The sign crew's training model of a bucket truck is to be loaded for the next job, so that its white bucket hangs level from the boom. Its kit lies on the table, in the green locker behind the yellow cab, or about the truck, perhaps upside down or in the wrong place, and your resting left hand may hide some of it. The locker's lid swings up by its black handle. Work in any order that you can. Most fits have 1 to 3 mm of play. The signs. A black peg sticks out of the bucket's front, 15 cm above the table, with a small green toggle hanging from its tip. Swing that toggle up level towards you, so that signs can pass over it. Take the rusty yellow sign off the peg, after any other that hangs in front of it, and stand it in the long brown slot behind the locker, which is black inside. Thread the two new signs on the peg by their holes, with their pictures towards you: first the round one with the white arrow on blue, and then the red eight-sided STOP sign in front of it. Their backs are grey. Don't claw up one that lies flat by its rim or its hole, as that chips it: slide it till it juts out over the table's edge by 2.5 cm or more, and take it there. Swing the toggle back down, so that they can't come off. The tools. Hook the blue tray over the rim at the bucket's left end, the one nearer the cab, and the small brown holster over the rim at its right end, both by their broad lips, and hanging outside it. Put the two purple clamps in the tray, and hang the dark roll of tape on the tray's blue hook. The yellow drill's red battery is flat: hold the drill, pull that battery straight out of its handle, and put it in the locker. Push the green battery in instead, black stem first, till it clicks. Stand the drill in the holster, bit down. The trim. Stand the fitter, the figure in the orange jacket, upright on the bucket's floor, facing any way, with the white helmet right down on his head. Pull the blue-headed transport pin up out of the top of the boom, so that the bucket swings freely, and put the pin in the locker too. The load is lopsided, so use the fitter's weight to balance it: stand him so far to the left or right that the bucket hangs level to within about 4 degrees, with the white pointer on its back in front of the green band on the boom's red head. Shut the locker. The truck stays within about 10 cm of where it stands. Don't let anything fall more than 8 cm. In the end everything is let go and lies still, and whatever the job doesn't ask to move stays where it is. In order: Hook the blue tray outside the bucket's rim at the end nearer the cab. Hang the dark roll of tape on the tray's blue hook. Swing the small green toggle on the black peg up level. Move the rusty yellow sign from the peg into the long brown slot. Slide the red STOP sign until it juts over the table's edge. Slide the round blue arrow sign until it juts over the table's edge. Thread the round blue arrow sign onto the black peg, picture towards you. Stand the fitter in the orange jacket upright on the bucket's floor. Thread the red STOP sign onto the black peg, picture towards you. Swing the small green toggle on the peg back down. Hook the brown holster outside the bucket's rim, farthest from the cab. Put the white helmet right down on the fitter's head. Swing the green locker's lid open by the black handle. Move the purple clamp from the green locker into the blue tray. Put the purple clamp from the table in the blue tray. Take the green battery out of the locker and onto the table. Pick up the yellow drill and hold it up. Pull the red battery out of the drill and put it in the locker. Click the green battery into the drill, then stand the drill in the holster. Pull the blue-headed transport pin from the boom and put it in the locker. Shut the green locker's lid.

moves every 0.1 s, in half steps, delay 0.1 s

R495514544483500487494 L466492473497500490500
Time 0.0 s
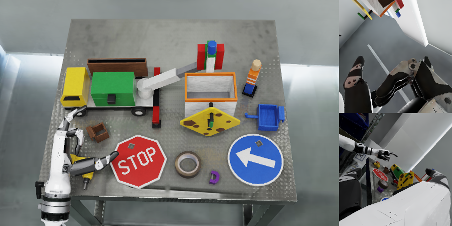C562 R566675285405485529532435569105e573707191 L451683335579443523446454570104e433713220

R491530587466500477494 L431482443494500480500
R492522603468498474495 L416484430492498481500
R492516605472498474500 L418484430492498481500e450488424
R494514609474500476495e541484593 L418484430494500480500e448482424
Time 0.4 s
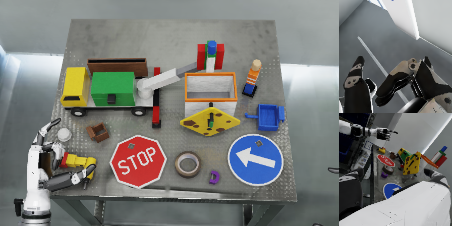C562 R564682302405505529523449583099e579705199 L437679325570433526440465571104e430713211

R494512609474500476500e536478600 L420486430492500481500
R494514609474498478500 L455494459495500488500
R496512611476500478500 L489502487
R498516610476500478493
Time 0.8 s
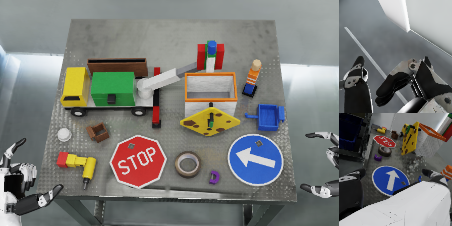C562 R562690323407527525515466593094e586701218 L425676314561426528436474572104e423710199

R496518609478500480493
R498526606476500480500
R496530603476500480500
R497538596476502480500 Le488496497
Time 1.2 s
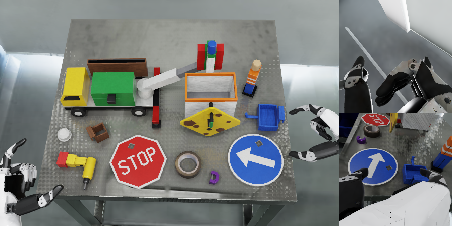C562 R560700344413547516510485598087e587692239 L425676314562426528436474572104e423710199

R493546591474500480500 Le488496497
R492518555487500489500
R494482525
R498490506
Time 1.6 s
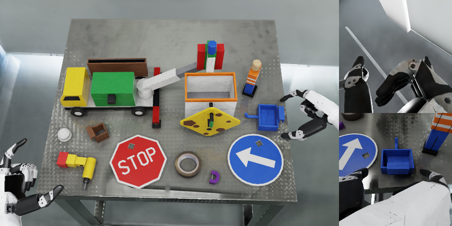C562 R560708357419558509509497600087e584682255 L425676314562426528436474572104e422710199

hold
hold
hold
hold
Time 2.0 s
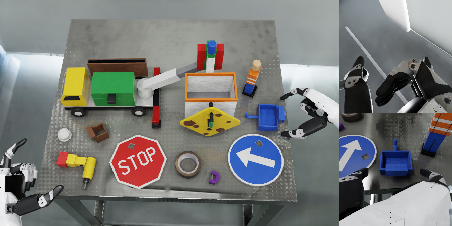C562 R560708357419558510509497600087e583682255 L425676314562426528436474572104e422709199

R490504503500498500494
R482508505500498502494
R480510506
R484510503500500500491
R488510501500500500491
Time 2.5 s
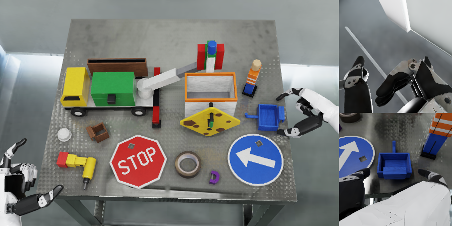C562 R557709358418557509509497600078e582682256 L425676314562426528436474572104e421709199

R490512499
R490514497
R492512497
R492512499
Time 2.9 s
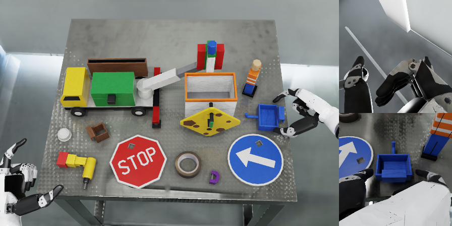C562 R555710359418557510509496600071e581683256 L425676314562426528436474572104e421709199

R494510498
R494508498
R498506498
R498504498500498498460
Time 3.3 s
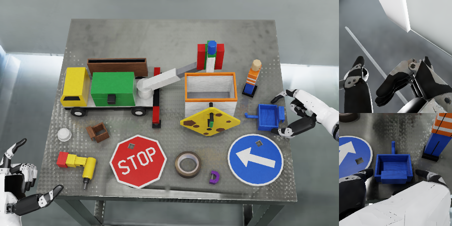C562 R555711359418557510509496600071e580683256 L425676314562426528436474572104e421709199

R500504498500500498460
R500502498500500500460
R500502498500500500460
R500502498500500500460
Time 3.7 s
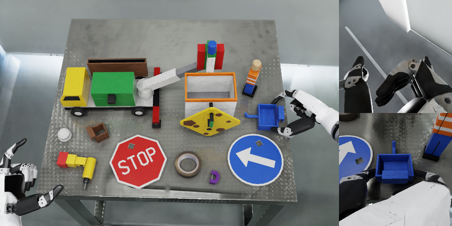C562 R554711359419557510509496600060e580683256 L425676314562426528436474572104e421709199

hold
hold
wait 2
R497484492 L542506499502506522494
R495468484502500500490 L584512498503512544494
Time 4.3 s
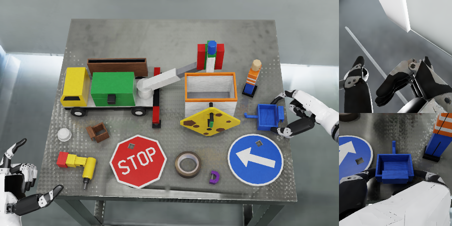C562 R554711358419557509509497600060e581684255 L427677314564428527437472573104e421709199

R487468465508498499490 L602510498505516546494
R480480445510498499490 L602510498505514542500
R473490430510498499490 L604510496505514538495
R468492426512498501490 L602510496505514538500
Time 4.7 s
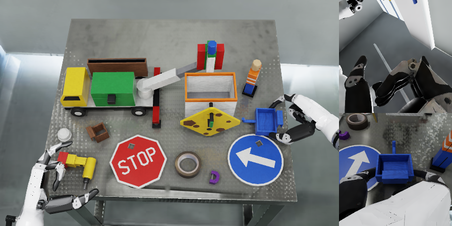C562 R551705350419557512508491599060e583690247 L447680314586452519457453577095e419709201

R458490425514496501490 L602508498505514538494
R450488422516496499490 L602508498507514540500
R438482424520496498490 L602506496507514544500
R428482429520496500490 L602506498508516548500
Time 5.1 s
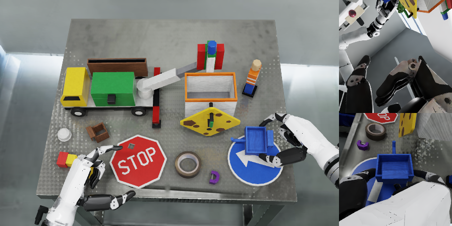C562 R542701336419556517506479597060e583698233 L468684313597480509480441578086e419710206

R417480440522496502490 L560498497506510526500
R410476449524496502490 L518492499502504506500
R405474459526494502490
R401470467526494502490
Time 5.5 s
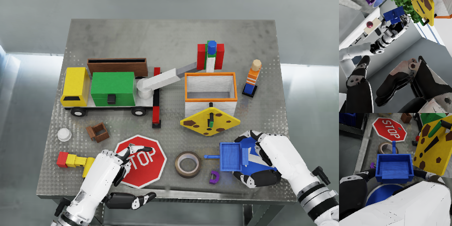C562 R525696325419553525503462592060e577705222 L478684313600495503495437577086e419710211

R400468474528494504490
R400464478532494504490
R402466471534494503490
R405464465534494503490
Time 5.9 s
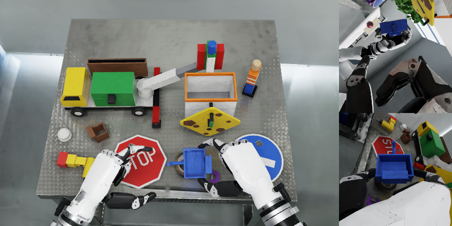C562 R505691320418547532499442582060e568709218 L478684313600495503495437577086e419710211

R446478478518496503490
R485490493504498504490
R500494502
R498496502
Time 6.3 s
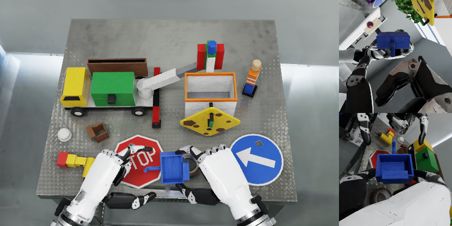C562 R496688316416542535498434575060e563711216 L478684313600495503495437577086e419710211

R500496502
R500494500
R500494500
R500496500
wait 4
L510508505500500500493
L521512510500500498493
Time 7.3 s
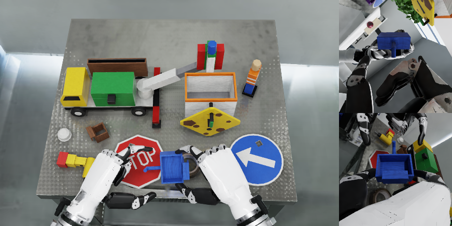C562 R496687316416542535498433575060e563711216 L479684313600496503495437577084e419710211

L523510510
L512504505
L510504503500498498493
L512506505498498498493
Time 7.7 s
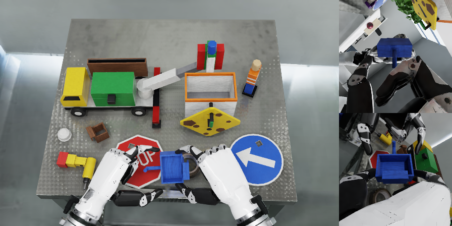C562 R496687316416542535498433575060e563711216 L482686315600495503495437577076e421711212

L514506505
L513506507
L513506507
L512504505
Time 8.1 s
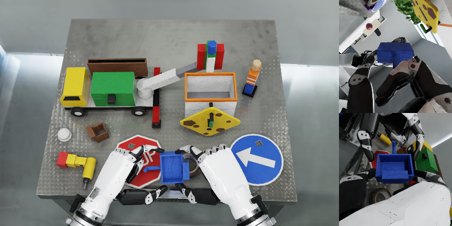C562 R496687316416542535498433575060e563711216 L485687316600495503494438578071e423712213

L506502502
hold
L500500500500500498460
L500500500500500498460
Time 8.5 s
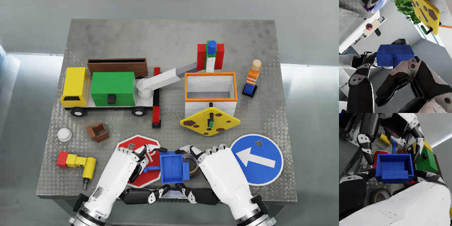C562 R496687316416542535498433575060e563711216 L486688316600495503494438578066e424712214

L500500500500500500460
L500500500500500500460
L500500500500500500460
hold
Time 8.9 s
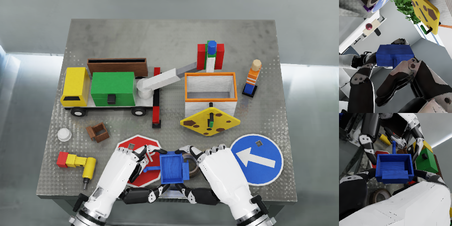C562 R495687316416542535498433575060e563711216 L486688316600495503494438578061e424712214

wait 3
R500500500500500500514
R500500500500500500514
R500500500500500500510
hold
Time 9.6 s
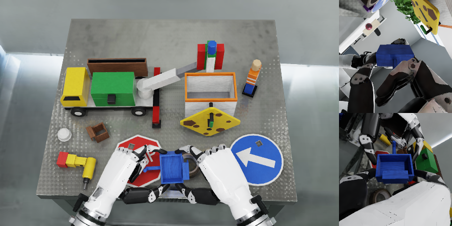C562 R495687316416542535498433575061e563711216 L486688316600495503494438578061e424712214

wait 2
R515486491500500500510
R533472479500500500510
R557472480499504512510
R569484483496508524508
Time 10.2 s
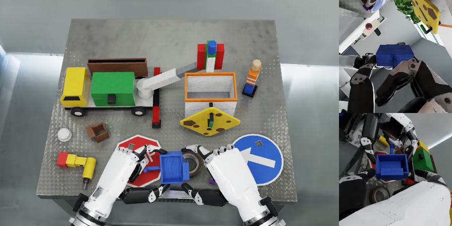C562 R501682314415539536501433574067e565711214 L486688316600495503494437578061e424712214

R587500487491512535506 L499460518490500499490
R602504492487512543500 L499418536482500499490
R606510496487512543500 L500384546484502499490
R606510496489512541500 L500386550484504499490
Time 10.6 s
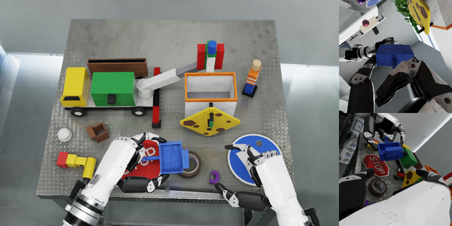C562 R521678313411516543526440576070e567711204 L485679321600495504494447585061e425711223

R604508496489512541500 L498394558482502497490
R604506498489512541500 L499406566480502498490
R604502498489512543500 L498428582474504500490
R604502498489512543500 L497446594470502500490
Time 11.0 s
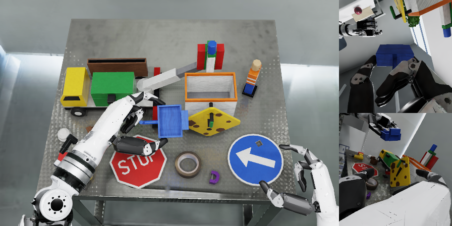C562 R544677313415490551550457575070e567710198 L485663334600495503495465593061e425703249

R602502500490514547500 L497484596468502498490
R602502500488516551500 L499518590468504498490
R556504500492508531500 L497546570472502500490
R510506499499502508500 L498550552478502500490
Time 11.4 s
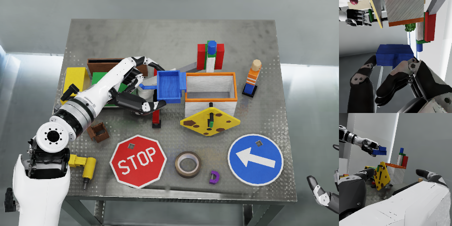C562 R565676313428468561568482571070e565711195 L484664353600495502497489599061e426691267

R496504498 L499558538482502499490
R496504498 L500556532484502499490e521494510
R496504498 L503532518490500499490e519498507
R496504500 L504504506
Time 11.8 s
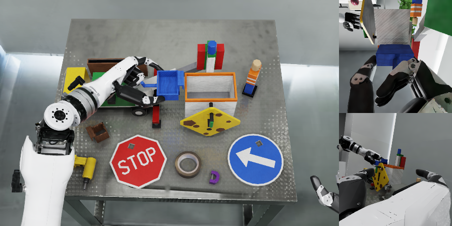C562 R566676313429466561569483571071e564711195 L484676360600495502498502600061e428688270

L502494500
L500496500
L500496500
hold
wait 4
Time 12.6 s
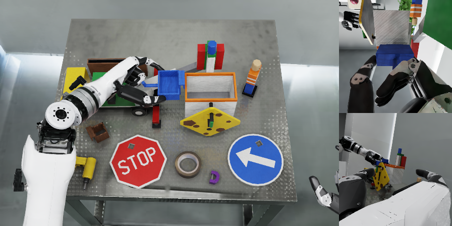C562 R565676313429466561569483571071e564711195 L484676361600495502498502600061e429688270

L508498501502502500490
L516498501502504498490
L514506499
L508514499
L504518500
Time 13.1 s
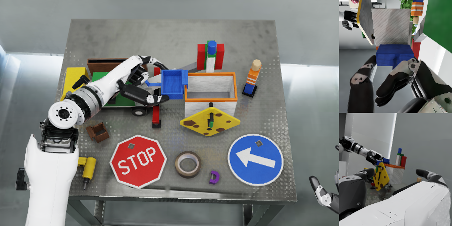C562 R565676313429466561569483571071e564711195 L486675361600494501499501600061e430688270

L502518498
L502518498
L502518500
L500514500
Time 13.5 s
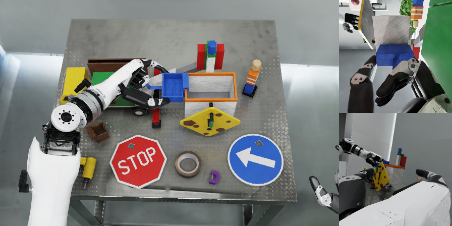C562 R565676313429466561569483571071e564711195 L486679361600494501500501600061e430689269

L500508500
L500504500
hold
hold
L500502500500500500515
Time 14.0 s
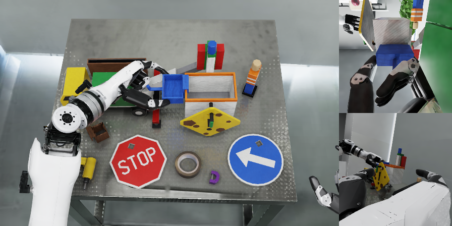C562 R565676313429466561569483571071e564711195 L486680361600494500500501600061e430690269

L500502500500500500515
L500500500498500500511
L500500500
hold
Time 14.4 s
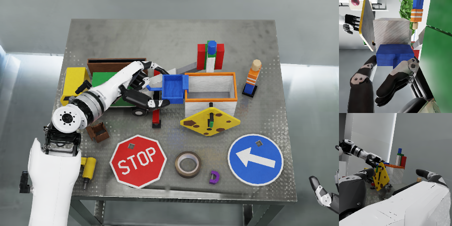C562 R565676313429466561569483571071e564711195 L486680361600494501499502600062e430690269

hold
hold
L482488499500500500510
L462478501500500500510
L461472487509504507510
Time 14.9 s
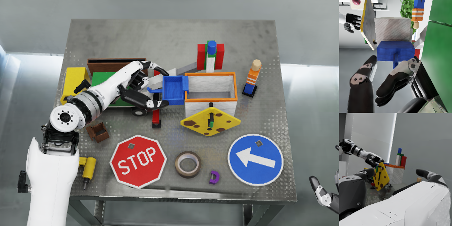C562 R565676313429466561569483571071e564711195 L484679360600494500500502600066e428689269

L471472468515510517508
L497476432527520534506
L511480407536528547500
L521492406536530547500
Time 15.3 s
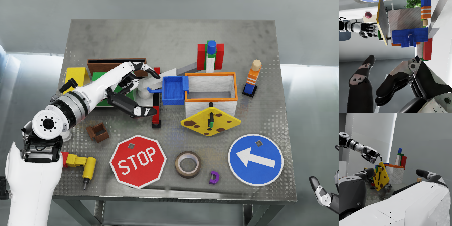C562 R565676313429466561569483571071e564711195 L481672350599512489512488599072e420688268

L518504420536528545500
L523522428536528545505
L523534434536528547505
L526548442536530547505
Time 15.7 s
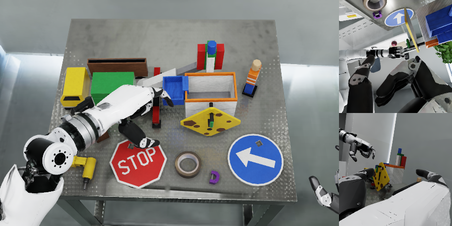C562 R565676313429466561569483571071e564711195 L486674334585548478539471587073e411686265

L526552452536530547500
L527558460536530545500
L527560466536530545500
L526566476536530547500
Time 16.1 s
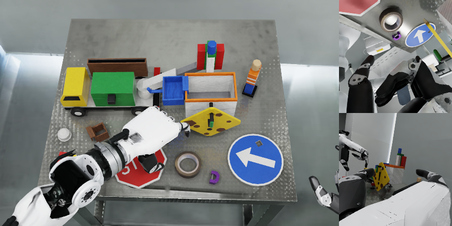C562 R565677313429466561569483571071e564711195 L492685324557579479567469567074e407684265

L529564482538530547500
L527562490538530545505
L528560494536532545505
L526558502536530545500
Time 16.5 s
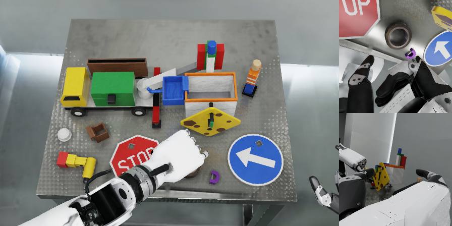C562 R565677313429466561569483571071e564711195 L497699321522597496589482542075e409682267

L527552508536530545500
L516530503520518527500
L508506499504506506500
hold
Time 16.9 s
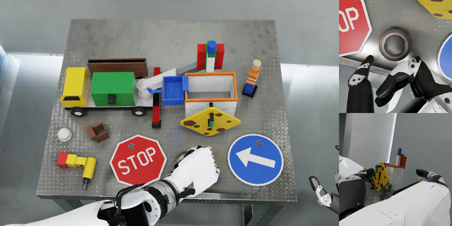C562 R565677313429466561569483571071e564711195 L501708322499599512597498525075e412681270

hold
hold
L499508508500496500496
L497516514500492500500
L497518512500494500500
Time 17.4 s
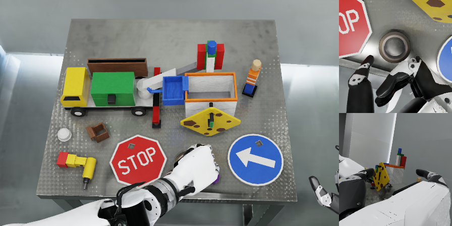C562 R565677313429466561569483571071e564711195 L501708323499599513596498527076e413681270

L500512504
L500510504500496500493
L500512506500496500493
L498514506498496500500
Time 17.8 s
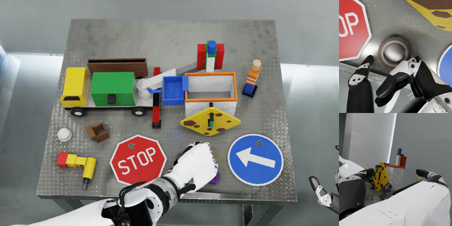C562 R565677313429466561569483571071e564711195 L500711325498599513595498530073e414682270

L499512508500496498500
L501512508500496498500
L500510502
L502504498
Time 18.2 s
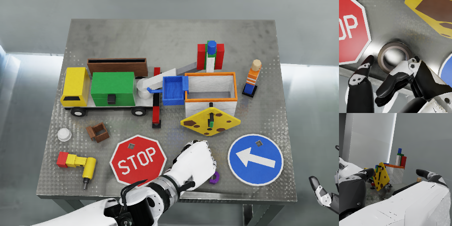C562 R565677313429466561569483571071e564711195 L500713327498599513594498533072e414683269

L502502498500500500460
L502502498500500500460
L502500498500500500460
L502500498500500500460
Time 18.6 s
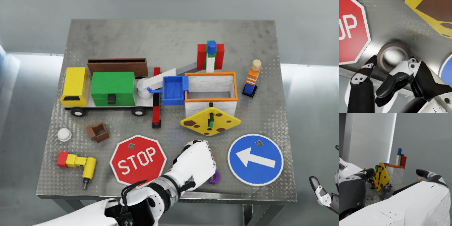C562 R565677313429466561569483571071e564711195 L500713327498599513594497533058e414683269

L502500500500500500460
L500500500
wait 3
L492478499497498490490
L484456497494494480490
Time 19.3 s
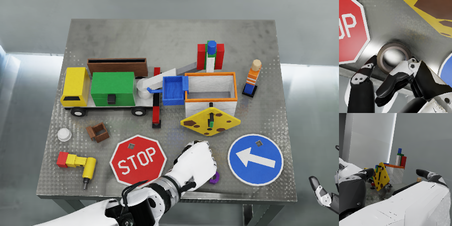C562 R565677313429466561569483571071e564711195 L500713326500599512594496533058e413684268

L460442505487486459490
L444442506481482441490
L420446526477478442490
L411448539476478446490
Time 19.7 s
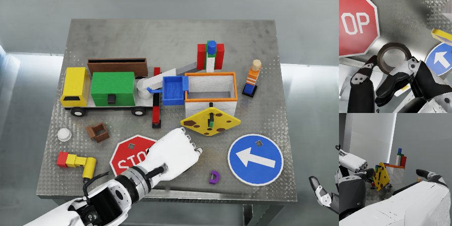C562 R565677313429466561569483571071e564711195 L493701327532595502585471543058e403683262

L408446557478478444490
L412452561479480439490
L425462566483482437490
L437468567487484433490
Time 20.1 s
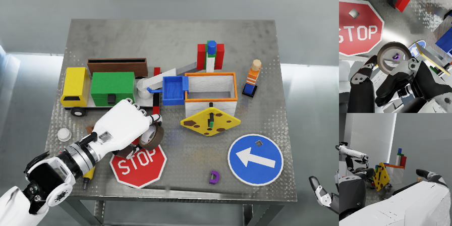C562 R565677313429466561569483571071e564711195 L476689338570571495559446560058e394683254

L459476567491482434490e535544487
L475480570493480436490e554548500
L497482568496478446490
L505482572497474458490
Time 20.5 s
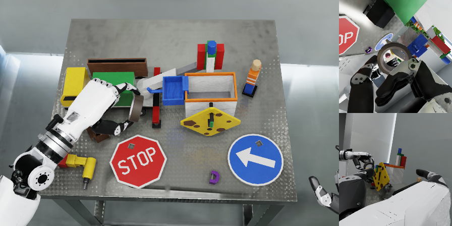C562 R565677313428466561569483571071e564711195 L468684352594533503522431569058e400690251

L511484539498486476490
L507490512499496492490
L498494502
L500494500
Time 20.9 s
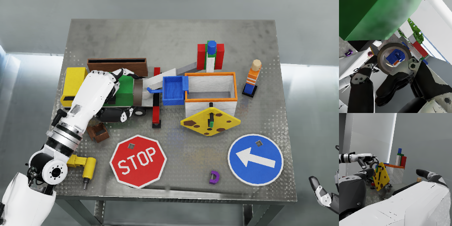C562 R565677313428466561569483571071e564711195 L469683359597519511506431572058e407694253

L500496500
L498496502
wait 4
L514498499
L526498500502498502490
L536498499
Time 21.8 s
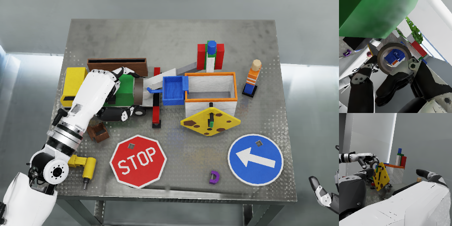C562 R565677313428466561569483571071e564711195 L470682360597519512505430571058e408694254

L536498497
L524498498
L520502498
L520504500
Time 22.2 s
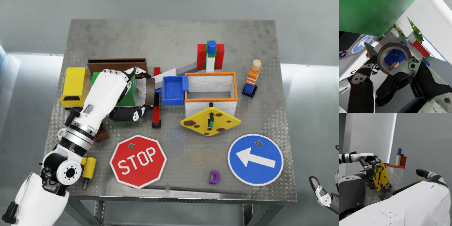C562 R565677313428466561569483571071e564711195 L476682359597520512505430571058e411695255

L520504498
L510508499
L504512500
L502516500
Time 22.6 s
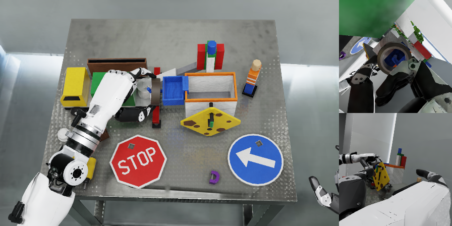C562 R565677313428466561569483571071e564711195 L479683359597519512505429571058e412695255

L502520500
L502520500
L502512498
L502506498
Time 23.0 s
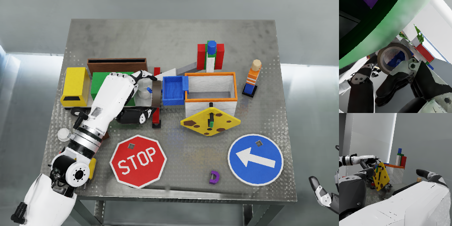C562 R565677313428466561569483571071e564711195 L479685359597519512505429571058e413696255

hold
hold
L500502500500500500517
L500502500500500500517
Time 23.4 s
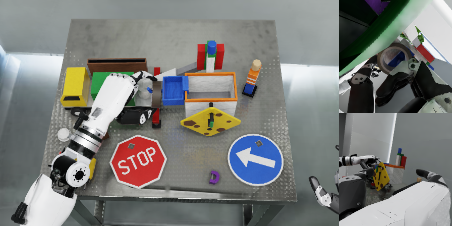C562 R565677313428466561569483571072e564711195 L479685359597519512505429571058e413696255

L500502500500500500512
hold
hold
hold
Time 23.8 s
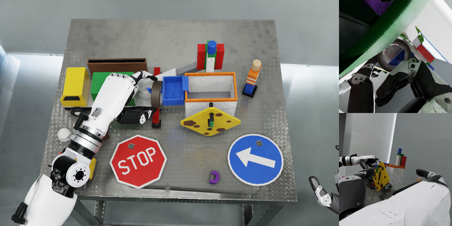C562 R565677313428466561569483571072e564711195 L479686359597519513505429571061e413696254

hold
L485488489500500500510
L470476478500500500510
L471474468507498510506
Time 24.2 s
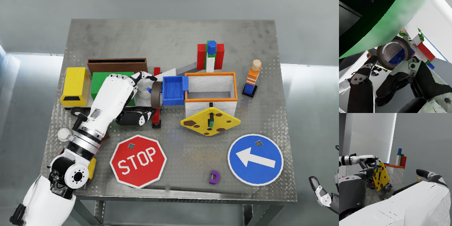C562 R565677313428466561569483571072e564711195 L478684358597519512505429571066e411696253

L485478459513498519500
L514484443529498536494
L535490431540498551494
L549494430542500551488
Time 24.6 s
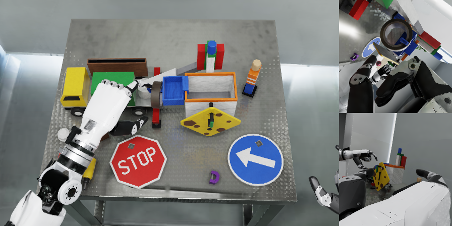C562 R565677313428466561569483571072e564711195 L478680348591536519519421559067e405696248

L547496438540498547490
L550498446540498549488
L554500452540500551492
L557500462540500549489
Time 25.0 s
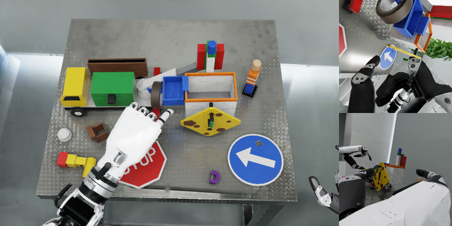C562 R565677313428466561569483571072e564711195 L488679336572559536549420534050e403695247

L558502468540498549491
L558504476542498549488
L559506483542498549492
L554510496540498551500
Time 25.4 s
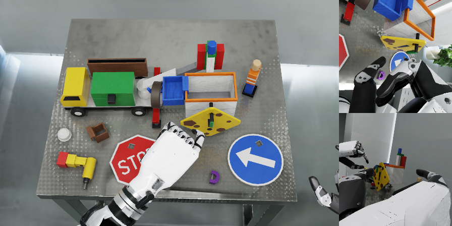C562 R565677313428466561569483571072e564711195 L499681330547567557576437512030e406694251

L552510504540498551500
L545512517542498549500e537494533
L544514523542498549500e537494533
L525508514522498528500
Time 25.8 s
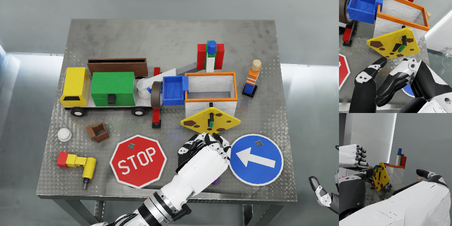C562 R565677313428466561569483571072e564711195 L509684332521559578595468499028e412693258

L508498505506500506500
L500496502
hold
hold
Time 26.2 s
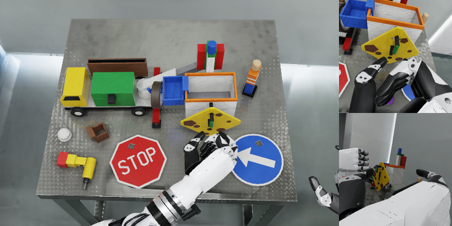C562 R565677313428466561569483571072e564711195 L512685333516555582597476497028e415693260

hold
L499500514500500500496
L498502526
L498500526
L499498518
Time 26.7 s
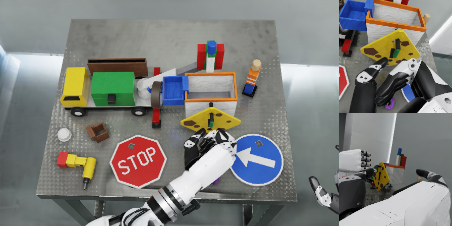C562 R565677313428466561569483571072e564711195 L511685336516555582597476497024e415692261

L501498514
L501498516
L501498516
L499498516
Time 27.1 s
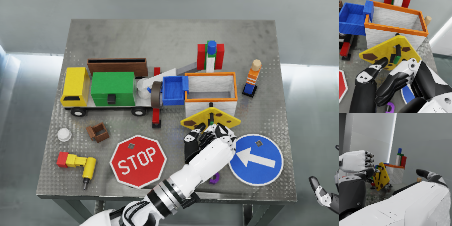C562 R565677313428466561569483571072e564711195 L512686339516555582597476497024e416692262

L499498516
L501498510
L500496504
hold
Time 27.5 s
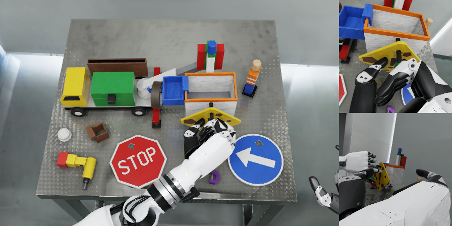C562 R565677313428466561569483571072e564711195 L512686342516555582597476497024e417691263

L500498500500500500480
L500498500500500500480
hold
hold
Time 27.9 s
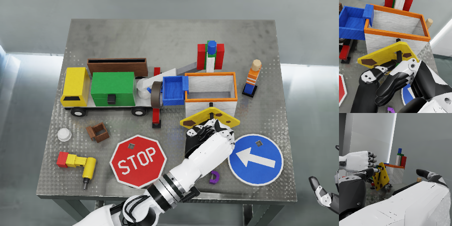C562 R565677313428466561569483571072e564711195 L511686342516555582597476498000e417691263

hold
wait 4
L499502492
L501504484
L498504480
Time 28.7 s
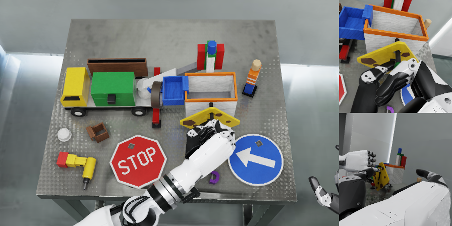C562 R565677313428466561569483571072e564711195 L512685341516555582597476497000e417691263

L500502480
L501502488
L501498488
L501494484
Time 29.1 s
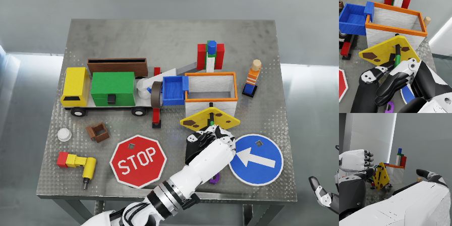C562 R565677313428466561569483571072e564711195 L512685338516555582597476497000e416692262

L501488484
L499486486
L499492492
L500498498
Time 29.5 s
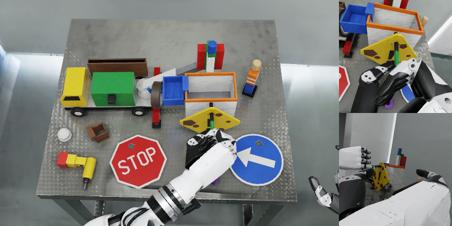C562 R565677313428466561569483571072e564711195 L512683335516556582597476497000e415692261

hold
hold
L498506478
L499512458
L496520452494500498500
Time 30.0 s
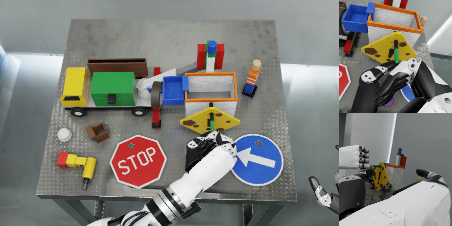C562 R565677313428466561569483571072e564711195 L512683332516555582597476497000e414692260

L491520457490500497500
L478510474471506486514
L465502493452510476506
L452488506446510470500
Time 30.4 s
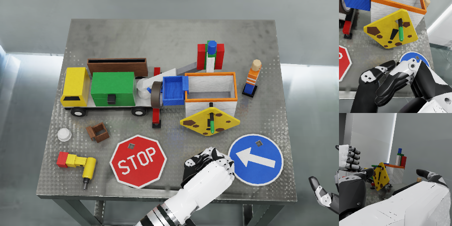C562 R565677313428466561569483571072e564711195 L509685325524567571595468498002e410693256

L450488506439510467500
L456492505443506468506
L464498503452502472506
L472510496450498474505
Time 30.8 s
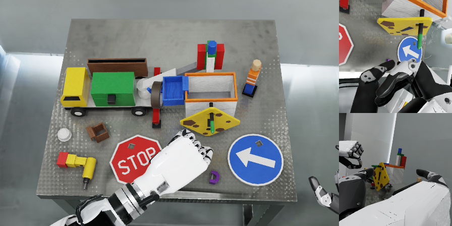C562 R565677313428466561569483571072e564711195 L501683325546581536584447511004e402689255

L475518494446492472500
L481526491446486472500e512528475
L487532485446484472500e520534470
L492532479445480468507
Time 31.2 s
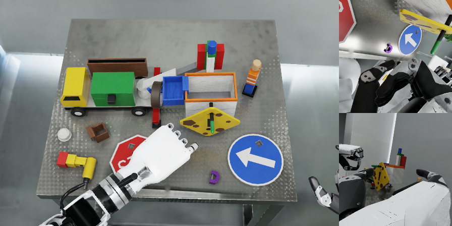C562 R565677313428466561569483571072e564711195 L497687323562578507571440538004e402692251

L490534479447476468507
L490534475449474466508
L488532475451472466506
L484526477453472463508
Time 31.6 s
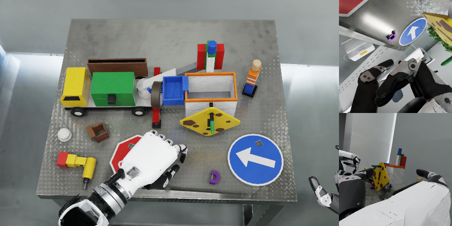C562 R565677313428466561569483571072e564711195 L494693319580560494546447571009e407699243

L480522479453472461507
L475518488453474459508
L476512496455476457506
L479508512455478457507
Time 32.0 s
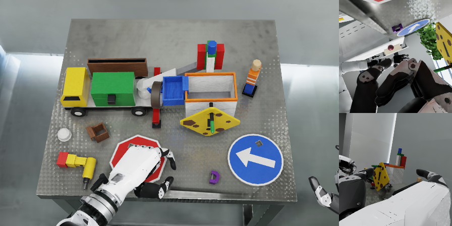C562 R565677313428466561569483571072e564711195 L490696316594532495517466593015e413706234

L484504521455480457506
L497502542456482453505
L511500559456484451500
L523500562467490458500
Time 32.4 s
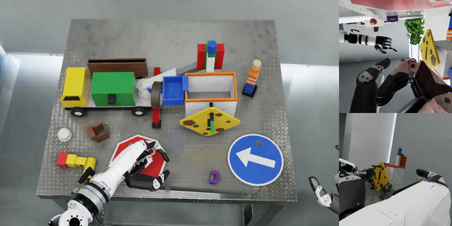C562 R565677313428466561569483571072e564711195 L488697322600499503497497600018e424709233

L529496560477492464500
L537502561481492465500
L543504565483494465500
L543504561486494469500
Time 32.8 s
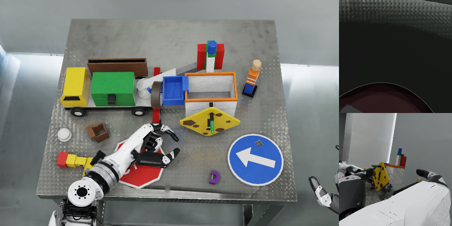C562 R565677313428466561569483571072e564711195 L494698335596474511493516598018e437709240

L540504557488494473500
L524502530495498484500e514490521
L509500509e491498509
L498504502
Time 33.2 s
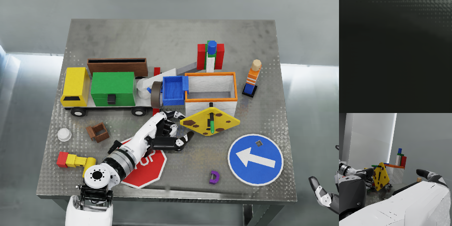C562 R565677313428466561569483571072e564711195 L500698344590460516493523597018e446707245

hold
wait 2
L510504501498500502496
L518504501
L522502500500500502500
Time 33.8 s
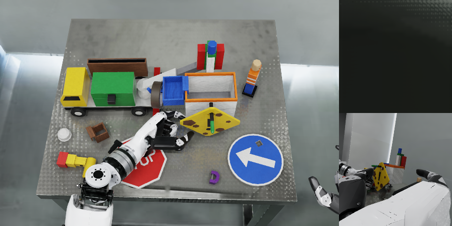C562 R565677313428466561569483571072e564711195 L501699344591461516493524597018e444707246

L514502499e482498505
L512500499500500502493e474498506
L508506499500500506493
L514502499
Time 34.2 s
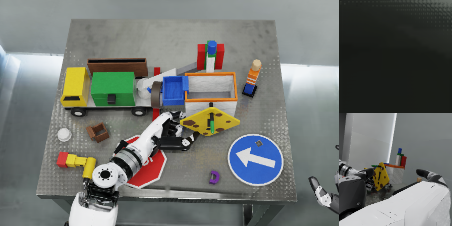C562 R565677313428466561569483571072e564711195 L504699344591463517492524597016e443707246

L514502501
L514500499500500502500e487496509
L508500499e483496507
hold
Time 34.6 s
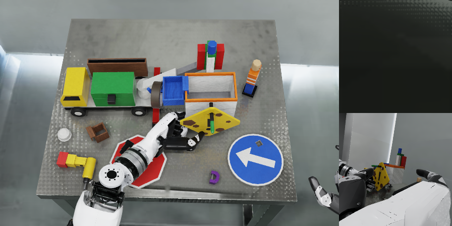C562 R565677313428466561569483571072e564711195 L507699344592464517492523597014e442706247

L500500500500500500490
L500500500500500500490
hold
hold
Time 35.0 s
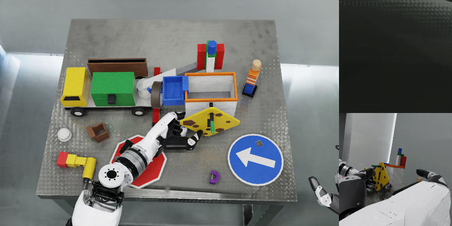C562 R565677313428466561569483571072e564711195 L507699344592464516492523597005e441706247

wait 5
L501496492
L501492484
L501496466
L500502452e477514466
L500506444e471516460
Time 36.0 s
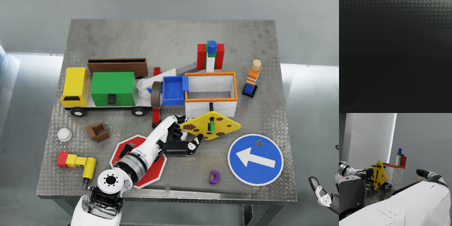C562 R565677313428466561569483571072e564711195 L507698339592464516492523597005e440708244

L498506442
L475490458500508506500
L448476474503512510500
L415456492509516513500
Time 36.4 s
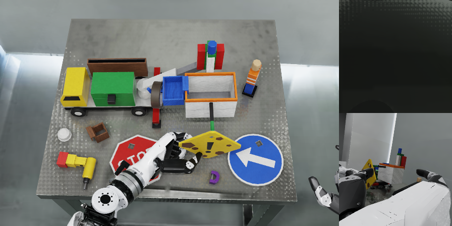C562 R565677313428466561569483571073e564711195 L504697329593466513495523597005e433709239

L404446497511520515500
L403444515516516521500
L413446523518512521500e405440543
L423442538522508522500
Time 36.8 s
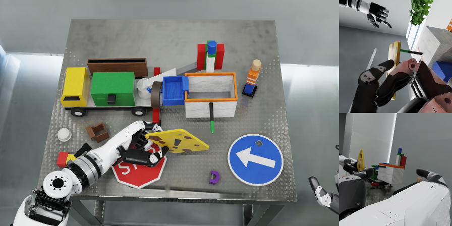C562 R565677313428466561569483571073e564711195 L486687330597477498505515599005e414701247

L426442550524504524500
L437440563522502520500
L443444573519498519500
L452450582513496515500
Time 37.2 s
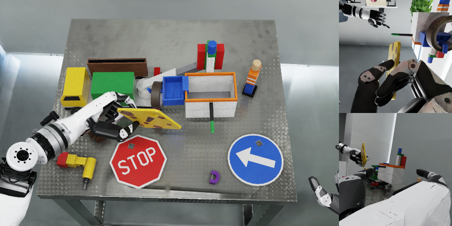C562 R565677313428466561569483571073e564711195 L472676341599493493507500600004e402688256

L457454588507494512500
L461466593499494510500
L463474595493492511500
L463490595487490515500
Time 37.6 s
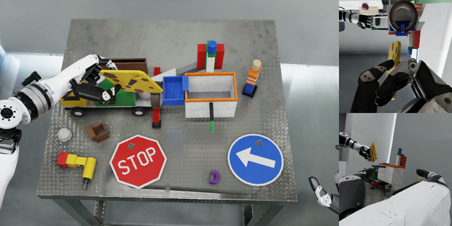C562 R565677313428466561569483571073e564711195 L462669359600502498502499600004e403675268

L465500593483490519500
L462514585484488531500
L460520579489484541500
L459528573494480553500
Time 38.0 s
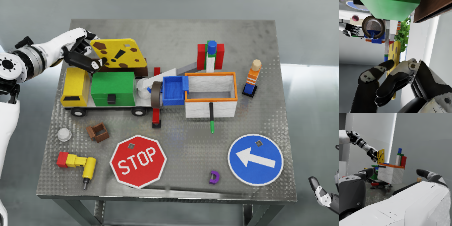C562 R565677313428466561569483571073e564711195 L453674378597522506492510599004e411658281

L459534567497478560500
L483516537499488534500
L507494510501498508500
hold
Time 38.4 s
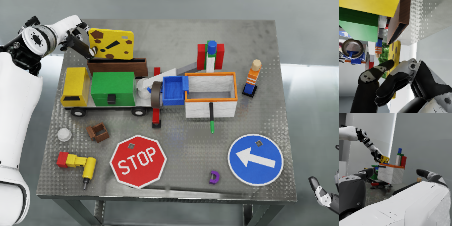C562 R565677313428466561569483571073e564711195 L446679388585550516477508597004e422646287

hold
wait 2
L502518500
L502534500
L502528498
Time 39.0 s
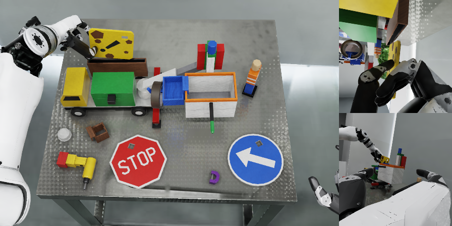C562 R565677313428466561569483571073e564711195 L446680389585550517477507597004e422647287

L504524498
L504524500
L504528498
L504516498
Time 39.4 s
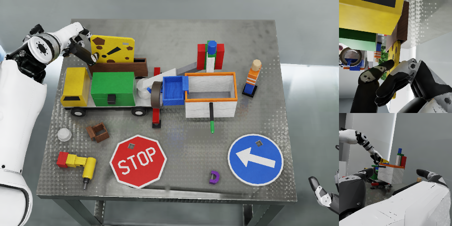C562 R565677313428466561569483571073e564711195 L446686388585551516477507597004e422650287

L504512500
L504512500
L504516500
L504518500
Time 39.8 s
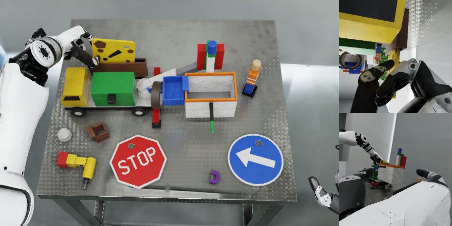C562 R565677313428466561569483571073e564711195 L446688388585551516477507597004e422651287

L504516498
L504512498
L502506500
hold
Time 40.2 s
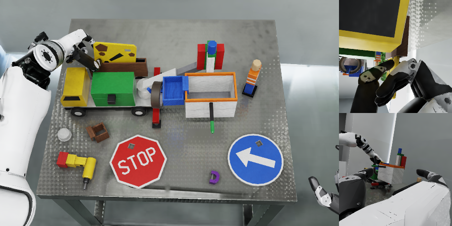C562 R565677313428466561569483571073e564711195 L446691388585551516477508597004e422653286

hold
hold
hold
hold
hold
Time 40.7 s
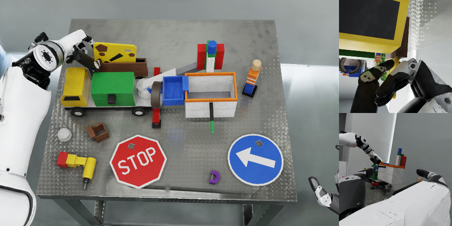C562 R565677313428466561569483571073e564711195 L446691388585550516477508597004e422653286

hold
L500500500502500500514
L500498500502500500511
L498502498
L496502498
hold
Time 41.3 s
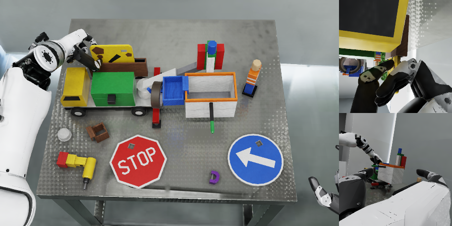C562 R565677313428466561569483571073e564711195 L447691388585550516477507597006e422653286

hold
hold
hold
L480492500500500500514
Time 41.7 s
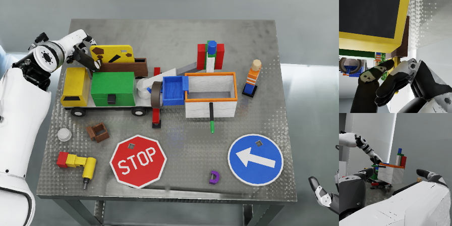C562 R565677313428466561569483571073e564711195 L447691388585550516477507597006e421653286

L460484501500500500514
L440478503500500500512
L436474501500500500508
L452474478504502500506
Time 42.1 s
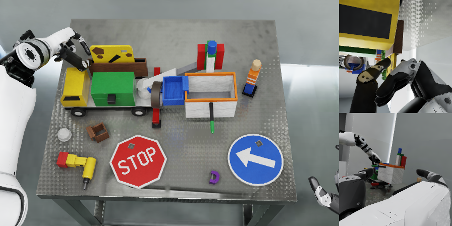C562 R565677313428466561569483571073e564711195 L438688388585550516478507597018e418652285

L474478454506508500500
L500496420508514501505
L518502400510516503505
L530504397512520503505
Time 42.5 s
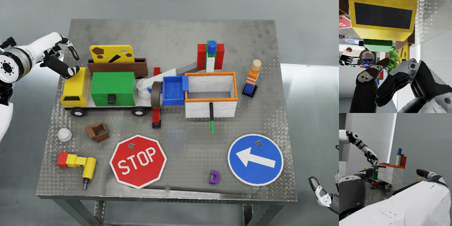C562 R565677313428466561569483571073e564711195 L436683377586549513484501599021e404658277

L531504405512520503505
L542500415514522503506
L552498420516526503505
L565504429518530503506
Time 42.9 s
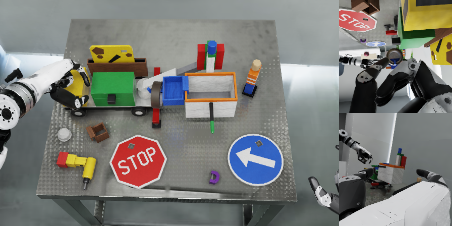C562 R565677313428466561569483571073e564711195 L444682358587549504501490600024e391666264

L574510438520532502506
L578532448520532502506
L575548458520532502505
L565572463518530503505
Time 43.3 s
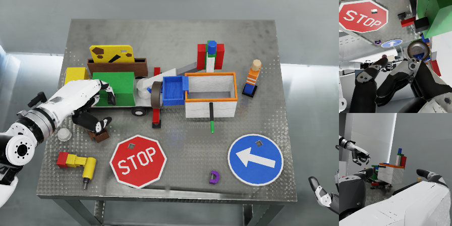C562 R565677313428466561569483571073e564711195 L459684347585552492524475594027e389672258

L556582468516526501500
L546596468512522501500
L540602469510520501500
L522564478504512500500
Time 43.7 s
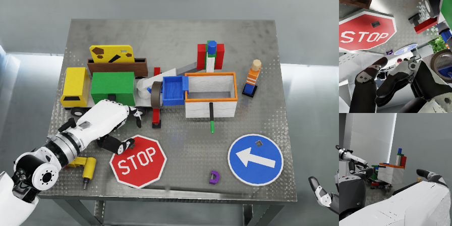C562 R565677313428466561569483571073e564711195 L470701340582554484541463584029e391680254

L507522491e509516491
Le506510498
hold
hold
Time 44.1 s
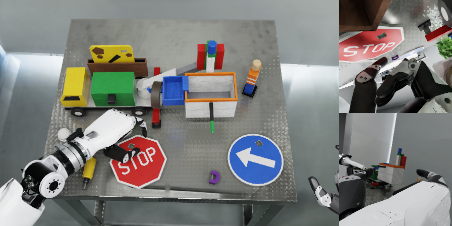C562 R565677313428466561569483571073e564711195 L472706339582554481543463582029e393683252

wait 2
L502508498
L500516498
L500518498
L500516500
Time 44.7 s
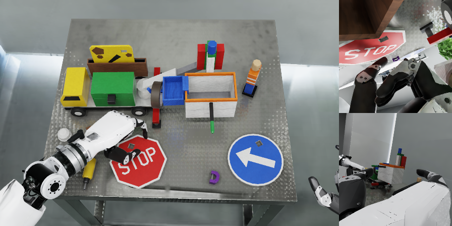C562 R565677313428466561569483571073e564711195 L472708338582554481544463582029e393684251

L500512500
L500512498
L500514498
L502514498
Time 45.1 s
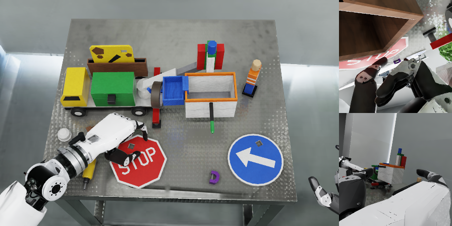C562 R565677313428466561569483571073e564711195 L472710338582554481544463582029e394685251

L502506500
hold
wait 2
L499500482
L499500462
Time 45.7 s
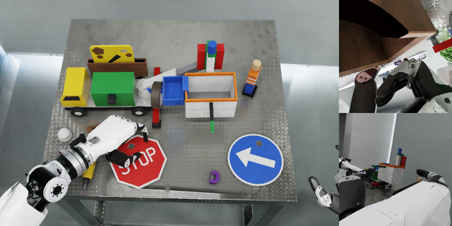C562 R565677313428466561569483571073e564711195 L472712337582554481544463582029e393685250

L496504452
L494504452
L495504458
L495504464
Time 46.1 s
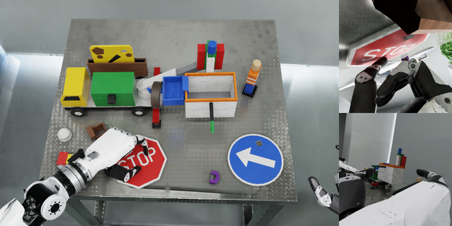C562 R565677313428466561569483571073e564711195 L472712328582554481544463582029e390685244

L496502470
L497502484
L497502486
L497502486
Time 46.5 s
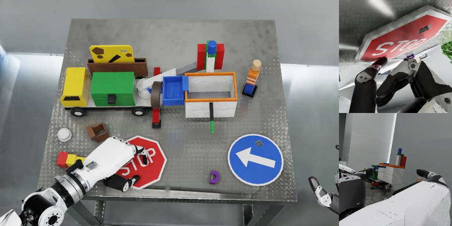C562 R565677313428466561569483571073e564711195 L472712324582554481544463582029e387685241

L497502484
L497502484
L497502484
L497502484
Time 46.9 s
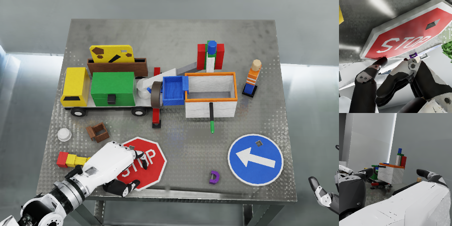C562 R565677313428466561569483571073e564711195 L472712321582554481544462582029e386685239

L495502490
L496502496
hold
hold
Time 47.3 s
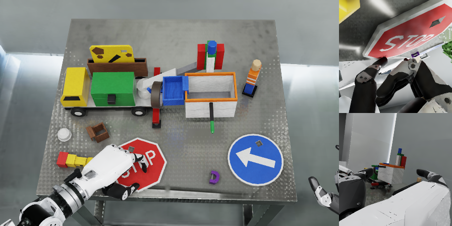C562 R565677313428466561569483571073e564711195 L472712319582554481544462582029e385684237

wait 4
L500502478
L499502456
L500504448
L499504456
L499504464
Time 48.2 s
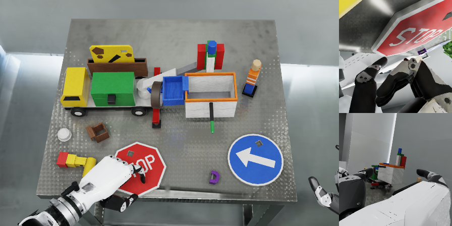C562 R565677313428466561569483571073e564711195 L471712311582554481543463582029e382683232

L501498482
L501498486
L501498486
L501498484
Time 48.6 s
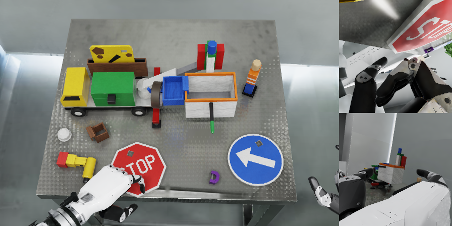C562 R565677313428466561569483571073e564711195 L471713307582554481544463582029e381682229

L501498486
L501498488
L501498486
L501496488
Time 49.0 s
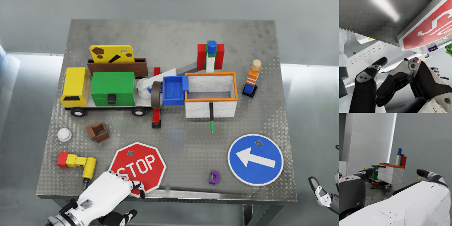C562 R565677313428466561569483571073e564711195 L471713304582554481544463582029e380681227

L500496494
hold
hold
L502496502
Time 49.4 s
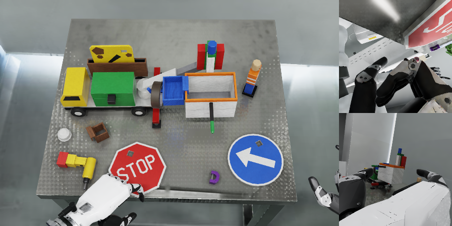C562 R565677313428466561569483571073e564711195 L471713302582555481544463582029e379680226

L502496502
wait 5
L501500482
L501502466
L497508460
L495506466
L496506472
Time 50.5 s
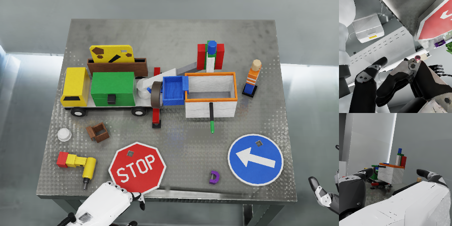C562 R565677313428466561569483571073e564711195 L471712297582554481543462582029e378679223

L497504484
L497504486
L497504486
L499504484
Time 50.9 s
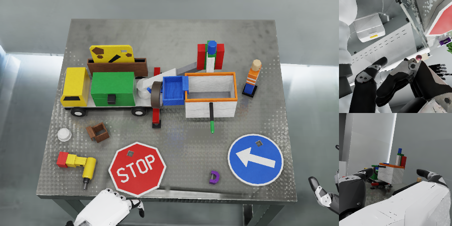C562 R565677313428466561569483571073e564711195 L471712293582554481543462582029e376677221

L499504484
L497504484
L497504486
L497504492
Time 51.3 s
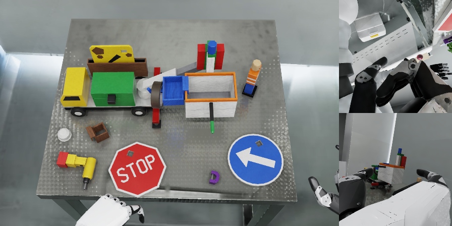C562 R565677313428466561569483571073e564711195 L471713290582554481544462582029e376676219

L498504496
L498504498
L498502500
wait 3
L499482512
L500460526500498502500
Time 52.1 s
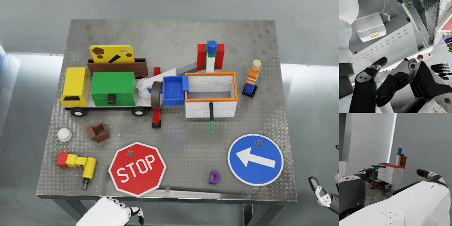C562 R565677313428466561569483571074e564711195 L471713290582554481544463582029e376676219

L500454558502492500500
L500462580502486500500
L502464600502482500500
L506462606502484498500
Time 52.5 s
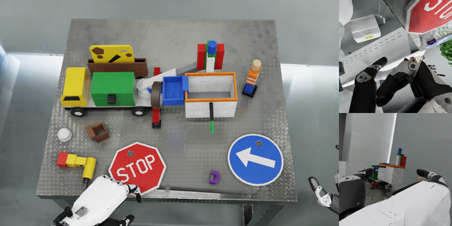C562 R565677313428466561569483571074e564711195 L470706302582555487538464586029e379679227

L507470612504484498500
L505482614504482498500
L504516604502482498500
L505542594502484498500
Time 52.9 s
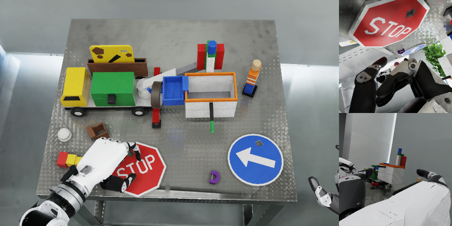C562 R565677313428466561569483571074e564711195 L470703325583555499526463589030e387685240

L506532550500492498500
L507506514
L504498502
hold
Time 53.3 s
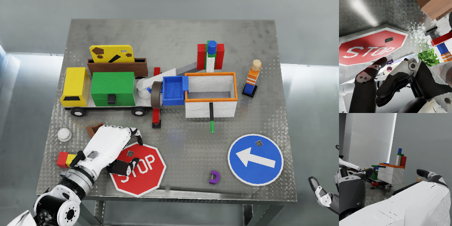C562 R565677313428466561569483571074e564711195 L471708334584555503521463591030e393688244

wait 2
L500506500
L500512500
L500512498
L502512496
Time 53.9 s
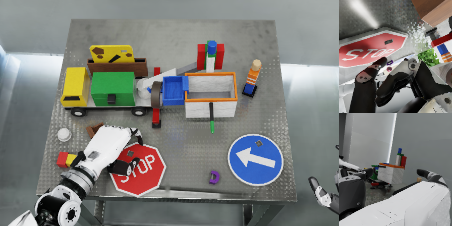C562 R565677313428466561569483571074e564711195 L471709334584554503521463590030e393689244

L500514498
L500514498
L500512498
L502514496
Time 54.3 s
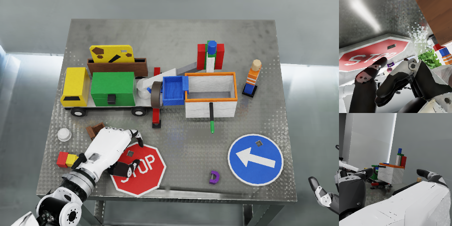C562 R565677313428466561569483571074e564711195 L471711334584554503521463590030e393689243

L502512496
L500508498
L500506498
L500506498
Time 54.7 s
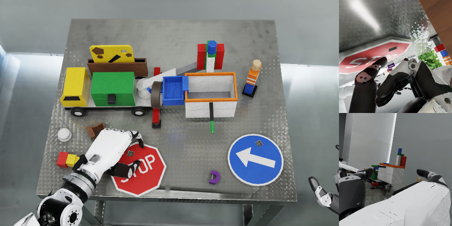C562 R565677313428466561569483571074e564711195 L471712334584554503521462590030e393690243

L500506498
L500506498
L500506498
L500506498
L500506498
L500506498
L500506496
L500506496
L500506498
L500506498
L498506480
L499506462
L499506456
L497506464
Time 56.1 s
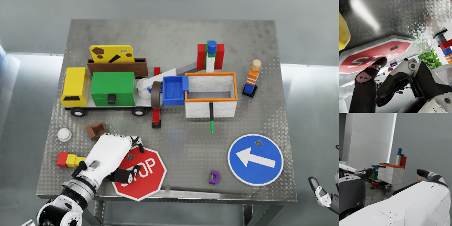C562 R565677313428466561569483571074e564711195 L471712330584554504520462590030e392690240

L498506470
L496506480
L497506484
L499506482
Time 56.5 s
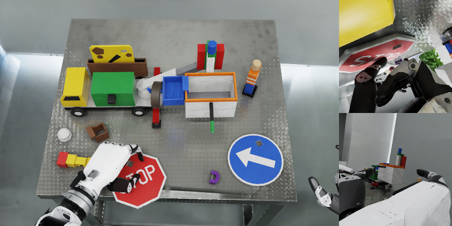C562 R565677313428466561569483571074e564711195 L471712325584554504520462590030e390690237

L498506480
L498506480
L499506482
L499506484
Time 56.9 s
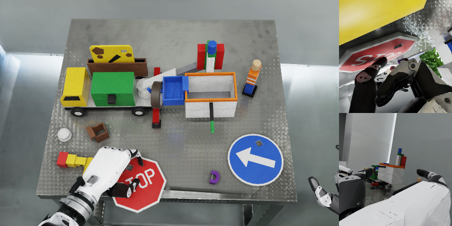C562 R565677313428466561569483571074e564711195 L471712322584554504520462590030e389690235

L497506490
L498506494
L498506494
L498506496
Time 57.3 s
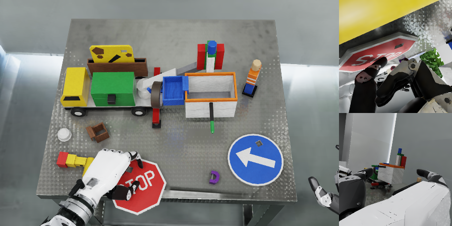C562 R565677313428466561569483571074e564711195 L471712321584554504521462590030e389690234

L498506496
L498506496
L498506496
L498506496
L498506496
L498506496
L498506496
L500506496
L500506498
R481524519494492474490 L498490498
R463550541490484451490 L498476496
R460554551492482446486 L500462500
R460550553492484448489 L500452506
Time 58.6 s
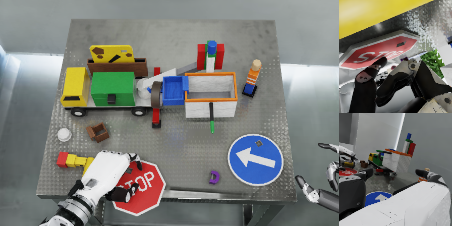C562 R560684318419486557558473577066e570709199 L470711320584555502521464591030e388689235

R458550555492484450488 L500466506
R460550557492484452491 L500484504
R460550557494484450489 L500492502
R460548559494484450492 L500492502
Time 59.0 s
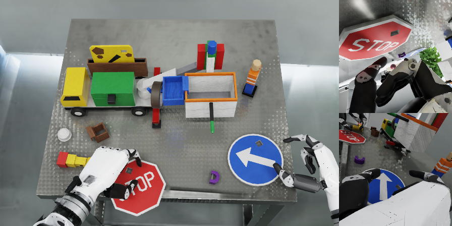C562 R550698328414521546536462585046e578706211 L470706320584555503521464591030e388688236

R462544557494484448500 L500492502
R466538557494482444500 L500492504
R485512537498490468500 L500494504
R504486520501500492500 L500496502
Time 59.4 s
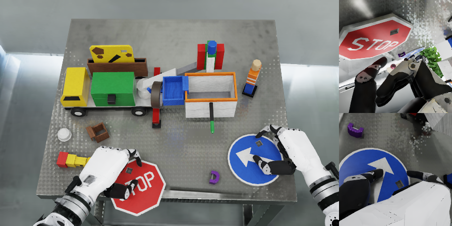C562 R541709338422553533510459591039e582702225 L471706320584554503521463591030e388687236

R506494506
R502498502
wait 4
R500508500
R500514500
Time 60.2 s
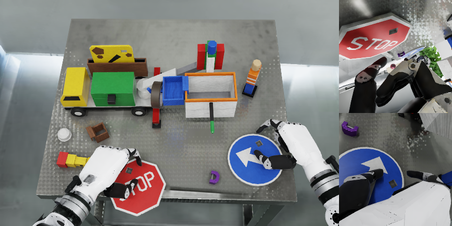C562 R542708340423555533510459591039e583701227 L471706320584554503521463591030e388687236

R500516498
R498510498
R498510498
R496512498
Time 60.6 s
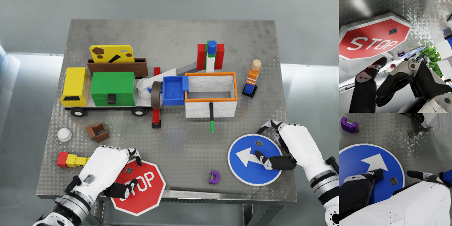C562 R542710340424555534510458590039e583701227 L471706320584554503521463591030e388687236

R496514498
R496516498
R498512498
R498508498
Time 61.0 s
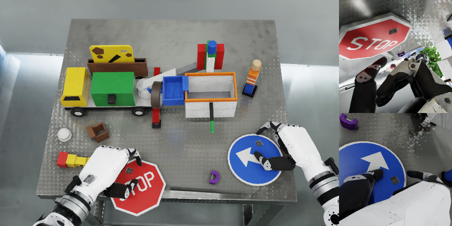C562 R542711340424555534510458590039e582701227 L471706320584554503521463591030e388687236

R498508496
R498508496
R498508496
R498508496
R498506498
R498506498
R498506498
R498506498
R498506498
R498506498
R498506498
R498506498
R498506498
R498506498
R498506476
R499506454
R502506442
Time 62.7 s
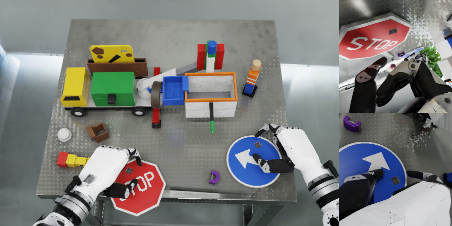C562 R541711337423554534510458590039e582702224 L471706320584554503521463591030e388687236

R502506442
R502506446
R503506456
R501506464
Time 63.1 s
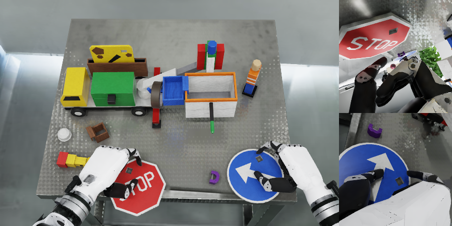C562 R541712327423554534510458590039e584703215 L471706320584554503521463591030e388687236

R502506478
R503504482
R503504482
R503504482
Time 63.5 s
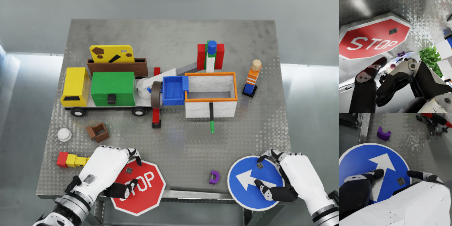C562 R541712322423554534510458590039e585703210 L471706320584554503521463591030e388687236

R503504486
R503504488
R503504488
R503504488
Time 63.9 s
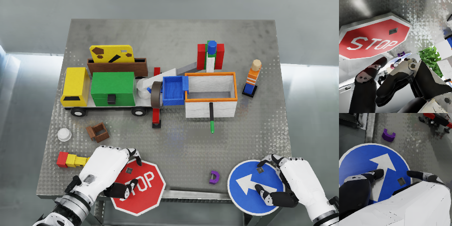C562 R541712319423554534510458590039e585703207 L471706320584554503521463591030e388687236

R503504488
R503504492
R504504496
R504504498
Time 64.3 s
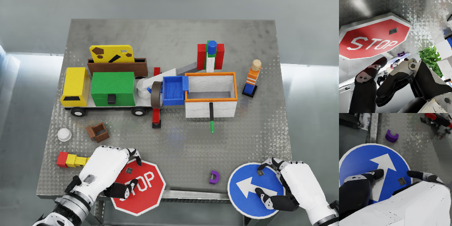C562 R541712318423554534510458590039e585703205 L471706320584554503521463591030e388687236

R504504498
R504504500
R502504500
R502504500
R502504500
R502504500
R502504500
R502504500
R502504500
R502504500
R502504500
R504480500
R504458500
R513456481501502518500
R523466464501504536500
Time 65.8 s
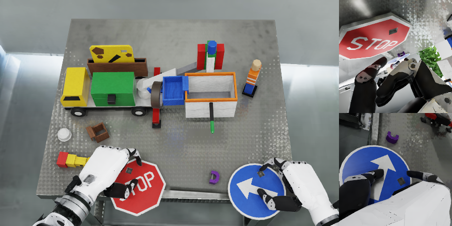C562 R542708316422553533511460591039e586702204 L471706320584554503521463591030e388687236

R534498441494506551500
R537510429491510561500
R537520431483514563500
R533520435479514564500
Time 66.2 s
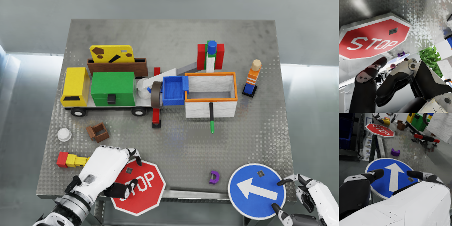C562 R549706305409522536529472592039e582703191 L471706320584554503521463591030e388687236

R530516444474516560500
R526516450472518556500
R521512458470518554500
R519512464466518555500
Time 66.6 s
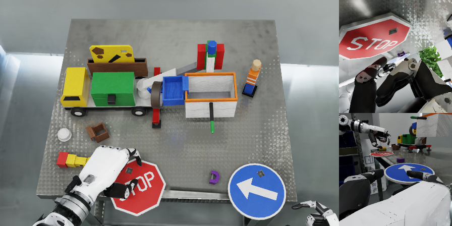C562 R555709294411490545545507589038e575702177 L471706320584554503521463591030e388687236

R514510473462516551495
R510510479457516547495
R505506488457514543500
R502506494455512542500
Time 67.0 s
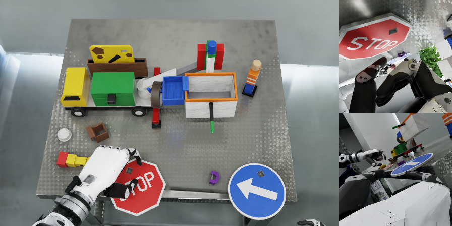C562 R558713289424476561544551574035e570700170 L471706320584554503521463591031e388687236

R498504504453510540500
R493502515453508538500
R486496527453504536500
R481492538453502536500e579502566
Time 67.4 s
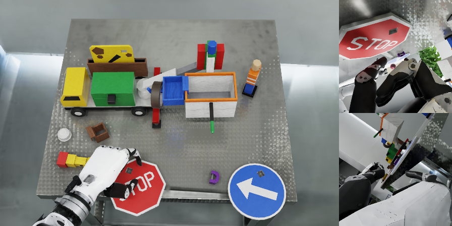C562 R557716288436481575527585545035e567703174 L471706320584554503521463591031e388687236

R485504541442498532500e621480581
R481510546432496535500e646462603
R491506535450496524500e615466582
R504504520467496509500e574474555
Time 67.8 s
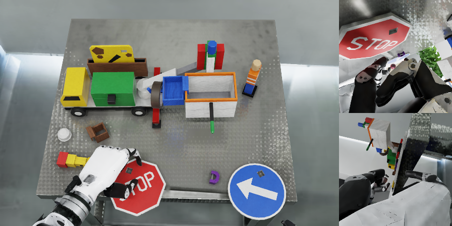C562 R552716294440489579505598518035e580702184 L471706320584554503521463591031e388687236

R515494513492498495500
R505492508
R500494506
R500494504
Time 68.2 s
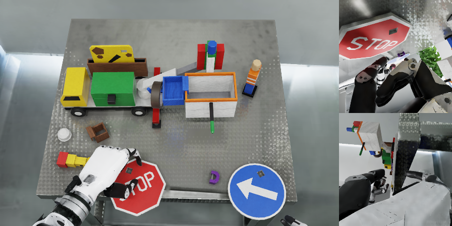C562 R553717295439496579504600508034e588699190 L471706320584554503521463591031e388687236

R500494504
R500494504
R500494504
R500496502
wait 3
R489498511500500500492
R477496520500500500492
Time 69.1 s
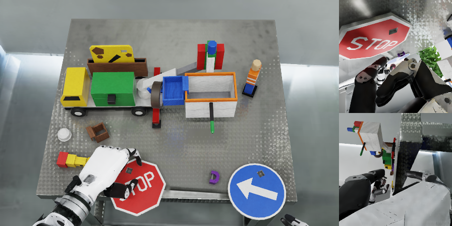C562 R552717296439496579504600508032e588699191 L471706320584554503521463590031e388687236

R474492522e522490520
R485494513e535478511
R499496510502500496493
R493500509500500498493
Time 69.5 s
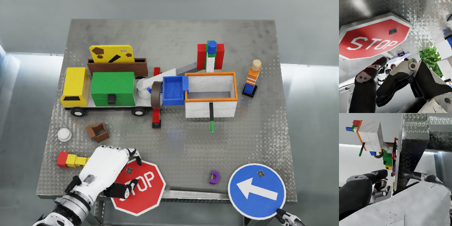C562 R548716299439495579503600509024e591698194 L471706320584554503521463590031e388687236

R487498511e521486514
R489498509e527482512
R499496508
R494498506
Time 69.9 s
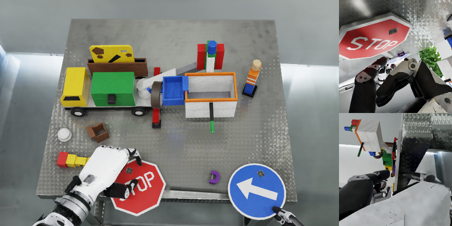C562 R546715301439495579503600508018e594696197 L471706320584554503521463590031e388687236

R492498507
R491498509e515490511
R492500507e519484511
R504498504
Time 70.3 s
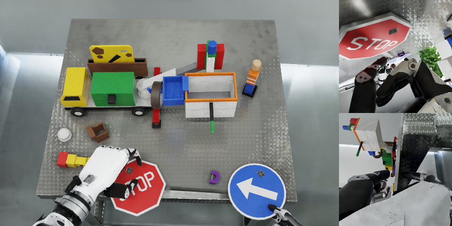C562 R544715302439495579503600508018e595695198 L471706320584554503521463590031e388687236

hold
R500500498500500498484
R500500498500500500484
hold
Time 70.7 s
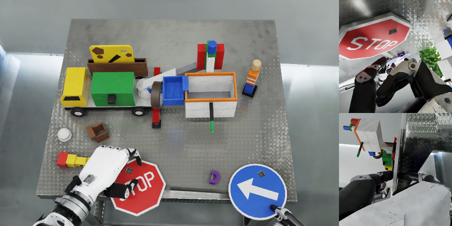C562 R544715303439495579504600509005e597694199 L471706320584554503521463590031e388687236

hold
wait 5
R498474502504498498500
R498448502506496498500
R493416511527490490500
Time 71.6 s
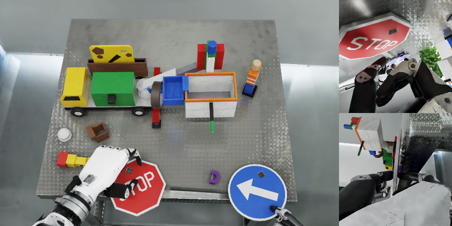C562 R544712302438495579504599509005e598693199 L471706320584554503521463590031e388687236

R487402517545484483500e527474512
R477410516551478482500e517484511
R479422516554476478500
R473442516557476480500
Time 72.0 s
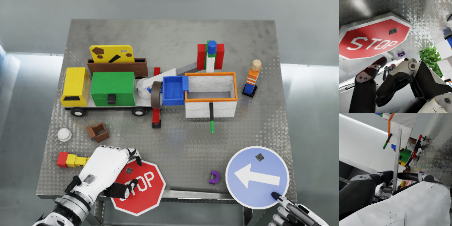C562 R542695305427480566513590541005e601690201 L471706320584554503521463590031e388687236

R469456516559476481500
R469478520555476482500
R470488522555476482500e494506527
R474494532559478481500
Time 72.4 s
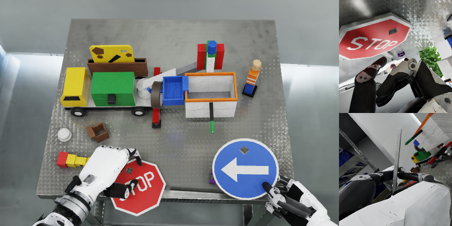C562 R535688308413471540515562577005e598693204 L471706320584554503521463590031e388687236

R477500538559478481500
R478504550559476481500
R478502560561476481500
R482496574561478481500
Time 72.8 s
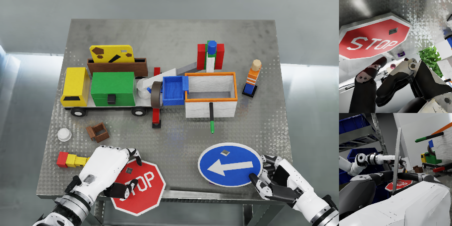C562 R530692315404475510505522597005e595695215 L471706320584554503521463590031e388687236

R480492580561478481500
R486484555535488491500
R492476527512498501500
R494488504
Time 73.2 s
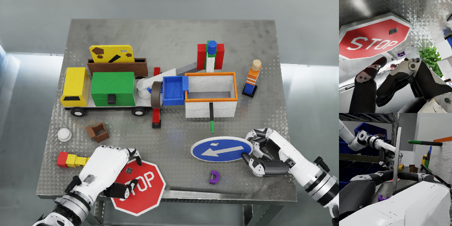C562 R528693327401485492494491599005e588695232 L471706320584554503521463590031e388687236

R498496502
R498496502
R498494500
R498496500
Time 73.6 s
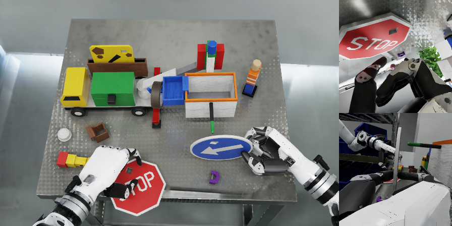C562 R527692327402485492494490599005e588695233 L471706320584554503521463590031e388687236

hold
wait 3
R499502510496500500500
R498504520494502498500
R498500528
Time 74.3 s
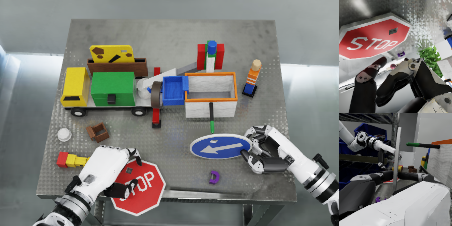C562 R527692328401484493494492599005e587695234 L471706320584554503521463590031e388687236

R500498532
R499498534
R497496534
R496494532
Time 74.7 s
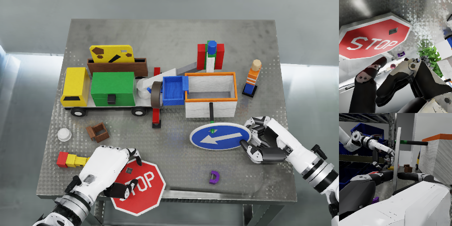C562 R527693335401485494495493600005e585694240 L471706320584554503521463590031e388687236

R498494532
R498496520
R497496518
R497500518
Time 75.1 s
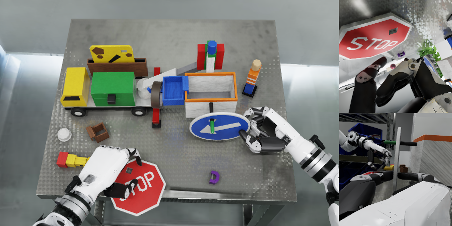C562 R527692340401485493495493600005e582692245 L471706320584554503521463590031e388687236

R500498520
R497496514
R499498510
R499502508
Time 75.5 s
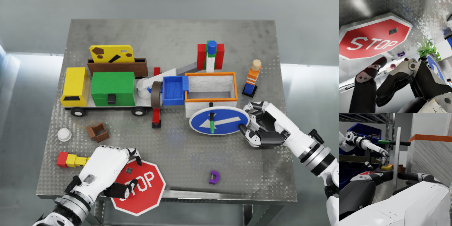C562 R527692343401485493495493600005e580691248 L471706320584554503521463590031e388687236

R499504510
R497502510
R499500510
R498500506
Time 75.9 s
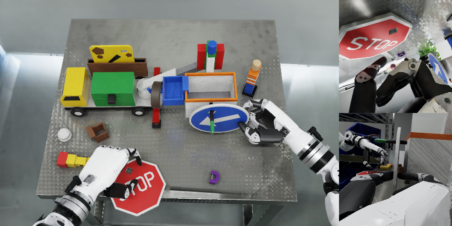C562 R527692345401485493495493600005e579690250 L471706320584554503521463590031e388687236

hold
hold
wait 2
R500500500500500500514
R500500500500500500513
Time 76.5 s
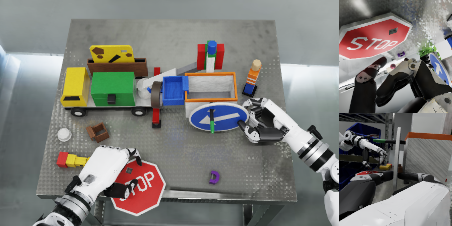C562 R527692346401485493494493600005e579689251 L471706320584554503521463590031e388687236

R500500500500500500505
hold
hold
hold
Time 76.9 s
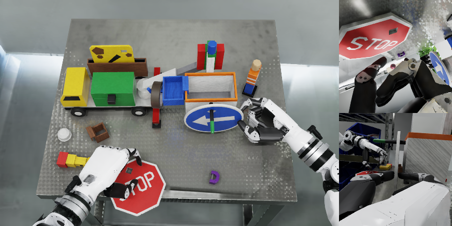C562 R527692346401485493494492600006e579689251 L471706320584554503521463590031e388687236

hold
hold
hold
hold
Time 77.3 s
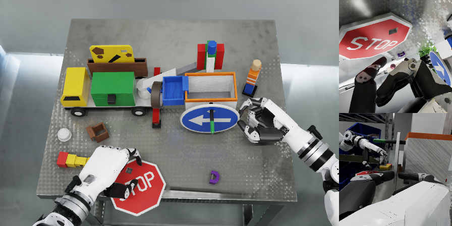C562 R527692346401485493494492600007e579689251 L471706320584554503521463590031e388687236

hold
R524498504500500500508
R547496506500500500508
R563492515500506498512
R564490519500508496510
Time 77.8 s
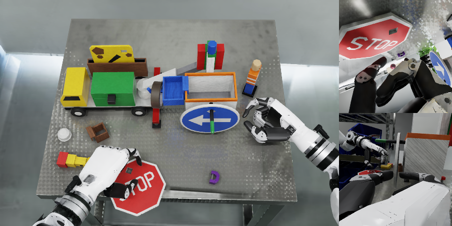C562 R532693346401485493494493600012e580688252 L471706320584554503521463590031e388687236

R563488537495528486525
R562484555492548479522
R551492564492552475528
R542502577490552473521
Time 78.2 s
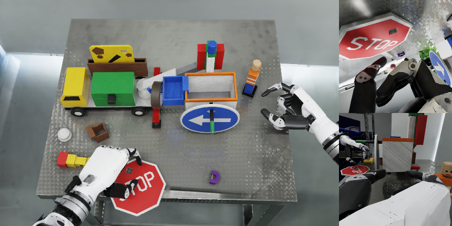C562 R544690357402496518519496598039e585686250 L471706320584554503521463590031e388687236

R517504593492542479512
R498504606497534482506
R487498567499518492500
R486484521
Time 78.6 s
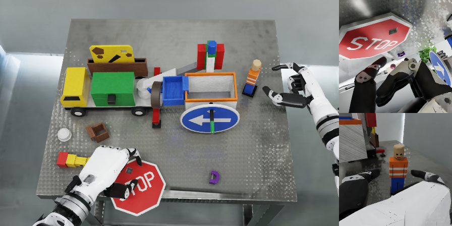C562 R549693374412513546546496589053e582683255 L471706320584554503521463590031e388687236

R498494504
hold
hold
hold
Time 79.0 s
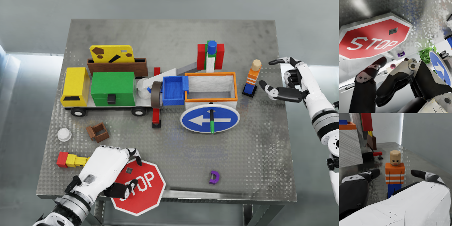C562 R548692376412513546546496589053e580682257 L471706320584554503521463590031e388687236

hold
R490504505500500500495
R481508509500500500495
R475508510
R484504505
R488504505500500500491
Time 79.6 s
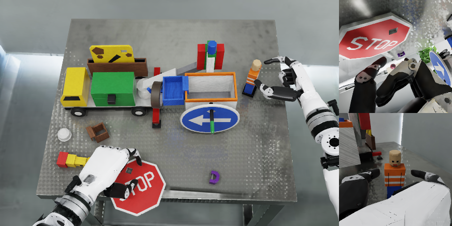C562 R545693377412512547547496588053e578682259 L471706320584554503521463590031e388687236

R488506505500500500491
R486504505
R488504505
R488504505
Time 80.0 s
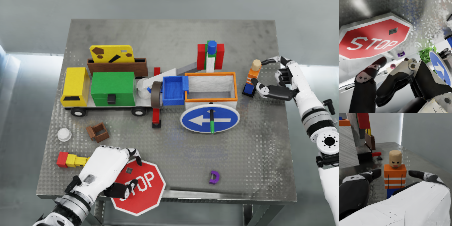C562 R543694378412512547547496588046e576682260 L471706320584554503521463590031e388687236

R488504505
R488502505
R494502502
hold
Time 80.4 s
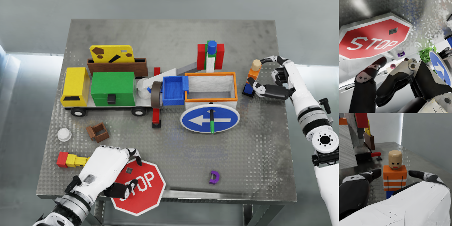C562 R541694379412512547547496588046e574682261 L471706320584554503521463590031e388687236

R498502500498500500460
R498500498498500500460
R498500498500500500468
R500502500500500500468
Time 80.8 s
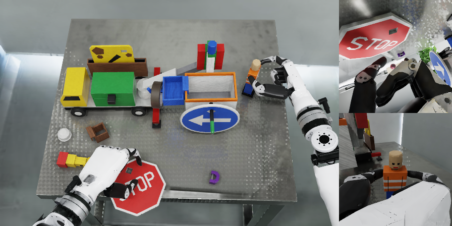C562 R541694379412512547547496588037e574682261 L471706320584554503521463590031e388687236

R502502500500500500468
hold
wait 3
R498472494500498498490
R493446490500496496490
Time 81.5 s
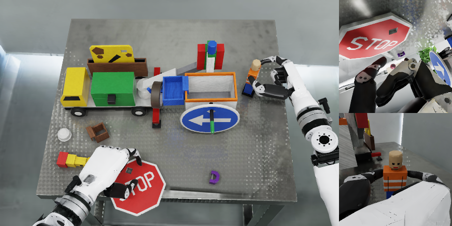C562 R541694379412513546546497589037e575682261 L471706320584554503521463590031e388687236

R488412477501492492490
R485394465499486488490
R487386465501484486490
R494388468503486486490
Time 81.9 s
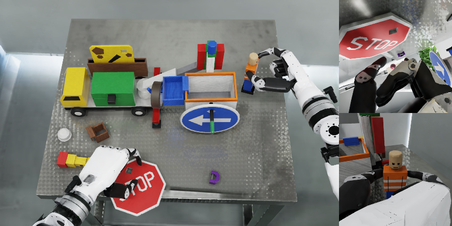C562 R537679373410519539539497592037e582678260 L471706320584554503521463590031e388687236

R496388470505488490490
R496388474506488494490
R486392473506492496490
R474394470506496500490
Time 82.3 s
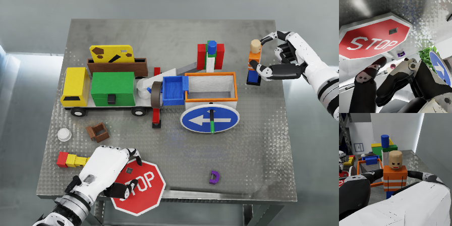C562 R535659367408525530530494595037e587670261 L471706320584554503521463590031e388687236

R445428466506498506490e481504511
R425464468505498512490e465532509
R416516470499486516490
R428538477497476518490
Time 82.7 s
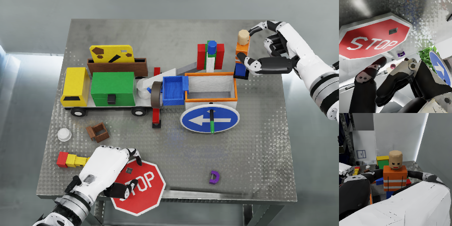C562 R524647361406520529528493596037e585670263 L471706320584554503521463590031e388687236

R465526491499486512490
R490510499
hold
R500496500
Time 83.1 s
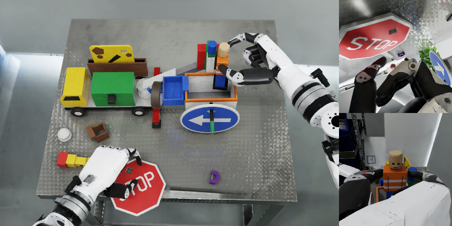C562 R517652359403514521520495598038e582674262 L471706320584554503521463590031e388687236

R500496500
R500496500
R500496500
hold
hold
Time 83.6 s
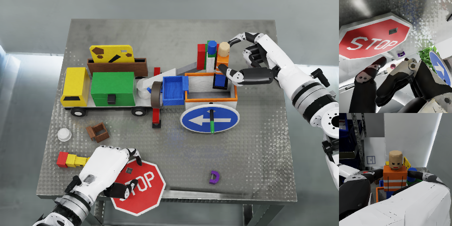C562 R517651359403514521520495598038e582674262 L471706320584554503521463590032e388687236

hold
R498510500496498502490
R498522502490496505490
R498536502492498503490
R500542502
R500548500
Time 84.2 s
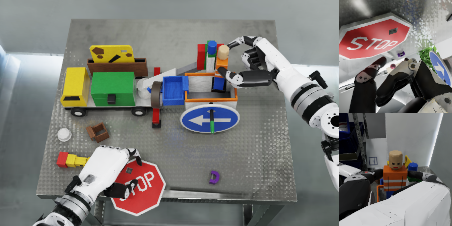C562 R517655359403512519519498598038e582675262 L471706320584554503521463590032e388687236

R502552500
R500548500
R500542500
R500532500
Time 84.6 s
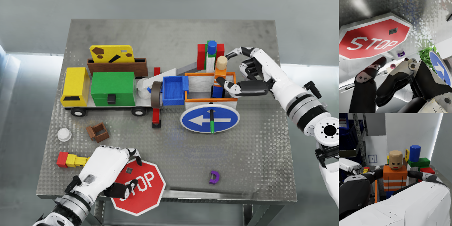C562 R517664359403512519519499598038e581679259 L471706320584554503521463590032e388687236

R500520500
R500518500
R500518500
R500518500
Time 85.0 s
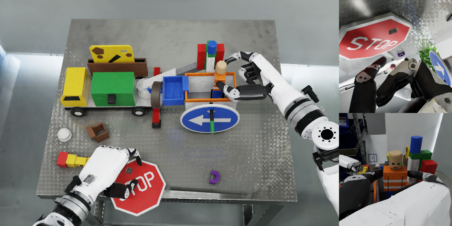C562 R517667359403512519519499598038e581680258 L471706320584554503521463590032e388687236

R500516500
R500514500
R500516500
R500516500
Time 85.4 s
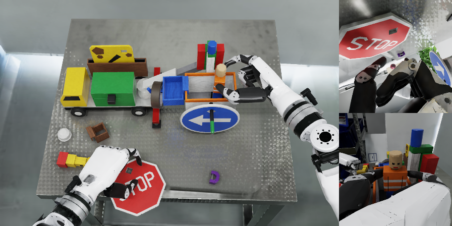C562 R517670359403512519519499598038e581681258 L471706320584554503521463590032e388687236

R500512500
R500508500
R498504498
R498504498
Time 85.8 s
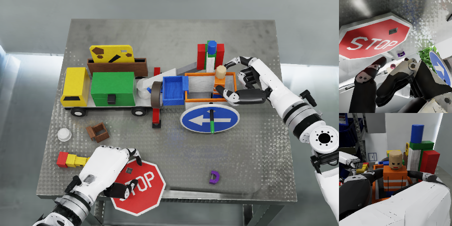C562 R517671359403512519519499598038e581682257 L471706320584554503521463590032e388687236

hold
hold
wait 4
R500500500500498500514
R500500500500498500514
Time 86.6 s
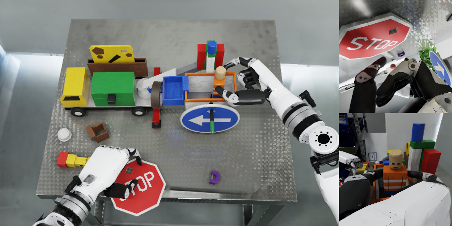C562 R517672359403513519519499598038e581682257 L471706320584554503521463590032e388687236

R502496502500500500511
R502496502
hold
hold
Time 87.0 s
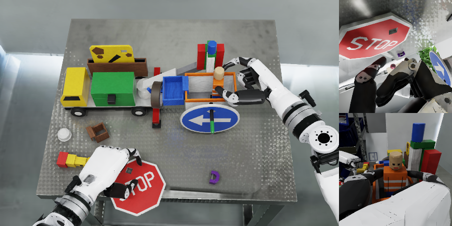C562 R517671359403513518518499598039e581682257 L471706320584554503521463590032e387687235

hold
R502500500500500500507 L493480466484504475500
R502500500500500500507 L489462431468508448500
R504498500500500500509 L478466425466506442500
R506498500500500500508 L478480427464504445500
R526490496500500500507 L477492434464498445500
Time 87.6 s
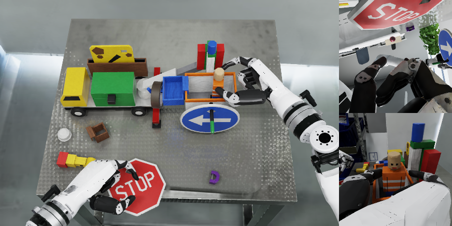C562 R518671359402513518518499598045e581681257 L469698307597520489516476596032e384687223

R544484493500500500506 L477500438462494443500
R558490477506510504506 L479510441460488443500
R563498459511516509505 L482514445460486445500
R563524435511520513500 L482518449458482445500
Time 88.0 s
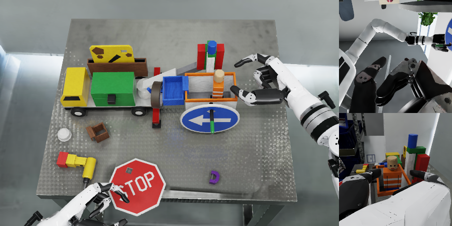C562 R526666356403509523522496597049e586683252 L465696295597476494505498600032e386689204

R568536423511524515500 L483522455458480447500
R566546413509522515500 L483526463456478449500
R566548413509522513500 L483528467454476449500
R566546413509522513500 L484530475452474453500e559506427
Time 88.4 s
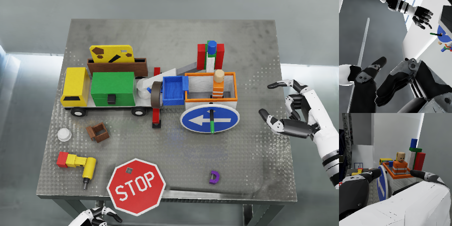C562 R541668342408494539540488591049e591693231 L462699287579443520496529596032e395691187

R566546413509522515500 L485532481450474456500
R564544415509522515500 L485528489451472458496
R564542415509522515500 L485530493449472460500
R564538415511524519500 L488530501449474462500
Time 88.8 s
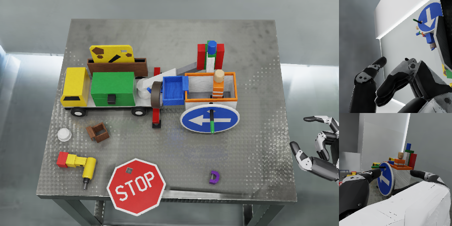C562 R556671325417479552556483581049e590700208 L459706284551435557494563577032e406692175

R564538417514528521500e440524394 L488530507447476464500
R534532449505516514500e453518437 L487526515445476466500
R505524482496504506500 L488524523445476466500
R500504496 L490518533445478468500
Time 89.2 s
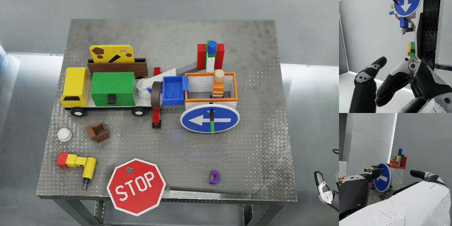C562 R565676313428466561568483571049e582703192 L456713286522456587503590544032e414694172

R500502498 L493518541446482470500
L494514549446484470500
L492512555444486470500
L497500536471494484500
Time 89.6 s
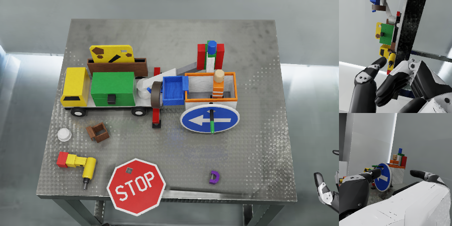C562 R565676313428467561568484571049e582703192 L454719294502496600523597503032e416701181

L501492516e478502524
Le484494503
hold
hold
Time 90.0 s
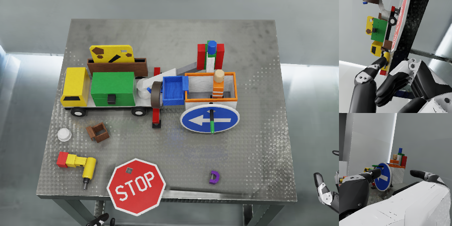C562 R565676313428467561568484571049e582703192 L454718297501503600526596497032e412703189

hold
L509498515500500500494
L516496527500500500494
L518494529e471500540
L511496517e456488527
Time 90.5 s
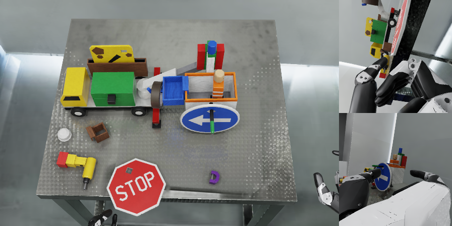C562 R565676313428467561568484571049e582703192 L456718300501503600527596497027e412704192

L507498512500502502493
L509498513500500500493
L509496515e472492528
L509498515e462486529
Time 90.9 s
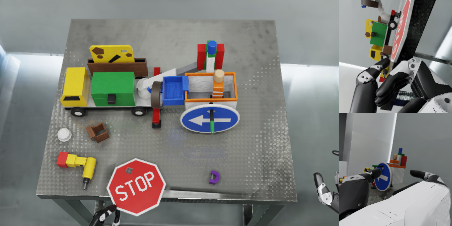C562 R565676313428467561568484571049e582703192 L458717303500503600527596497018e407703197

L507498514
L509498513
L507498512
L504500506e477490518
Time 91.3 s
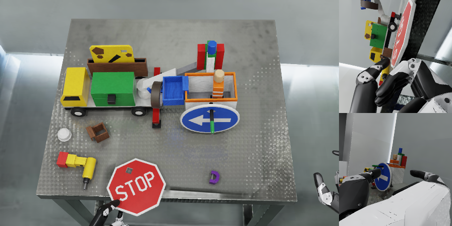C562 R565676313428467561568484571050e582703192 L459717306501503600527596497018e403702201

Le477488512
L500500500498502502485
L500498502500500500485
hold
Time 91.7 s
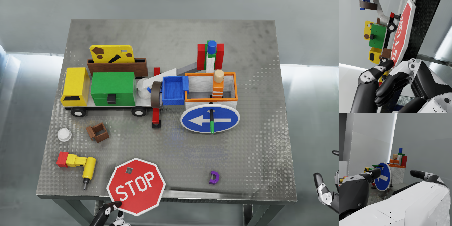C562 R565676313428467561568484571050e582703192 L460717306501504600526596496005e401701203

hold
hold
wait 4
L504472502506504504500
L508444503512506505500
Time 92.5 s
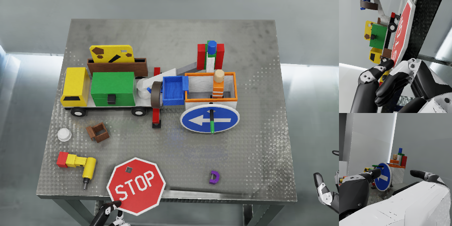C562 R565676313428467561568484571050e582703192 L460716306501503600526596497005e400701204

L521414510531514514500
L531400514546520523500e457476543
L539408513550522522500e459474545
L539424511550524522500
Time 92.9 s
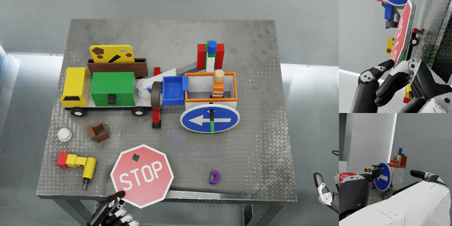C562 R565676313428467561568484571050e582703192 L465699308513479597516597519005e396699209

L545444511552524524500
L549456512554524526500
L553474514552526524500
L552484520554526526500
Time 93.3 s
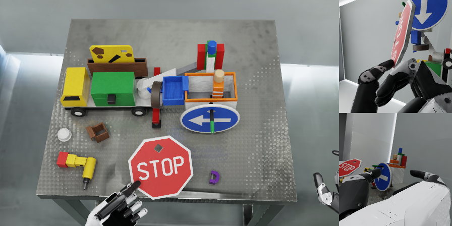C562 R565676313428467561568484571050e582703192 L475688310536449578505584553005e394697217

L550496526554524526500
L550500530554524524500
L549504538554526524500
L548506547554526524500
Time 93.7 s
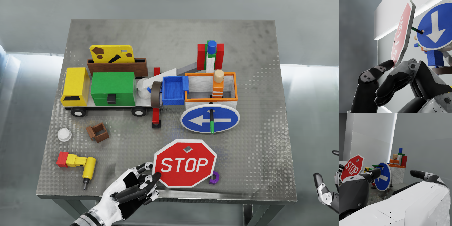C562 R565676313428467561568484571050e582703192 L485688315560433544504557582005e396698227

L543502561556524524500
L541498569556524526500
L523492544531514514500
L507488515508504501500
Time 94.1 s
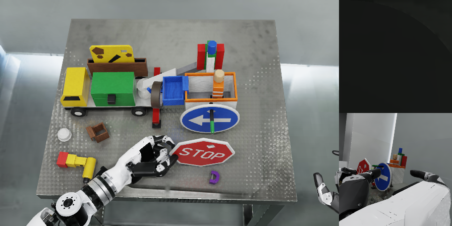C562 R565676313428467561568484571050e582703192 L493690326576435507513525596005e401696243

L502496500
hold
hold
L503502510500498496500
L505506518497498492500
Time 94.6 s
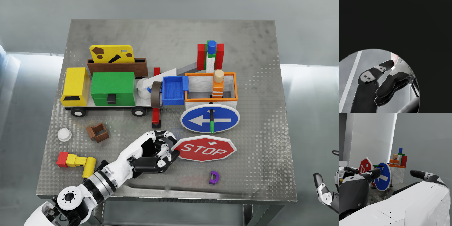C562 R565676313428467561568484571050e582703192 L494689328576435505513523596005e402695245

L504504524498500494500
L502498526
L500496530
L502496528
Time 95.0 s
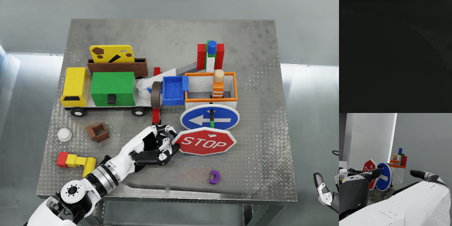C562 R565676313428467561568484571050e582703192 L494690332574433506514524596005e405696248

L501496518
L501496514500494500500
L501498516500490500500
L501498516500492498500
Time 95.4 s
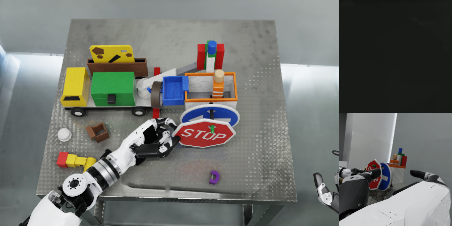C562 R565676313428467561568484571050e582703192 L494690337574433508511524596005e407696250

L501498510500494498500
L499502512500494500500
L499502514500492500500
L499502516500490500500
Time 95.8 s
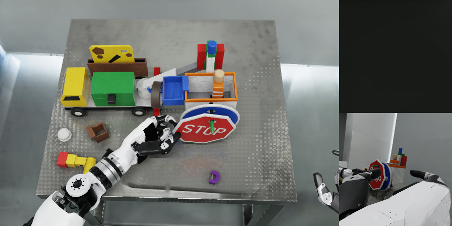C562 R565676313428467561568484571050e582703192 L494690339573433512507524597005e408697250

L501500510
hold
hold
hold
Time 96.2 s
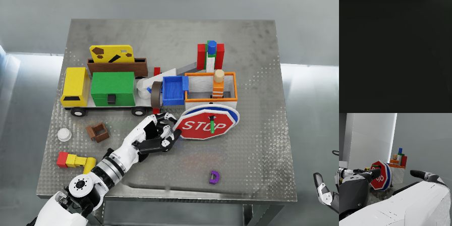C562 R565676313428467561568484571050e582703192 L494690340573433514504524597005e409697250

hold
L498500502500500500517
L500500500500500500517
L500500500500500500507
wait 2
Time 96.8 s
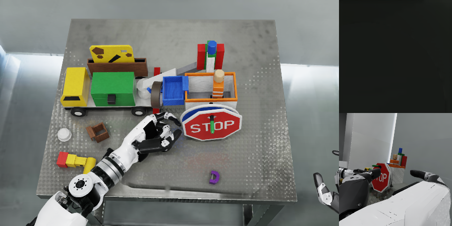C562 R565676313428467561568484571050e582703192 L494690341573433514504524597010e409697250

hold
hold
hold
hold
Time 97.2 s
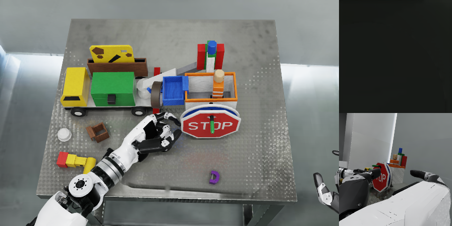C562 R565676313428467561568484571050e582703192 L494690341573433514504524597010e409697250

hold
R486498507514502473496 L476504500500500500506
R473498512528504446500 L454508500500500500506
R469494518532504441494 L440512499500496502507
R467492521532504441495 L441510494502496502506
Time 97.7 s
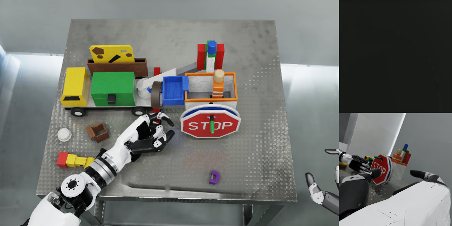C562 R561677314422479559562458566050e583703195 L489691340572432514503524597014e406696248

R465490521531504439493 L444496472508490501500
R464490523531506439494 L444486454512482503500
R462488523533504439492 L435484441514476503500
R460488523533504439495 L423482438516472505500
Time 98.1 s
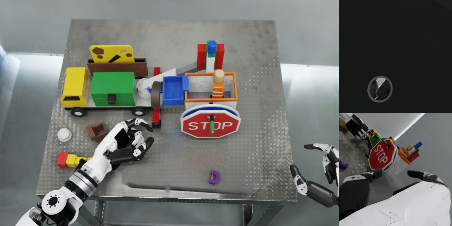C562 R553677318420503560535421551040e584704204 L477688334571432516493516598015e398695238

R460488523531504439493 L409482443518470505500
R456486523532504441494 L402482449520468504500e469490404
R456486523533504439492 L396486458520468504500e479492409
R454486524533504439495e528476546 L393488462520466504500
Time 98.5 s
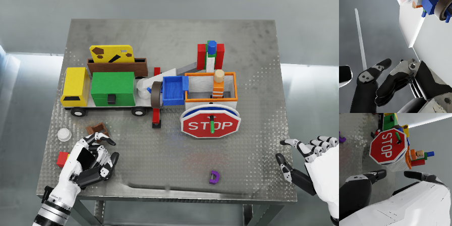C562 R544677322428524565495405530027e586702212 L458682324569431521471499596015e390693221

R456484523533504439493e532472546 L391490468520464504500
R462480525533504437495 L392488472522464504500
R458482523533504439494 L392486472524460504500
R458482523533504439495 L393486470526458504500
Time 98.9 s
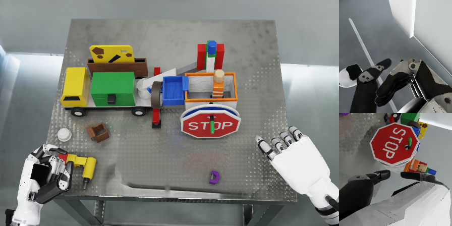C562 R534676327445538574452413509015e590698221 L436677317565428525447481583015e388692207

R458482523533504439500 L438496481514476503500
R460478523535504439500 L482506495500492500500e527518480
R461480521535504439493 Le527520486
R461478521533504439493
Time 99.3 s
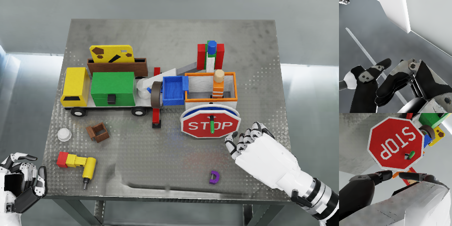C562 R524676331466540585418443494005e592693230 L425676314562427528436474572015e392694201

R463480521533504439500
R465476521535504439500
R467478519533504439500
R467476517535504439500 Le519514492
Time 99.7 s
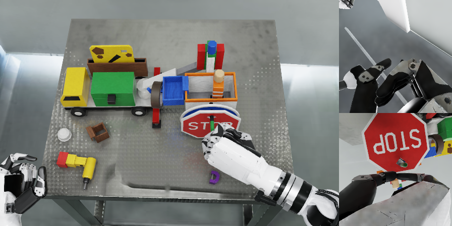C562 R515675334485531594401488488000e593687240 L425676314562427529436474572016e394696200

R483476511522502466500e509458539 Le520514494
R496476506508500493500e511472517
R509484507
R504496504
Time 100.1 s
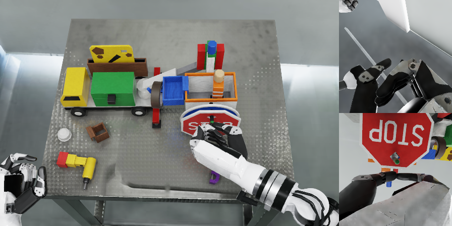C562 R512673335492522597401510489000e594681246 L425676314562427529436474572016e396697200

R502498502
R502498502
hold
hold
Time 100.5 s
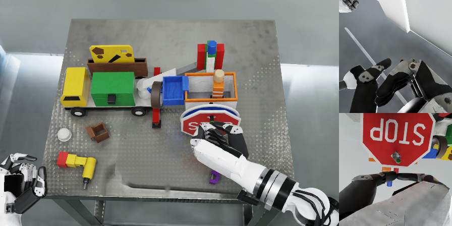C562 R512672335492522597401510490000e594681246 L425676314562427529436474572016e396697199

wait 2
R500508500
R500518500
R500524498
R500524496e510494493
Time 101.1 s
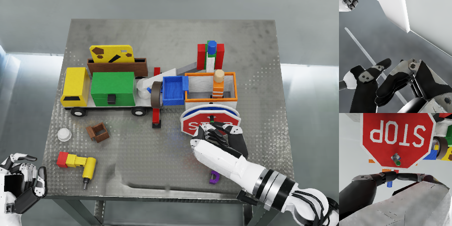C562 R512674336492521597401510490000e595681246 L425676314562427529436474572016e396697199

R500524496e512492495
R506518500
R506520502
R502524502
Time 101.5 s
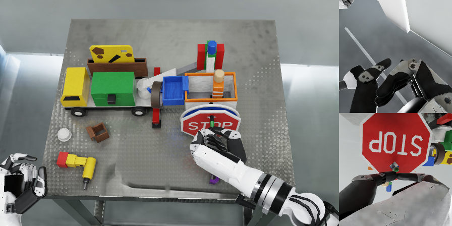C562 R512678335492521597401510490000e596681245 L425676314562427529436474572016e396697199

R502518502
R500514504
R498514506
R498514506
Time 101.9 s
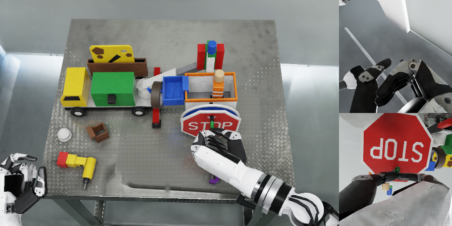C562 R512681336492521597401510490000e596681244 L425676314562427529436474572016e396697199

R498510504
R500508504
R500508506
R499510508
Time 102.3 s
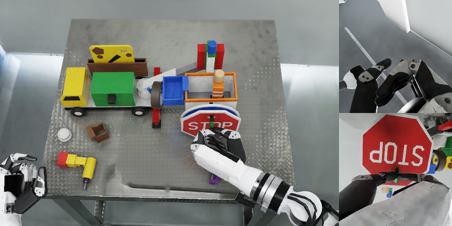C562 R512682337492522597401510490000e595682244 L425676314562427529436474572016e396697199

R499508508
R498504504
hold
hold
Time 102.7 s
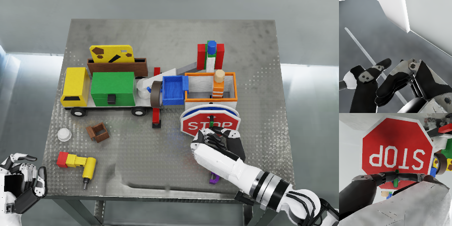C562 R512683338492522597401510490000e594682245 L425676314562427529436474572016e396697199

hold
hold
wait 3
R501508482 L507508510504508528508
R503516462 L513516519506516556508
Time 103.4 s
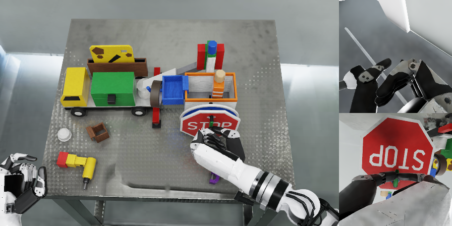C562 R512683338492522597401510490000e595682244 L426677314565429528438471573017e395696200

R502522448 L512516527507516566511
R504526448 L514518529507518564509
R504518468 L516520531505518564512e466470551
R503510486 L519520533507518566510e470472552
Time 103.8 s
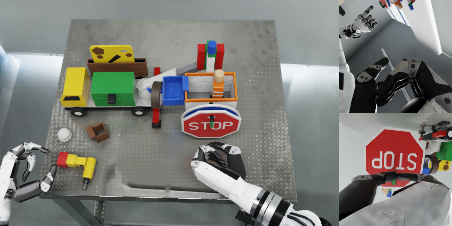C562 R513686330492521597401510490000e597684239 L430682319593465515467446578027e386689209

R502502496 L517518533509516564511
L519518535507516564509
L521520537507518564511
L521518537507518564509
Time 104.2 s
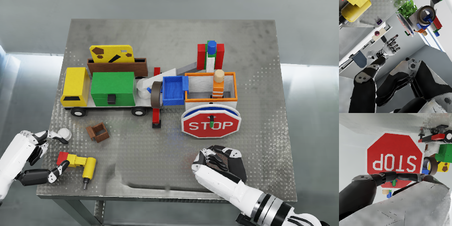C562 R513687329492522597401510490000e598684238 L434688325599512502506437577037e380683220

L521518539507518564512
L523516536509518564510
L521514539509518564511
L523512536509518564509
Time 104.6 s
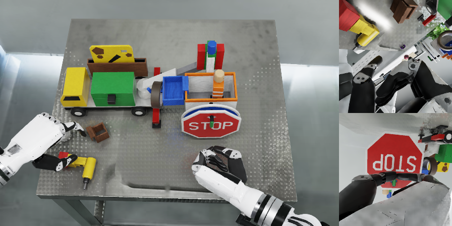C562 R513687329492522597401510490000e598684238 L439694332582557490546447571048e378676234

L523510536509518564510
L527510536509520562508
L529508534509520562505
L527508532509518562500
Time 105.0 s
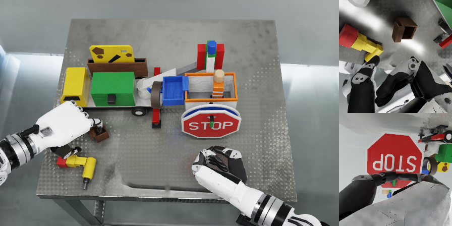C562 R513687329492522597401510490000e598684238 L443700339544588484574474561056e383672249

L526506530509520562500
L526506528507520562500
L517500519505512536500
L513494507503504508500
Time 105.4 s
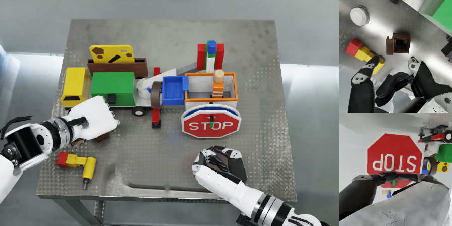C562 R513687329492522597401510490000e598684238 L447703344501599486586507550056e391669262

hold
hold
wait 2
L494510504500500500496
L493518509
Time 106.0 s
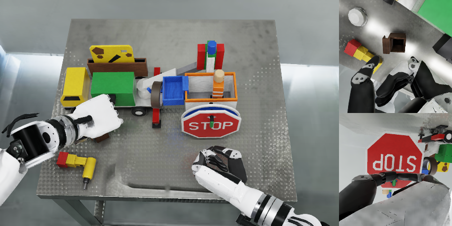C562 R513687329492522597401510490000e598684238 L448703344499599486586508550056e392669264

L492522507
L498514502
L500512502500502500493e494488500
L500512504500502500493e492486501
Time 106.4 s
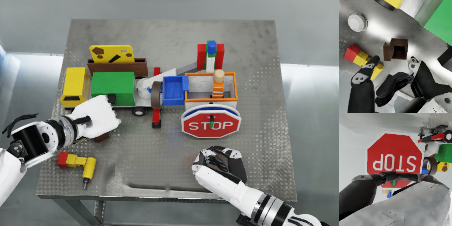C562 R513687329492522597401510490000e598684238 L446706346499599486586508550056e392669264

L492510507
L494510506
L494512504
L498508502
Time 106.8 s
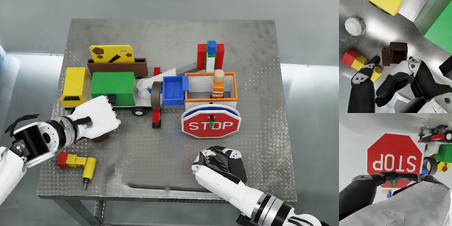C562 R513687329492522597401510490000e598684238 L445708347498599487586508550052e392668264

L500504500
Le496492500
L502502500500500498460e496492500
L498498502500500498460
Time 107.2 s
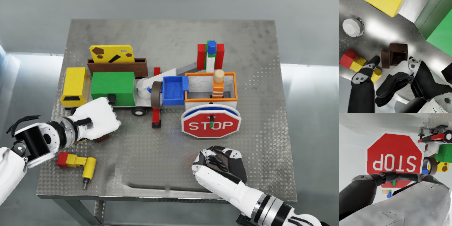C562 R513687329492522597401510490000e598684238 L445710347499599486587508549047e391668264

L500498502500500500465
L502498500500500500465
L502498500500500500465
hold
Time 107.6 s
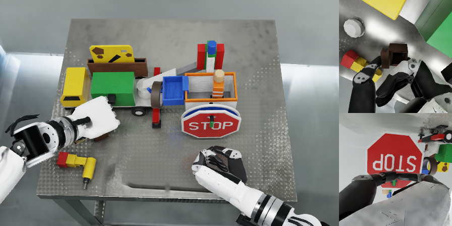C562 R513687329492522597401510490000e598684238 L445709347499599486587508549042e391667264

hold
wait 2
R494472496485506513514 L510482493505504492490
R489444493470510526508 L519462485511506485490
R481434489466510533507 L540462467524510470490
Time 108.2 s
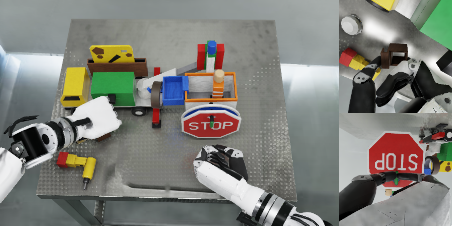C562 R513684328494530595400503493002e597684239 L447706346503599489588503548042e390667262

R479440490465512535507 L562470449535516455490
R475450486461514537512e479492538 L569484433535518455490
R471458484457514541511e481486538 L571486430533518457490
R481462491459516539515 L575484430531518458490
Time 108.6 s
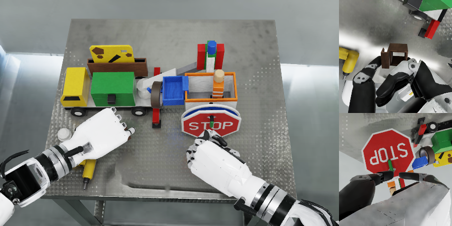C562 R510674325491556582404475507011e592685244 L461697337533593513587464533042e383672249

R477478488457516541512 L575484432531518458490
R471496484455516544515 L581482432531518456490
R471506484455514544512 L583480431533518453490
R471516482453514544515 L579480436534520451490
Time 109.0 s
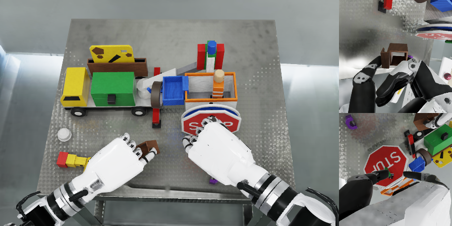C562 R507671323480576562418453531026e585688248 L477691324563572528573432508042e385682239

R473522484453516544512 L574484442534520449490
R473526482451516544514 L542494469518512471490
R475528482451516544511 L513504491501502492490
R475524484451516544508
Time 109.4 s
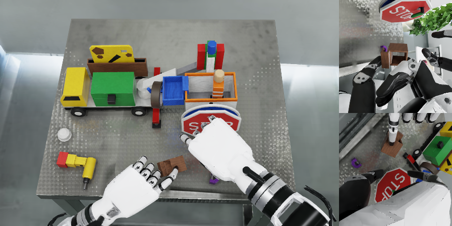C562 R503675320460584538440445558041e576695246 L489688315583547531553416487042e394694235

R475522484451514544505
R475516486451514546500
R477512486451516546500
R483506489472508526500
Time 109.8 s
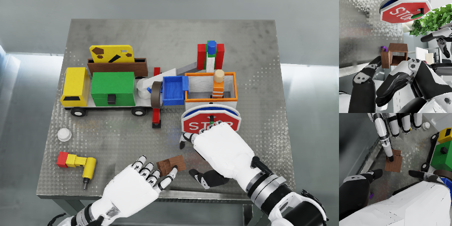C562 R499679317437576515466455583044e567701243 L488688315582547532553416488042e394694235

R489502493492500507500
hold
hold
hold
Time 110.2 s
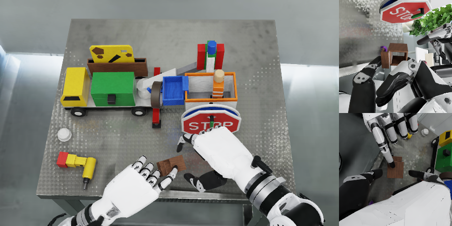C562 R498679316432572510470459586044e563702242 L488688315582547532552416488042e394694235

R490512503500500500496
R484520505
R484524501498500498500
R492514501
R492512501500500500492
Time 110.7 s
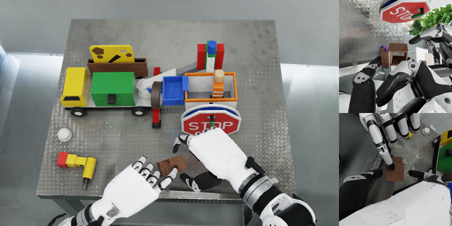C562 R495682317432573511471460587044e562703241 L488688315582547532552416488042e394694235

R492514503500500500492
R490516501
R492512501
R492510501e510498501
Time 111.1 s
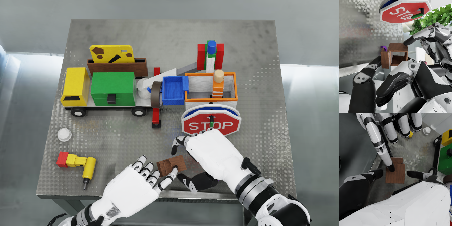C562 R494684317432572511471460587039e561704240 L488688315582547532552416488042e394694235

R494510500500500498500e510496501
R500510504
R498506504
R498504502
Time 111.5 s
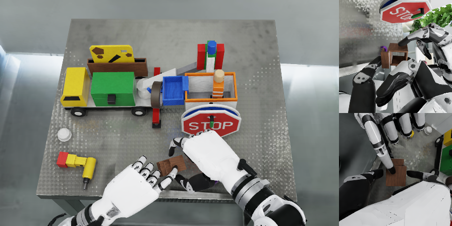C562 R493686317432573511471460587039e562704240 L488688315582547532552416488042e394694235

hold
R498502500500500498464
R498502500500500498464
R498500498500500500476
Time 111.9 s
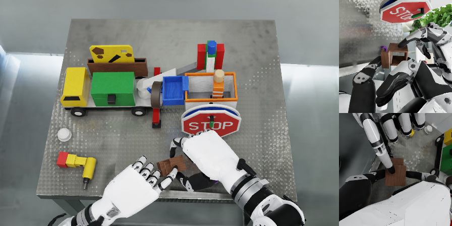C562 R493687318433573511471460587030e562704240 L489688315582547532553416488042e394694235

R498500498500500500476
R498500498500500500476
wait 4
L500500500500502500522
L500500500500502500522
L500500500500500500516
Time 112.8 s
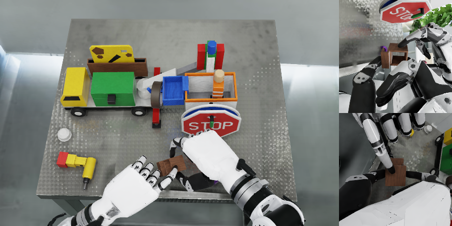C562 R493687318433573511471460587030e562704240 L488688315583547532552416487045e394694235

L500500500500500500506
R504500502
R504500502
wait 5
L491496487500500500505
L480490473500500500505
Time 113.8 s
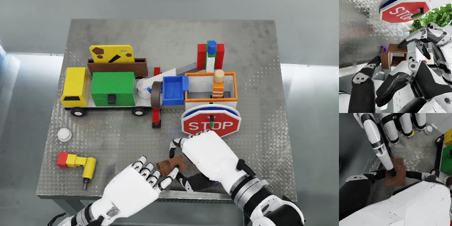C562 R493687317433573511471460587030e562704240 L488688314583547531552416487050e393693234

R529466516497502518490 L473490466500500500505
R559430532493504537490 L473492466500500500505
R571424541489502541490 L484496479
R569424539489498543490 L496500494
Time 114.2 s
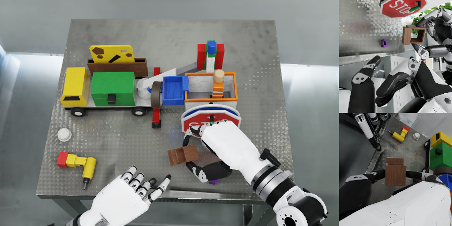C562 R501677321420560509479459589030e563703241 L484686308583547531552416487052e388690230

R574434545486490549490
R574444547484482553490
R577460560478488552490
R576468570472492550490
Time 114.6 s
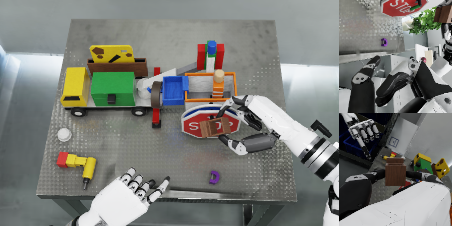C562 R517665330404526497487464592030e565699247 L484686308583547531552416487052e388690230

R566488581467504545490
R559502590465514537490
R538524579470514530490
R523538570478512528490
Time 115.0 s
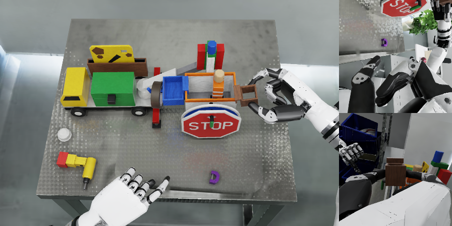C562 R531664347400495499500484599030e565693255 L484686308583547531552416487052e388690230

R506552558484504527490
R500556548488498527490e496472530
R496530528493498515490e502478520
R501508510
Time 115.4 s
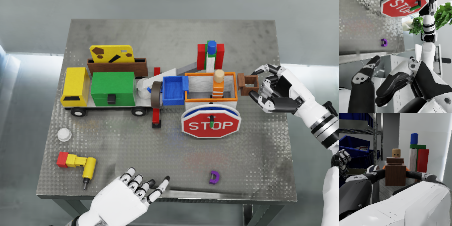C562 R533675357403476504505496600030e563689259 L484686308583547531552416487053e388690230

R500492502
hold
hold
hold
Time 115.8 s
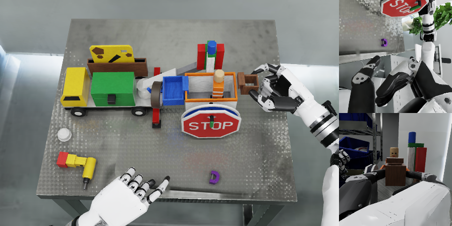C562 R533675358403476504505496600030e563689260 L484686308583547531552416487053e388690230

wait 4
R492504501498500496490
R484508499493502492490
R486516497496500496490
R492522497
R496520498
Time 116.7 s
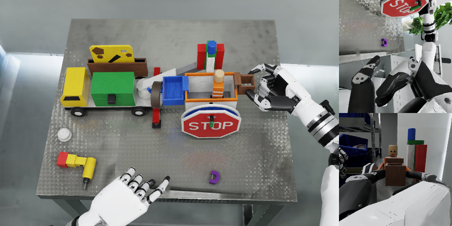C562 R532676358402479505506498600030e562689259 L484686308583547531552416487053e388690230

R496514498
R498514498
R498516498
R498516496
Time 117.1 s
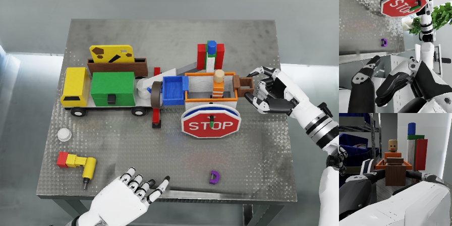C562 R532678358402479505506498600030e562689259 L484686308583547531552416487053e388690230

R498514498
R498510498
R498506498e510502495
R498504498e510502495
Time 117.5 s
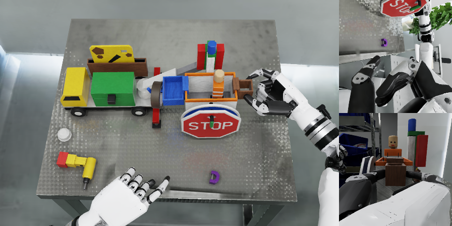C562 R531680358402479505506499600030e562689259 L484686308583547531552416487053e388690230

R502504498
R502504498
R500504498
hold
hold
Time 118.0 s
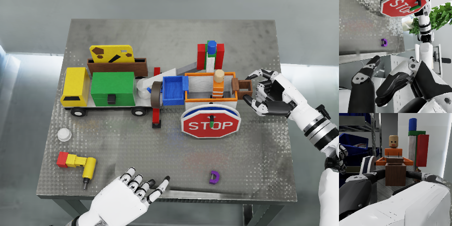C562 R531680358402479505505499600030e563689259 L484686308583547531552416487053e388690230

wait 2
R500500500500500500521
R500498500500500500521
R500498500500500500515
R500500500500500500505
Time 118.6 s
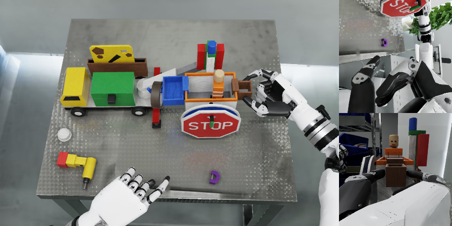C562 R531681358402479505505499600036e563689259 L484686308583547531552416487053e388690229

hold
hold
R524500500500500500505 L464508523483486515500
R546498499500500500505 L429516546466474529500
R561492481504508500506 L414512551464472533500
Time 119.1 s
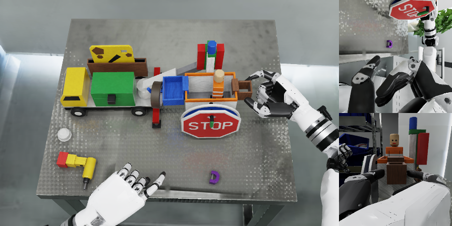C562 R534681358402479504505499600038e565690258 L479687311577555532558419499053e385687229

R561490461508512501505 L416510551466474531500
R557502429510516503500 L416508553470476528496
R555508410510520503500 L416506555472478526500
R552510398508520503500 L416508557472478526500
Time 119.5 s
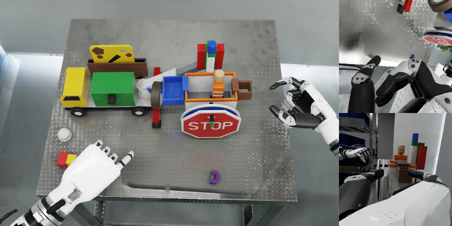C562 R546677348404476512515491599040e568697248 L461691322557577527571437531053e376674231

R550514396508518503500 L414510559472478528500
R550512396508518503500 L414514559472478526500
R550510398508518503500 L416516559474476526500
R549508400510520505500 L422526556472476526500
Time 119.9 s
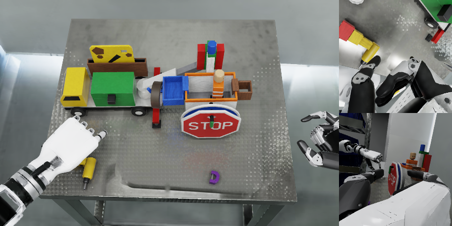C562 R558676328407472524529484594040e567707227 L443696334536592515574461555053e375667238

R549506400512522505500 L428532554470476524500
R524508440506512504500e491512434 L434542551470476524500
R503512482e506502469 L440550549472478524500
R500506496 L470528530485488513500
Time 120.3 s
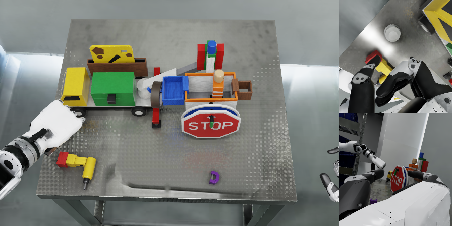C562 R565676313411467532540478589040e564711212 L427705344517599498567491574053e379667248

L497502512e513510513
L500496502
hold
hold
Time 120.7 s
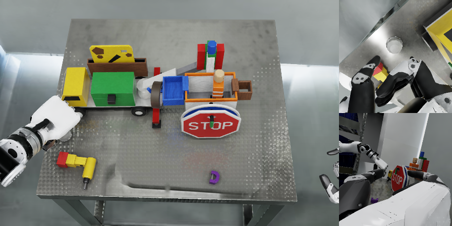C562 R565677313411468532540479589040e564711211 L426707346513599494565496576053e382669252

hold
L494512502500500502495
L492520507500500502495
L494522506
L498512504
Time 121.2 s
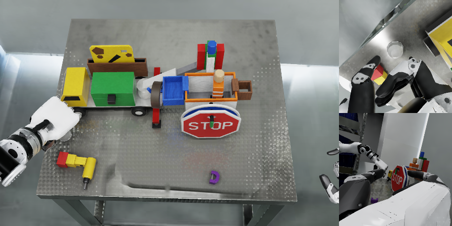C562 R565677313411468532540478589040e564711211 L424710347512599494564496576051e383669252

L498510502500500498495
L498512502500500498495
L496516502
L498514504
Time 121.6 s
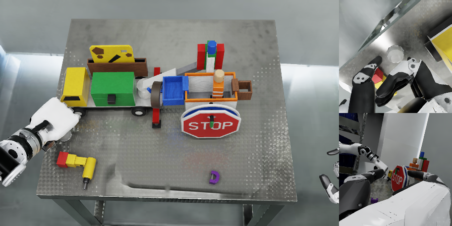C562 R565677313411468532540478589040e564711211 L423712348513599494564496577045e383670252

L498514504
L500508502
L500504500
hold
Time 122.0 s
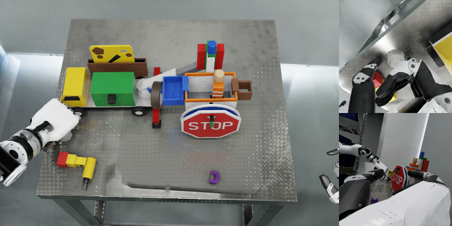C562 R565677313411468532540478589040e564711211 L423714348513599494564496577045e383671252

L502502500500500500495
L502500500500500500495
L502500500500500500491
L500500500500500500491
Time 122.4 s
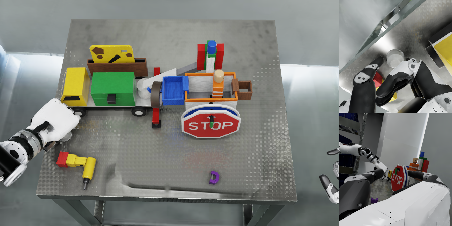C562 R565677313411468532540478589040e564711211 L423714348513599494564496577036e384671252

L500500500500500500491
L500500500500500500491
L500500500500500500491
L500500500500500500495
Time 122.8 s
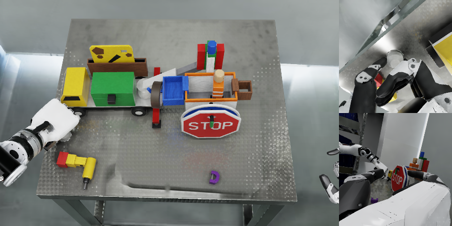C562 R565677313411468532540478589040e564711211 L423714348513599494564496577028e384671252

L500500500500500500495
L500500500500500500495
L500500500500500500505
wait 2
L512476497500502500500
L521452492
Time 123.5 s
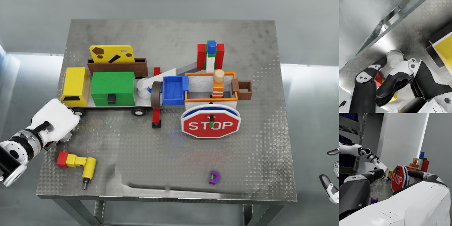C562 R565677313411468532540478589040e564711211 L423714348513599494564496576028e384670252

L547430488502506500500
L565424481502508500500
L579420488502510498500
L582420496502510498500
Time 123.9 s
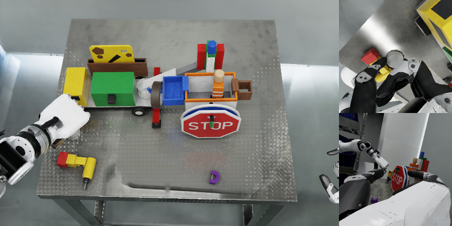C562 R565677313411468532540478589040e564711211 L433702344512599492567497574028e385668255

L582418502504510498500
L585420504504508498500
L585420508502508500500
L587420511502510500500
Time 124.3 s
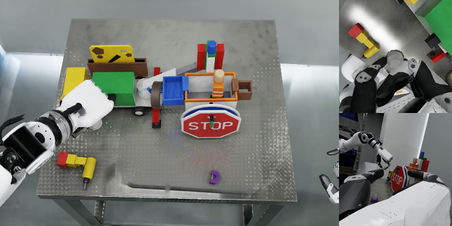C562 R565677313411468532540478589040e564711211 L450687344513599492571497570028e392666265

L585418516504508498500
L585422516502508498500
L588426517502508498500
L590426519502508498500
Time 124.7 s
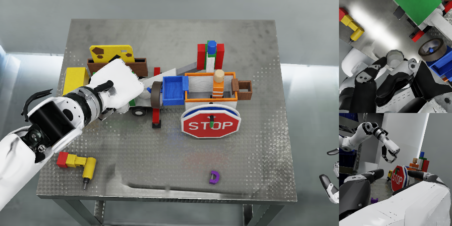C562 R565677313411468532540478589040e564711211 L467672347513599492575496566028e405660278

L592430519502508498500
L594432521502510500500
L596440521502510500500
L598446521502508498500
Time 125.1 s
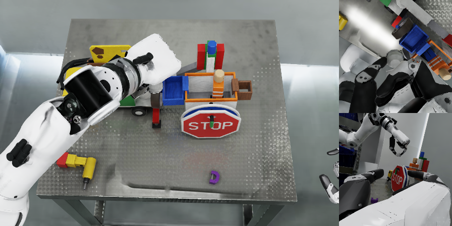C562 R565677313411468532540478589041e564711211 L485659351513599491579495562028e421651286

L602460522502510498500
L606472522502512500500
L604500518500512500500
L602522516500512498500
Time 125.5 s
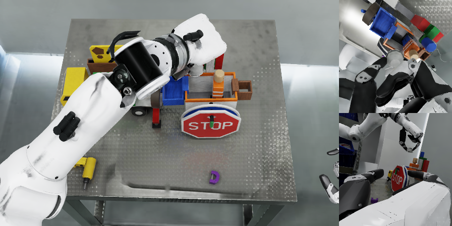C562 R565677313411468532540478589041e564711211 L506653356513599491583494556028e438643290

L557520508500506500500
L518504501
L498496502
hold
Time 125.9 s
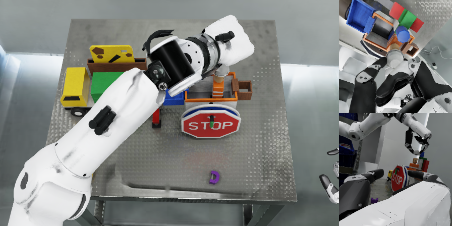C562 R565677313411468532540478589041e564711211 L516656357513599490585494552028e446641290

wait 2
L498506502
L498514504
L498518504
L498518502
L498514502
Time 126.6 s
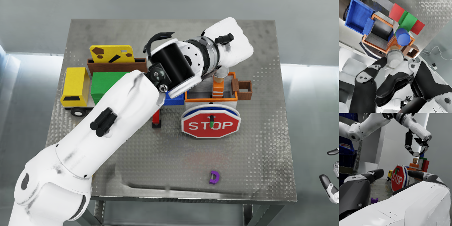C562 R565677313411468532540478589041e564711211 L516658358513599490585494553028e446643290

L498514502
L498516500
L500516500
L500510500
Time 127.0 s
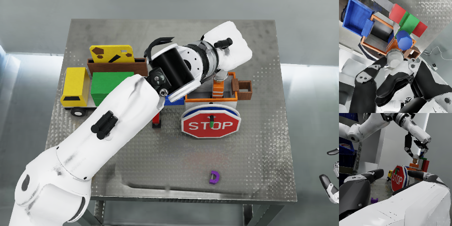C562 R565677313411468532540478589041e564711211 L516661358513599490585494553028e446644290

hold
hold
hold
L498500502500500498523
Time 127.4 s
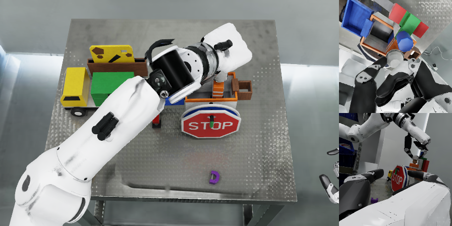C562 R565677313411468532540478589041e564711211 L516662358513599490585494553028e445645290

L498500502500500498523
L500500500500500500510
L502498500500502500505
L500498500
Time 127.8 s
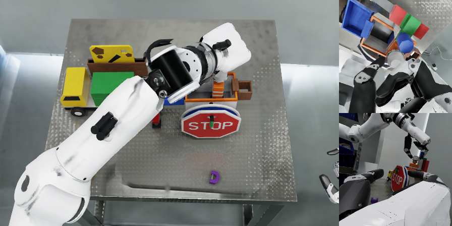C562 R565677313411468532540478589041e564711211 L515662358513599490585494553037e445645290

hold
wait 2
L501478492500500500505
L503456482500500500505
L502444478504500500507
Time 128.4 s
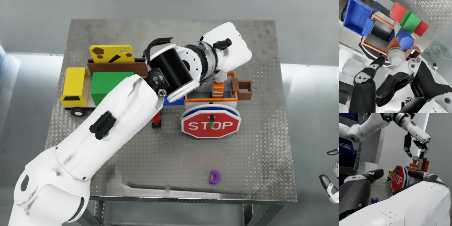C562 R565677313411468532540478589041e564711211 L515660357513599490585494552038e445644290

L498444480504500500506
L459474483524508504493
L421500488547516506495
L397546490545514507491
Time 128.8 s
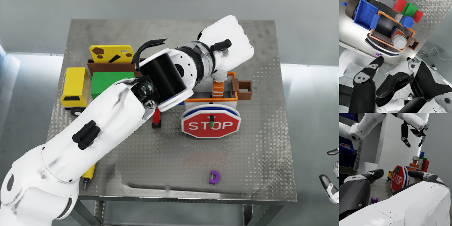C562 R565677313411468532540478589041e564711211 L511650353512599504588488547041e438644289

L396568484541514507495
L400582484537512507491
L402588483535510507495
L407592485533510508491
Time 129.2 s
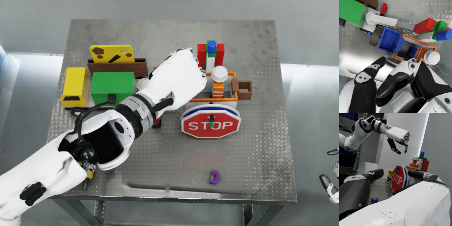C562 R565677313411468532540478589041e564711211 L492660350511593535592478531029e411660280

L409596487531510508495
L409598493529510508491
L411602497529510508495
L412602507531510508494
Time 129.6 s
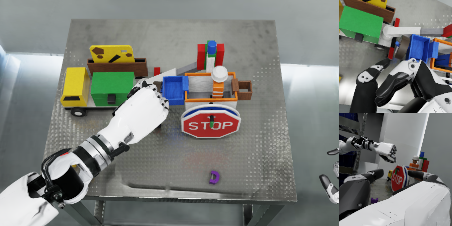C562 R565677313411468532540478589041e564711211 L475676349511581557595475517015e392670262

L417604512531512508495
L420602526533510508495
L423598538533510508500
L458564523516506503500
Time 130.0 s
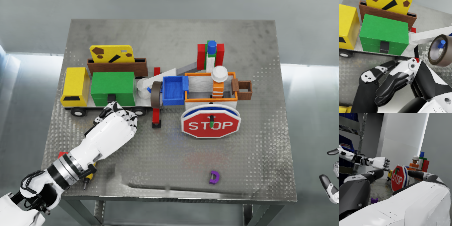C562 R565677313411468532540478589041e564711211 L458694354514563576597477501000e386675251

L488526507
L504502498
L502500500500500500505
hold
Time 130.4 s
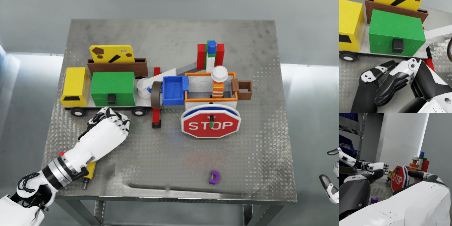C562 R565677313411468532540478589041e564711211 L454699355515560578597477499000e388678251

hold
L501504514
L502506528
L502500532
L502494528
L501484516
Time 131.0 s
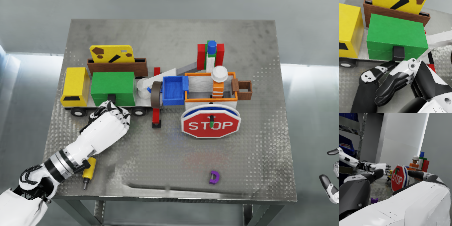C562 R565677313411468532540478589041e564711211 L455700360515560578597478499000e391679254

L502476506498500500500
L500468504
L497462508498500500500
L497458514
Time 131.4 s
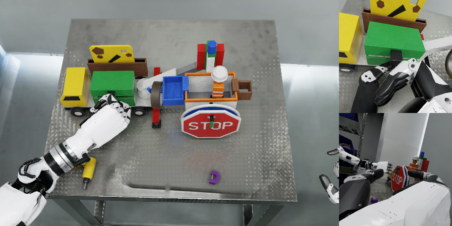C562 R565677313411468532540478589041e564711211 L455696362515562577597478499000e391677256

L497454518498500500500
L498454524
L496456530498500500500
L497462536
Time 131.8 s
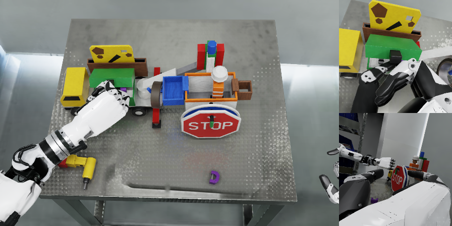C562 R565677313411468532540478589041e564711211 L455688366515564575598478499000e390673258

L499464538498500500500
L501472536
L500478532498498498500
L502486526
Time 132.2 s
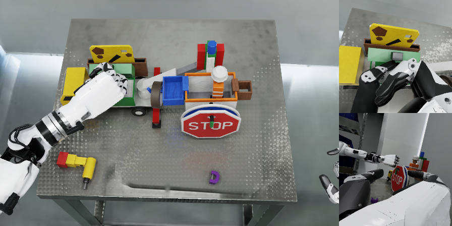C562 R565677313411468532540478589041e564711211 L454683373515565574598478500000e393670263

L503490516
L503494514
L501498514
L501498514498502500500
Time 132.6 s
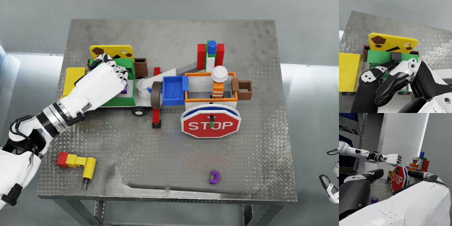C562 R565677313411468532540478589041e564711211 L455681376515566574597477501000e395670266

L501496514
L501496516
L501496516
L501498508
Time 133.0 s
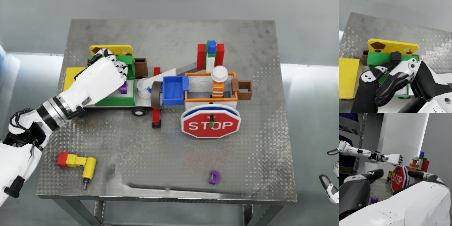C562 R565677313411468532540478589041e564711211 L455681379515567573597477500000e397669268

hold
hold
hold
L500496480
L501492460
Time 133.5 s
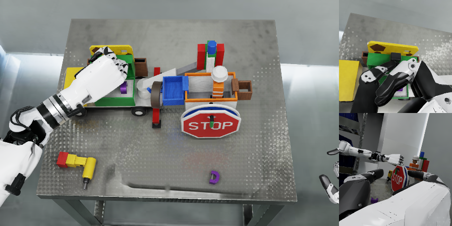C562 R565677313411468532540478589041e564711211 L455680379516566573597477500000e397669268

L496496452494496500514
L495500454490494501506
L506514469470486500511
L511528487452478500513
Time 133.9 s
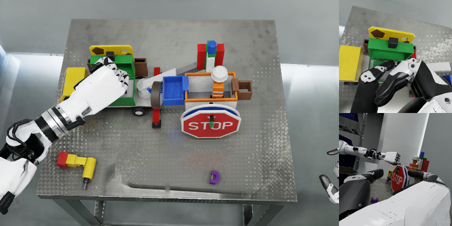C562 R565677313411468532540478589041e564711211 L455680371512572568597478506005e392668264

L523522492448476500523
L530522496446476498519
L532520496446476498515
L528518498446474498509
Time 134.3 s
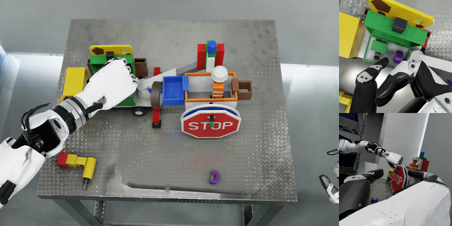C562 R565677313411468532540478589041e564711211 L459688369503594535594486532026e396666269

L518504501472486498505
L510492503
hold
hold
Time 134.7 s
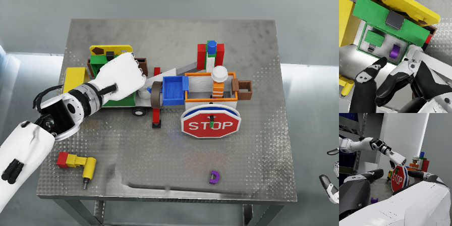C562 R565677313411468532540478589041e564711211 L462689368501598518590491542030e403664275

hold
L498512504500500500496
L496520506500502500500
L498526504
L502516502
L502514502
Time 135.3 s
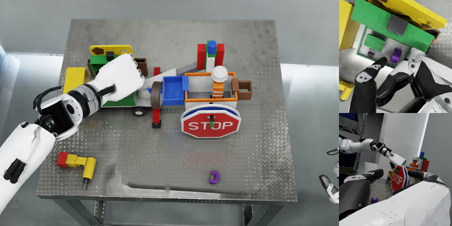C562 R565677313411468532540478589041e564711211 L461692370501598518591491541030e403665275

L502514502498502500500e498490502
L500518502e496490502
L496512506500502502500
L496512506
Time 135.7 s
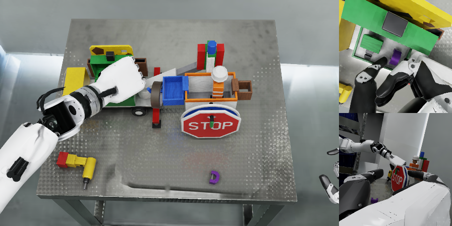C562 R565677313411468532540478589041e564711211 L461695370501599517591492540030e403664275

L500508502
L504504498
L504502498
L504502498500502500495
L502502500500502500495
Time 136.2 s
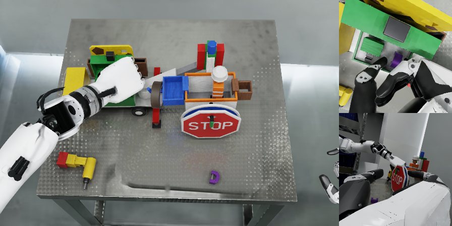C562 R565677313411468532540478589041e564711211 L461696371501598517591492540029e403664275

L502502500500500500489
L500500500500500500489
L502500498500500500492
L502500500500500500494
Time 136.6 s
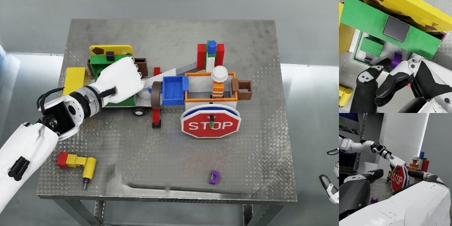C562 R565677313411468532540478589041e564711211 L461696371501598517591492540015e403664275

L500500500500500500495
L500500500500500500495
L500500500500500500495
L500500500500500500505
hold
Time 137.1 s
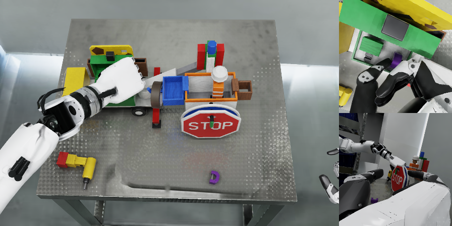C562 R565677313411468532540478589041e564711211 L461696371501598517592492540015e403664275

hold
hold
L498474500498498498500
L496446498496494496500
L520412496485480485500
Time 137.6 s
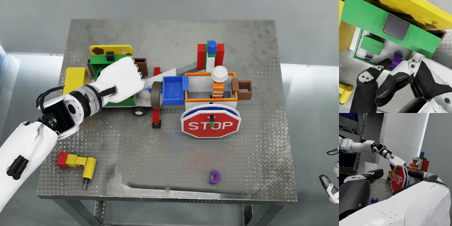C562 R565677313411468532540478589041e564711211 L461694370502599515591492541015e404663276

L543396491474468476500
L575398486470464470500
L585410482466460469500
L591438479463458467500
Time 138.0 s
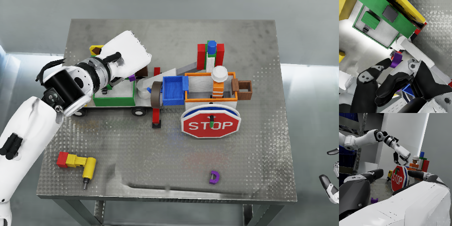C562 R565677313411468532540478589041e564711211 L470676368517598496575489565015e413657282

L593458477463456465500
L583498478461456467500
L573524480464460469500
L539522489479478484500
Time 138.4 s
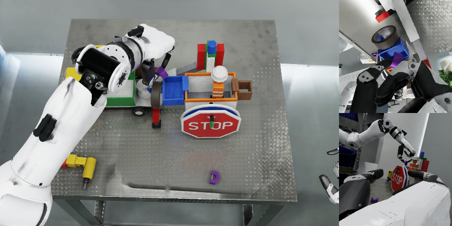C562 R565677313411468532540478589041e564711211 L486671364545587481547495588015e429653288

L514508497496496496500
hold
hold
hold
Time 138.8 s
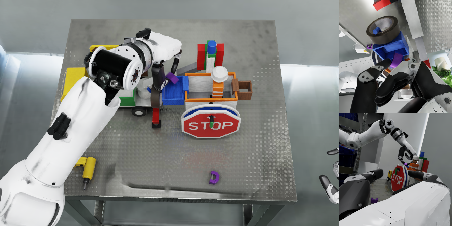C562 R565677313411468532540478589042e564711211 L490673363550584479542498591015e433654288

L498508500
L498514498
L496518498
L496516500
L498516500
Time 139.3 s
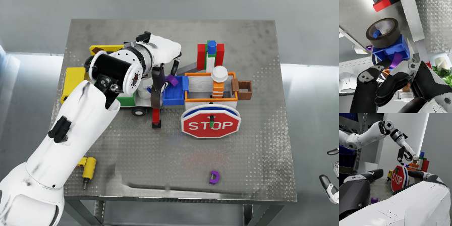C562 R565677313411468532540478589042e564711211 L490675363550584479542498591015e432656288

L498516500
L500514500
L498508500
hold
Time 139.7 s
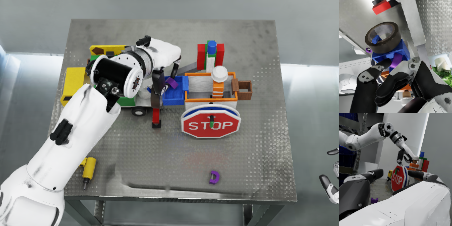C562 R565677313411468532540478589042e564711211 L490678363550584479542498591015e432657287

hold
hold
L500500502500500500517
L500500500500500500517
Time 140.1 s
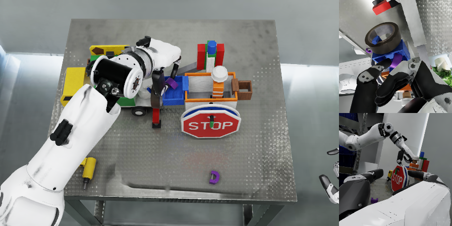C562 R565677313411468532540478589042e564711211 L490678363550584479542498591015e432658287

L500500500500500500506
hold
hold
hold
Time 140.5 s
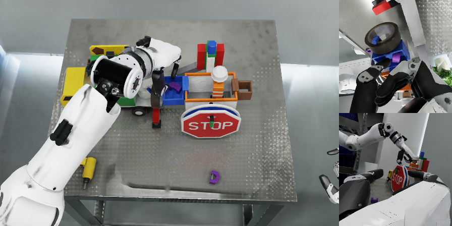C562 R565677313411468532540478589042e564711211 L490678363550584479542498591018e432657287

L500476500500500500508
L500454500500500500508
L498452476502496494511
L494466450499492488509
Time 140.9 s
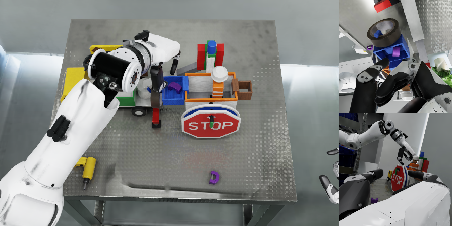C562 R565677313411468532540478589042e564711211 L490673362551584479541497591024e431656287

L492494420494488480510
L494508398492484475508
L506522389488490471509
L516528390486496469507
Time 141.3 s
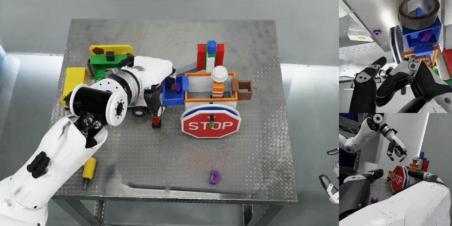C562 R565677313411468532540478589042e564711211 L489670344565573482532495595033e423664283

L524544398488504469509
L529554404490510471508
L534576421490510475508
L539588439492510479507
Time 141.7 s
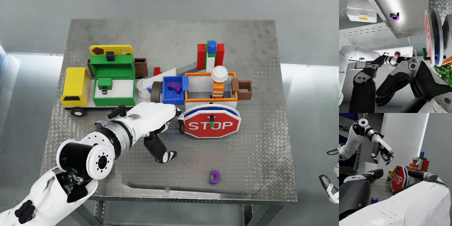C562 R565677313411468532540478589042e564711211 L494678325579556475534495594040e419680273

L547598462491506485506
L551602484489500491500
L557602506488492497500e565554457
L560600522486484499500e578542468
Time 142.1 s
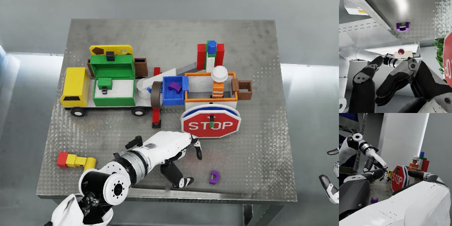C562 R565677313411468532540478589042e564711211 L504698320583548471534497594044e424695262

L543556511490492499500
L516516499
L500498500
hold
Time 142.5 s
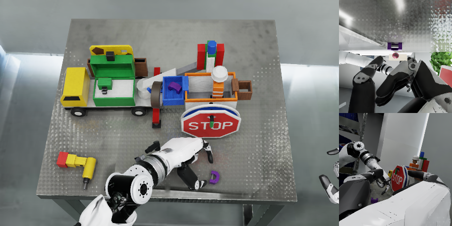C562 R565677313411468532540478589042e564711211 L510708322585546473530502595044e432699258

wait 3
L506510498500500500496
L512518495
L514522495
L508512497
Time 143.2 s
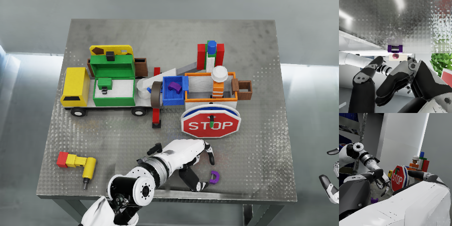C562 R565677313411468532540478589042e564711211 L511710322585546473530502595044e433700257

L504510500500500500495
L506512500500498500495e513510487
L508514497e515510485
L510514495
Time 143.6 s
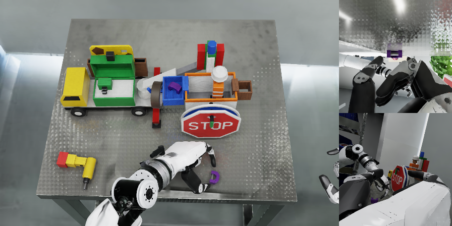C562 R565677313411468532540478589042e564711211 L512712321585546473529502596042e434701256

L508514497
L504508500
hold
hold
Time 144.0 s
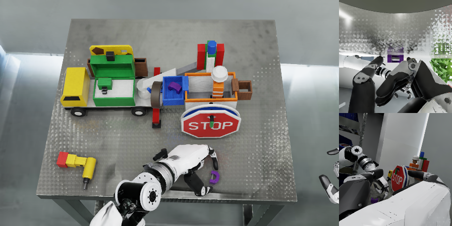C562 R565677313411468532540478589042e564711211 L514714321585546473529502596042e436702254

L500500500502500500495
L500500500502500500495
L500502500500500500489
L500500502500500500489
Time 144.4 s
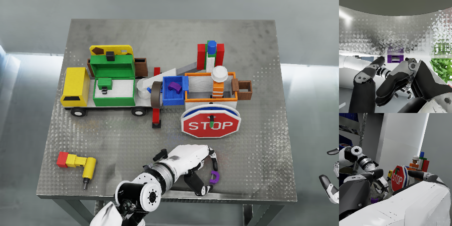C562 R565677313411468532540478589042e564711211 L514714321585546473529502596032e436702254

L500500502500500500489
L500500500500500500489
L500500500500500500495
L500500500500500500495
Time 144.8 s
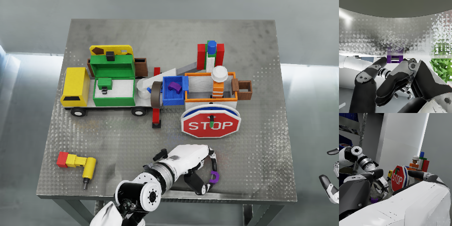C562 R565677313411468532540478589042e564711211 L514714321585546473529502596027e436702254

L500500500500500500495
L500500500500500500505
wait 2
L492472499502498500500
L484444497504494502500
L464420499506492500500
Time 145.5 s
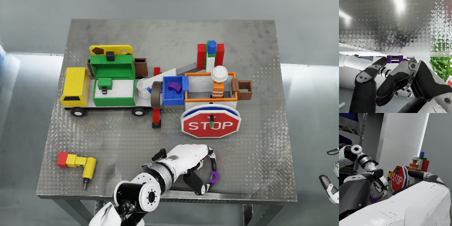C562 R565677313411468532540478589042e564711211 L513711320585546475528502596027e435702255

L448412498504490496500
L439408511501492490500e487490513
L441406519501496484500e497490512
L446412534501494484500
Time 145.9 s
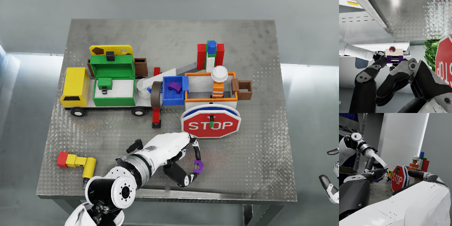C562 R565677313411468532540478589042e564711211 L502693321589542480523499597027e431698260

L443418546503494490500
L447428566504492494500
L454438580502490496500
L469456591498490496500
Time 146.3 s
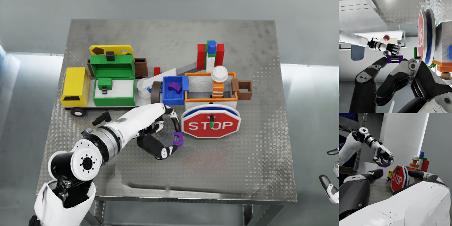C562 R565677313411468532540478589042e564711211 L492678332592535484518497598027e429691267

L477468598498490498500
L492482603494488498500
L500490608490488497500
L505492562494494498500
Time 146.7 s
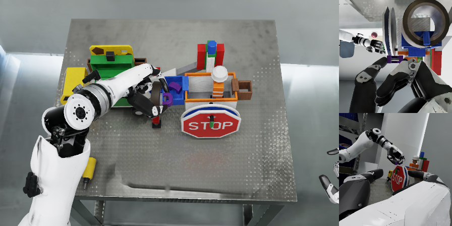C562 R565677313411468532540478589042e564711211 L487674353594534491509501600027e432682276

L503490516
hold
hold
hold
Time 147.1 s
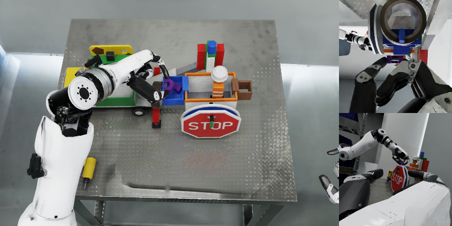C562 R565677313411468532540478589042e564711211 L488673358594533492508502600027e434678279

L500508500
L502514500
L502518500498502500500
L500518498
L500516500
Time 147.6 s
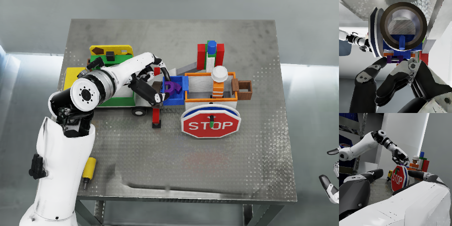C562 R565677313411468532540478589042e564711211 L488675358594533491509503600027e435679278

L500516500
L500510500
L500504500
hold
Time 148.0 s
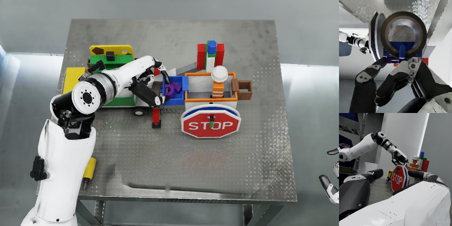C562 R565677313411468532540478589042e564711211 L488677357594533491509503600027e435680277

hold
hold
L500500500500502498522
L500500500500502498522
L498500500500500500509
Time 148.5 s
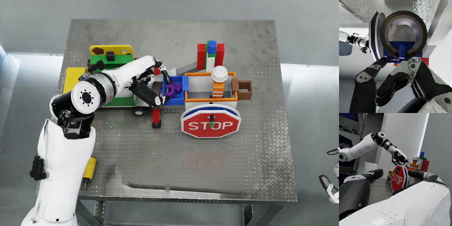C562 R565677313411468532540478589042e564711211 L488677357594533490509503600031e435680277

hold
hold
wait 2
L486482503500500500505
L472464504500500500505
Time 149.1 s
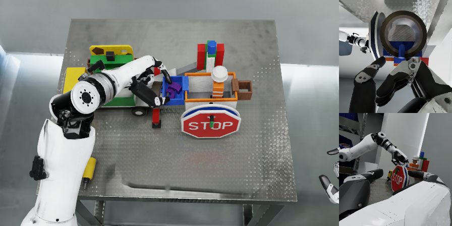C562 R565677313411468532540478589042e564711211 L488677357594533490509503600035e434679278

L465462509507504510506
L467474509513510519505
L467492509527518536505
L467506511536526549505
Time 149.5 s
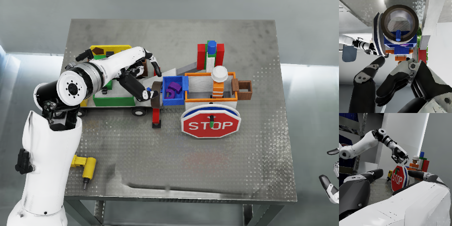C562 R565677313411468532540478589042e564711211 L482672359589544487516497599038e430675280

L467510511538526551505
L465506511536524549500
L463508511536526549505
L461508511536526549505
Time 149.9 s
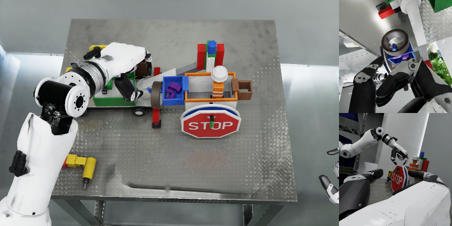C562 R565677313411468532540478589042e564711211 L475674360564576488539481590040e422673279

L459510511536524549505
L459514511536526551500
L459520509536526551505
L459522509536526551500
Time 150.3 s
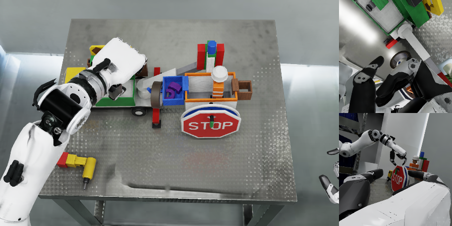C562 R565677313411468532540478589042e564711211 L467676363530595503564477574042e414671277

L459530509536526551505
L458534507534526550500
L460544505534526550500
L462546507534526552500
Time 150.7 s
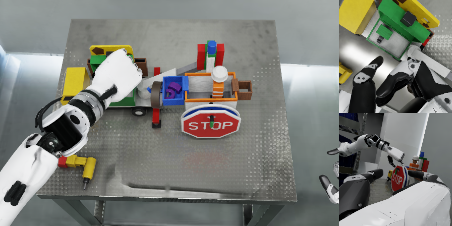C562 R565677313411468532540478589042e564711211 L459682365497596528583487554043e404672271

L466558505534526552500
L470562504534526552500
L482544499516514531500
L492518497503504508500
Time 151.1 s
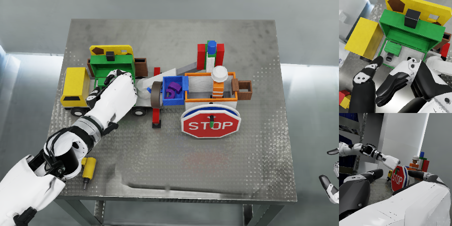C562 R565677313411468532540478589042e564711211 L454692366472580553593508537043e396672265

L498496500
hold
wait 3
L495504510
L491508519
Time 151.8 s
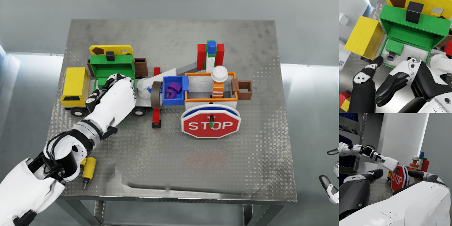C562 R565677313411468532540478589042e564711211 L453693367472579554593509536043e396672265

L492508521
L499502512
L499502508500502500496
L499504510
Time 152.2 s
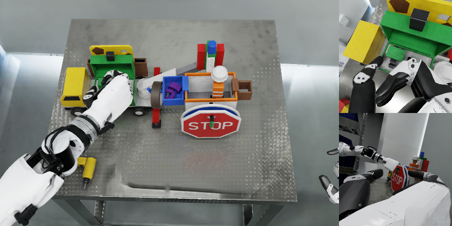C562 R565677313411468532540478589042e564711211 L451694370472579554593509536043e396672265

L497504514
L499504514
L499504512
L500502506
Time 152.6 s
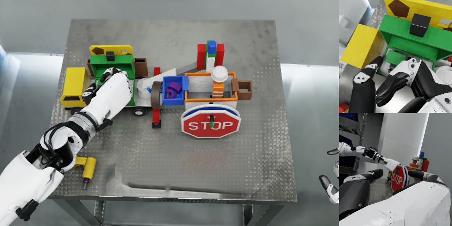C562 R565677313411468532540478589042e564711211 L450695372472579554593509535043e397672266

hold
L504500502500502498460
L504500502500502498460
L502500500500500500472
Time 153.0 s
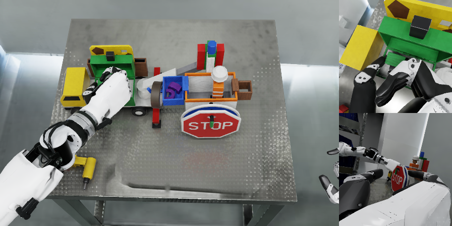C562 R565677313411468532540478589042e564711211 L450695373472579554593509535035e397672266

L502500500500500500472
L502500500500500500472
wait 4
L500478494
L499458486
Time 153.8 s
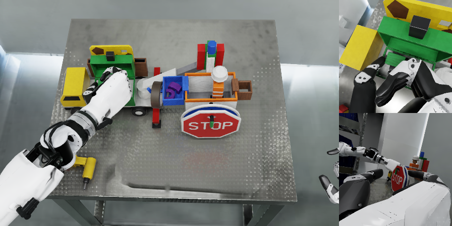C562 R565677313411468532540478589042e564711211 L450695372472580554593509535035e397672266

L498452474502498502490
L499460464500494504490
L511490433500486506490
L519514406503480510490
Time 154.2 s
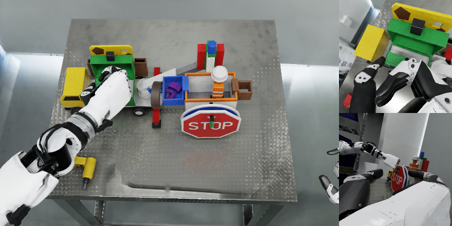C562 R565677313411468532540478589042e564711211 L451687366468579553591511539035e395671265

L533546401503476508490
L537558411504472504490
L548574416500466498490
L548578424500458494490
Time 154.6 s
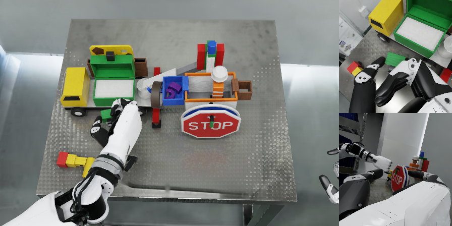C562 R565677313411468532540478589042e564711211 L455695348453575547580513558035e401681262

L551576428499450488490
L547574430495442484490e642586473
L533546459495468490490e593552477
L519522485496494494490
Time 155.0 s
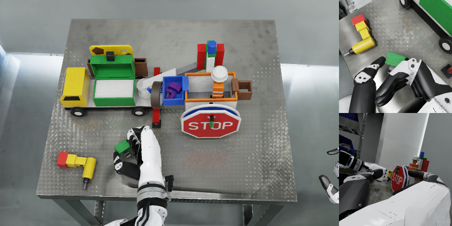C562 R565677313411468532540478589043e564711211 L464708334445578528555509583035e422697259

L496502500
hold
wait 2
L498506500
L498512500
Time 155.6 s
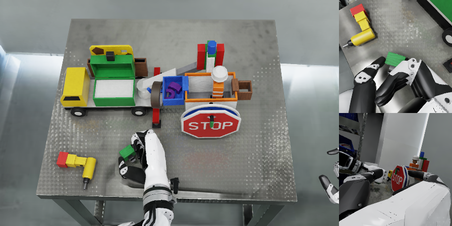C562 R565677313411468532540478589043e564711211 L465709333446579527554509584035e426699258

L498516500
L498516500500500502490e507514481
L498516500e508516479
L502514496
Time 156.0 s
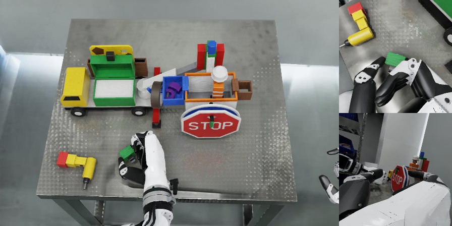C562 R565677313411468532540478589043e564711211 L464712334445579527554509584034e426700256

L500504498
hold
hold
L502500500500500502520
L502498500500500502520
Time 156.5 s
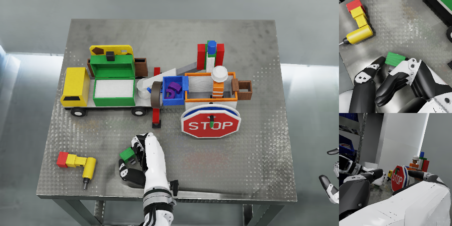C562 R565677313411468532540478589043e564711211 L464713333445579527554509584034e427701255

L500500500500500500515
L500500500500500500506
hold
hold
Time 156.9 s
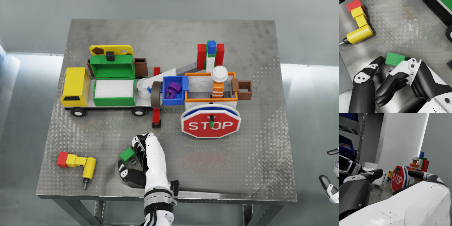C562 R565677313411468532540478589043e564711211 L464713333445579527554509584041e427701255

L517492491500500500505
L535484479500500500505
L533476479497498490505
L517472485494496480500e531514486
L480462496491486461500e519514481
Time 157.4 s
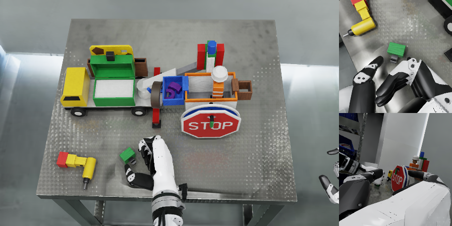C562 R565677313411468532540478589043e564711211 L469709330447581525553509584043e431702255

L452464498486480443500
L432470503485478441500
L428482503486478443500
L424496504484478443500e491508485
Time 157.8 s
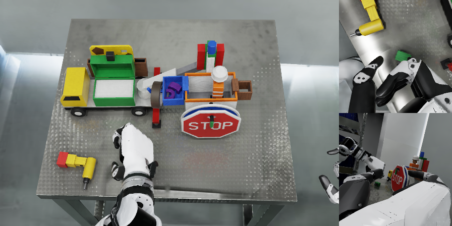C562 R565677313411468532540478589043e564711211 L460703330481598511543499590043e431703253

L422502504484478443500e491508483
L426512502486478443496
L424514502486476445500
L426516504484478445500
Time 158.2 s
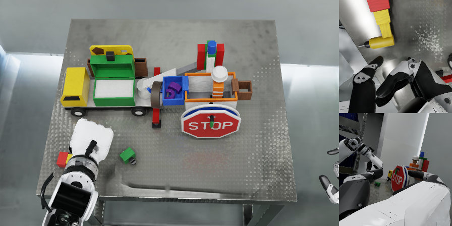C562 R565677313411468532540478589043e564711211 L446704331523597499528494596043e428704250

L430516503484478445500
L432512503484476445500
L436510503484476443500e454488496
L460504503491486467500e462490495
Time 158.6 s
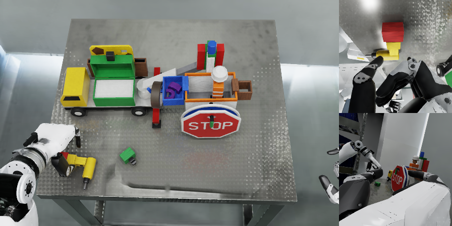C562 R565677313411468532540478589043e564711211 L433706331562579495511498599043e423703249

L478502500498496496500
hold
hold
hold
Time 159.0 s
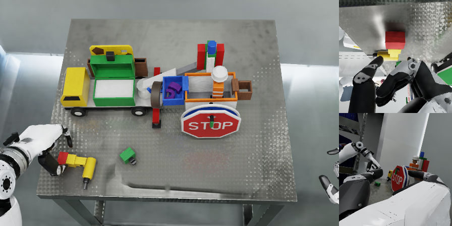C562 R565677313411468532540478589043e564711211 L429706331568573495507500600043e419702249

hold
L500512500
L502522500
L504526498
L504516498e483502483
L504512500500498498491e477498486
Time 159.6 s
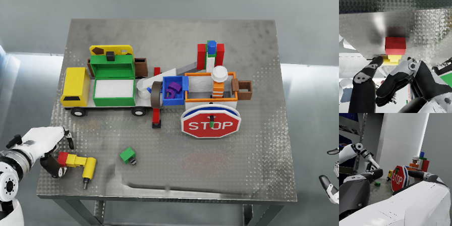C562 R565677313411468532540478589043e564711211 L430710331568573495508499600043e419703247

L498514498500498500491
L502518498
L504516500
L504518500
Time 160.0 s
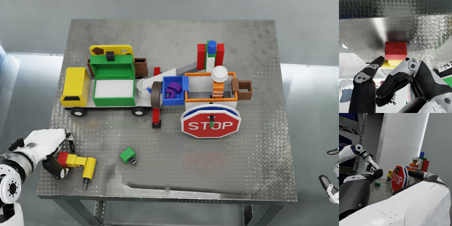C562 R565677313411468532540478589043e564711211 L430712331568573496507499600037e416703245

L502512500e485498491
L502506498e483496493
hold
L500500500500500500467
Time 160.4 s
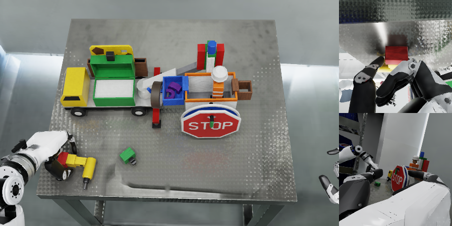C562 R565677313411468532540478589043e564711211 L431714331568573496507500600037e415703243

L500500502500500500467
L500500502500500500483
L500500502500500500483
L500500500500500500483
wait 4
R460488499511484481500 L506478498
R419476496523468460500 L510454495
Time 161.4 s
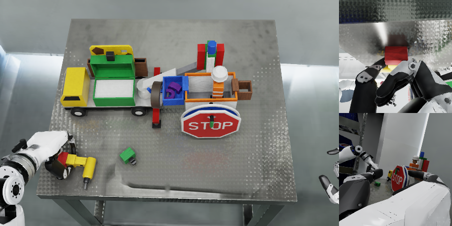C562 R564677312409470529537476590043e565711212 L431713331568573495507500600023e414703244

R410466497527468456496 L520442496502504500490
R414462499527472460500 L528444498502508498490e476476526
R408462497525470464500 L562450499501526488490e474474528
R406460497525472464500 L586456499503542482490
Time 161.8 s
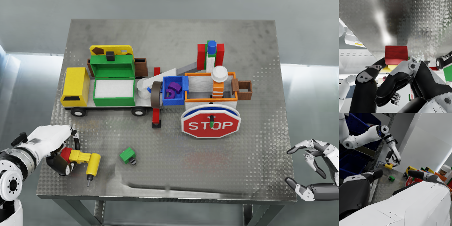C562 R544672311400495503505455589043e570708221 L437703330570571491513500599023e413700249

R408460497525472464500 L598460495502546478490
R408460497525472466500 L601458488500544476490e502480532
R406458497525472464500 L600460476498542472490e496480526
R406456497527472464500 L590462471498540472490
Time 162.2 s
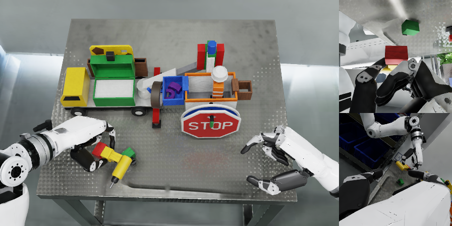C562 R524667310404522483474445579043e572703235 L458695327575558467544494589023e413696255

R408454499529470464495 L589462463496538470490
R408454499529470464495 L593458457493538466490
R416456500527472464500 L589454451489536461490e515496515
R426458500527472466500 L584448449487536459490e511496511
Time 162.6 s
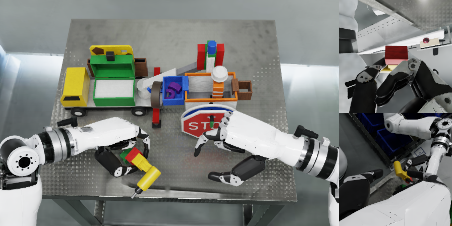C562 R504661309419551470442444560040e571693251 L477686318574537444565484574023e418695259

R460468501517484483500 L563442455483532455490
R488476503508496497500 L557430458478530448490
R500494502 L530420476472524442490
L509414491469518440490e523500508
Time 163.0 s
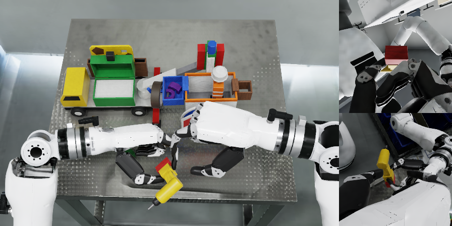C562 R497657309429563468431446548040e568685261 L489672309565502424572468562023e424696261

L500450500481508465490e502498504
L500492502496502494490
hold
hold
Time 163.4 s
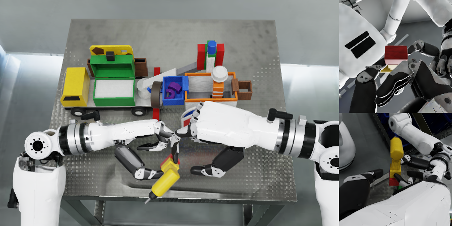C562 R497656309429563468431446548040e568685261 L490664309559480422568460562023e426696262

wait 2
R489506493500498500495
R483512487500498502495
R481514483
R487512489
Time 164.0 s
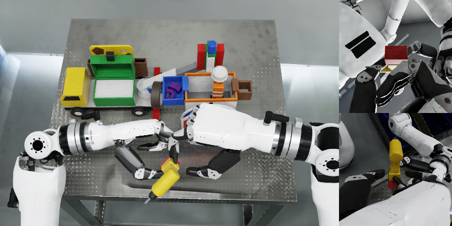C562 R495657308429562468431445547034e567687260 L490664309559480422568460561023e426696262

R489510491498500502495
R489508493498500502495
R489510491
R491508493
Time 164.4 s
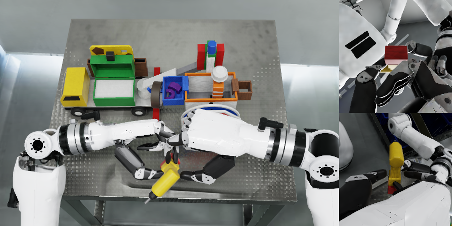C562 R493658306428561468432445547029e566689259 L490664309559481422568460561023e426696262

R491508493
R491508493
R491508493498498502500
R494506494
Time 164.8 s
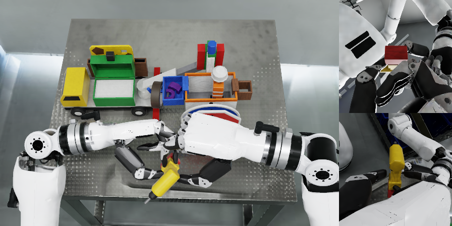C562 R492659305428561467432445547029e565690258 L490664309559481422568460561023e426696262

R496504496
R498502498
R498502498498500500474
R498502498498500500474
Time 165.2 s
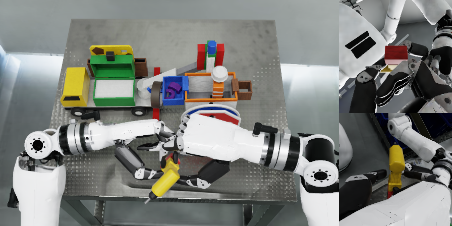C562 R491660305428561467432444547022e565690258 L490664309559481422568460561023e426696262

R500502498500500500490
R500502498500500500490
R500502498500500500490
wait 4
L500500500500500500522
L500498500500500500522
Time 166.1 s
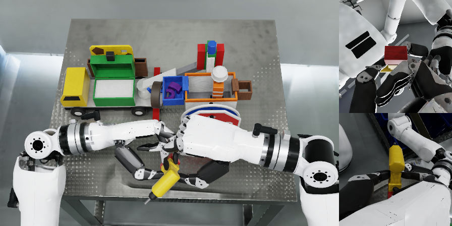C562 R491660305427560467432444548016e565690257 L490664308559481421569460561023e426696262

L500498500500500500516
hold
hold
hold
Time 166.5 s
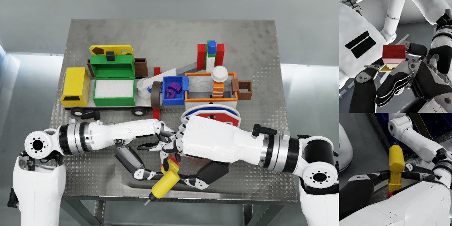C562 R491660304428560467432444547015e565691257 L490664309559481422568460561031e426695262

L483494513500500500505
L468486527500500500505
R502494502481496511490 L466484529490500495506
R504490504464494523490 L474484524479502492505e477482512
R504492506458494527490 L485490513461504483507e484500495
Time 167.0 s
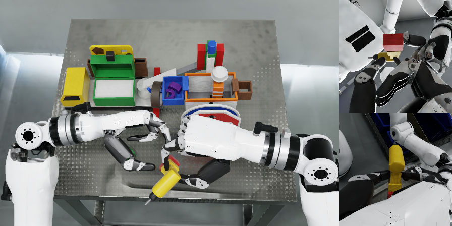C562 R492659304425553460434445551015e564691257 L485661313558475422568462563034e425693264

R504492504458494527490 L492494507444506476506
R504494504456494527490 L500500500440508472507
R504494504456492529490 L500494500442506472506
R500500502475496516490e501510488 L498492500442506472507
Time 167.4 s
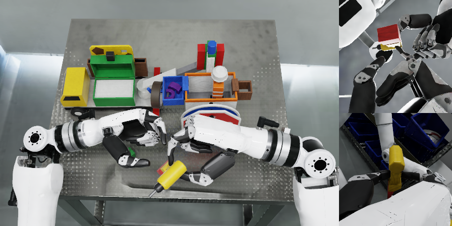C562 R493657305420522445442450565015e561694255 L483658314547438437566477572038e425696261

R498502500492500505490e514500495 L498494498442508470506
R504500500 L500500498442508470507
L500506498442506472506
L500516496440506472506e527538434
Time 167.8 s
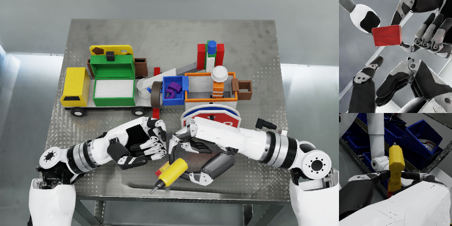C562 R493657305419514443444452568015e561695254 L482657315528409469567495574043e431703252

L498524496440506471505e527536428
L500544496440508472505
L500552496442508472500
Re512496501 L500534498465504485500
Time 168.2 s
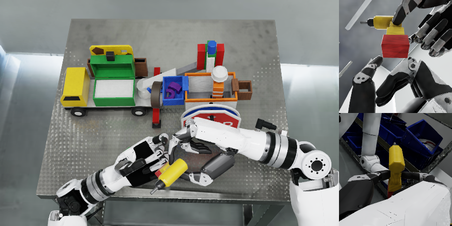C562 R493657305419514443444452568015e562695253 L482662315507401511571513569045e438710239

Re512496501 L500512498490500495500e499504482
R504500502 Le488500497
L500506500
hold
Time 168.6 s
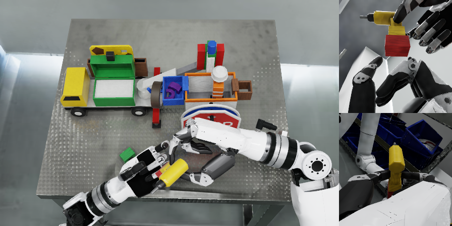C562 R493657305419513443444453568015e563695253 L482665314503402520573516567046e441711234

hold
hold
hold
hold
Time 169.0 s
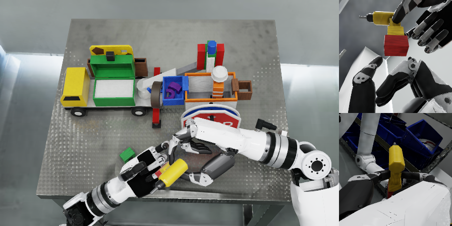C562 R493657305419514443444452568015e563695253 L482665314503402521573516567046e441711233

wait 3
L509504487502500500496
L516508479
L518508479
L511504489e475502488
L509504491e463500493
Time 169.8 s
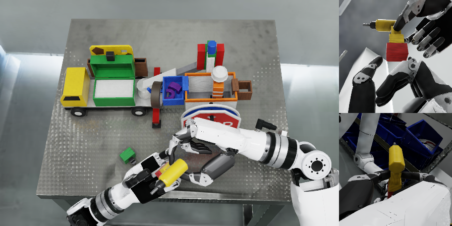C562 R493657305419514443444452568015e563694253 L484666311502402520573515567046e441712230

L511510489
L513506487
L511504489
L511504489500500498500e469498494
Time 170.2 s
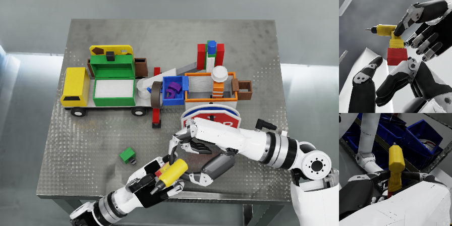C562 R493657305419514443444452568015e563694253 L486667309503402520573516567046e436712229

L511504489e462498497
L510510493
L504502498
L500500500502500502460
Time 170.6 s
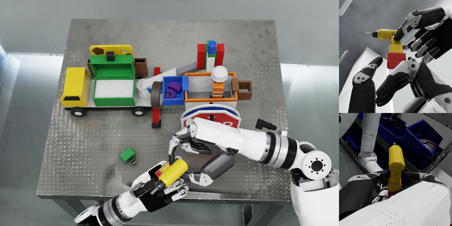C562 R493657305419514443444452568015e563694253 L488668307502402520573515567046e432712228

L500500500502500502460
L500500500500500500476
L502500500500500500476
L502500500500500500476
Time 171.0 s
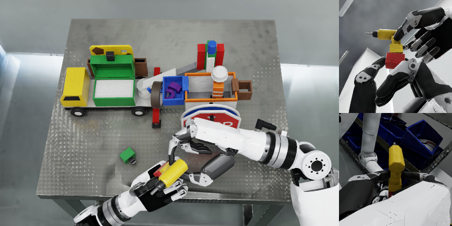C562 R493657305419514443444452568015e563694253 L487668307502402519573515567031e432712228

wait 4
L498506502
L494512504
L490520507
L490522507
L492518505e478496506
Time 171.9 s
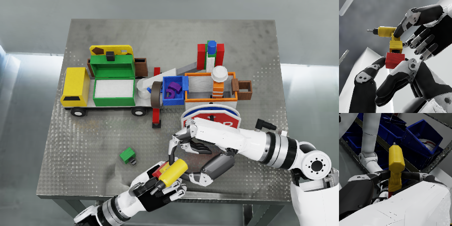C562 R493657305419514443444452568015e563694253 L487671308502402520573515567031e431712229

L492514505e478496506
L492512505
L492510503
L492512503
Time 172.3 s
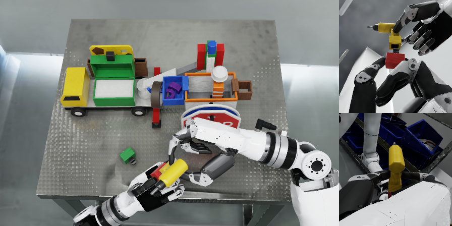C562 R493657305419514443444452568015e563694253 L485674309502402520573515567031e429711230

L492512505
L494506502
hold
hold
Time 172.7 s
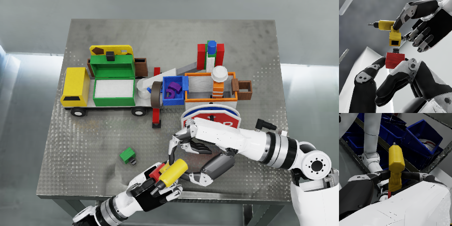C562 R493657305419514443444452568015e563694253 L485676310502402520573515567031e429711230

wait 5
L491504517473502488490
L482508533446506476490
L478514532438508473490
L476514530438508473490e508506453
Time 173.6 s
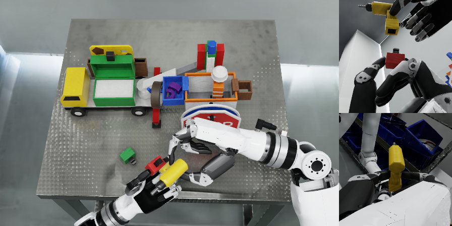C562 R493657305419514443444452568015e563694253 L482677314493410544577523559031e431712226

L476514528438508473490e489502455
L480518526438510475490
L476516526440510474490
L474514528440510472490e468496474
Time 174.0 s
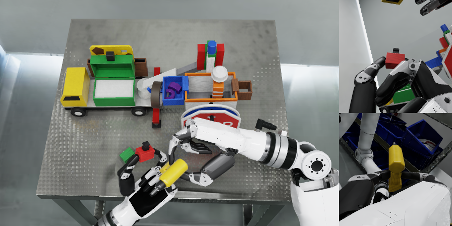C562 R493657305419514443444452568015e563694253 L476680321481443580586530542031e431713217

L474514532440510474490e463494489
L478514534440510476490
L475512544440510474490
L474510552440510472490
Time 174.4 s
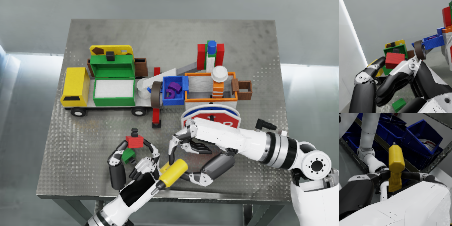C562 R493657305419514443444452568015e563694253 L471684329480491597594526522031e429712216

L475506566442508474490e623506565
L476500576443506466490
L475496588445506468490
L477496596448506474490
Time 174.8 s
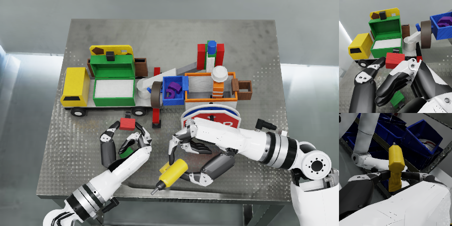C562 R493657305419514443444452568015e563694253 L465689343489539591599514506031e443712230

L483494594458506477490
L487494587464506481490
L490500579469506484490
L490496575473504486490
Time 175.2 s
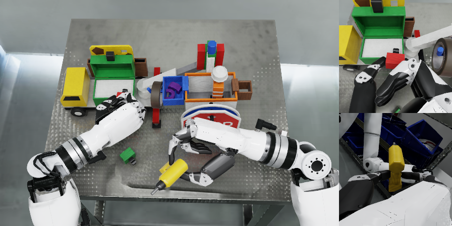C562 R493657305419514443444452568015e563694253 L462691361501568573600499500031e443703254

L493494543485502491490e506460554
L499488514e514484521
L508496499
L504500498
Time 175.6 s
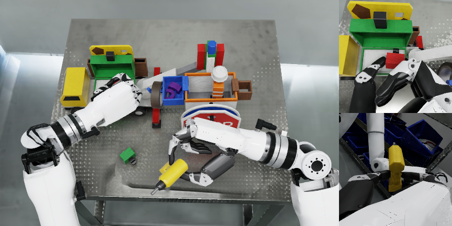C562 R493657305419514443444452568015e563694253 L460691369505574567600494499031e443696263

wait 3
L502508500
L502514500
L502518500
L500516500
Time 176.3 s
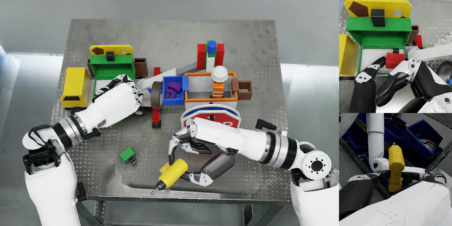C562 R493657305419514443444452568015e563694253 L461692368505574567600494499031e443696263

L500516500
L500516502e510498501
L500512500e510498503
L504502500
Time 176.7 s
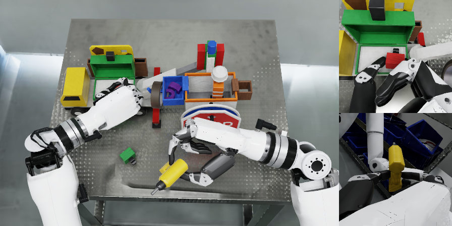C562 R493657305419514443444452568015e563694253 L461695369505574567600494499031e444697262

hold
hold
L500498500500500500522
L500498500500500500522
L500498500500500500516
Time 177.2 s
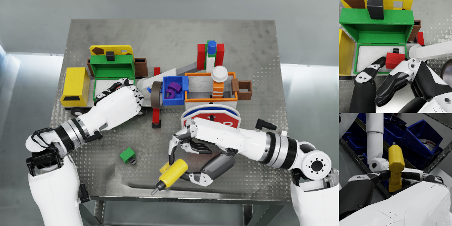C562 R493657305419514443444452568015e563694253 L461695368505574567600494499034e445697262

L500498500500500500505
hold
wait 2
L498494478500502500505
L499488456500500500505
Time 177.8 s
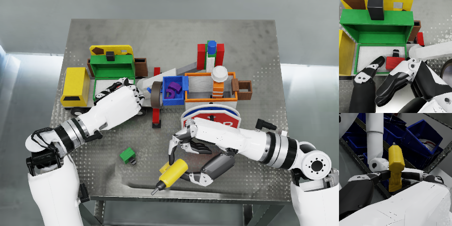C562 R493657305419514443444452568015e563694253 L461695368506574567600494498039e445697262

L498492452509500513506
L501494456516500527505
L499496466527500542505
L498496472538500553505
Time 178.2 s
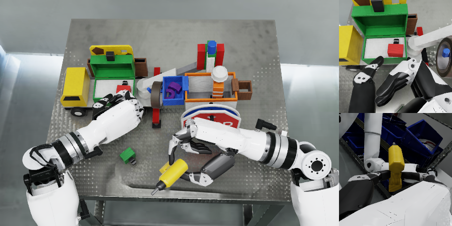C562 R493657305419514443444452568015e563694253 L461691359496567574600508499042e444702255

L498500474540500557505e445530442
L498502472540500557505e431526443
L496504472539502559505
L498502474539504559505
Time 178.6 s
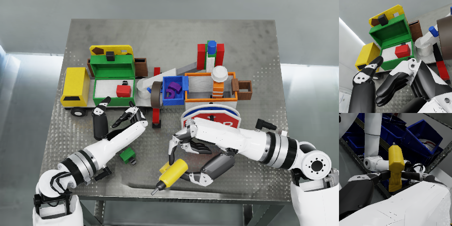C562 R493657305419514443444452568015e563694253 L461689355474535590588547508044e435707244

L498500476538508557505
L498502476536512555500e421494470
L496502480534516556500e414484482
L495504482533520560500
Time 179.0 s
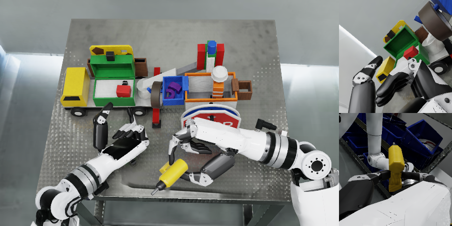C562 R493657305419514443444452568015e563694253 L461688350474495597563575521045e422708238

L495504486530524558500
L495504486528528558500
L493500488528528558500
L493498490530528558500
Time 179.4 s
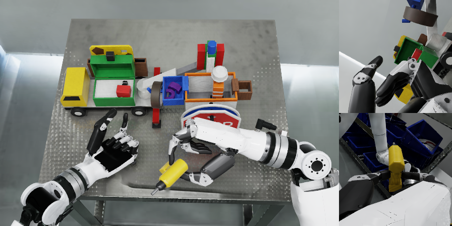C562 R493657305419514443444452568015e563694253 L461688347501467594532589531045e407701238

L495498490530528558500
L495498490530528558500
L495500490532530554500
L495504490534532552500
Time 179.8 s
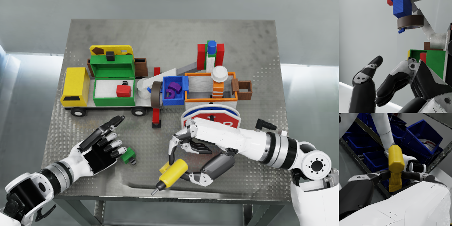C562 R493657305419514443444452568015e563694253 L460688344538454580503587548045e395692242

L495508490534536550500
L497510492536538545500
L496514494537538543500
L498518494535542541500
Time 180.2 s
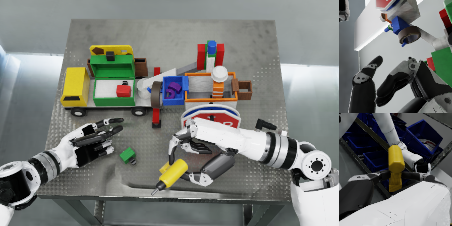C562 R493657305419514443444452568015e563694253 L460690342573456552491569572045e389683246

L498518494535542541500
L498516494537542541500
L500516494537542541500
L498516494537542541500
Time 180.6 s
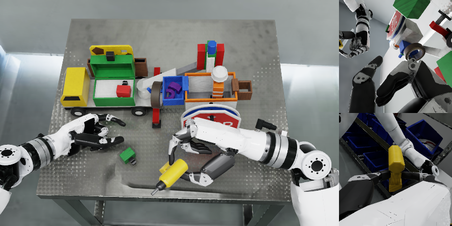C562 R493657305419514443444452568015e563694253 L461694340595473515499545589046e386674252

L498514494537544541500
L498514494537542541500
L500514496537542541500
L500516494537544541500
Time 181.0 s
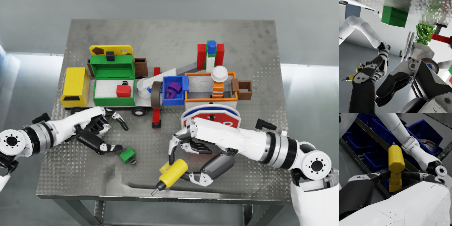C562 R493657305419514443444452568015e563694253 L461698339598504479519520596046e386667259

L502514494537542539500
L504516494537542539500
L503518492537544541500
L503516492535544541500
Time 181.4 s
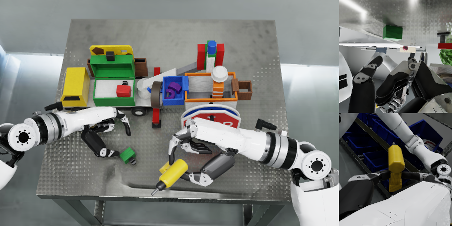C562 R493657305419514443444452568015e563694253 L461702337580542457546504589046e388662264

L505516492535544541500
L505516492537544539500
L504508494522524522500
L502500498504506506500
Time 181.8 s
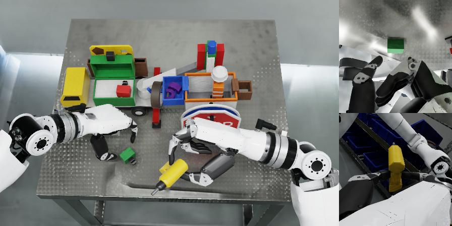C562 R493657305419514443444452568015e563694253 L462706335550572452570500571046e390658267

hold
hold
hold
hold
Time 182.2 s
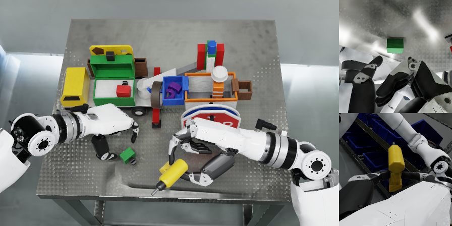C562 R493657305419514443444452568015e563694253 L462705335548574452571500570046e390658267

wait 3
L502512498500498500496
L504522498
L504524496
L502514496
L500512498
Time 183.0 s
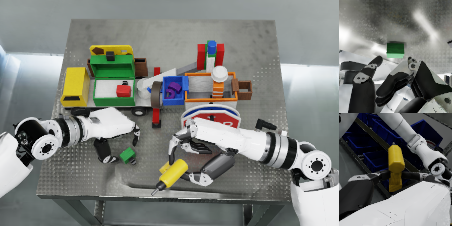C562 R493657305419514443444452568015e563694253 L463709335548573452571500571046e390659267

L500514500
L502516498
L502516498
L502516498
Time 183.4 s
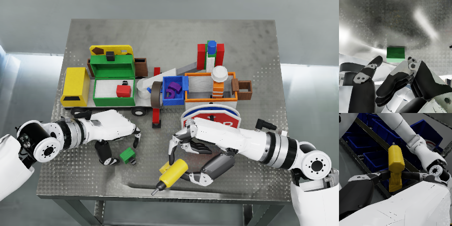C562 R493657305419514443444452568015e563694253 L463711334548573452571500571046e391660267

L502510498
L500506500
hold
L500502500500500498460
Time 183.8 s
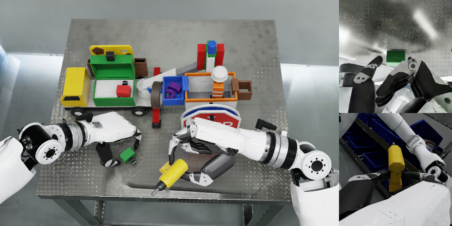C562 R493657305419514443444452568015e563694253 L463713334548573452571500571046e391661267

L500500500500500498460
L500500500500500500476
L500500500500500500476
L500500500500500500476
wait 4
R507506510486514523490 L504478498508496495490
R513510517469530546490 L508456495513494489490
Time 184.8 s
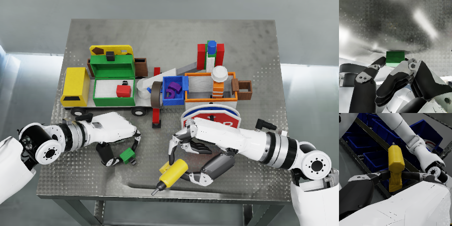C562 R493656306417510445447451570015e562696251 L463712334549573453570499571031e390661266

R513526513460532551490 L515444491530486474490
R511528509462530551490 L525444484543478463490
R513526513462530553490e456546401 L526450472543476463490
R513526515462532555490e457536403 L530450470541478463490
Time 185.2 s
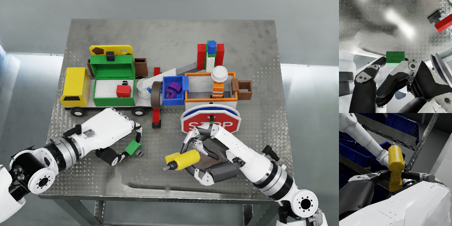C562 R497658310411468468483458589015e553707234 L468700333569569479557466575031e383662256

R519530517462534551490 L536444469543478463490
R517524515462532553490 L538444469543478461490
R513520515464532555490e422506424 L544442469541480461490
R513518515464532555490e447500436 L544442471541480461490
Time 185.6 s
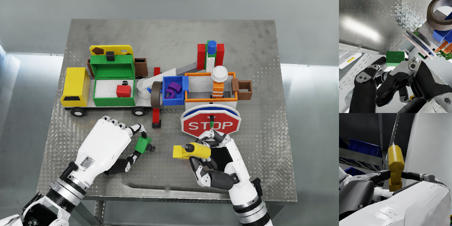C562 R500662314427432502519483597015e541712217 L475686329586548514530429564031e382671247

R517520515464532553490 L546442472543480459490e564606477
R517516515464534553490 L544446475543478459490e584612476
R509510507478520530490e510502495 L538454477543478457490
R504504500494504506490e531504510 L535456481543478457490
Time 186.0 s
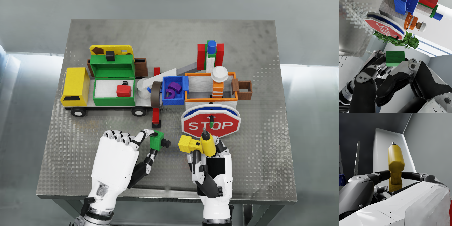C562 R503665318460415534540517590015e533712209 L483672324591512540497407536031e394690243

R506500500 L523480490522488476490
L512498497504498494490
hold
hold
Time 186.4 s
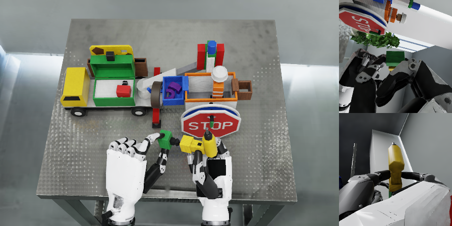C562 R503665318461415536541519589015e537713210 L487668322588493546481404522031e406699242

hold
L508496497
L516494495498500498490
L519494492
L517494493
L516496495
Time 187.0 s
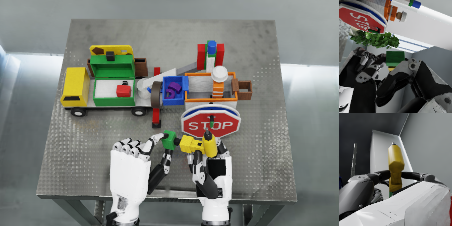C562 R503665318461415536541519589015e537713210 L489667321588493547480405523031e408700243

L515496493
L515496493
L516496495
L514496495e514510493
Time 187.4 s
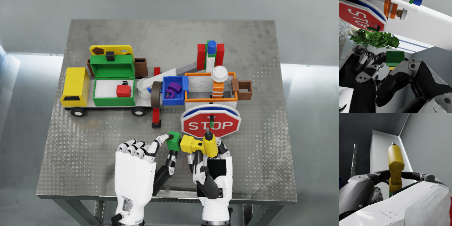C562 R504665318461415536541519589015e537713210 L492667321588493547480405523031e409701243

L506496496e509508491
L502500498
hold
hold
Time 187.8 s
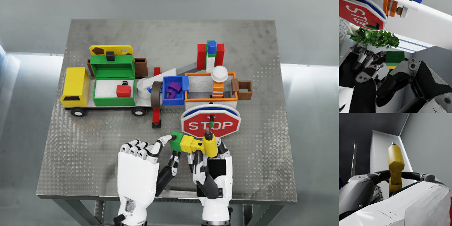C562 R503665318461415536541519589015e537713210 L493666320588493547480405523031e411702242

L502500498500500498522
L502498498500500498522
L502498500500500500516
L500500500500500500505
hold
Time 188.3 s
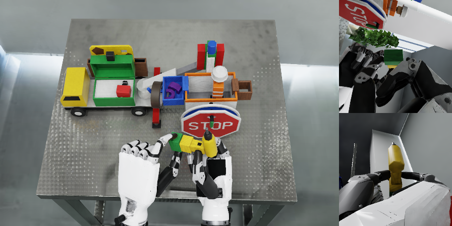C562 R503665318461415536541519589015e537713210 L493666320588492547479405523039e411702242

hold
L489498485500500500505
L482496471500500500505
R507472508522492478490e578500554 L477498464500500500505
R513444517543484457490e632490596 L477498464500500500505
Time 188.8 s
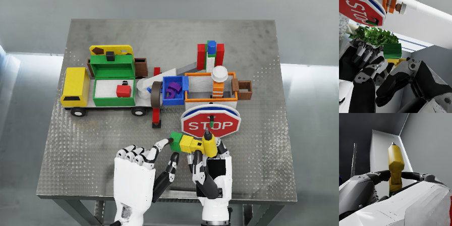C562 R503664318459415533539516591015e540712212 L491665316588492547479405523040e409702240

R530434526548484444490 L486502479
R528436522546484444490 L496502494e502508480
R526444522544484445490 Le507510483
R530446522546486442490
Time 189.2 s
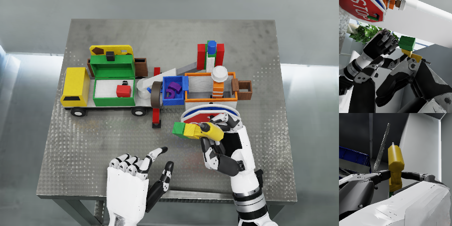C562 R506654321428431500525475594015e563707230 L489665312588492546479405522041e406702236

R532448522544488441490
R534452523542490441490
R536456523542492441490e554414576
R536458523542494441490e542410573
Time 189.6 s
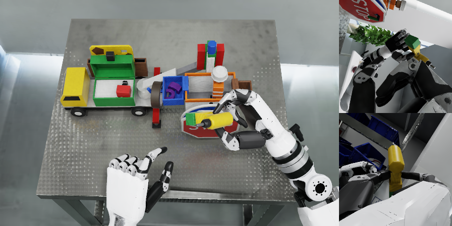C562 R511647324408470476496443582015e579692247 L488665312588492547479405523041e407703235

R532462524537496439490
R532466526537498437490 Le507506487
R534468527535502437490 Le507508487
R534470527535504439490
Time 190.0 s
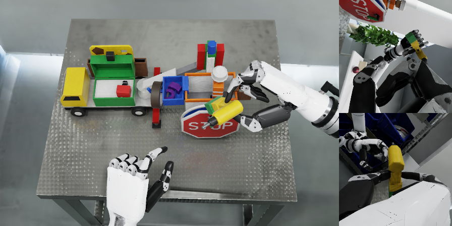C562 R517644328407521470464434566015e586674259 L488665312588492547479405523041e407703234

R534476527533506437490e509416535
R532482530531510437490e502422530
R525488532528514440490
R527496534527516438490
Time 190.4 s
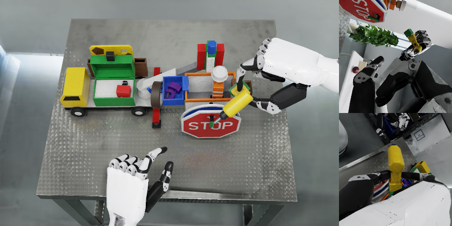C562 R523644334428567484437445555015e588658266 L488665312588492547479405523041e408703234

R527498536528520440490
R525502540526526442490
R523512544524530444490
R522518548522532444490
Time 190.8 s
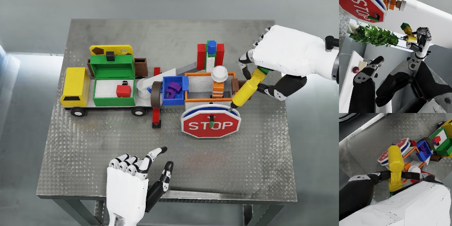C562 R529648343465593507427468560015e589647268 L488665312588492547479405523041e408704234

R516524553520536448490
R508526558519538454490 Le505506490
R502528556515536463490 Le505506490
R498530556516534467490
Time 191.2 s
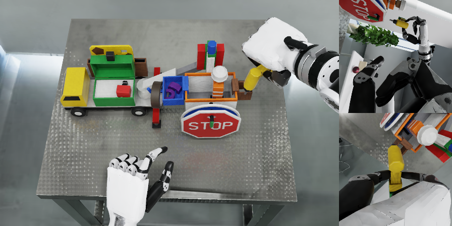C562 R536655355508597524438486577015e585644271 L489665312588492546479405523041e408704233

R492514531509518481490
R484500505
R494492500
R498496500
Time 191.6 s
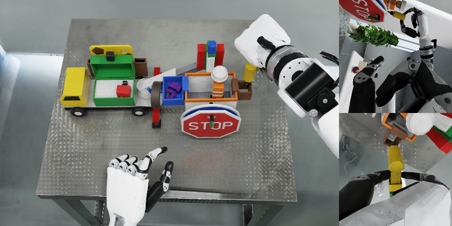C562 R535658361522594527446489583015e579643274 L488665312588492547479405523041e408704232

R498496500
R498496500
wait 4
R496508500494500502490
R494518498490500505490
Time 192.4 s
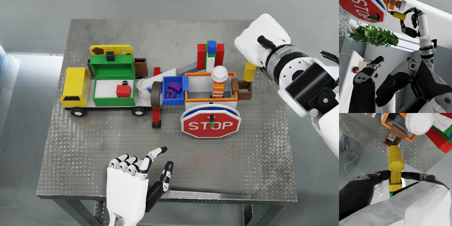C562 R535658361521594526446489583015e579643274 L488665312588492547479405523041e409704232

R496526498494500500490
R500532500
R502540500
R502540500
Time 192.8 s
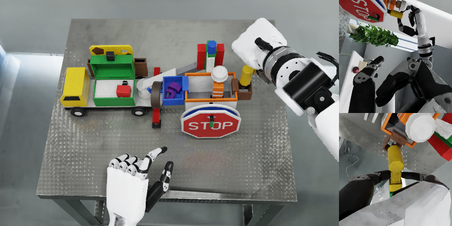C562 R534662361520595524446491584015e578645274 L488665312588492547479405523041e409704232

R504538500
R504534500
R502530500
R502520498
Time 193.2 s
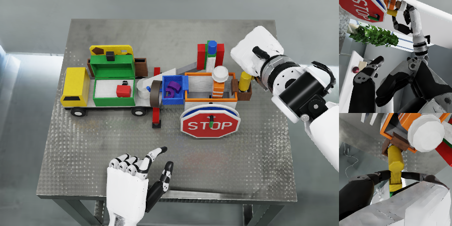C562 R534667361520595524446490584015e579648274 L488665312588492547479405523042e409704232

R500520498
R500524498
R500528496
R500532496
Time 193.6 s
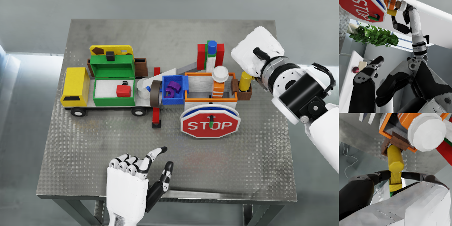C562 R535668361520595525447489584015e579649273 L488665312588492547479405523042e409704232

R500534496
R498538494494500500490
R497536492494500498490
R497534492494498498490
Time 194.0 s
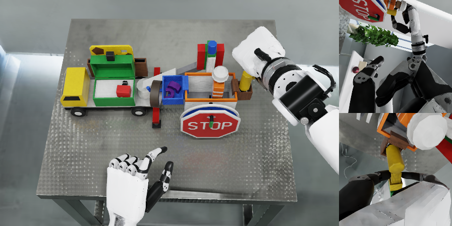C562 R535669362520595525447489584015e580649273 L488665312588492547479405523042e409704232

R498516496
R498516494
R498516494
R498516494
R498516494
R498516496
R498516496
R498516494
R498516494
R498516494
R498516494
R498516496
R495510492
R495506490
R495512490
R496516494
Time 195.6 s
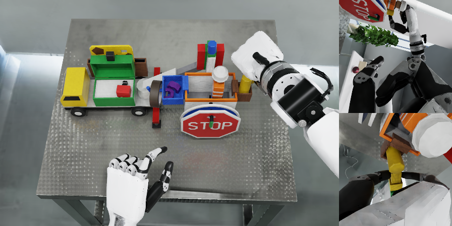C562 R535671361520595524447490584015e580650273 L488665312588492547479405523042e409704232

R496516494
R496516494
R496516494
R496516494
R496516494
R496516494
R496516494
R496516494
R496516494
R496516494
R496516494
R496516494
R496516494
R496516494
R496508494
R496500494
R496492494
R496486496
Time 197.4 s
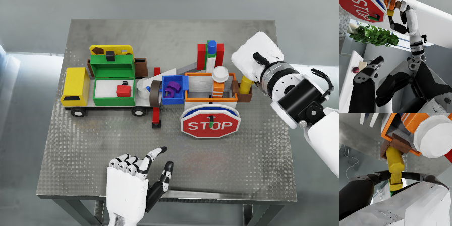C562 R535671360520595523447491584015e580650273 L488665312588492547479405523042e409704232

R496490500
R496494500
R496498500
R496498498
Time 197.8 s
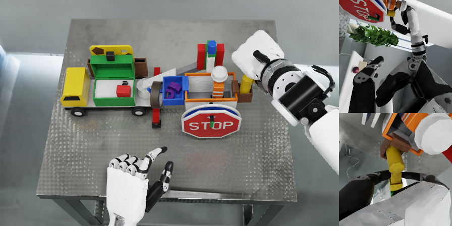C562 R535669360520595523447491584015e580649273 L488665312588492547479405523042e409704232

R496498498
R496500498
R496500500
R496500500
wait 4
R496500502500488500490
R494502502498476500490
R498502504498474500490
R500502504500476500490
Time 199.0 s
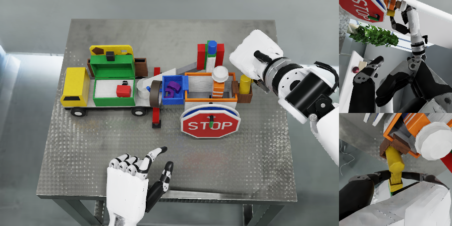C562 R534669361518595525437492578015e581648273 L488665312588492547479405523042e409704232

R502508502500486500490
R504514500
R504516500
R504514500
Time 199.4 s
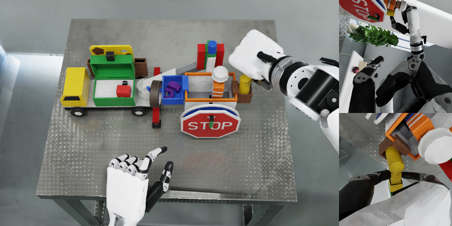C562 R534670361516595527431491571015e582648272 L488665312588492547479405523042e409704232

R504516500
R504520500
R504522498
R504522498
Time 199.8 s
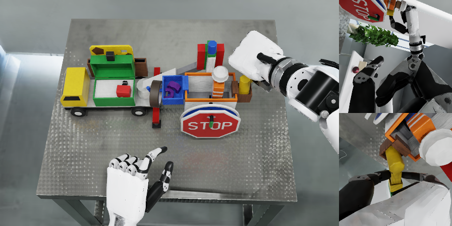C562 R534671362515595527431491571015e582649272 L488665312588492547479405523042e409704232

R504520498
R504514500
R504512500
R504512500
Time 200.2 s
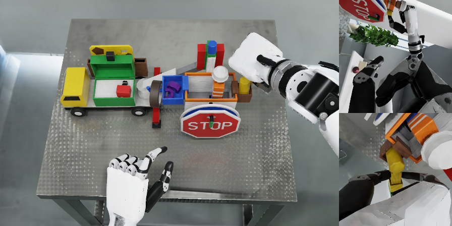C562 R534672361515595527431491571015e582649272 L488665312588492547479405523042e409704232

R502512498
R502512498
R504512498
R504512498
R502512498
R502510500
R502510500
R502508500
R502506500
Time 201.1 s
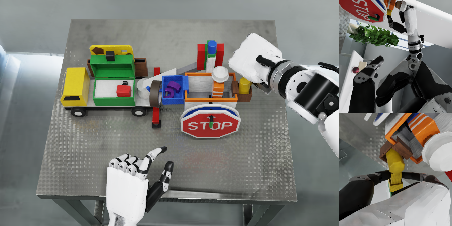C562 R534672361515595527431491572015e582650272 L488665312588492547479405523042e409704232

R502506500
R502506500
R502506500
R502506500
R502506500
R502506500
R502506500
R502506500
R502506500498502500521
R502506500498502500521
R502506498498500500509
R508502501
R508500501
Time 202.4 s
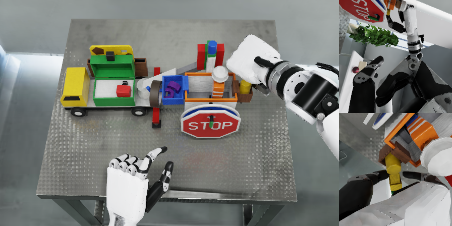C562 R533673361515595526430491571022e582650272 L488665312588492547479405523042e409704232

R506500502
R504500500
hold
hold
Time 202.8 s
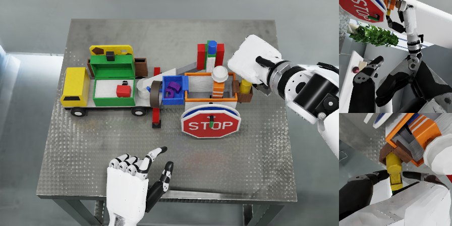C562 R533673361515595526431492572022e582650272 L488665312588492547479405523042e409704233

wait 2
R500478498500500500505 L507494546489498509500
R500456496500500500505 L515490591477498518500
R501442492503502512506 L512472607477496518500
R507446487504506522505 L510472608477496518500
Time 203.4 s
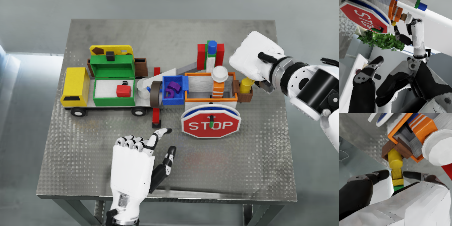C562 R533668360514596525431491572024e583648271 L490666324588506548487407535042e410702242

R522464474501512540500 L506470608473496516500e530466584
R531480462500516556500 L500468608471496514500e538462581
R547504456499518560500 L494468609467494509496
R549518452497518560500 L492468609460494507500
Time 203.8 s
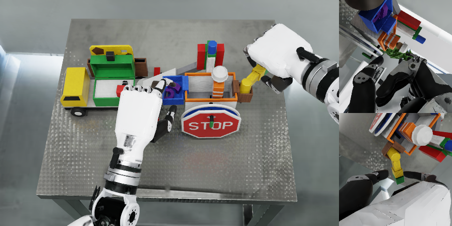C562 R536658354482594528444467576025e591653264 L491664347584528546497417556042e416693259

R550532448495518561500 L496462605454498501500
R548538444497518560500 L500458602448500498500e553406590
R548550442495518561500e528596394 L512456579441504492500e562402580
R543558439493518561500e514598389 L528456556439510485500
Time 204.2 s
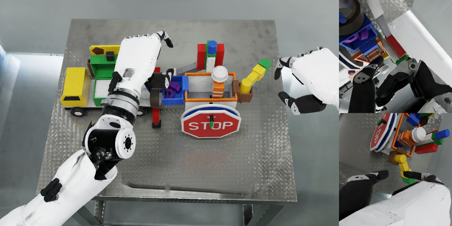C562 R545657345444575535476445580025e602669247 L491661368584545532497446584042e424676277

R535570437491516563500 L544454531442518480500
R535568437493514563500 L553454512444522478500
R533568439493514563500 L564454491446528476500
R529566438493514563500 L569452479448532474500
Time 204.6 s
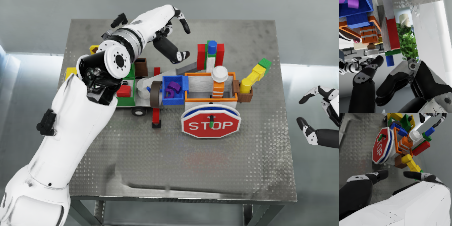C562 R554663333421543543512442580025e601686225 L500655373592540498507488599042e436655288

R528560440495514565500 L541466487471518484500
R528556444495516567500 L512480497494504496500
R526550448495516569500 L500496500
R524542448497516568500
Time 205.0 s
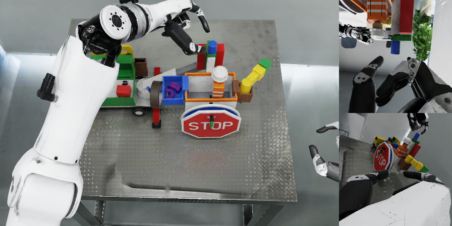C562 R561671322415504552545456578025e590700206 L507650371594530482517505598042e443643290

R524534452499516566500
R525528456499516566500
R514518475499510540500
R501510492499504512500e467510488
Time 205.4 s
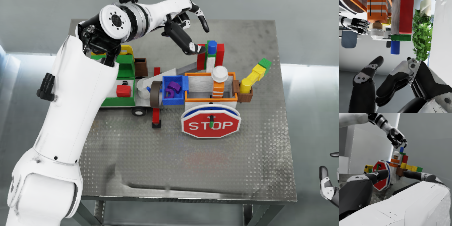C562 R565676313427469560567481572025e574707194 L507650371594530482517505598042e444642290

hold
hold
hold
hold
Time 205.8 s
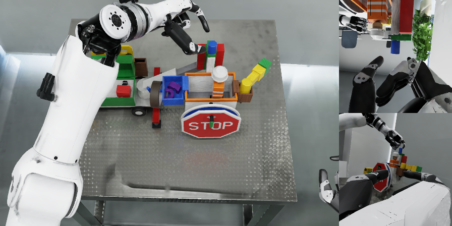C562 R565677313428467561568483571025e570708193 L507650371594530482518505598042e444643290

L508508499502500500491
L514516497504502500491
L516522495
L508514497
L506510500500500498495
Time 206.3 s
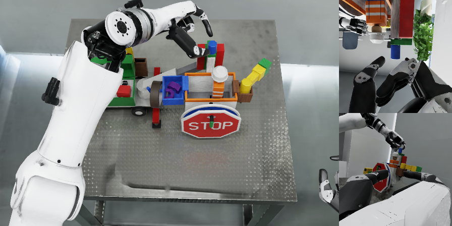C562 R565676313428467561568483571025e570709193 L509653370594530481519503598035e444645290

L506512500502500498495
L510514497
L510514497
L510512499
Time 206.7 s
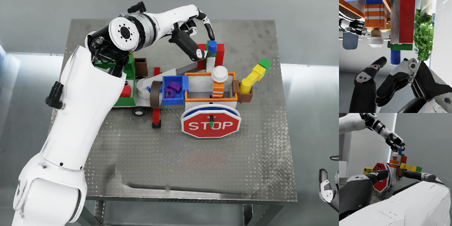C562 R565676313428467561568483571025e570709193 L511655370594529481519503598030e444647290

L506510500502500500500
L502504500
hold
L498500502500500500474
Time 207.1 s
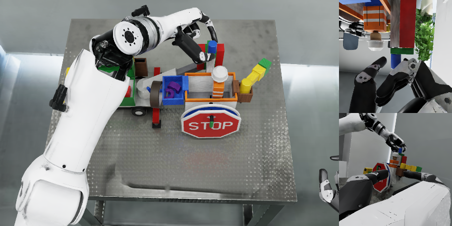C562 R565676313428467561568483571025e570709193 L512656369594529481519502598030e444649289

L498500502500500500474
L498500502500498500490
L498500502500498500490
L500500502500500500490
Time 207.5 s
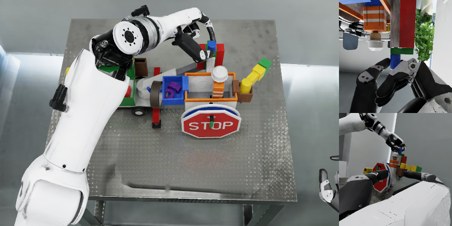C562 R565676313428467561568483571025e570709193 L512656369594529481519502598016e444649289

hold
hold
hold
hold
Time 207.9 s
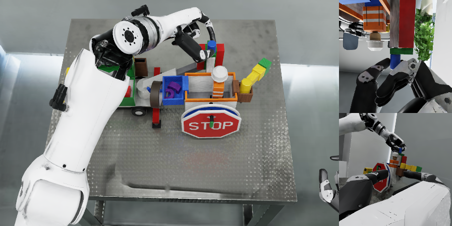C562 R565676313428467561568483571025e570709193 L512656369594529481519502598016e445648289

L500476500
L500452500
L496436500504500502490
L494438498504500506490
L457472491516504527490
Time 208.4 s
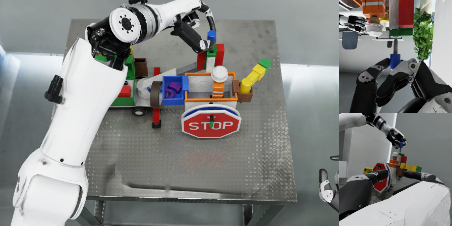C562 R565676313428467561568483571026e570709193 L511647370594530482519502598016e444643290

L421500488528504546490
L401538486530502550490
L402558479528504548490
L404576477521504544490
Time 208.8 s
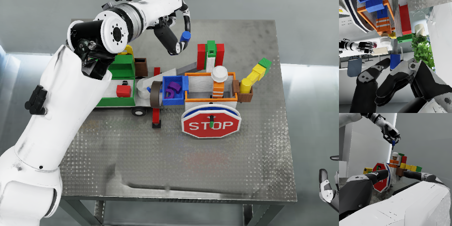C562 R565676313428467561568483571026e570709193 L496648367580560489522488597016e433644289

L406580479521504541490
L411586485519504539490
L411590489519502539490
L415590494521502539490
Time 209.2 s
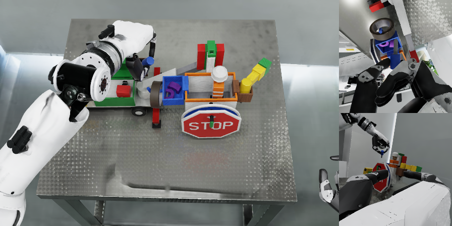C562 R565676313428467561568483571026e570709193 L477664364558581500529480593016e416653285

L418592498519502539490
L424590508517502537490
L431584515517504537490
L441574521517504533490
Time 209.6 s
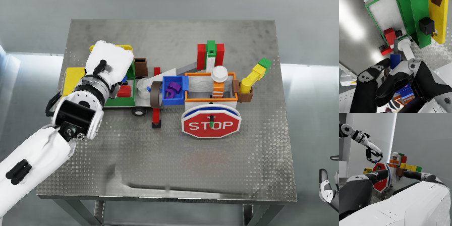C562 R565676313428467561568483571026e570709193 L461680366534593513537474589016e406660278

L448566526514502531490
L469540514507500517490
L492516501
hold
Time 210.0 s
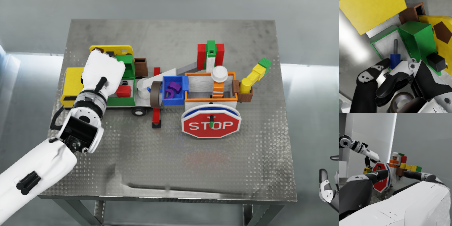C562 R565676313428467561568483571026e570709193 L453690370518596521543473586016e403663275

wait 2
L500510498
L500514498
L500518498
L500518500
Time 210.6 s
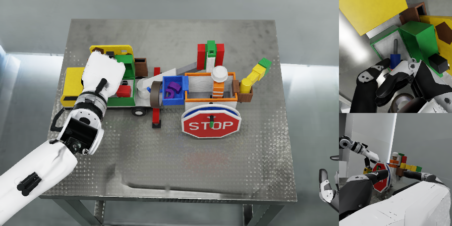C562 R565676313428467561568483571026e570709193 L453692370518596522543472586016e403664275

L502518498
L502518498
L502512498
L502506500
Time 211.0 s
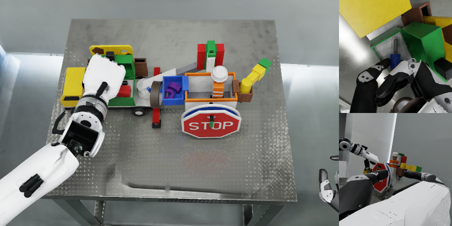C562 R565676313428467561568483571026e570709193 L453694370518596522543472586016e403665274

hold
hold
L502502500498500500522
L502500500498500500522
L502500498500500500510
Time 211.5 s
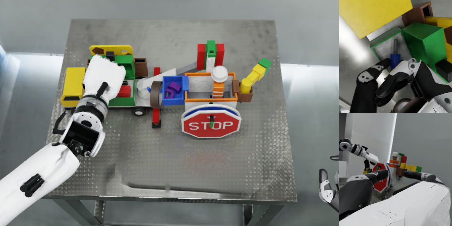C562 R565676313428467561568483571026e570709193 L453695370518596521542473586020e403665275

hold
hold
hold
hold
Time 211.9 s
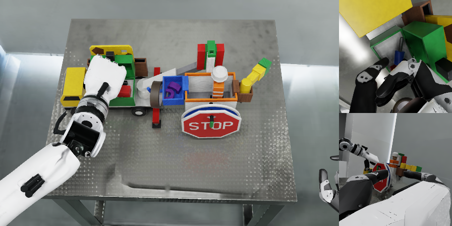C562 R565676313428467561568483571026e570709193 L453695370518596521543473586024e403665275

L507480491500500500505
L515460481500500500505
L518456477512510499506
L516466475524518498506
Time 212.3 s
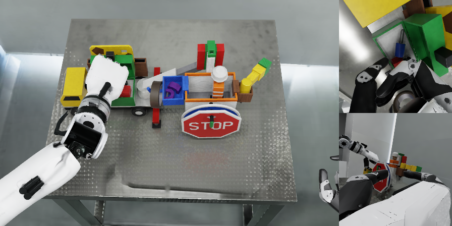C562 R565676313428467561568483571026e570709193 L456690367519596522544472585026e402664274

L511496465538530499506
L513516457548540498505
L501560460536530499500
L498586472524520500500
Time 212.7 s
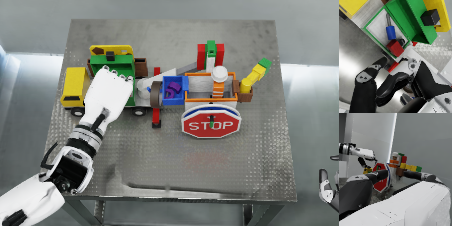C562 R565676313428467561568483571026e570709193 L460688361528585545560448561029e393669264

L499562486508510499500
L496526494
hold
hold
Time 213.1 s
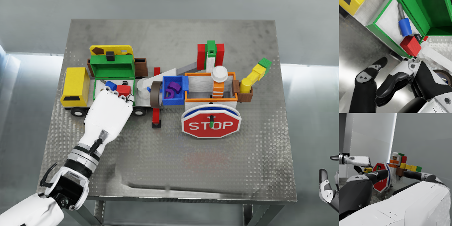C562 R565676313428467561568483571026e570709193 L459698358531582548564445553029e391674259

hold
L500500506
L501502512
L501502516
L503500510
L501498510
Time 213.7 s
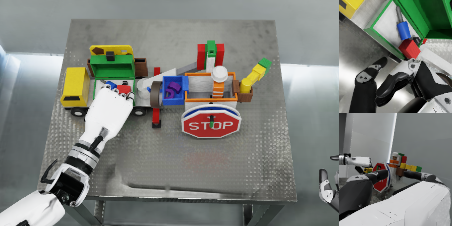C562 R565676313428467561568483571026e570709193 L459698360531582548564445553029e392674260

L501498512
L501498512
L502498506
hold
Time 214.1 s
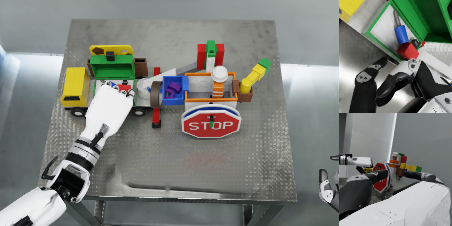C562 R565676313428467561568483571026e570709193 L459698362531582548564445553029e393674260

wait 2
L500498504
L501498508
L500500506
hold
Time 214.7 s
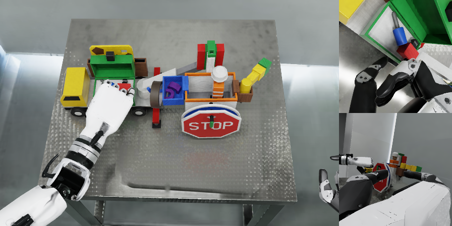C562 R565676313428467561568483571026e570709193 L459698363531582548564444553029e393674261

hold
hold
L499484486502502502500
L500468474
L491444491505510514500
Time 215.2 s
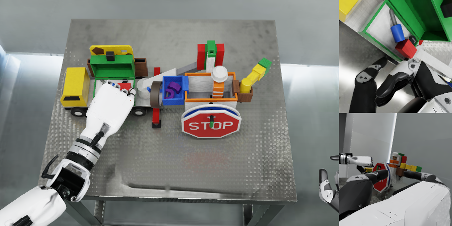C562 R565676313428467561568483571026e570709193 L460696361532582548565444552029e392673261

L489426513508522525500
L482424533513528535500
L481434544513532539500
L480454550513534541500
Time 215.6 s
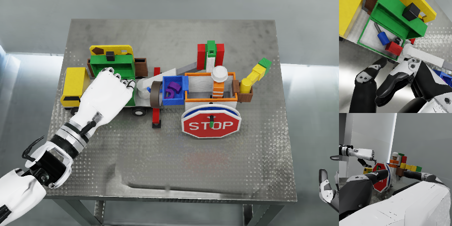C562 R565676313428467561568483571026e570709193 L459684363524585547583457536029e388663263

L478464554515534543500
L480474550515534543500
L487472545515536543500
L492480529508520523500
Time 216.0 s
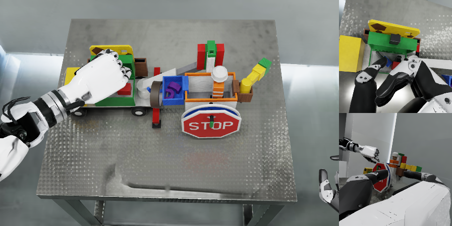C562 R565676313428467561568483571026e570709193 L455679373510585551598484507029e390654269

L499486512502502504500
hold
hold
hold
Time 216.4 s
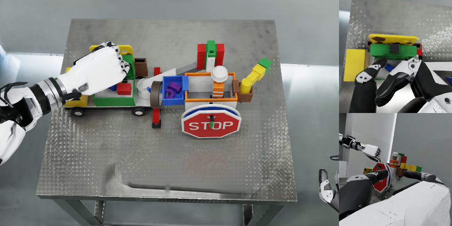C562 R565676313428467561568483571026e570709193 L455677375507585553599490502029e393650272

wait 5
L499506510
L499510518
L502510520
L503504518502502500495
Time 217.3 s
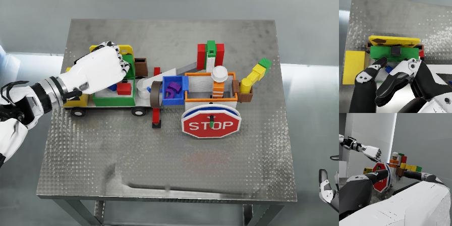C562 R565676313428467561568483571026e570709193 L455679377507585552599490503030e395651273

L501504516502502502495
L501504514
L503502514
L503502514
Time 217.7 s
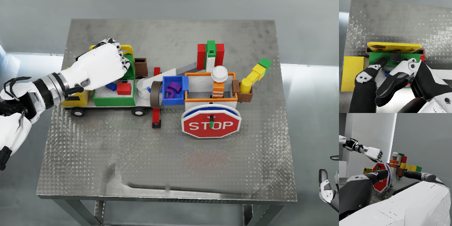C562 R565676313428467561568483571026e570709193 L454680380507585553600491502030e397651275

L503502508
hold
hold
L500498502500500500495
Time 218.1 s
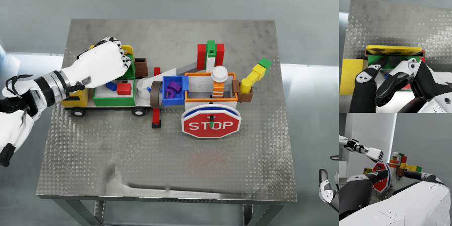C562 R565676313428467561568483571026e570709193 L455681382507585553600491502030e399651276

L500498502500500500495
L502498500500500500495
L502500500500500500495
L500500500500500500495
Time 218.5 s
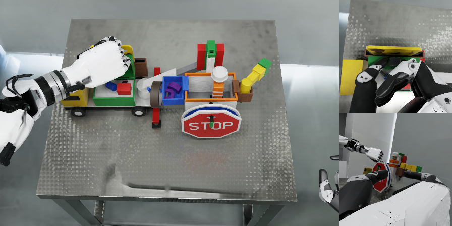C562 R565676313428467561568483571026e570709193 L455680382507585553600491502022e399651276

L500500500500500500495
L502500500500500498495
L500500500500500498495
L500500500500500500495
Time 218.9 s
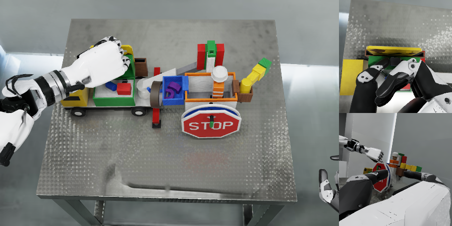C562 R565676313428467561568483571026e570709193 L455680382507585553600491502018e399651276

L502500500500500500495
L500500500500500500509
hold
hold
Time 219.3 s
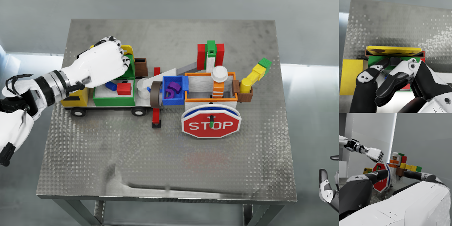C562 R565676313428467561568483571026e570709193 L455680382507585553600491502018e399652276

hold
L500498480510500499500
L501498460520500500500
L500506448522502500500
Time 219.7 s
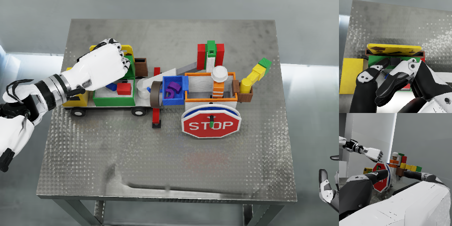C562 R565676313428467561568483571026e570709193 L455680380506582557600491503018e396653274

L500512448522502498500
L500520450522502498500
L500526452522502500500
L501534456522502500500
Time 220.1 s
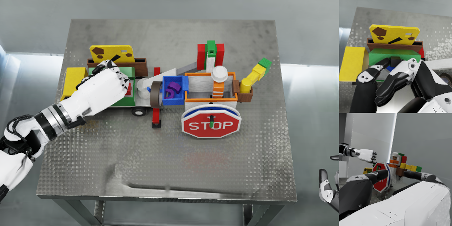C562 R565676313428467561568483571026e570709193 L455682370507570571600490500018e389658266

L501538460522502500500
L502528476510500499500
L500530480508500499500
L500532480512502501500
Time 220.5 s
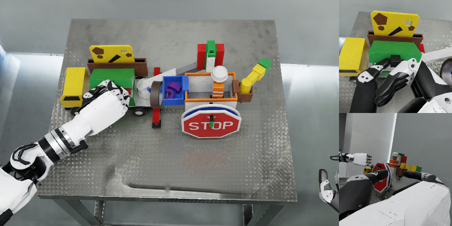C562 R565676313428467561568483571026e570709193 L454687365507560580599490499018e386662261

L500536480512502501500
L501526488
L501526490502500502500
L501526492504500502500
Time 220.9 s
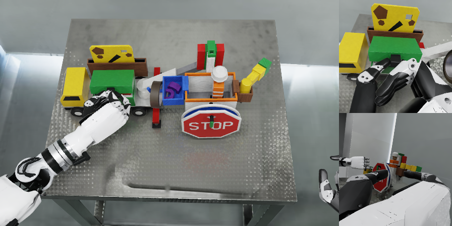C562 R565676313428467561568483571026e570709193 L454690362507553585599489498018e387666260

L501528492506502502500
L501528492504502502500
L502528494504500502500
L502528494504500502500
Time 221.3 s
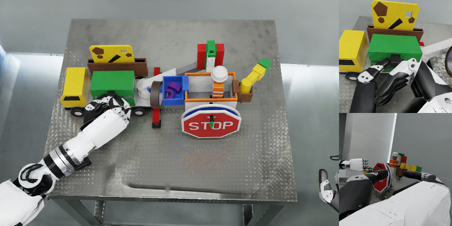C562 R565676313428467561568483571026e570709193 L454693361508548588599489497018e388669260

L502526494
L502520496
L502516498
L502512498
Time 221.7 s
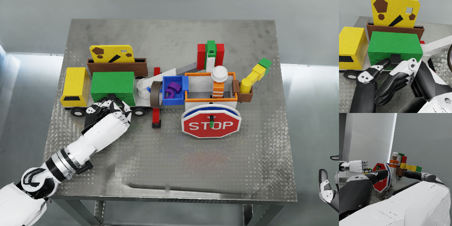C562 R565676313428467561568483571026e570709193 L454695361507546588599490497018e389671259

L502510498
L502510498
L502510498
L502508498
L502508498
L502508498
L502508498
L502508498
L502508498
L502508498
L502508498
L502508498500500502514
L502508498500500502514
L502506498
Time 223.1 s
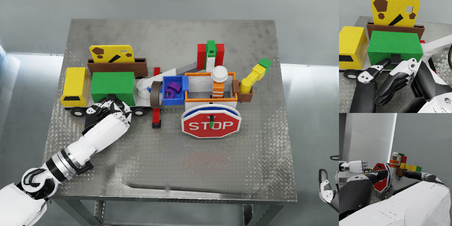C562 R565676313428467561568483571027e570709193 L455696361507546588599490497019e389671259

hold
L498496500
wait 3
L500500478500500500510
L499502456500500500510
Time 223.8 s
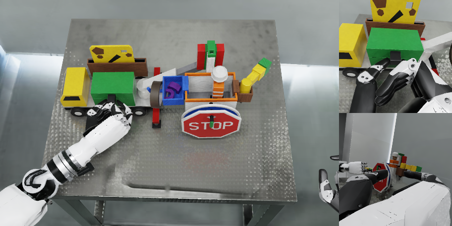C562 R565676313428467561568483571027e570709193 L455697360507547588600491497021e389671259

L497506436498500500510
L492504426498498500508
L493496410498500500505
L492492398
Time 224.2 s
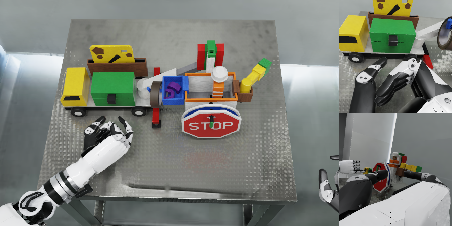C562 R565676313428467561568483571027e570709193 L456696346508546588599490496030e383668252

L491496436
L493504483
L494504502
L496502502
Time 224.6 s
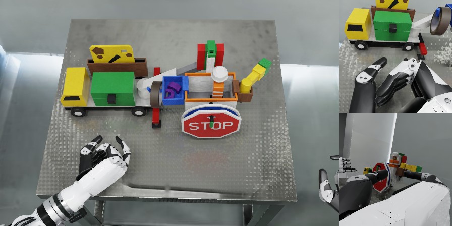C562 R565676313428467561568483571027e570709193 L455695335508547588599490496030e378665246

L496502502
L496502502
L496502502
hold
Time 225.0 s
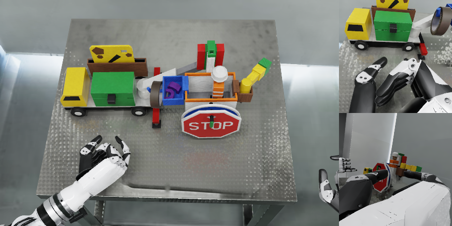C562 R565676313428467561568483571027e570709193 L455695335508547588599490496030e378665246

hold
hold
hold
hold
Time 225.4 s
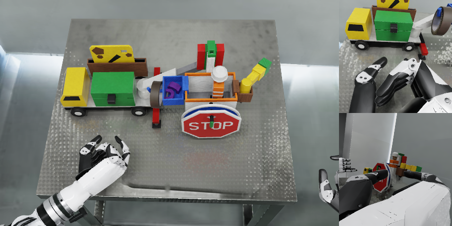C562 R565676313428467561568483571027e570709193 L455695336508547588599490496030e378665246

hold
hold
hold
hold
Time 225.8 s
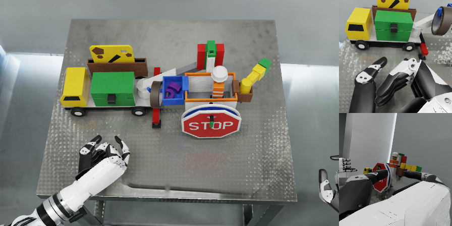C562 R565676313428467561568483571027e570709193 L455695336508547588599490496030e378665246

done
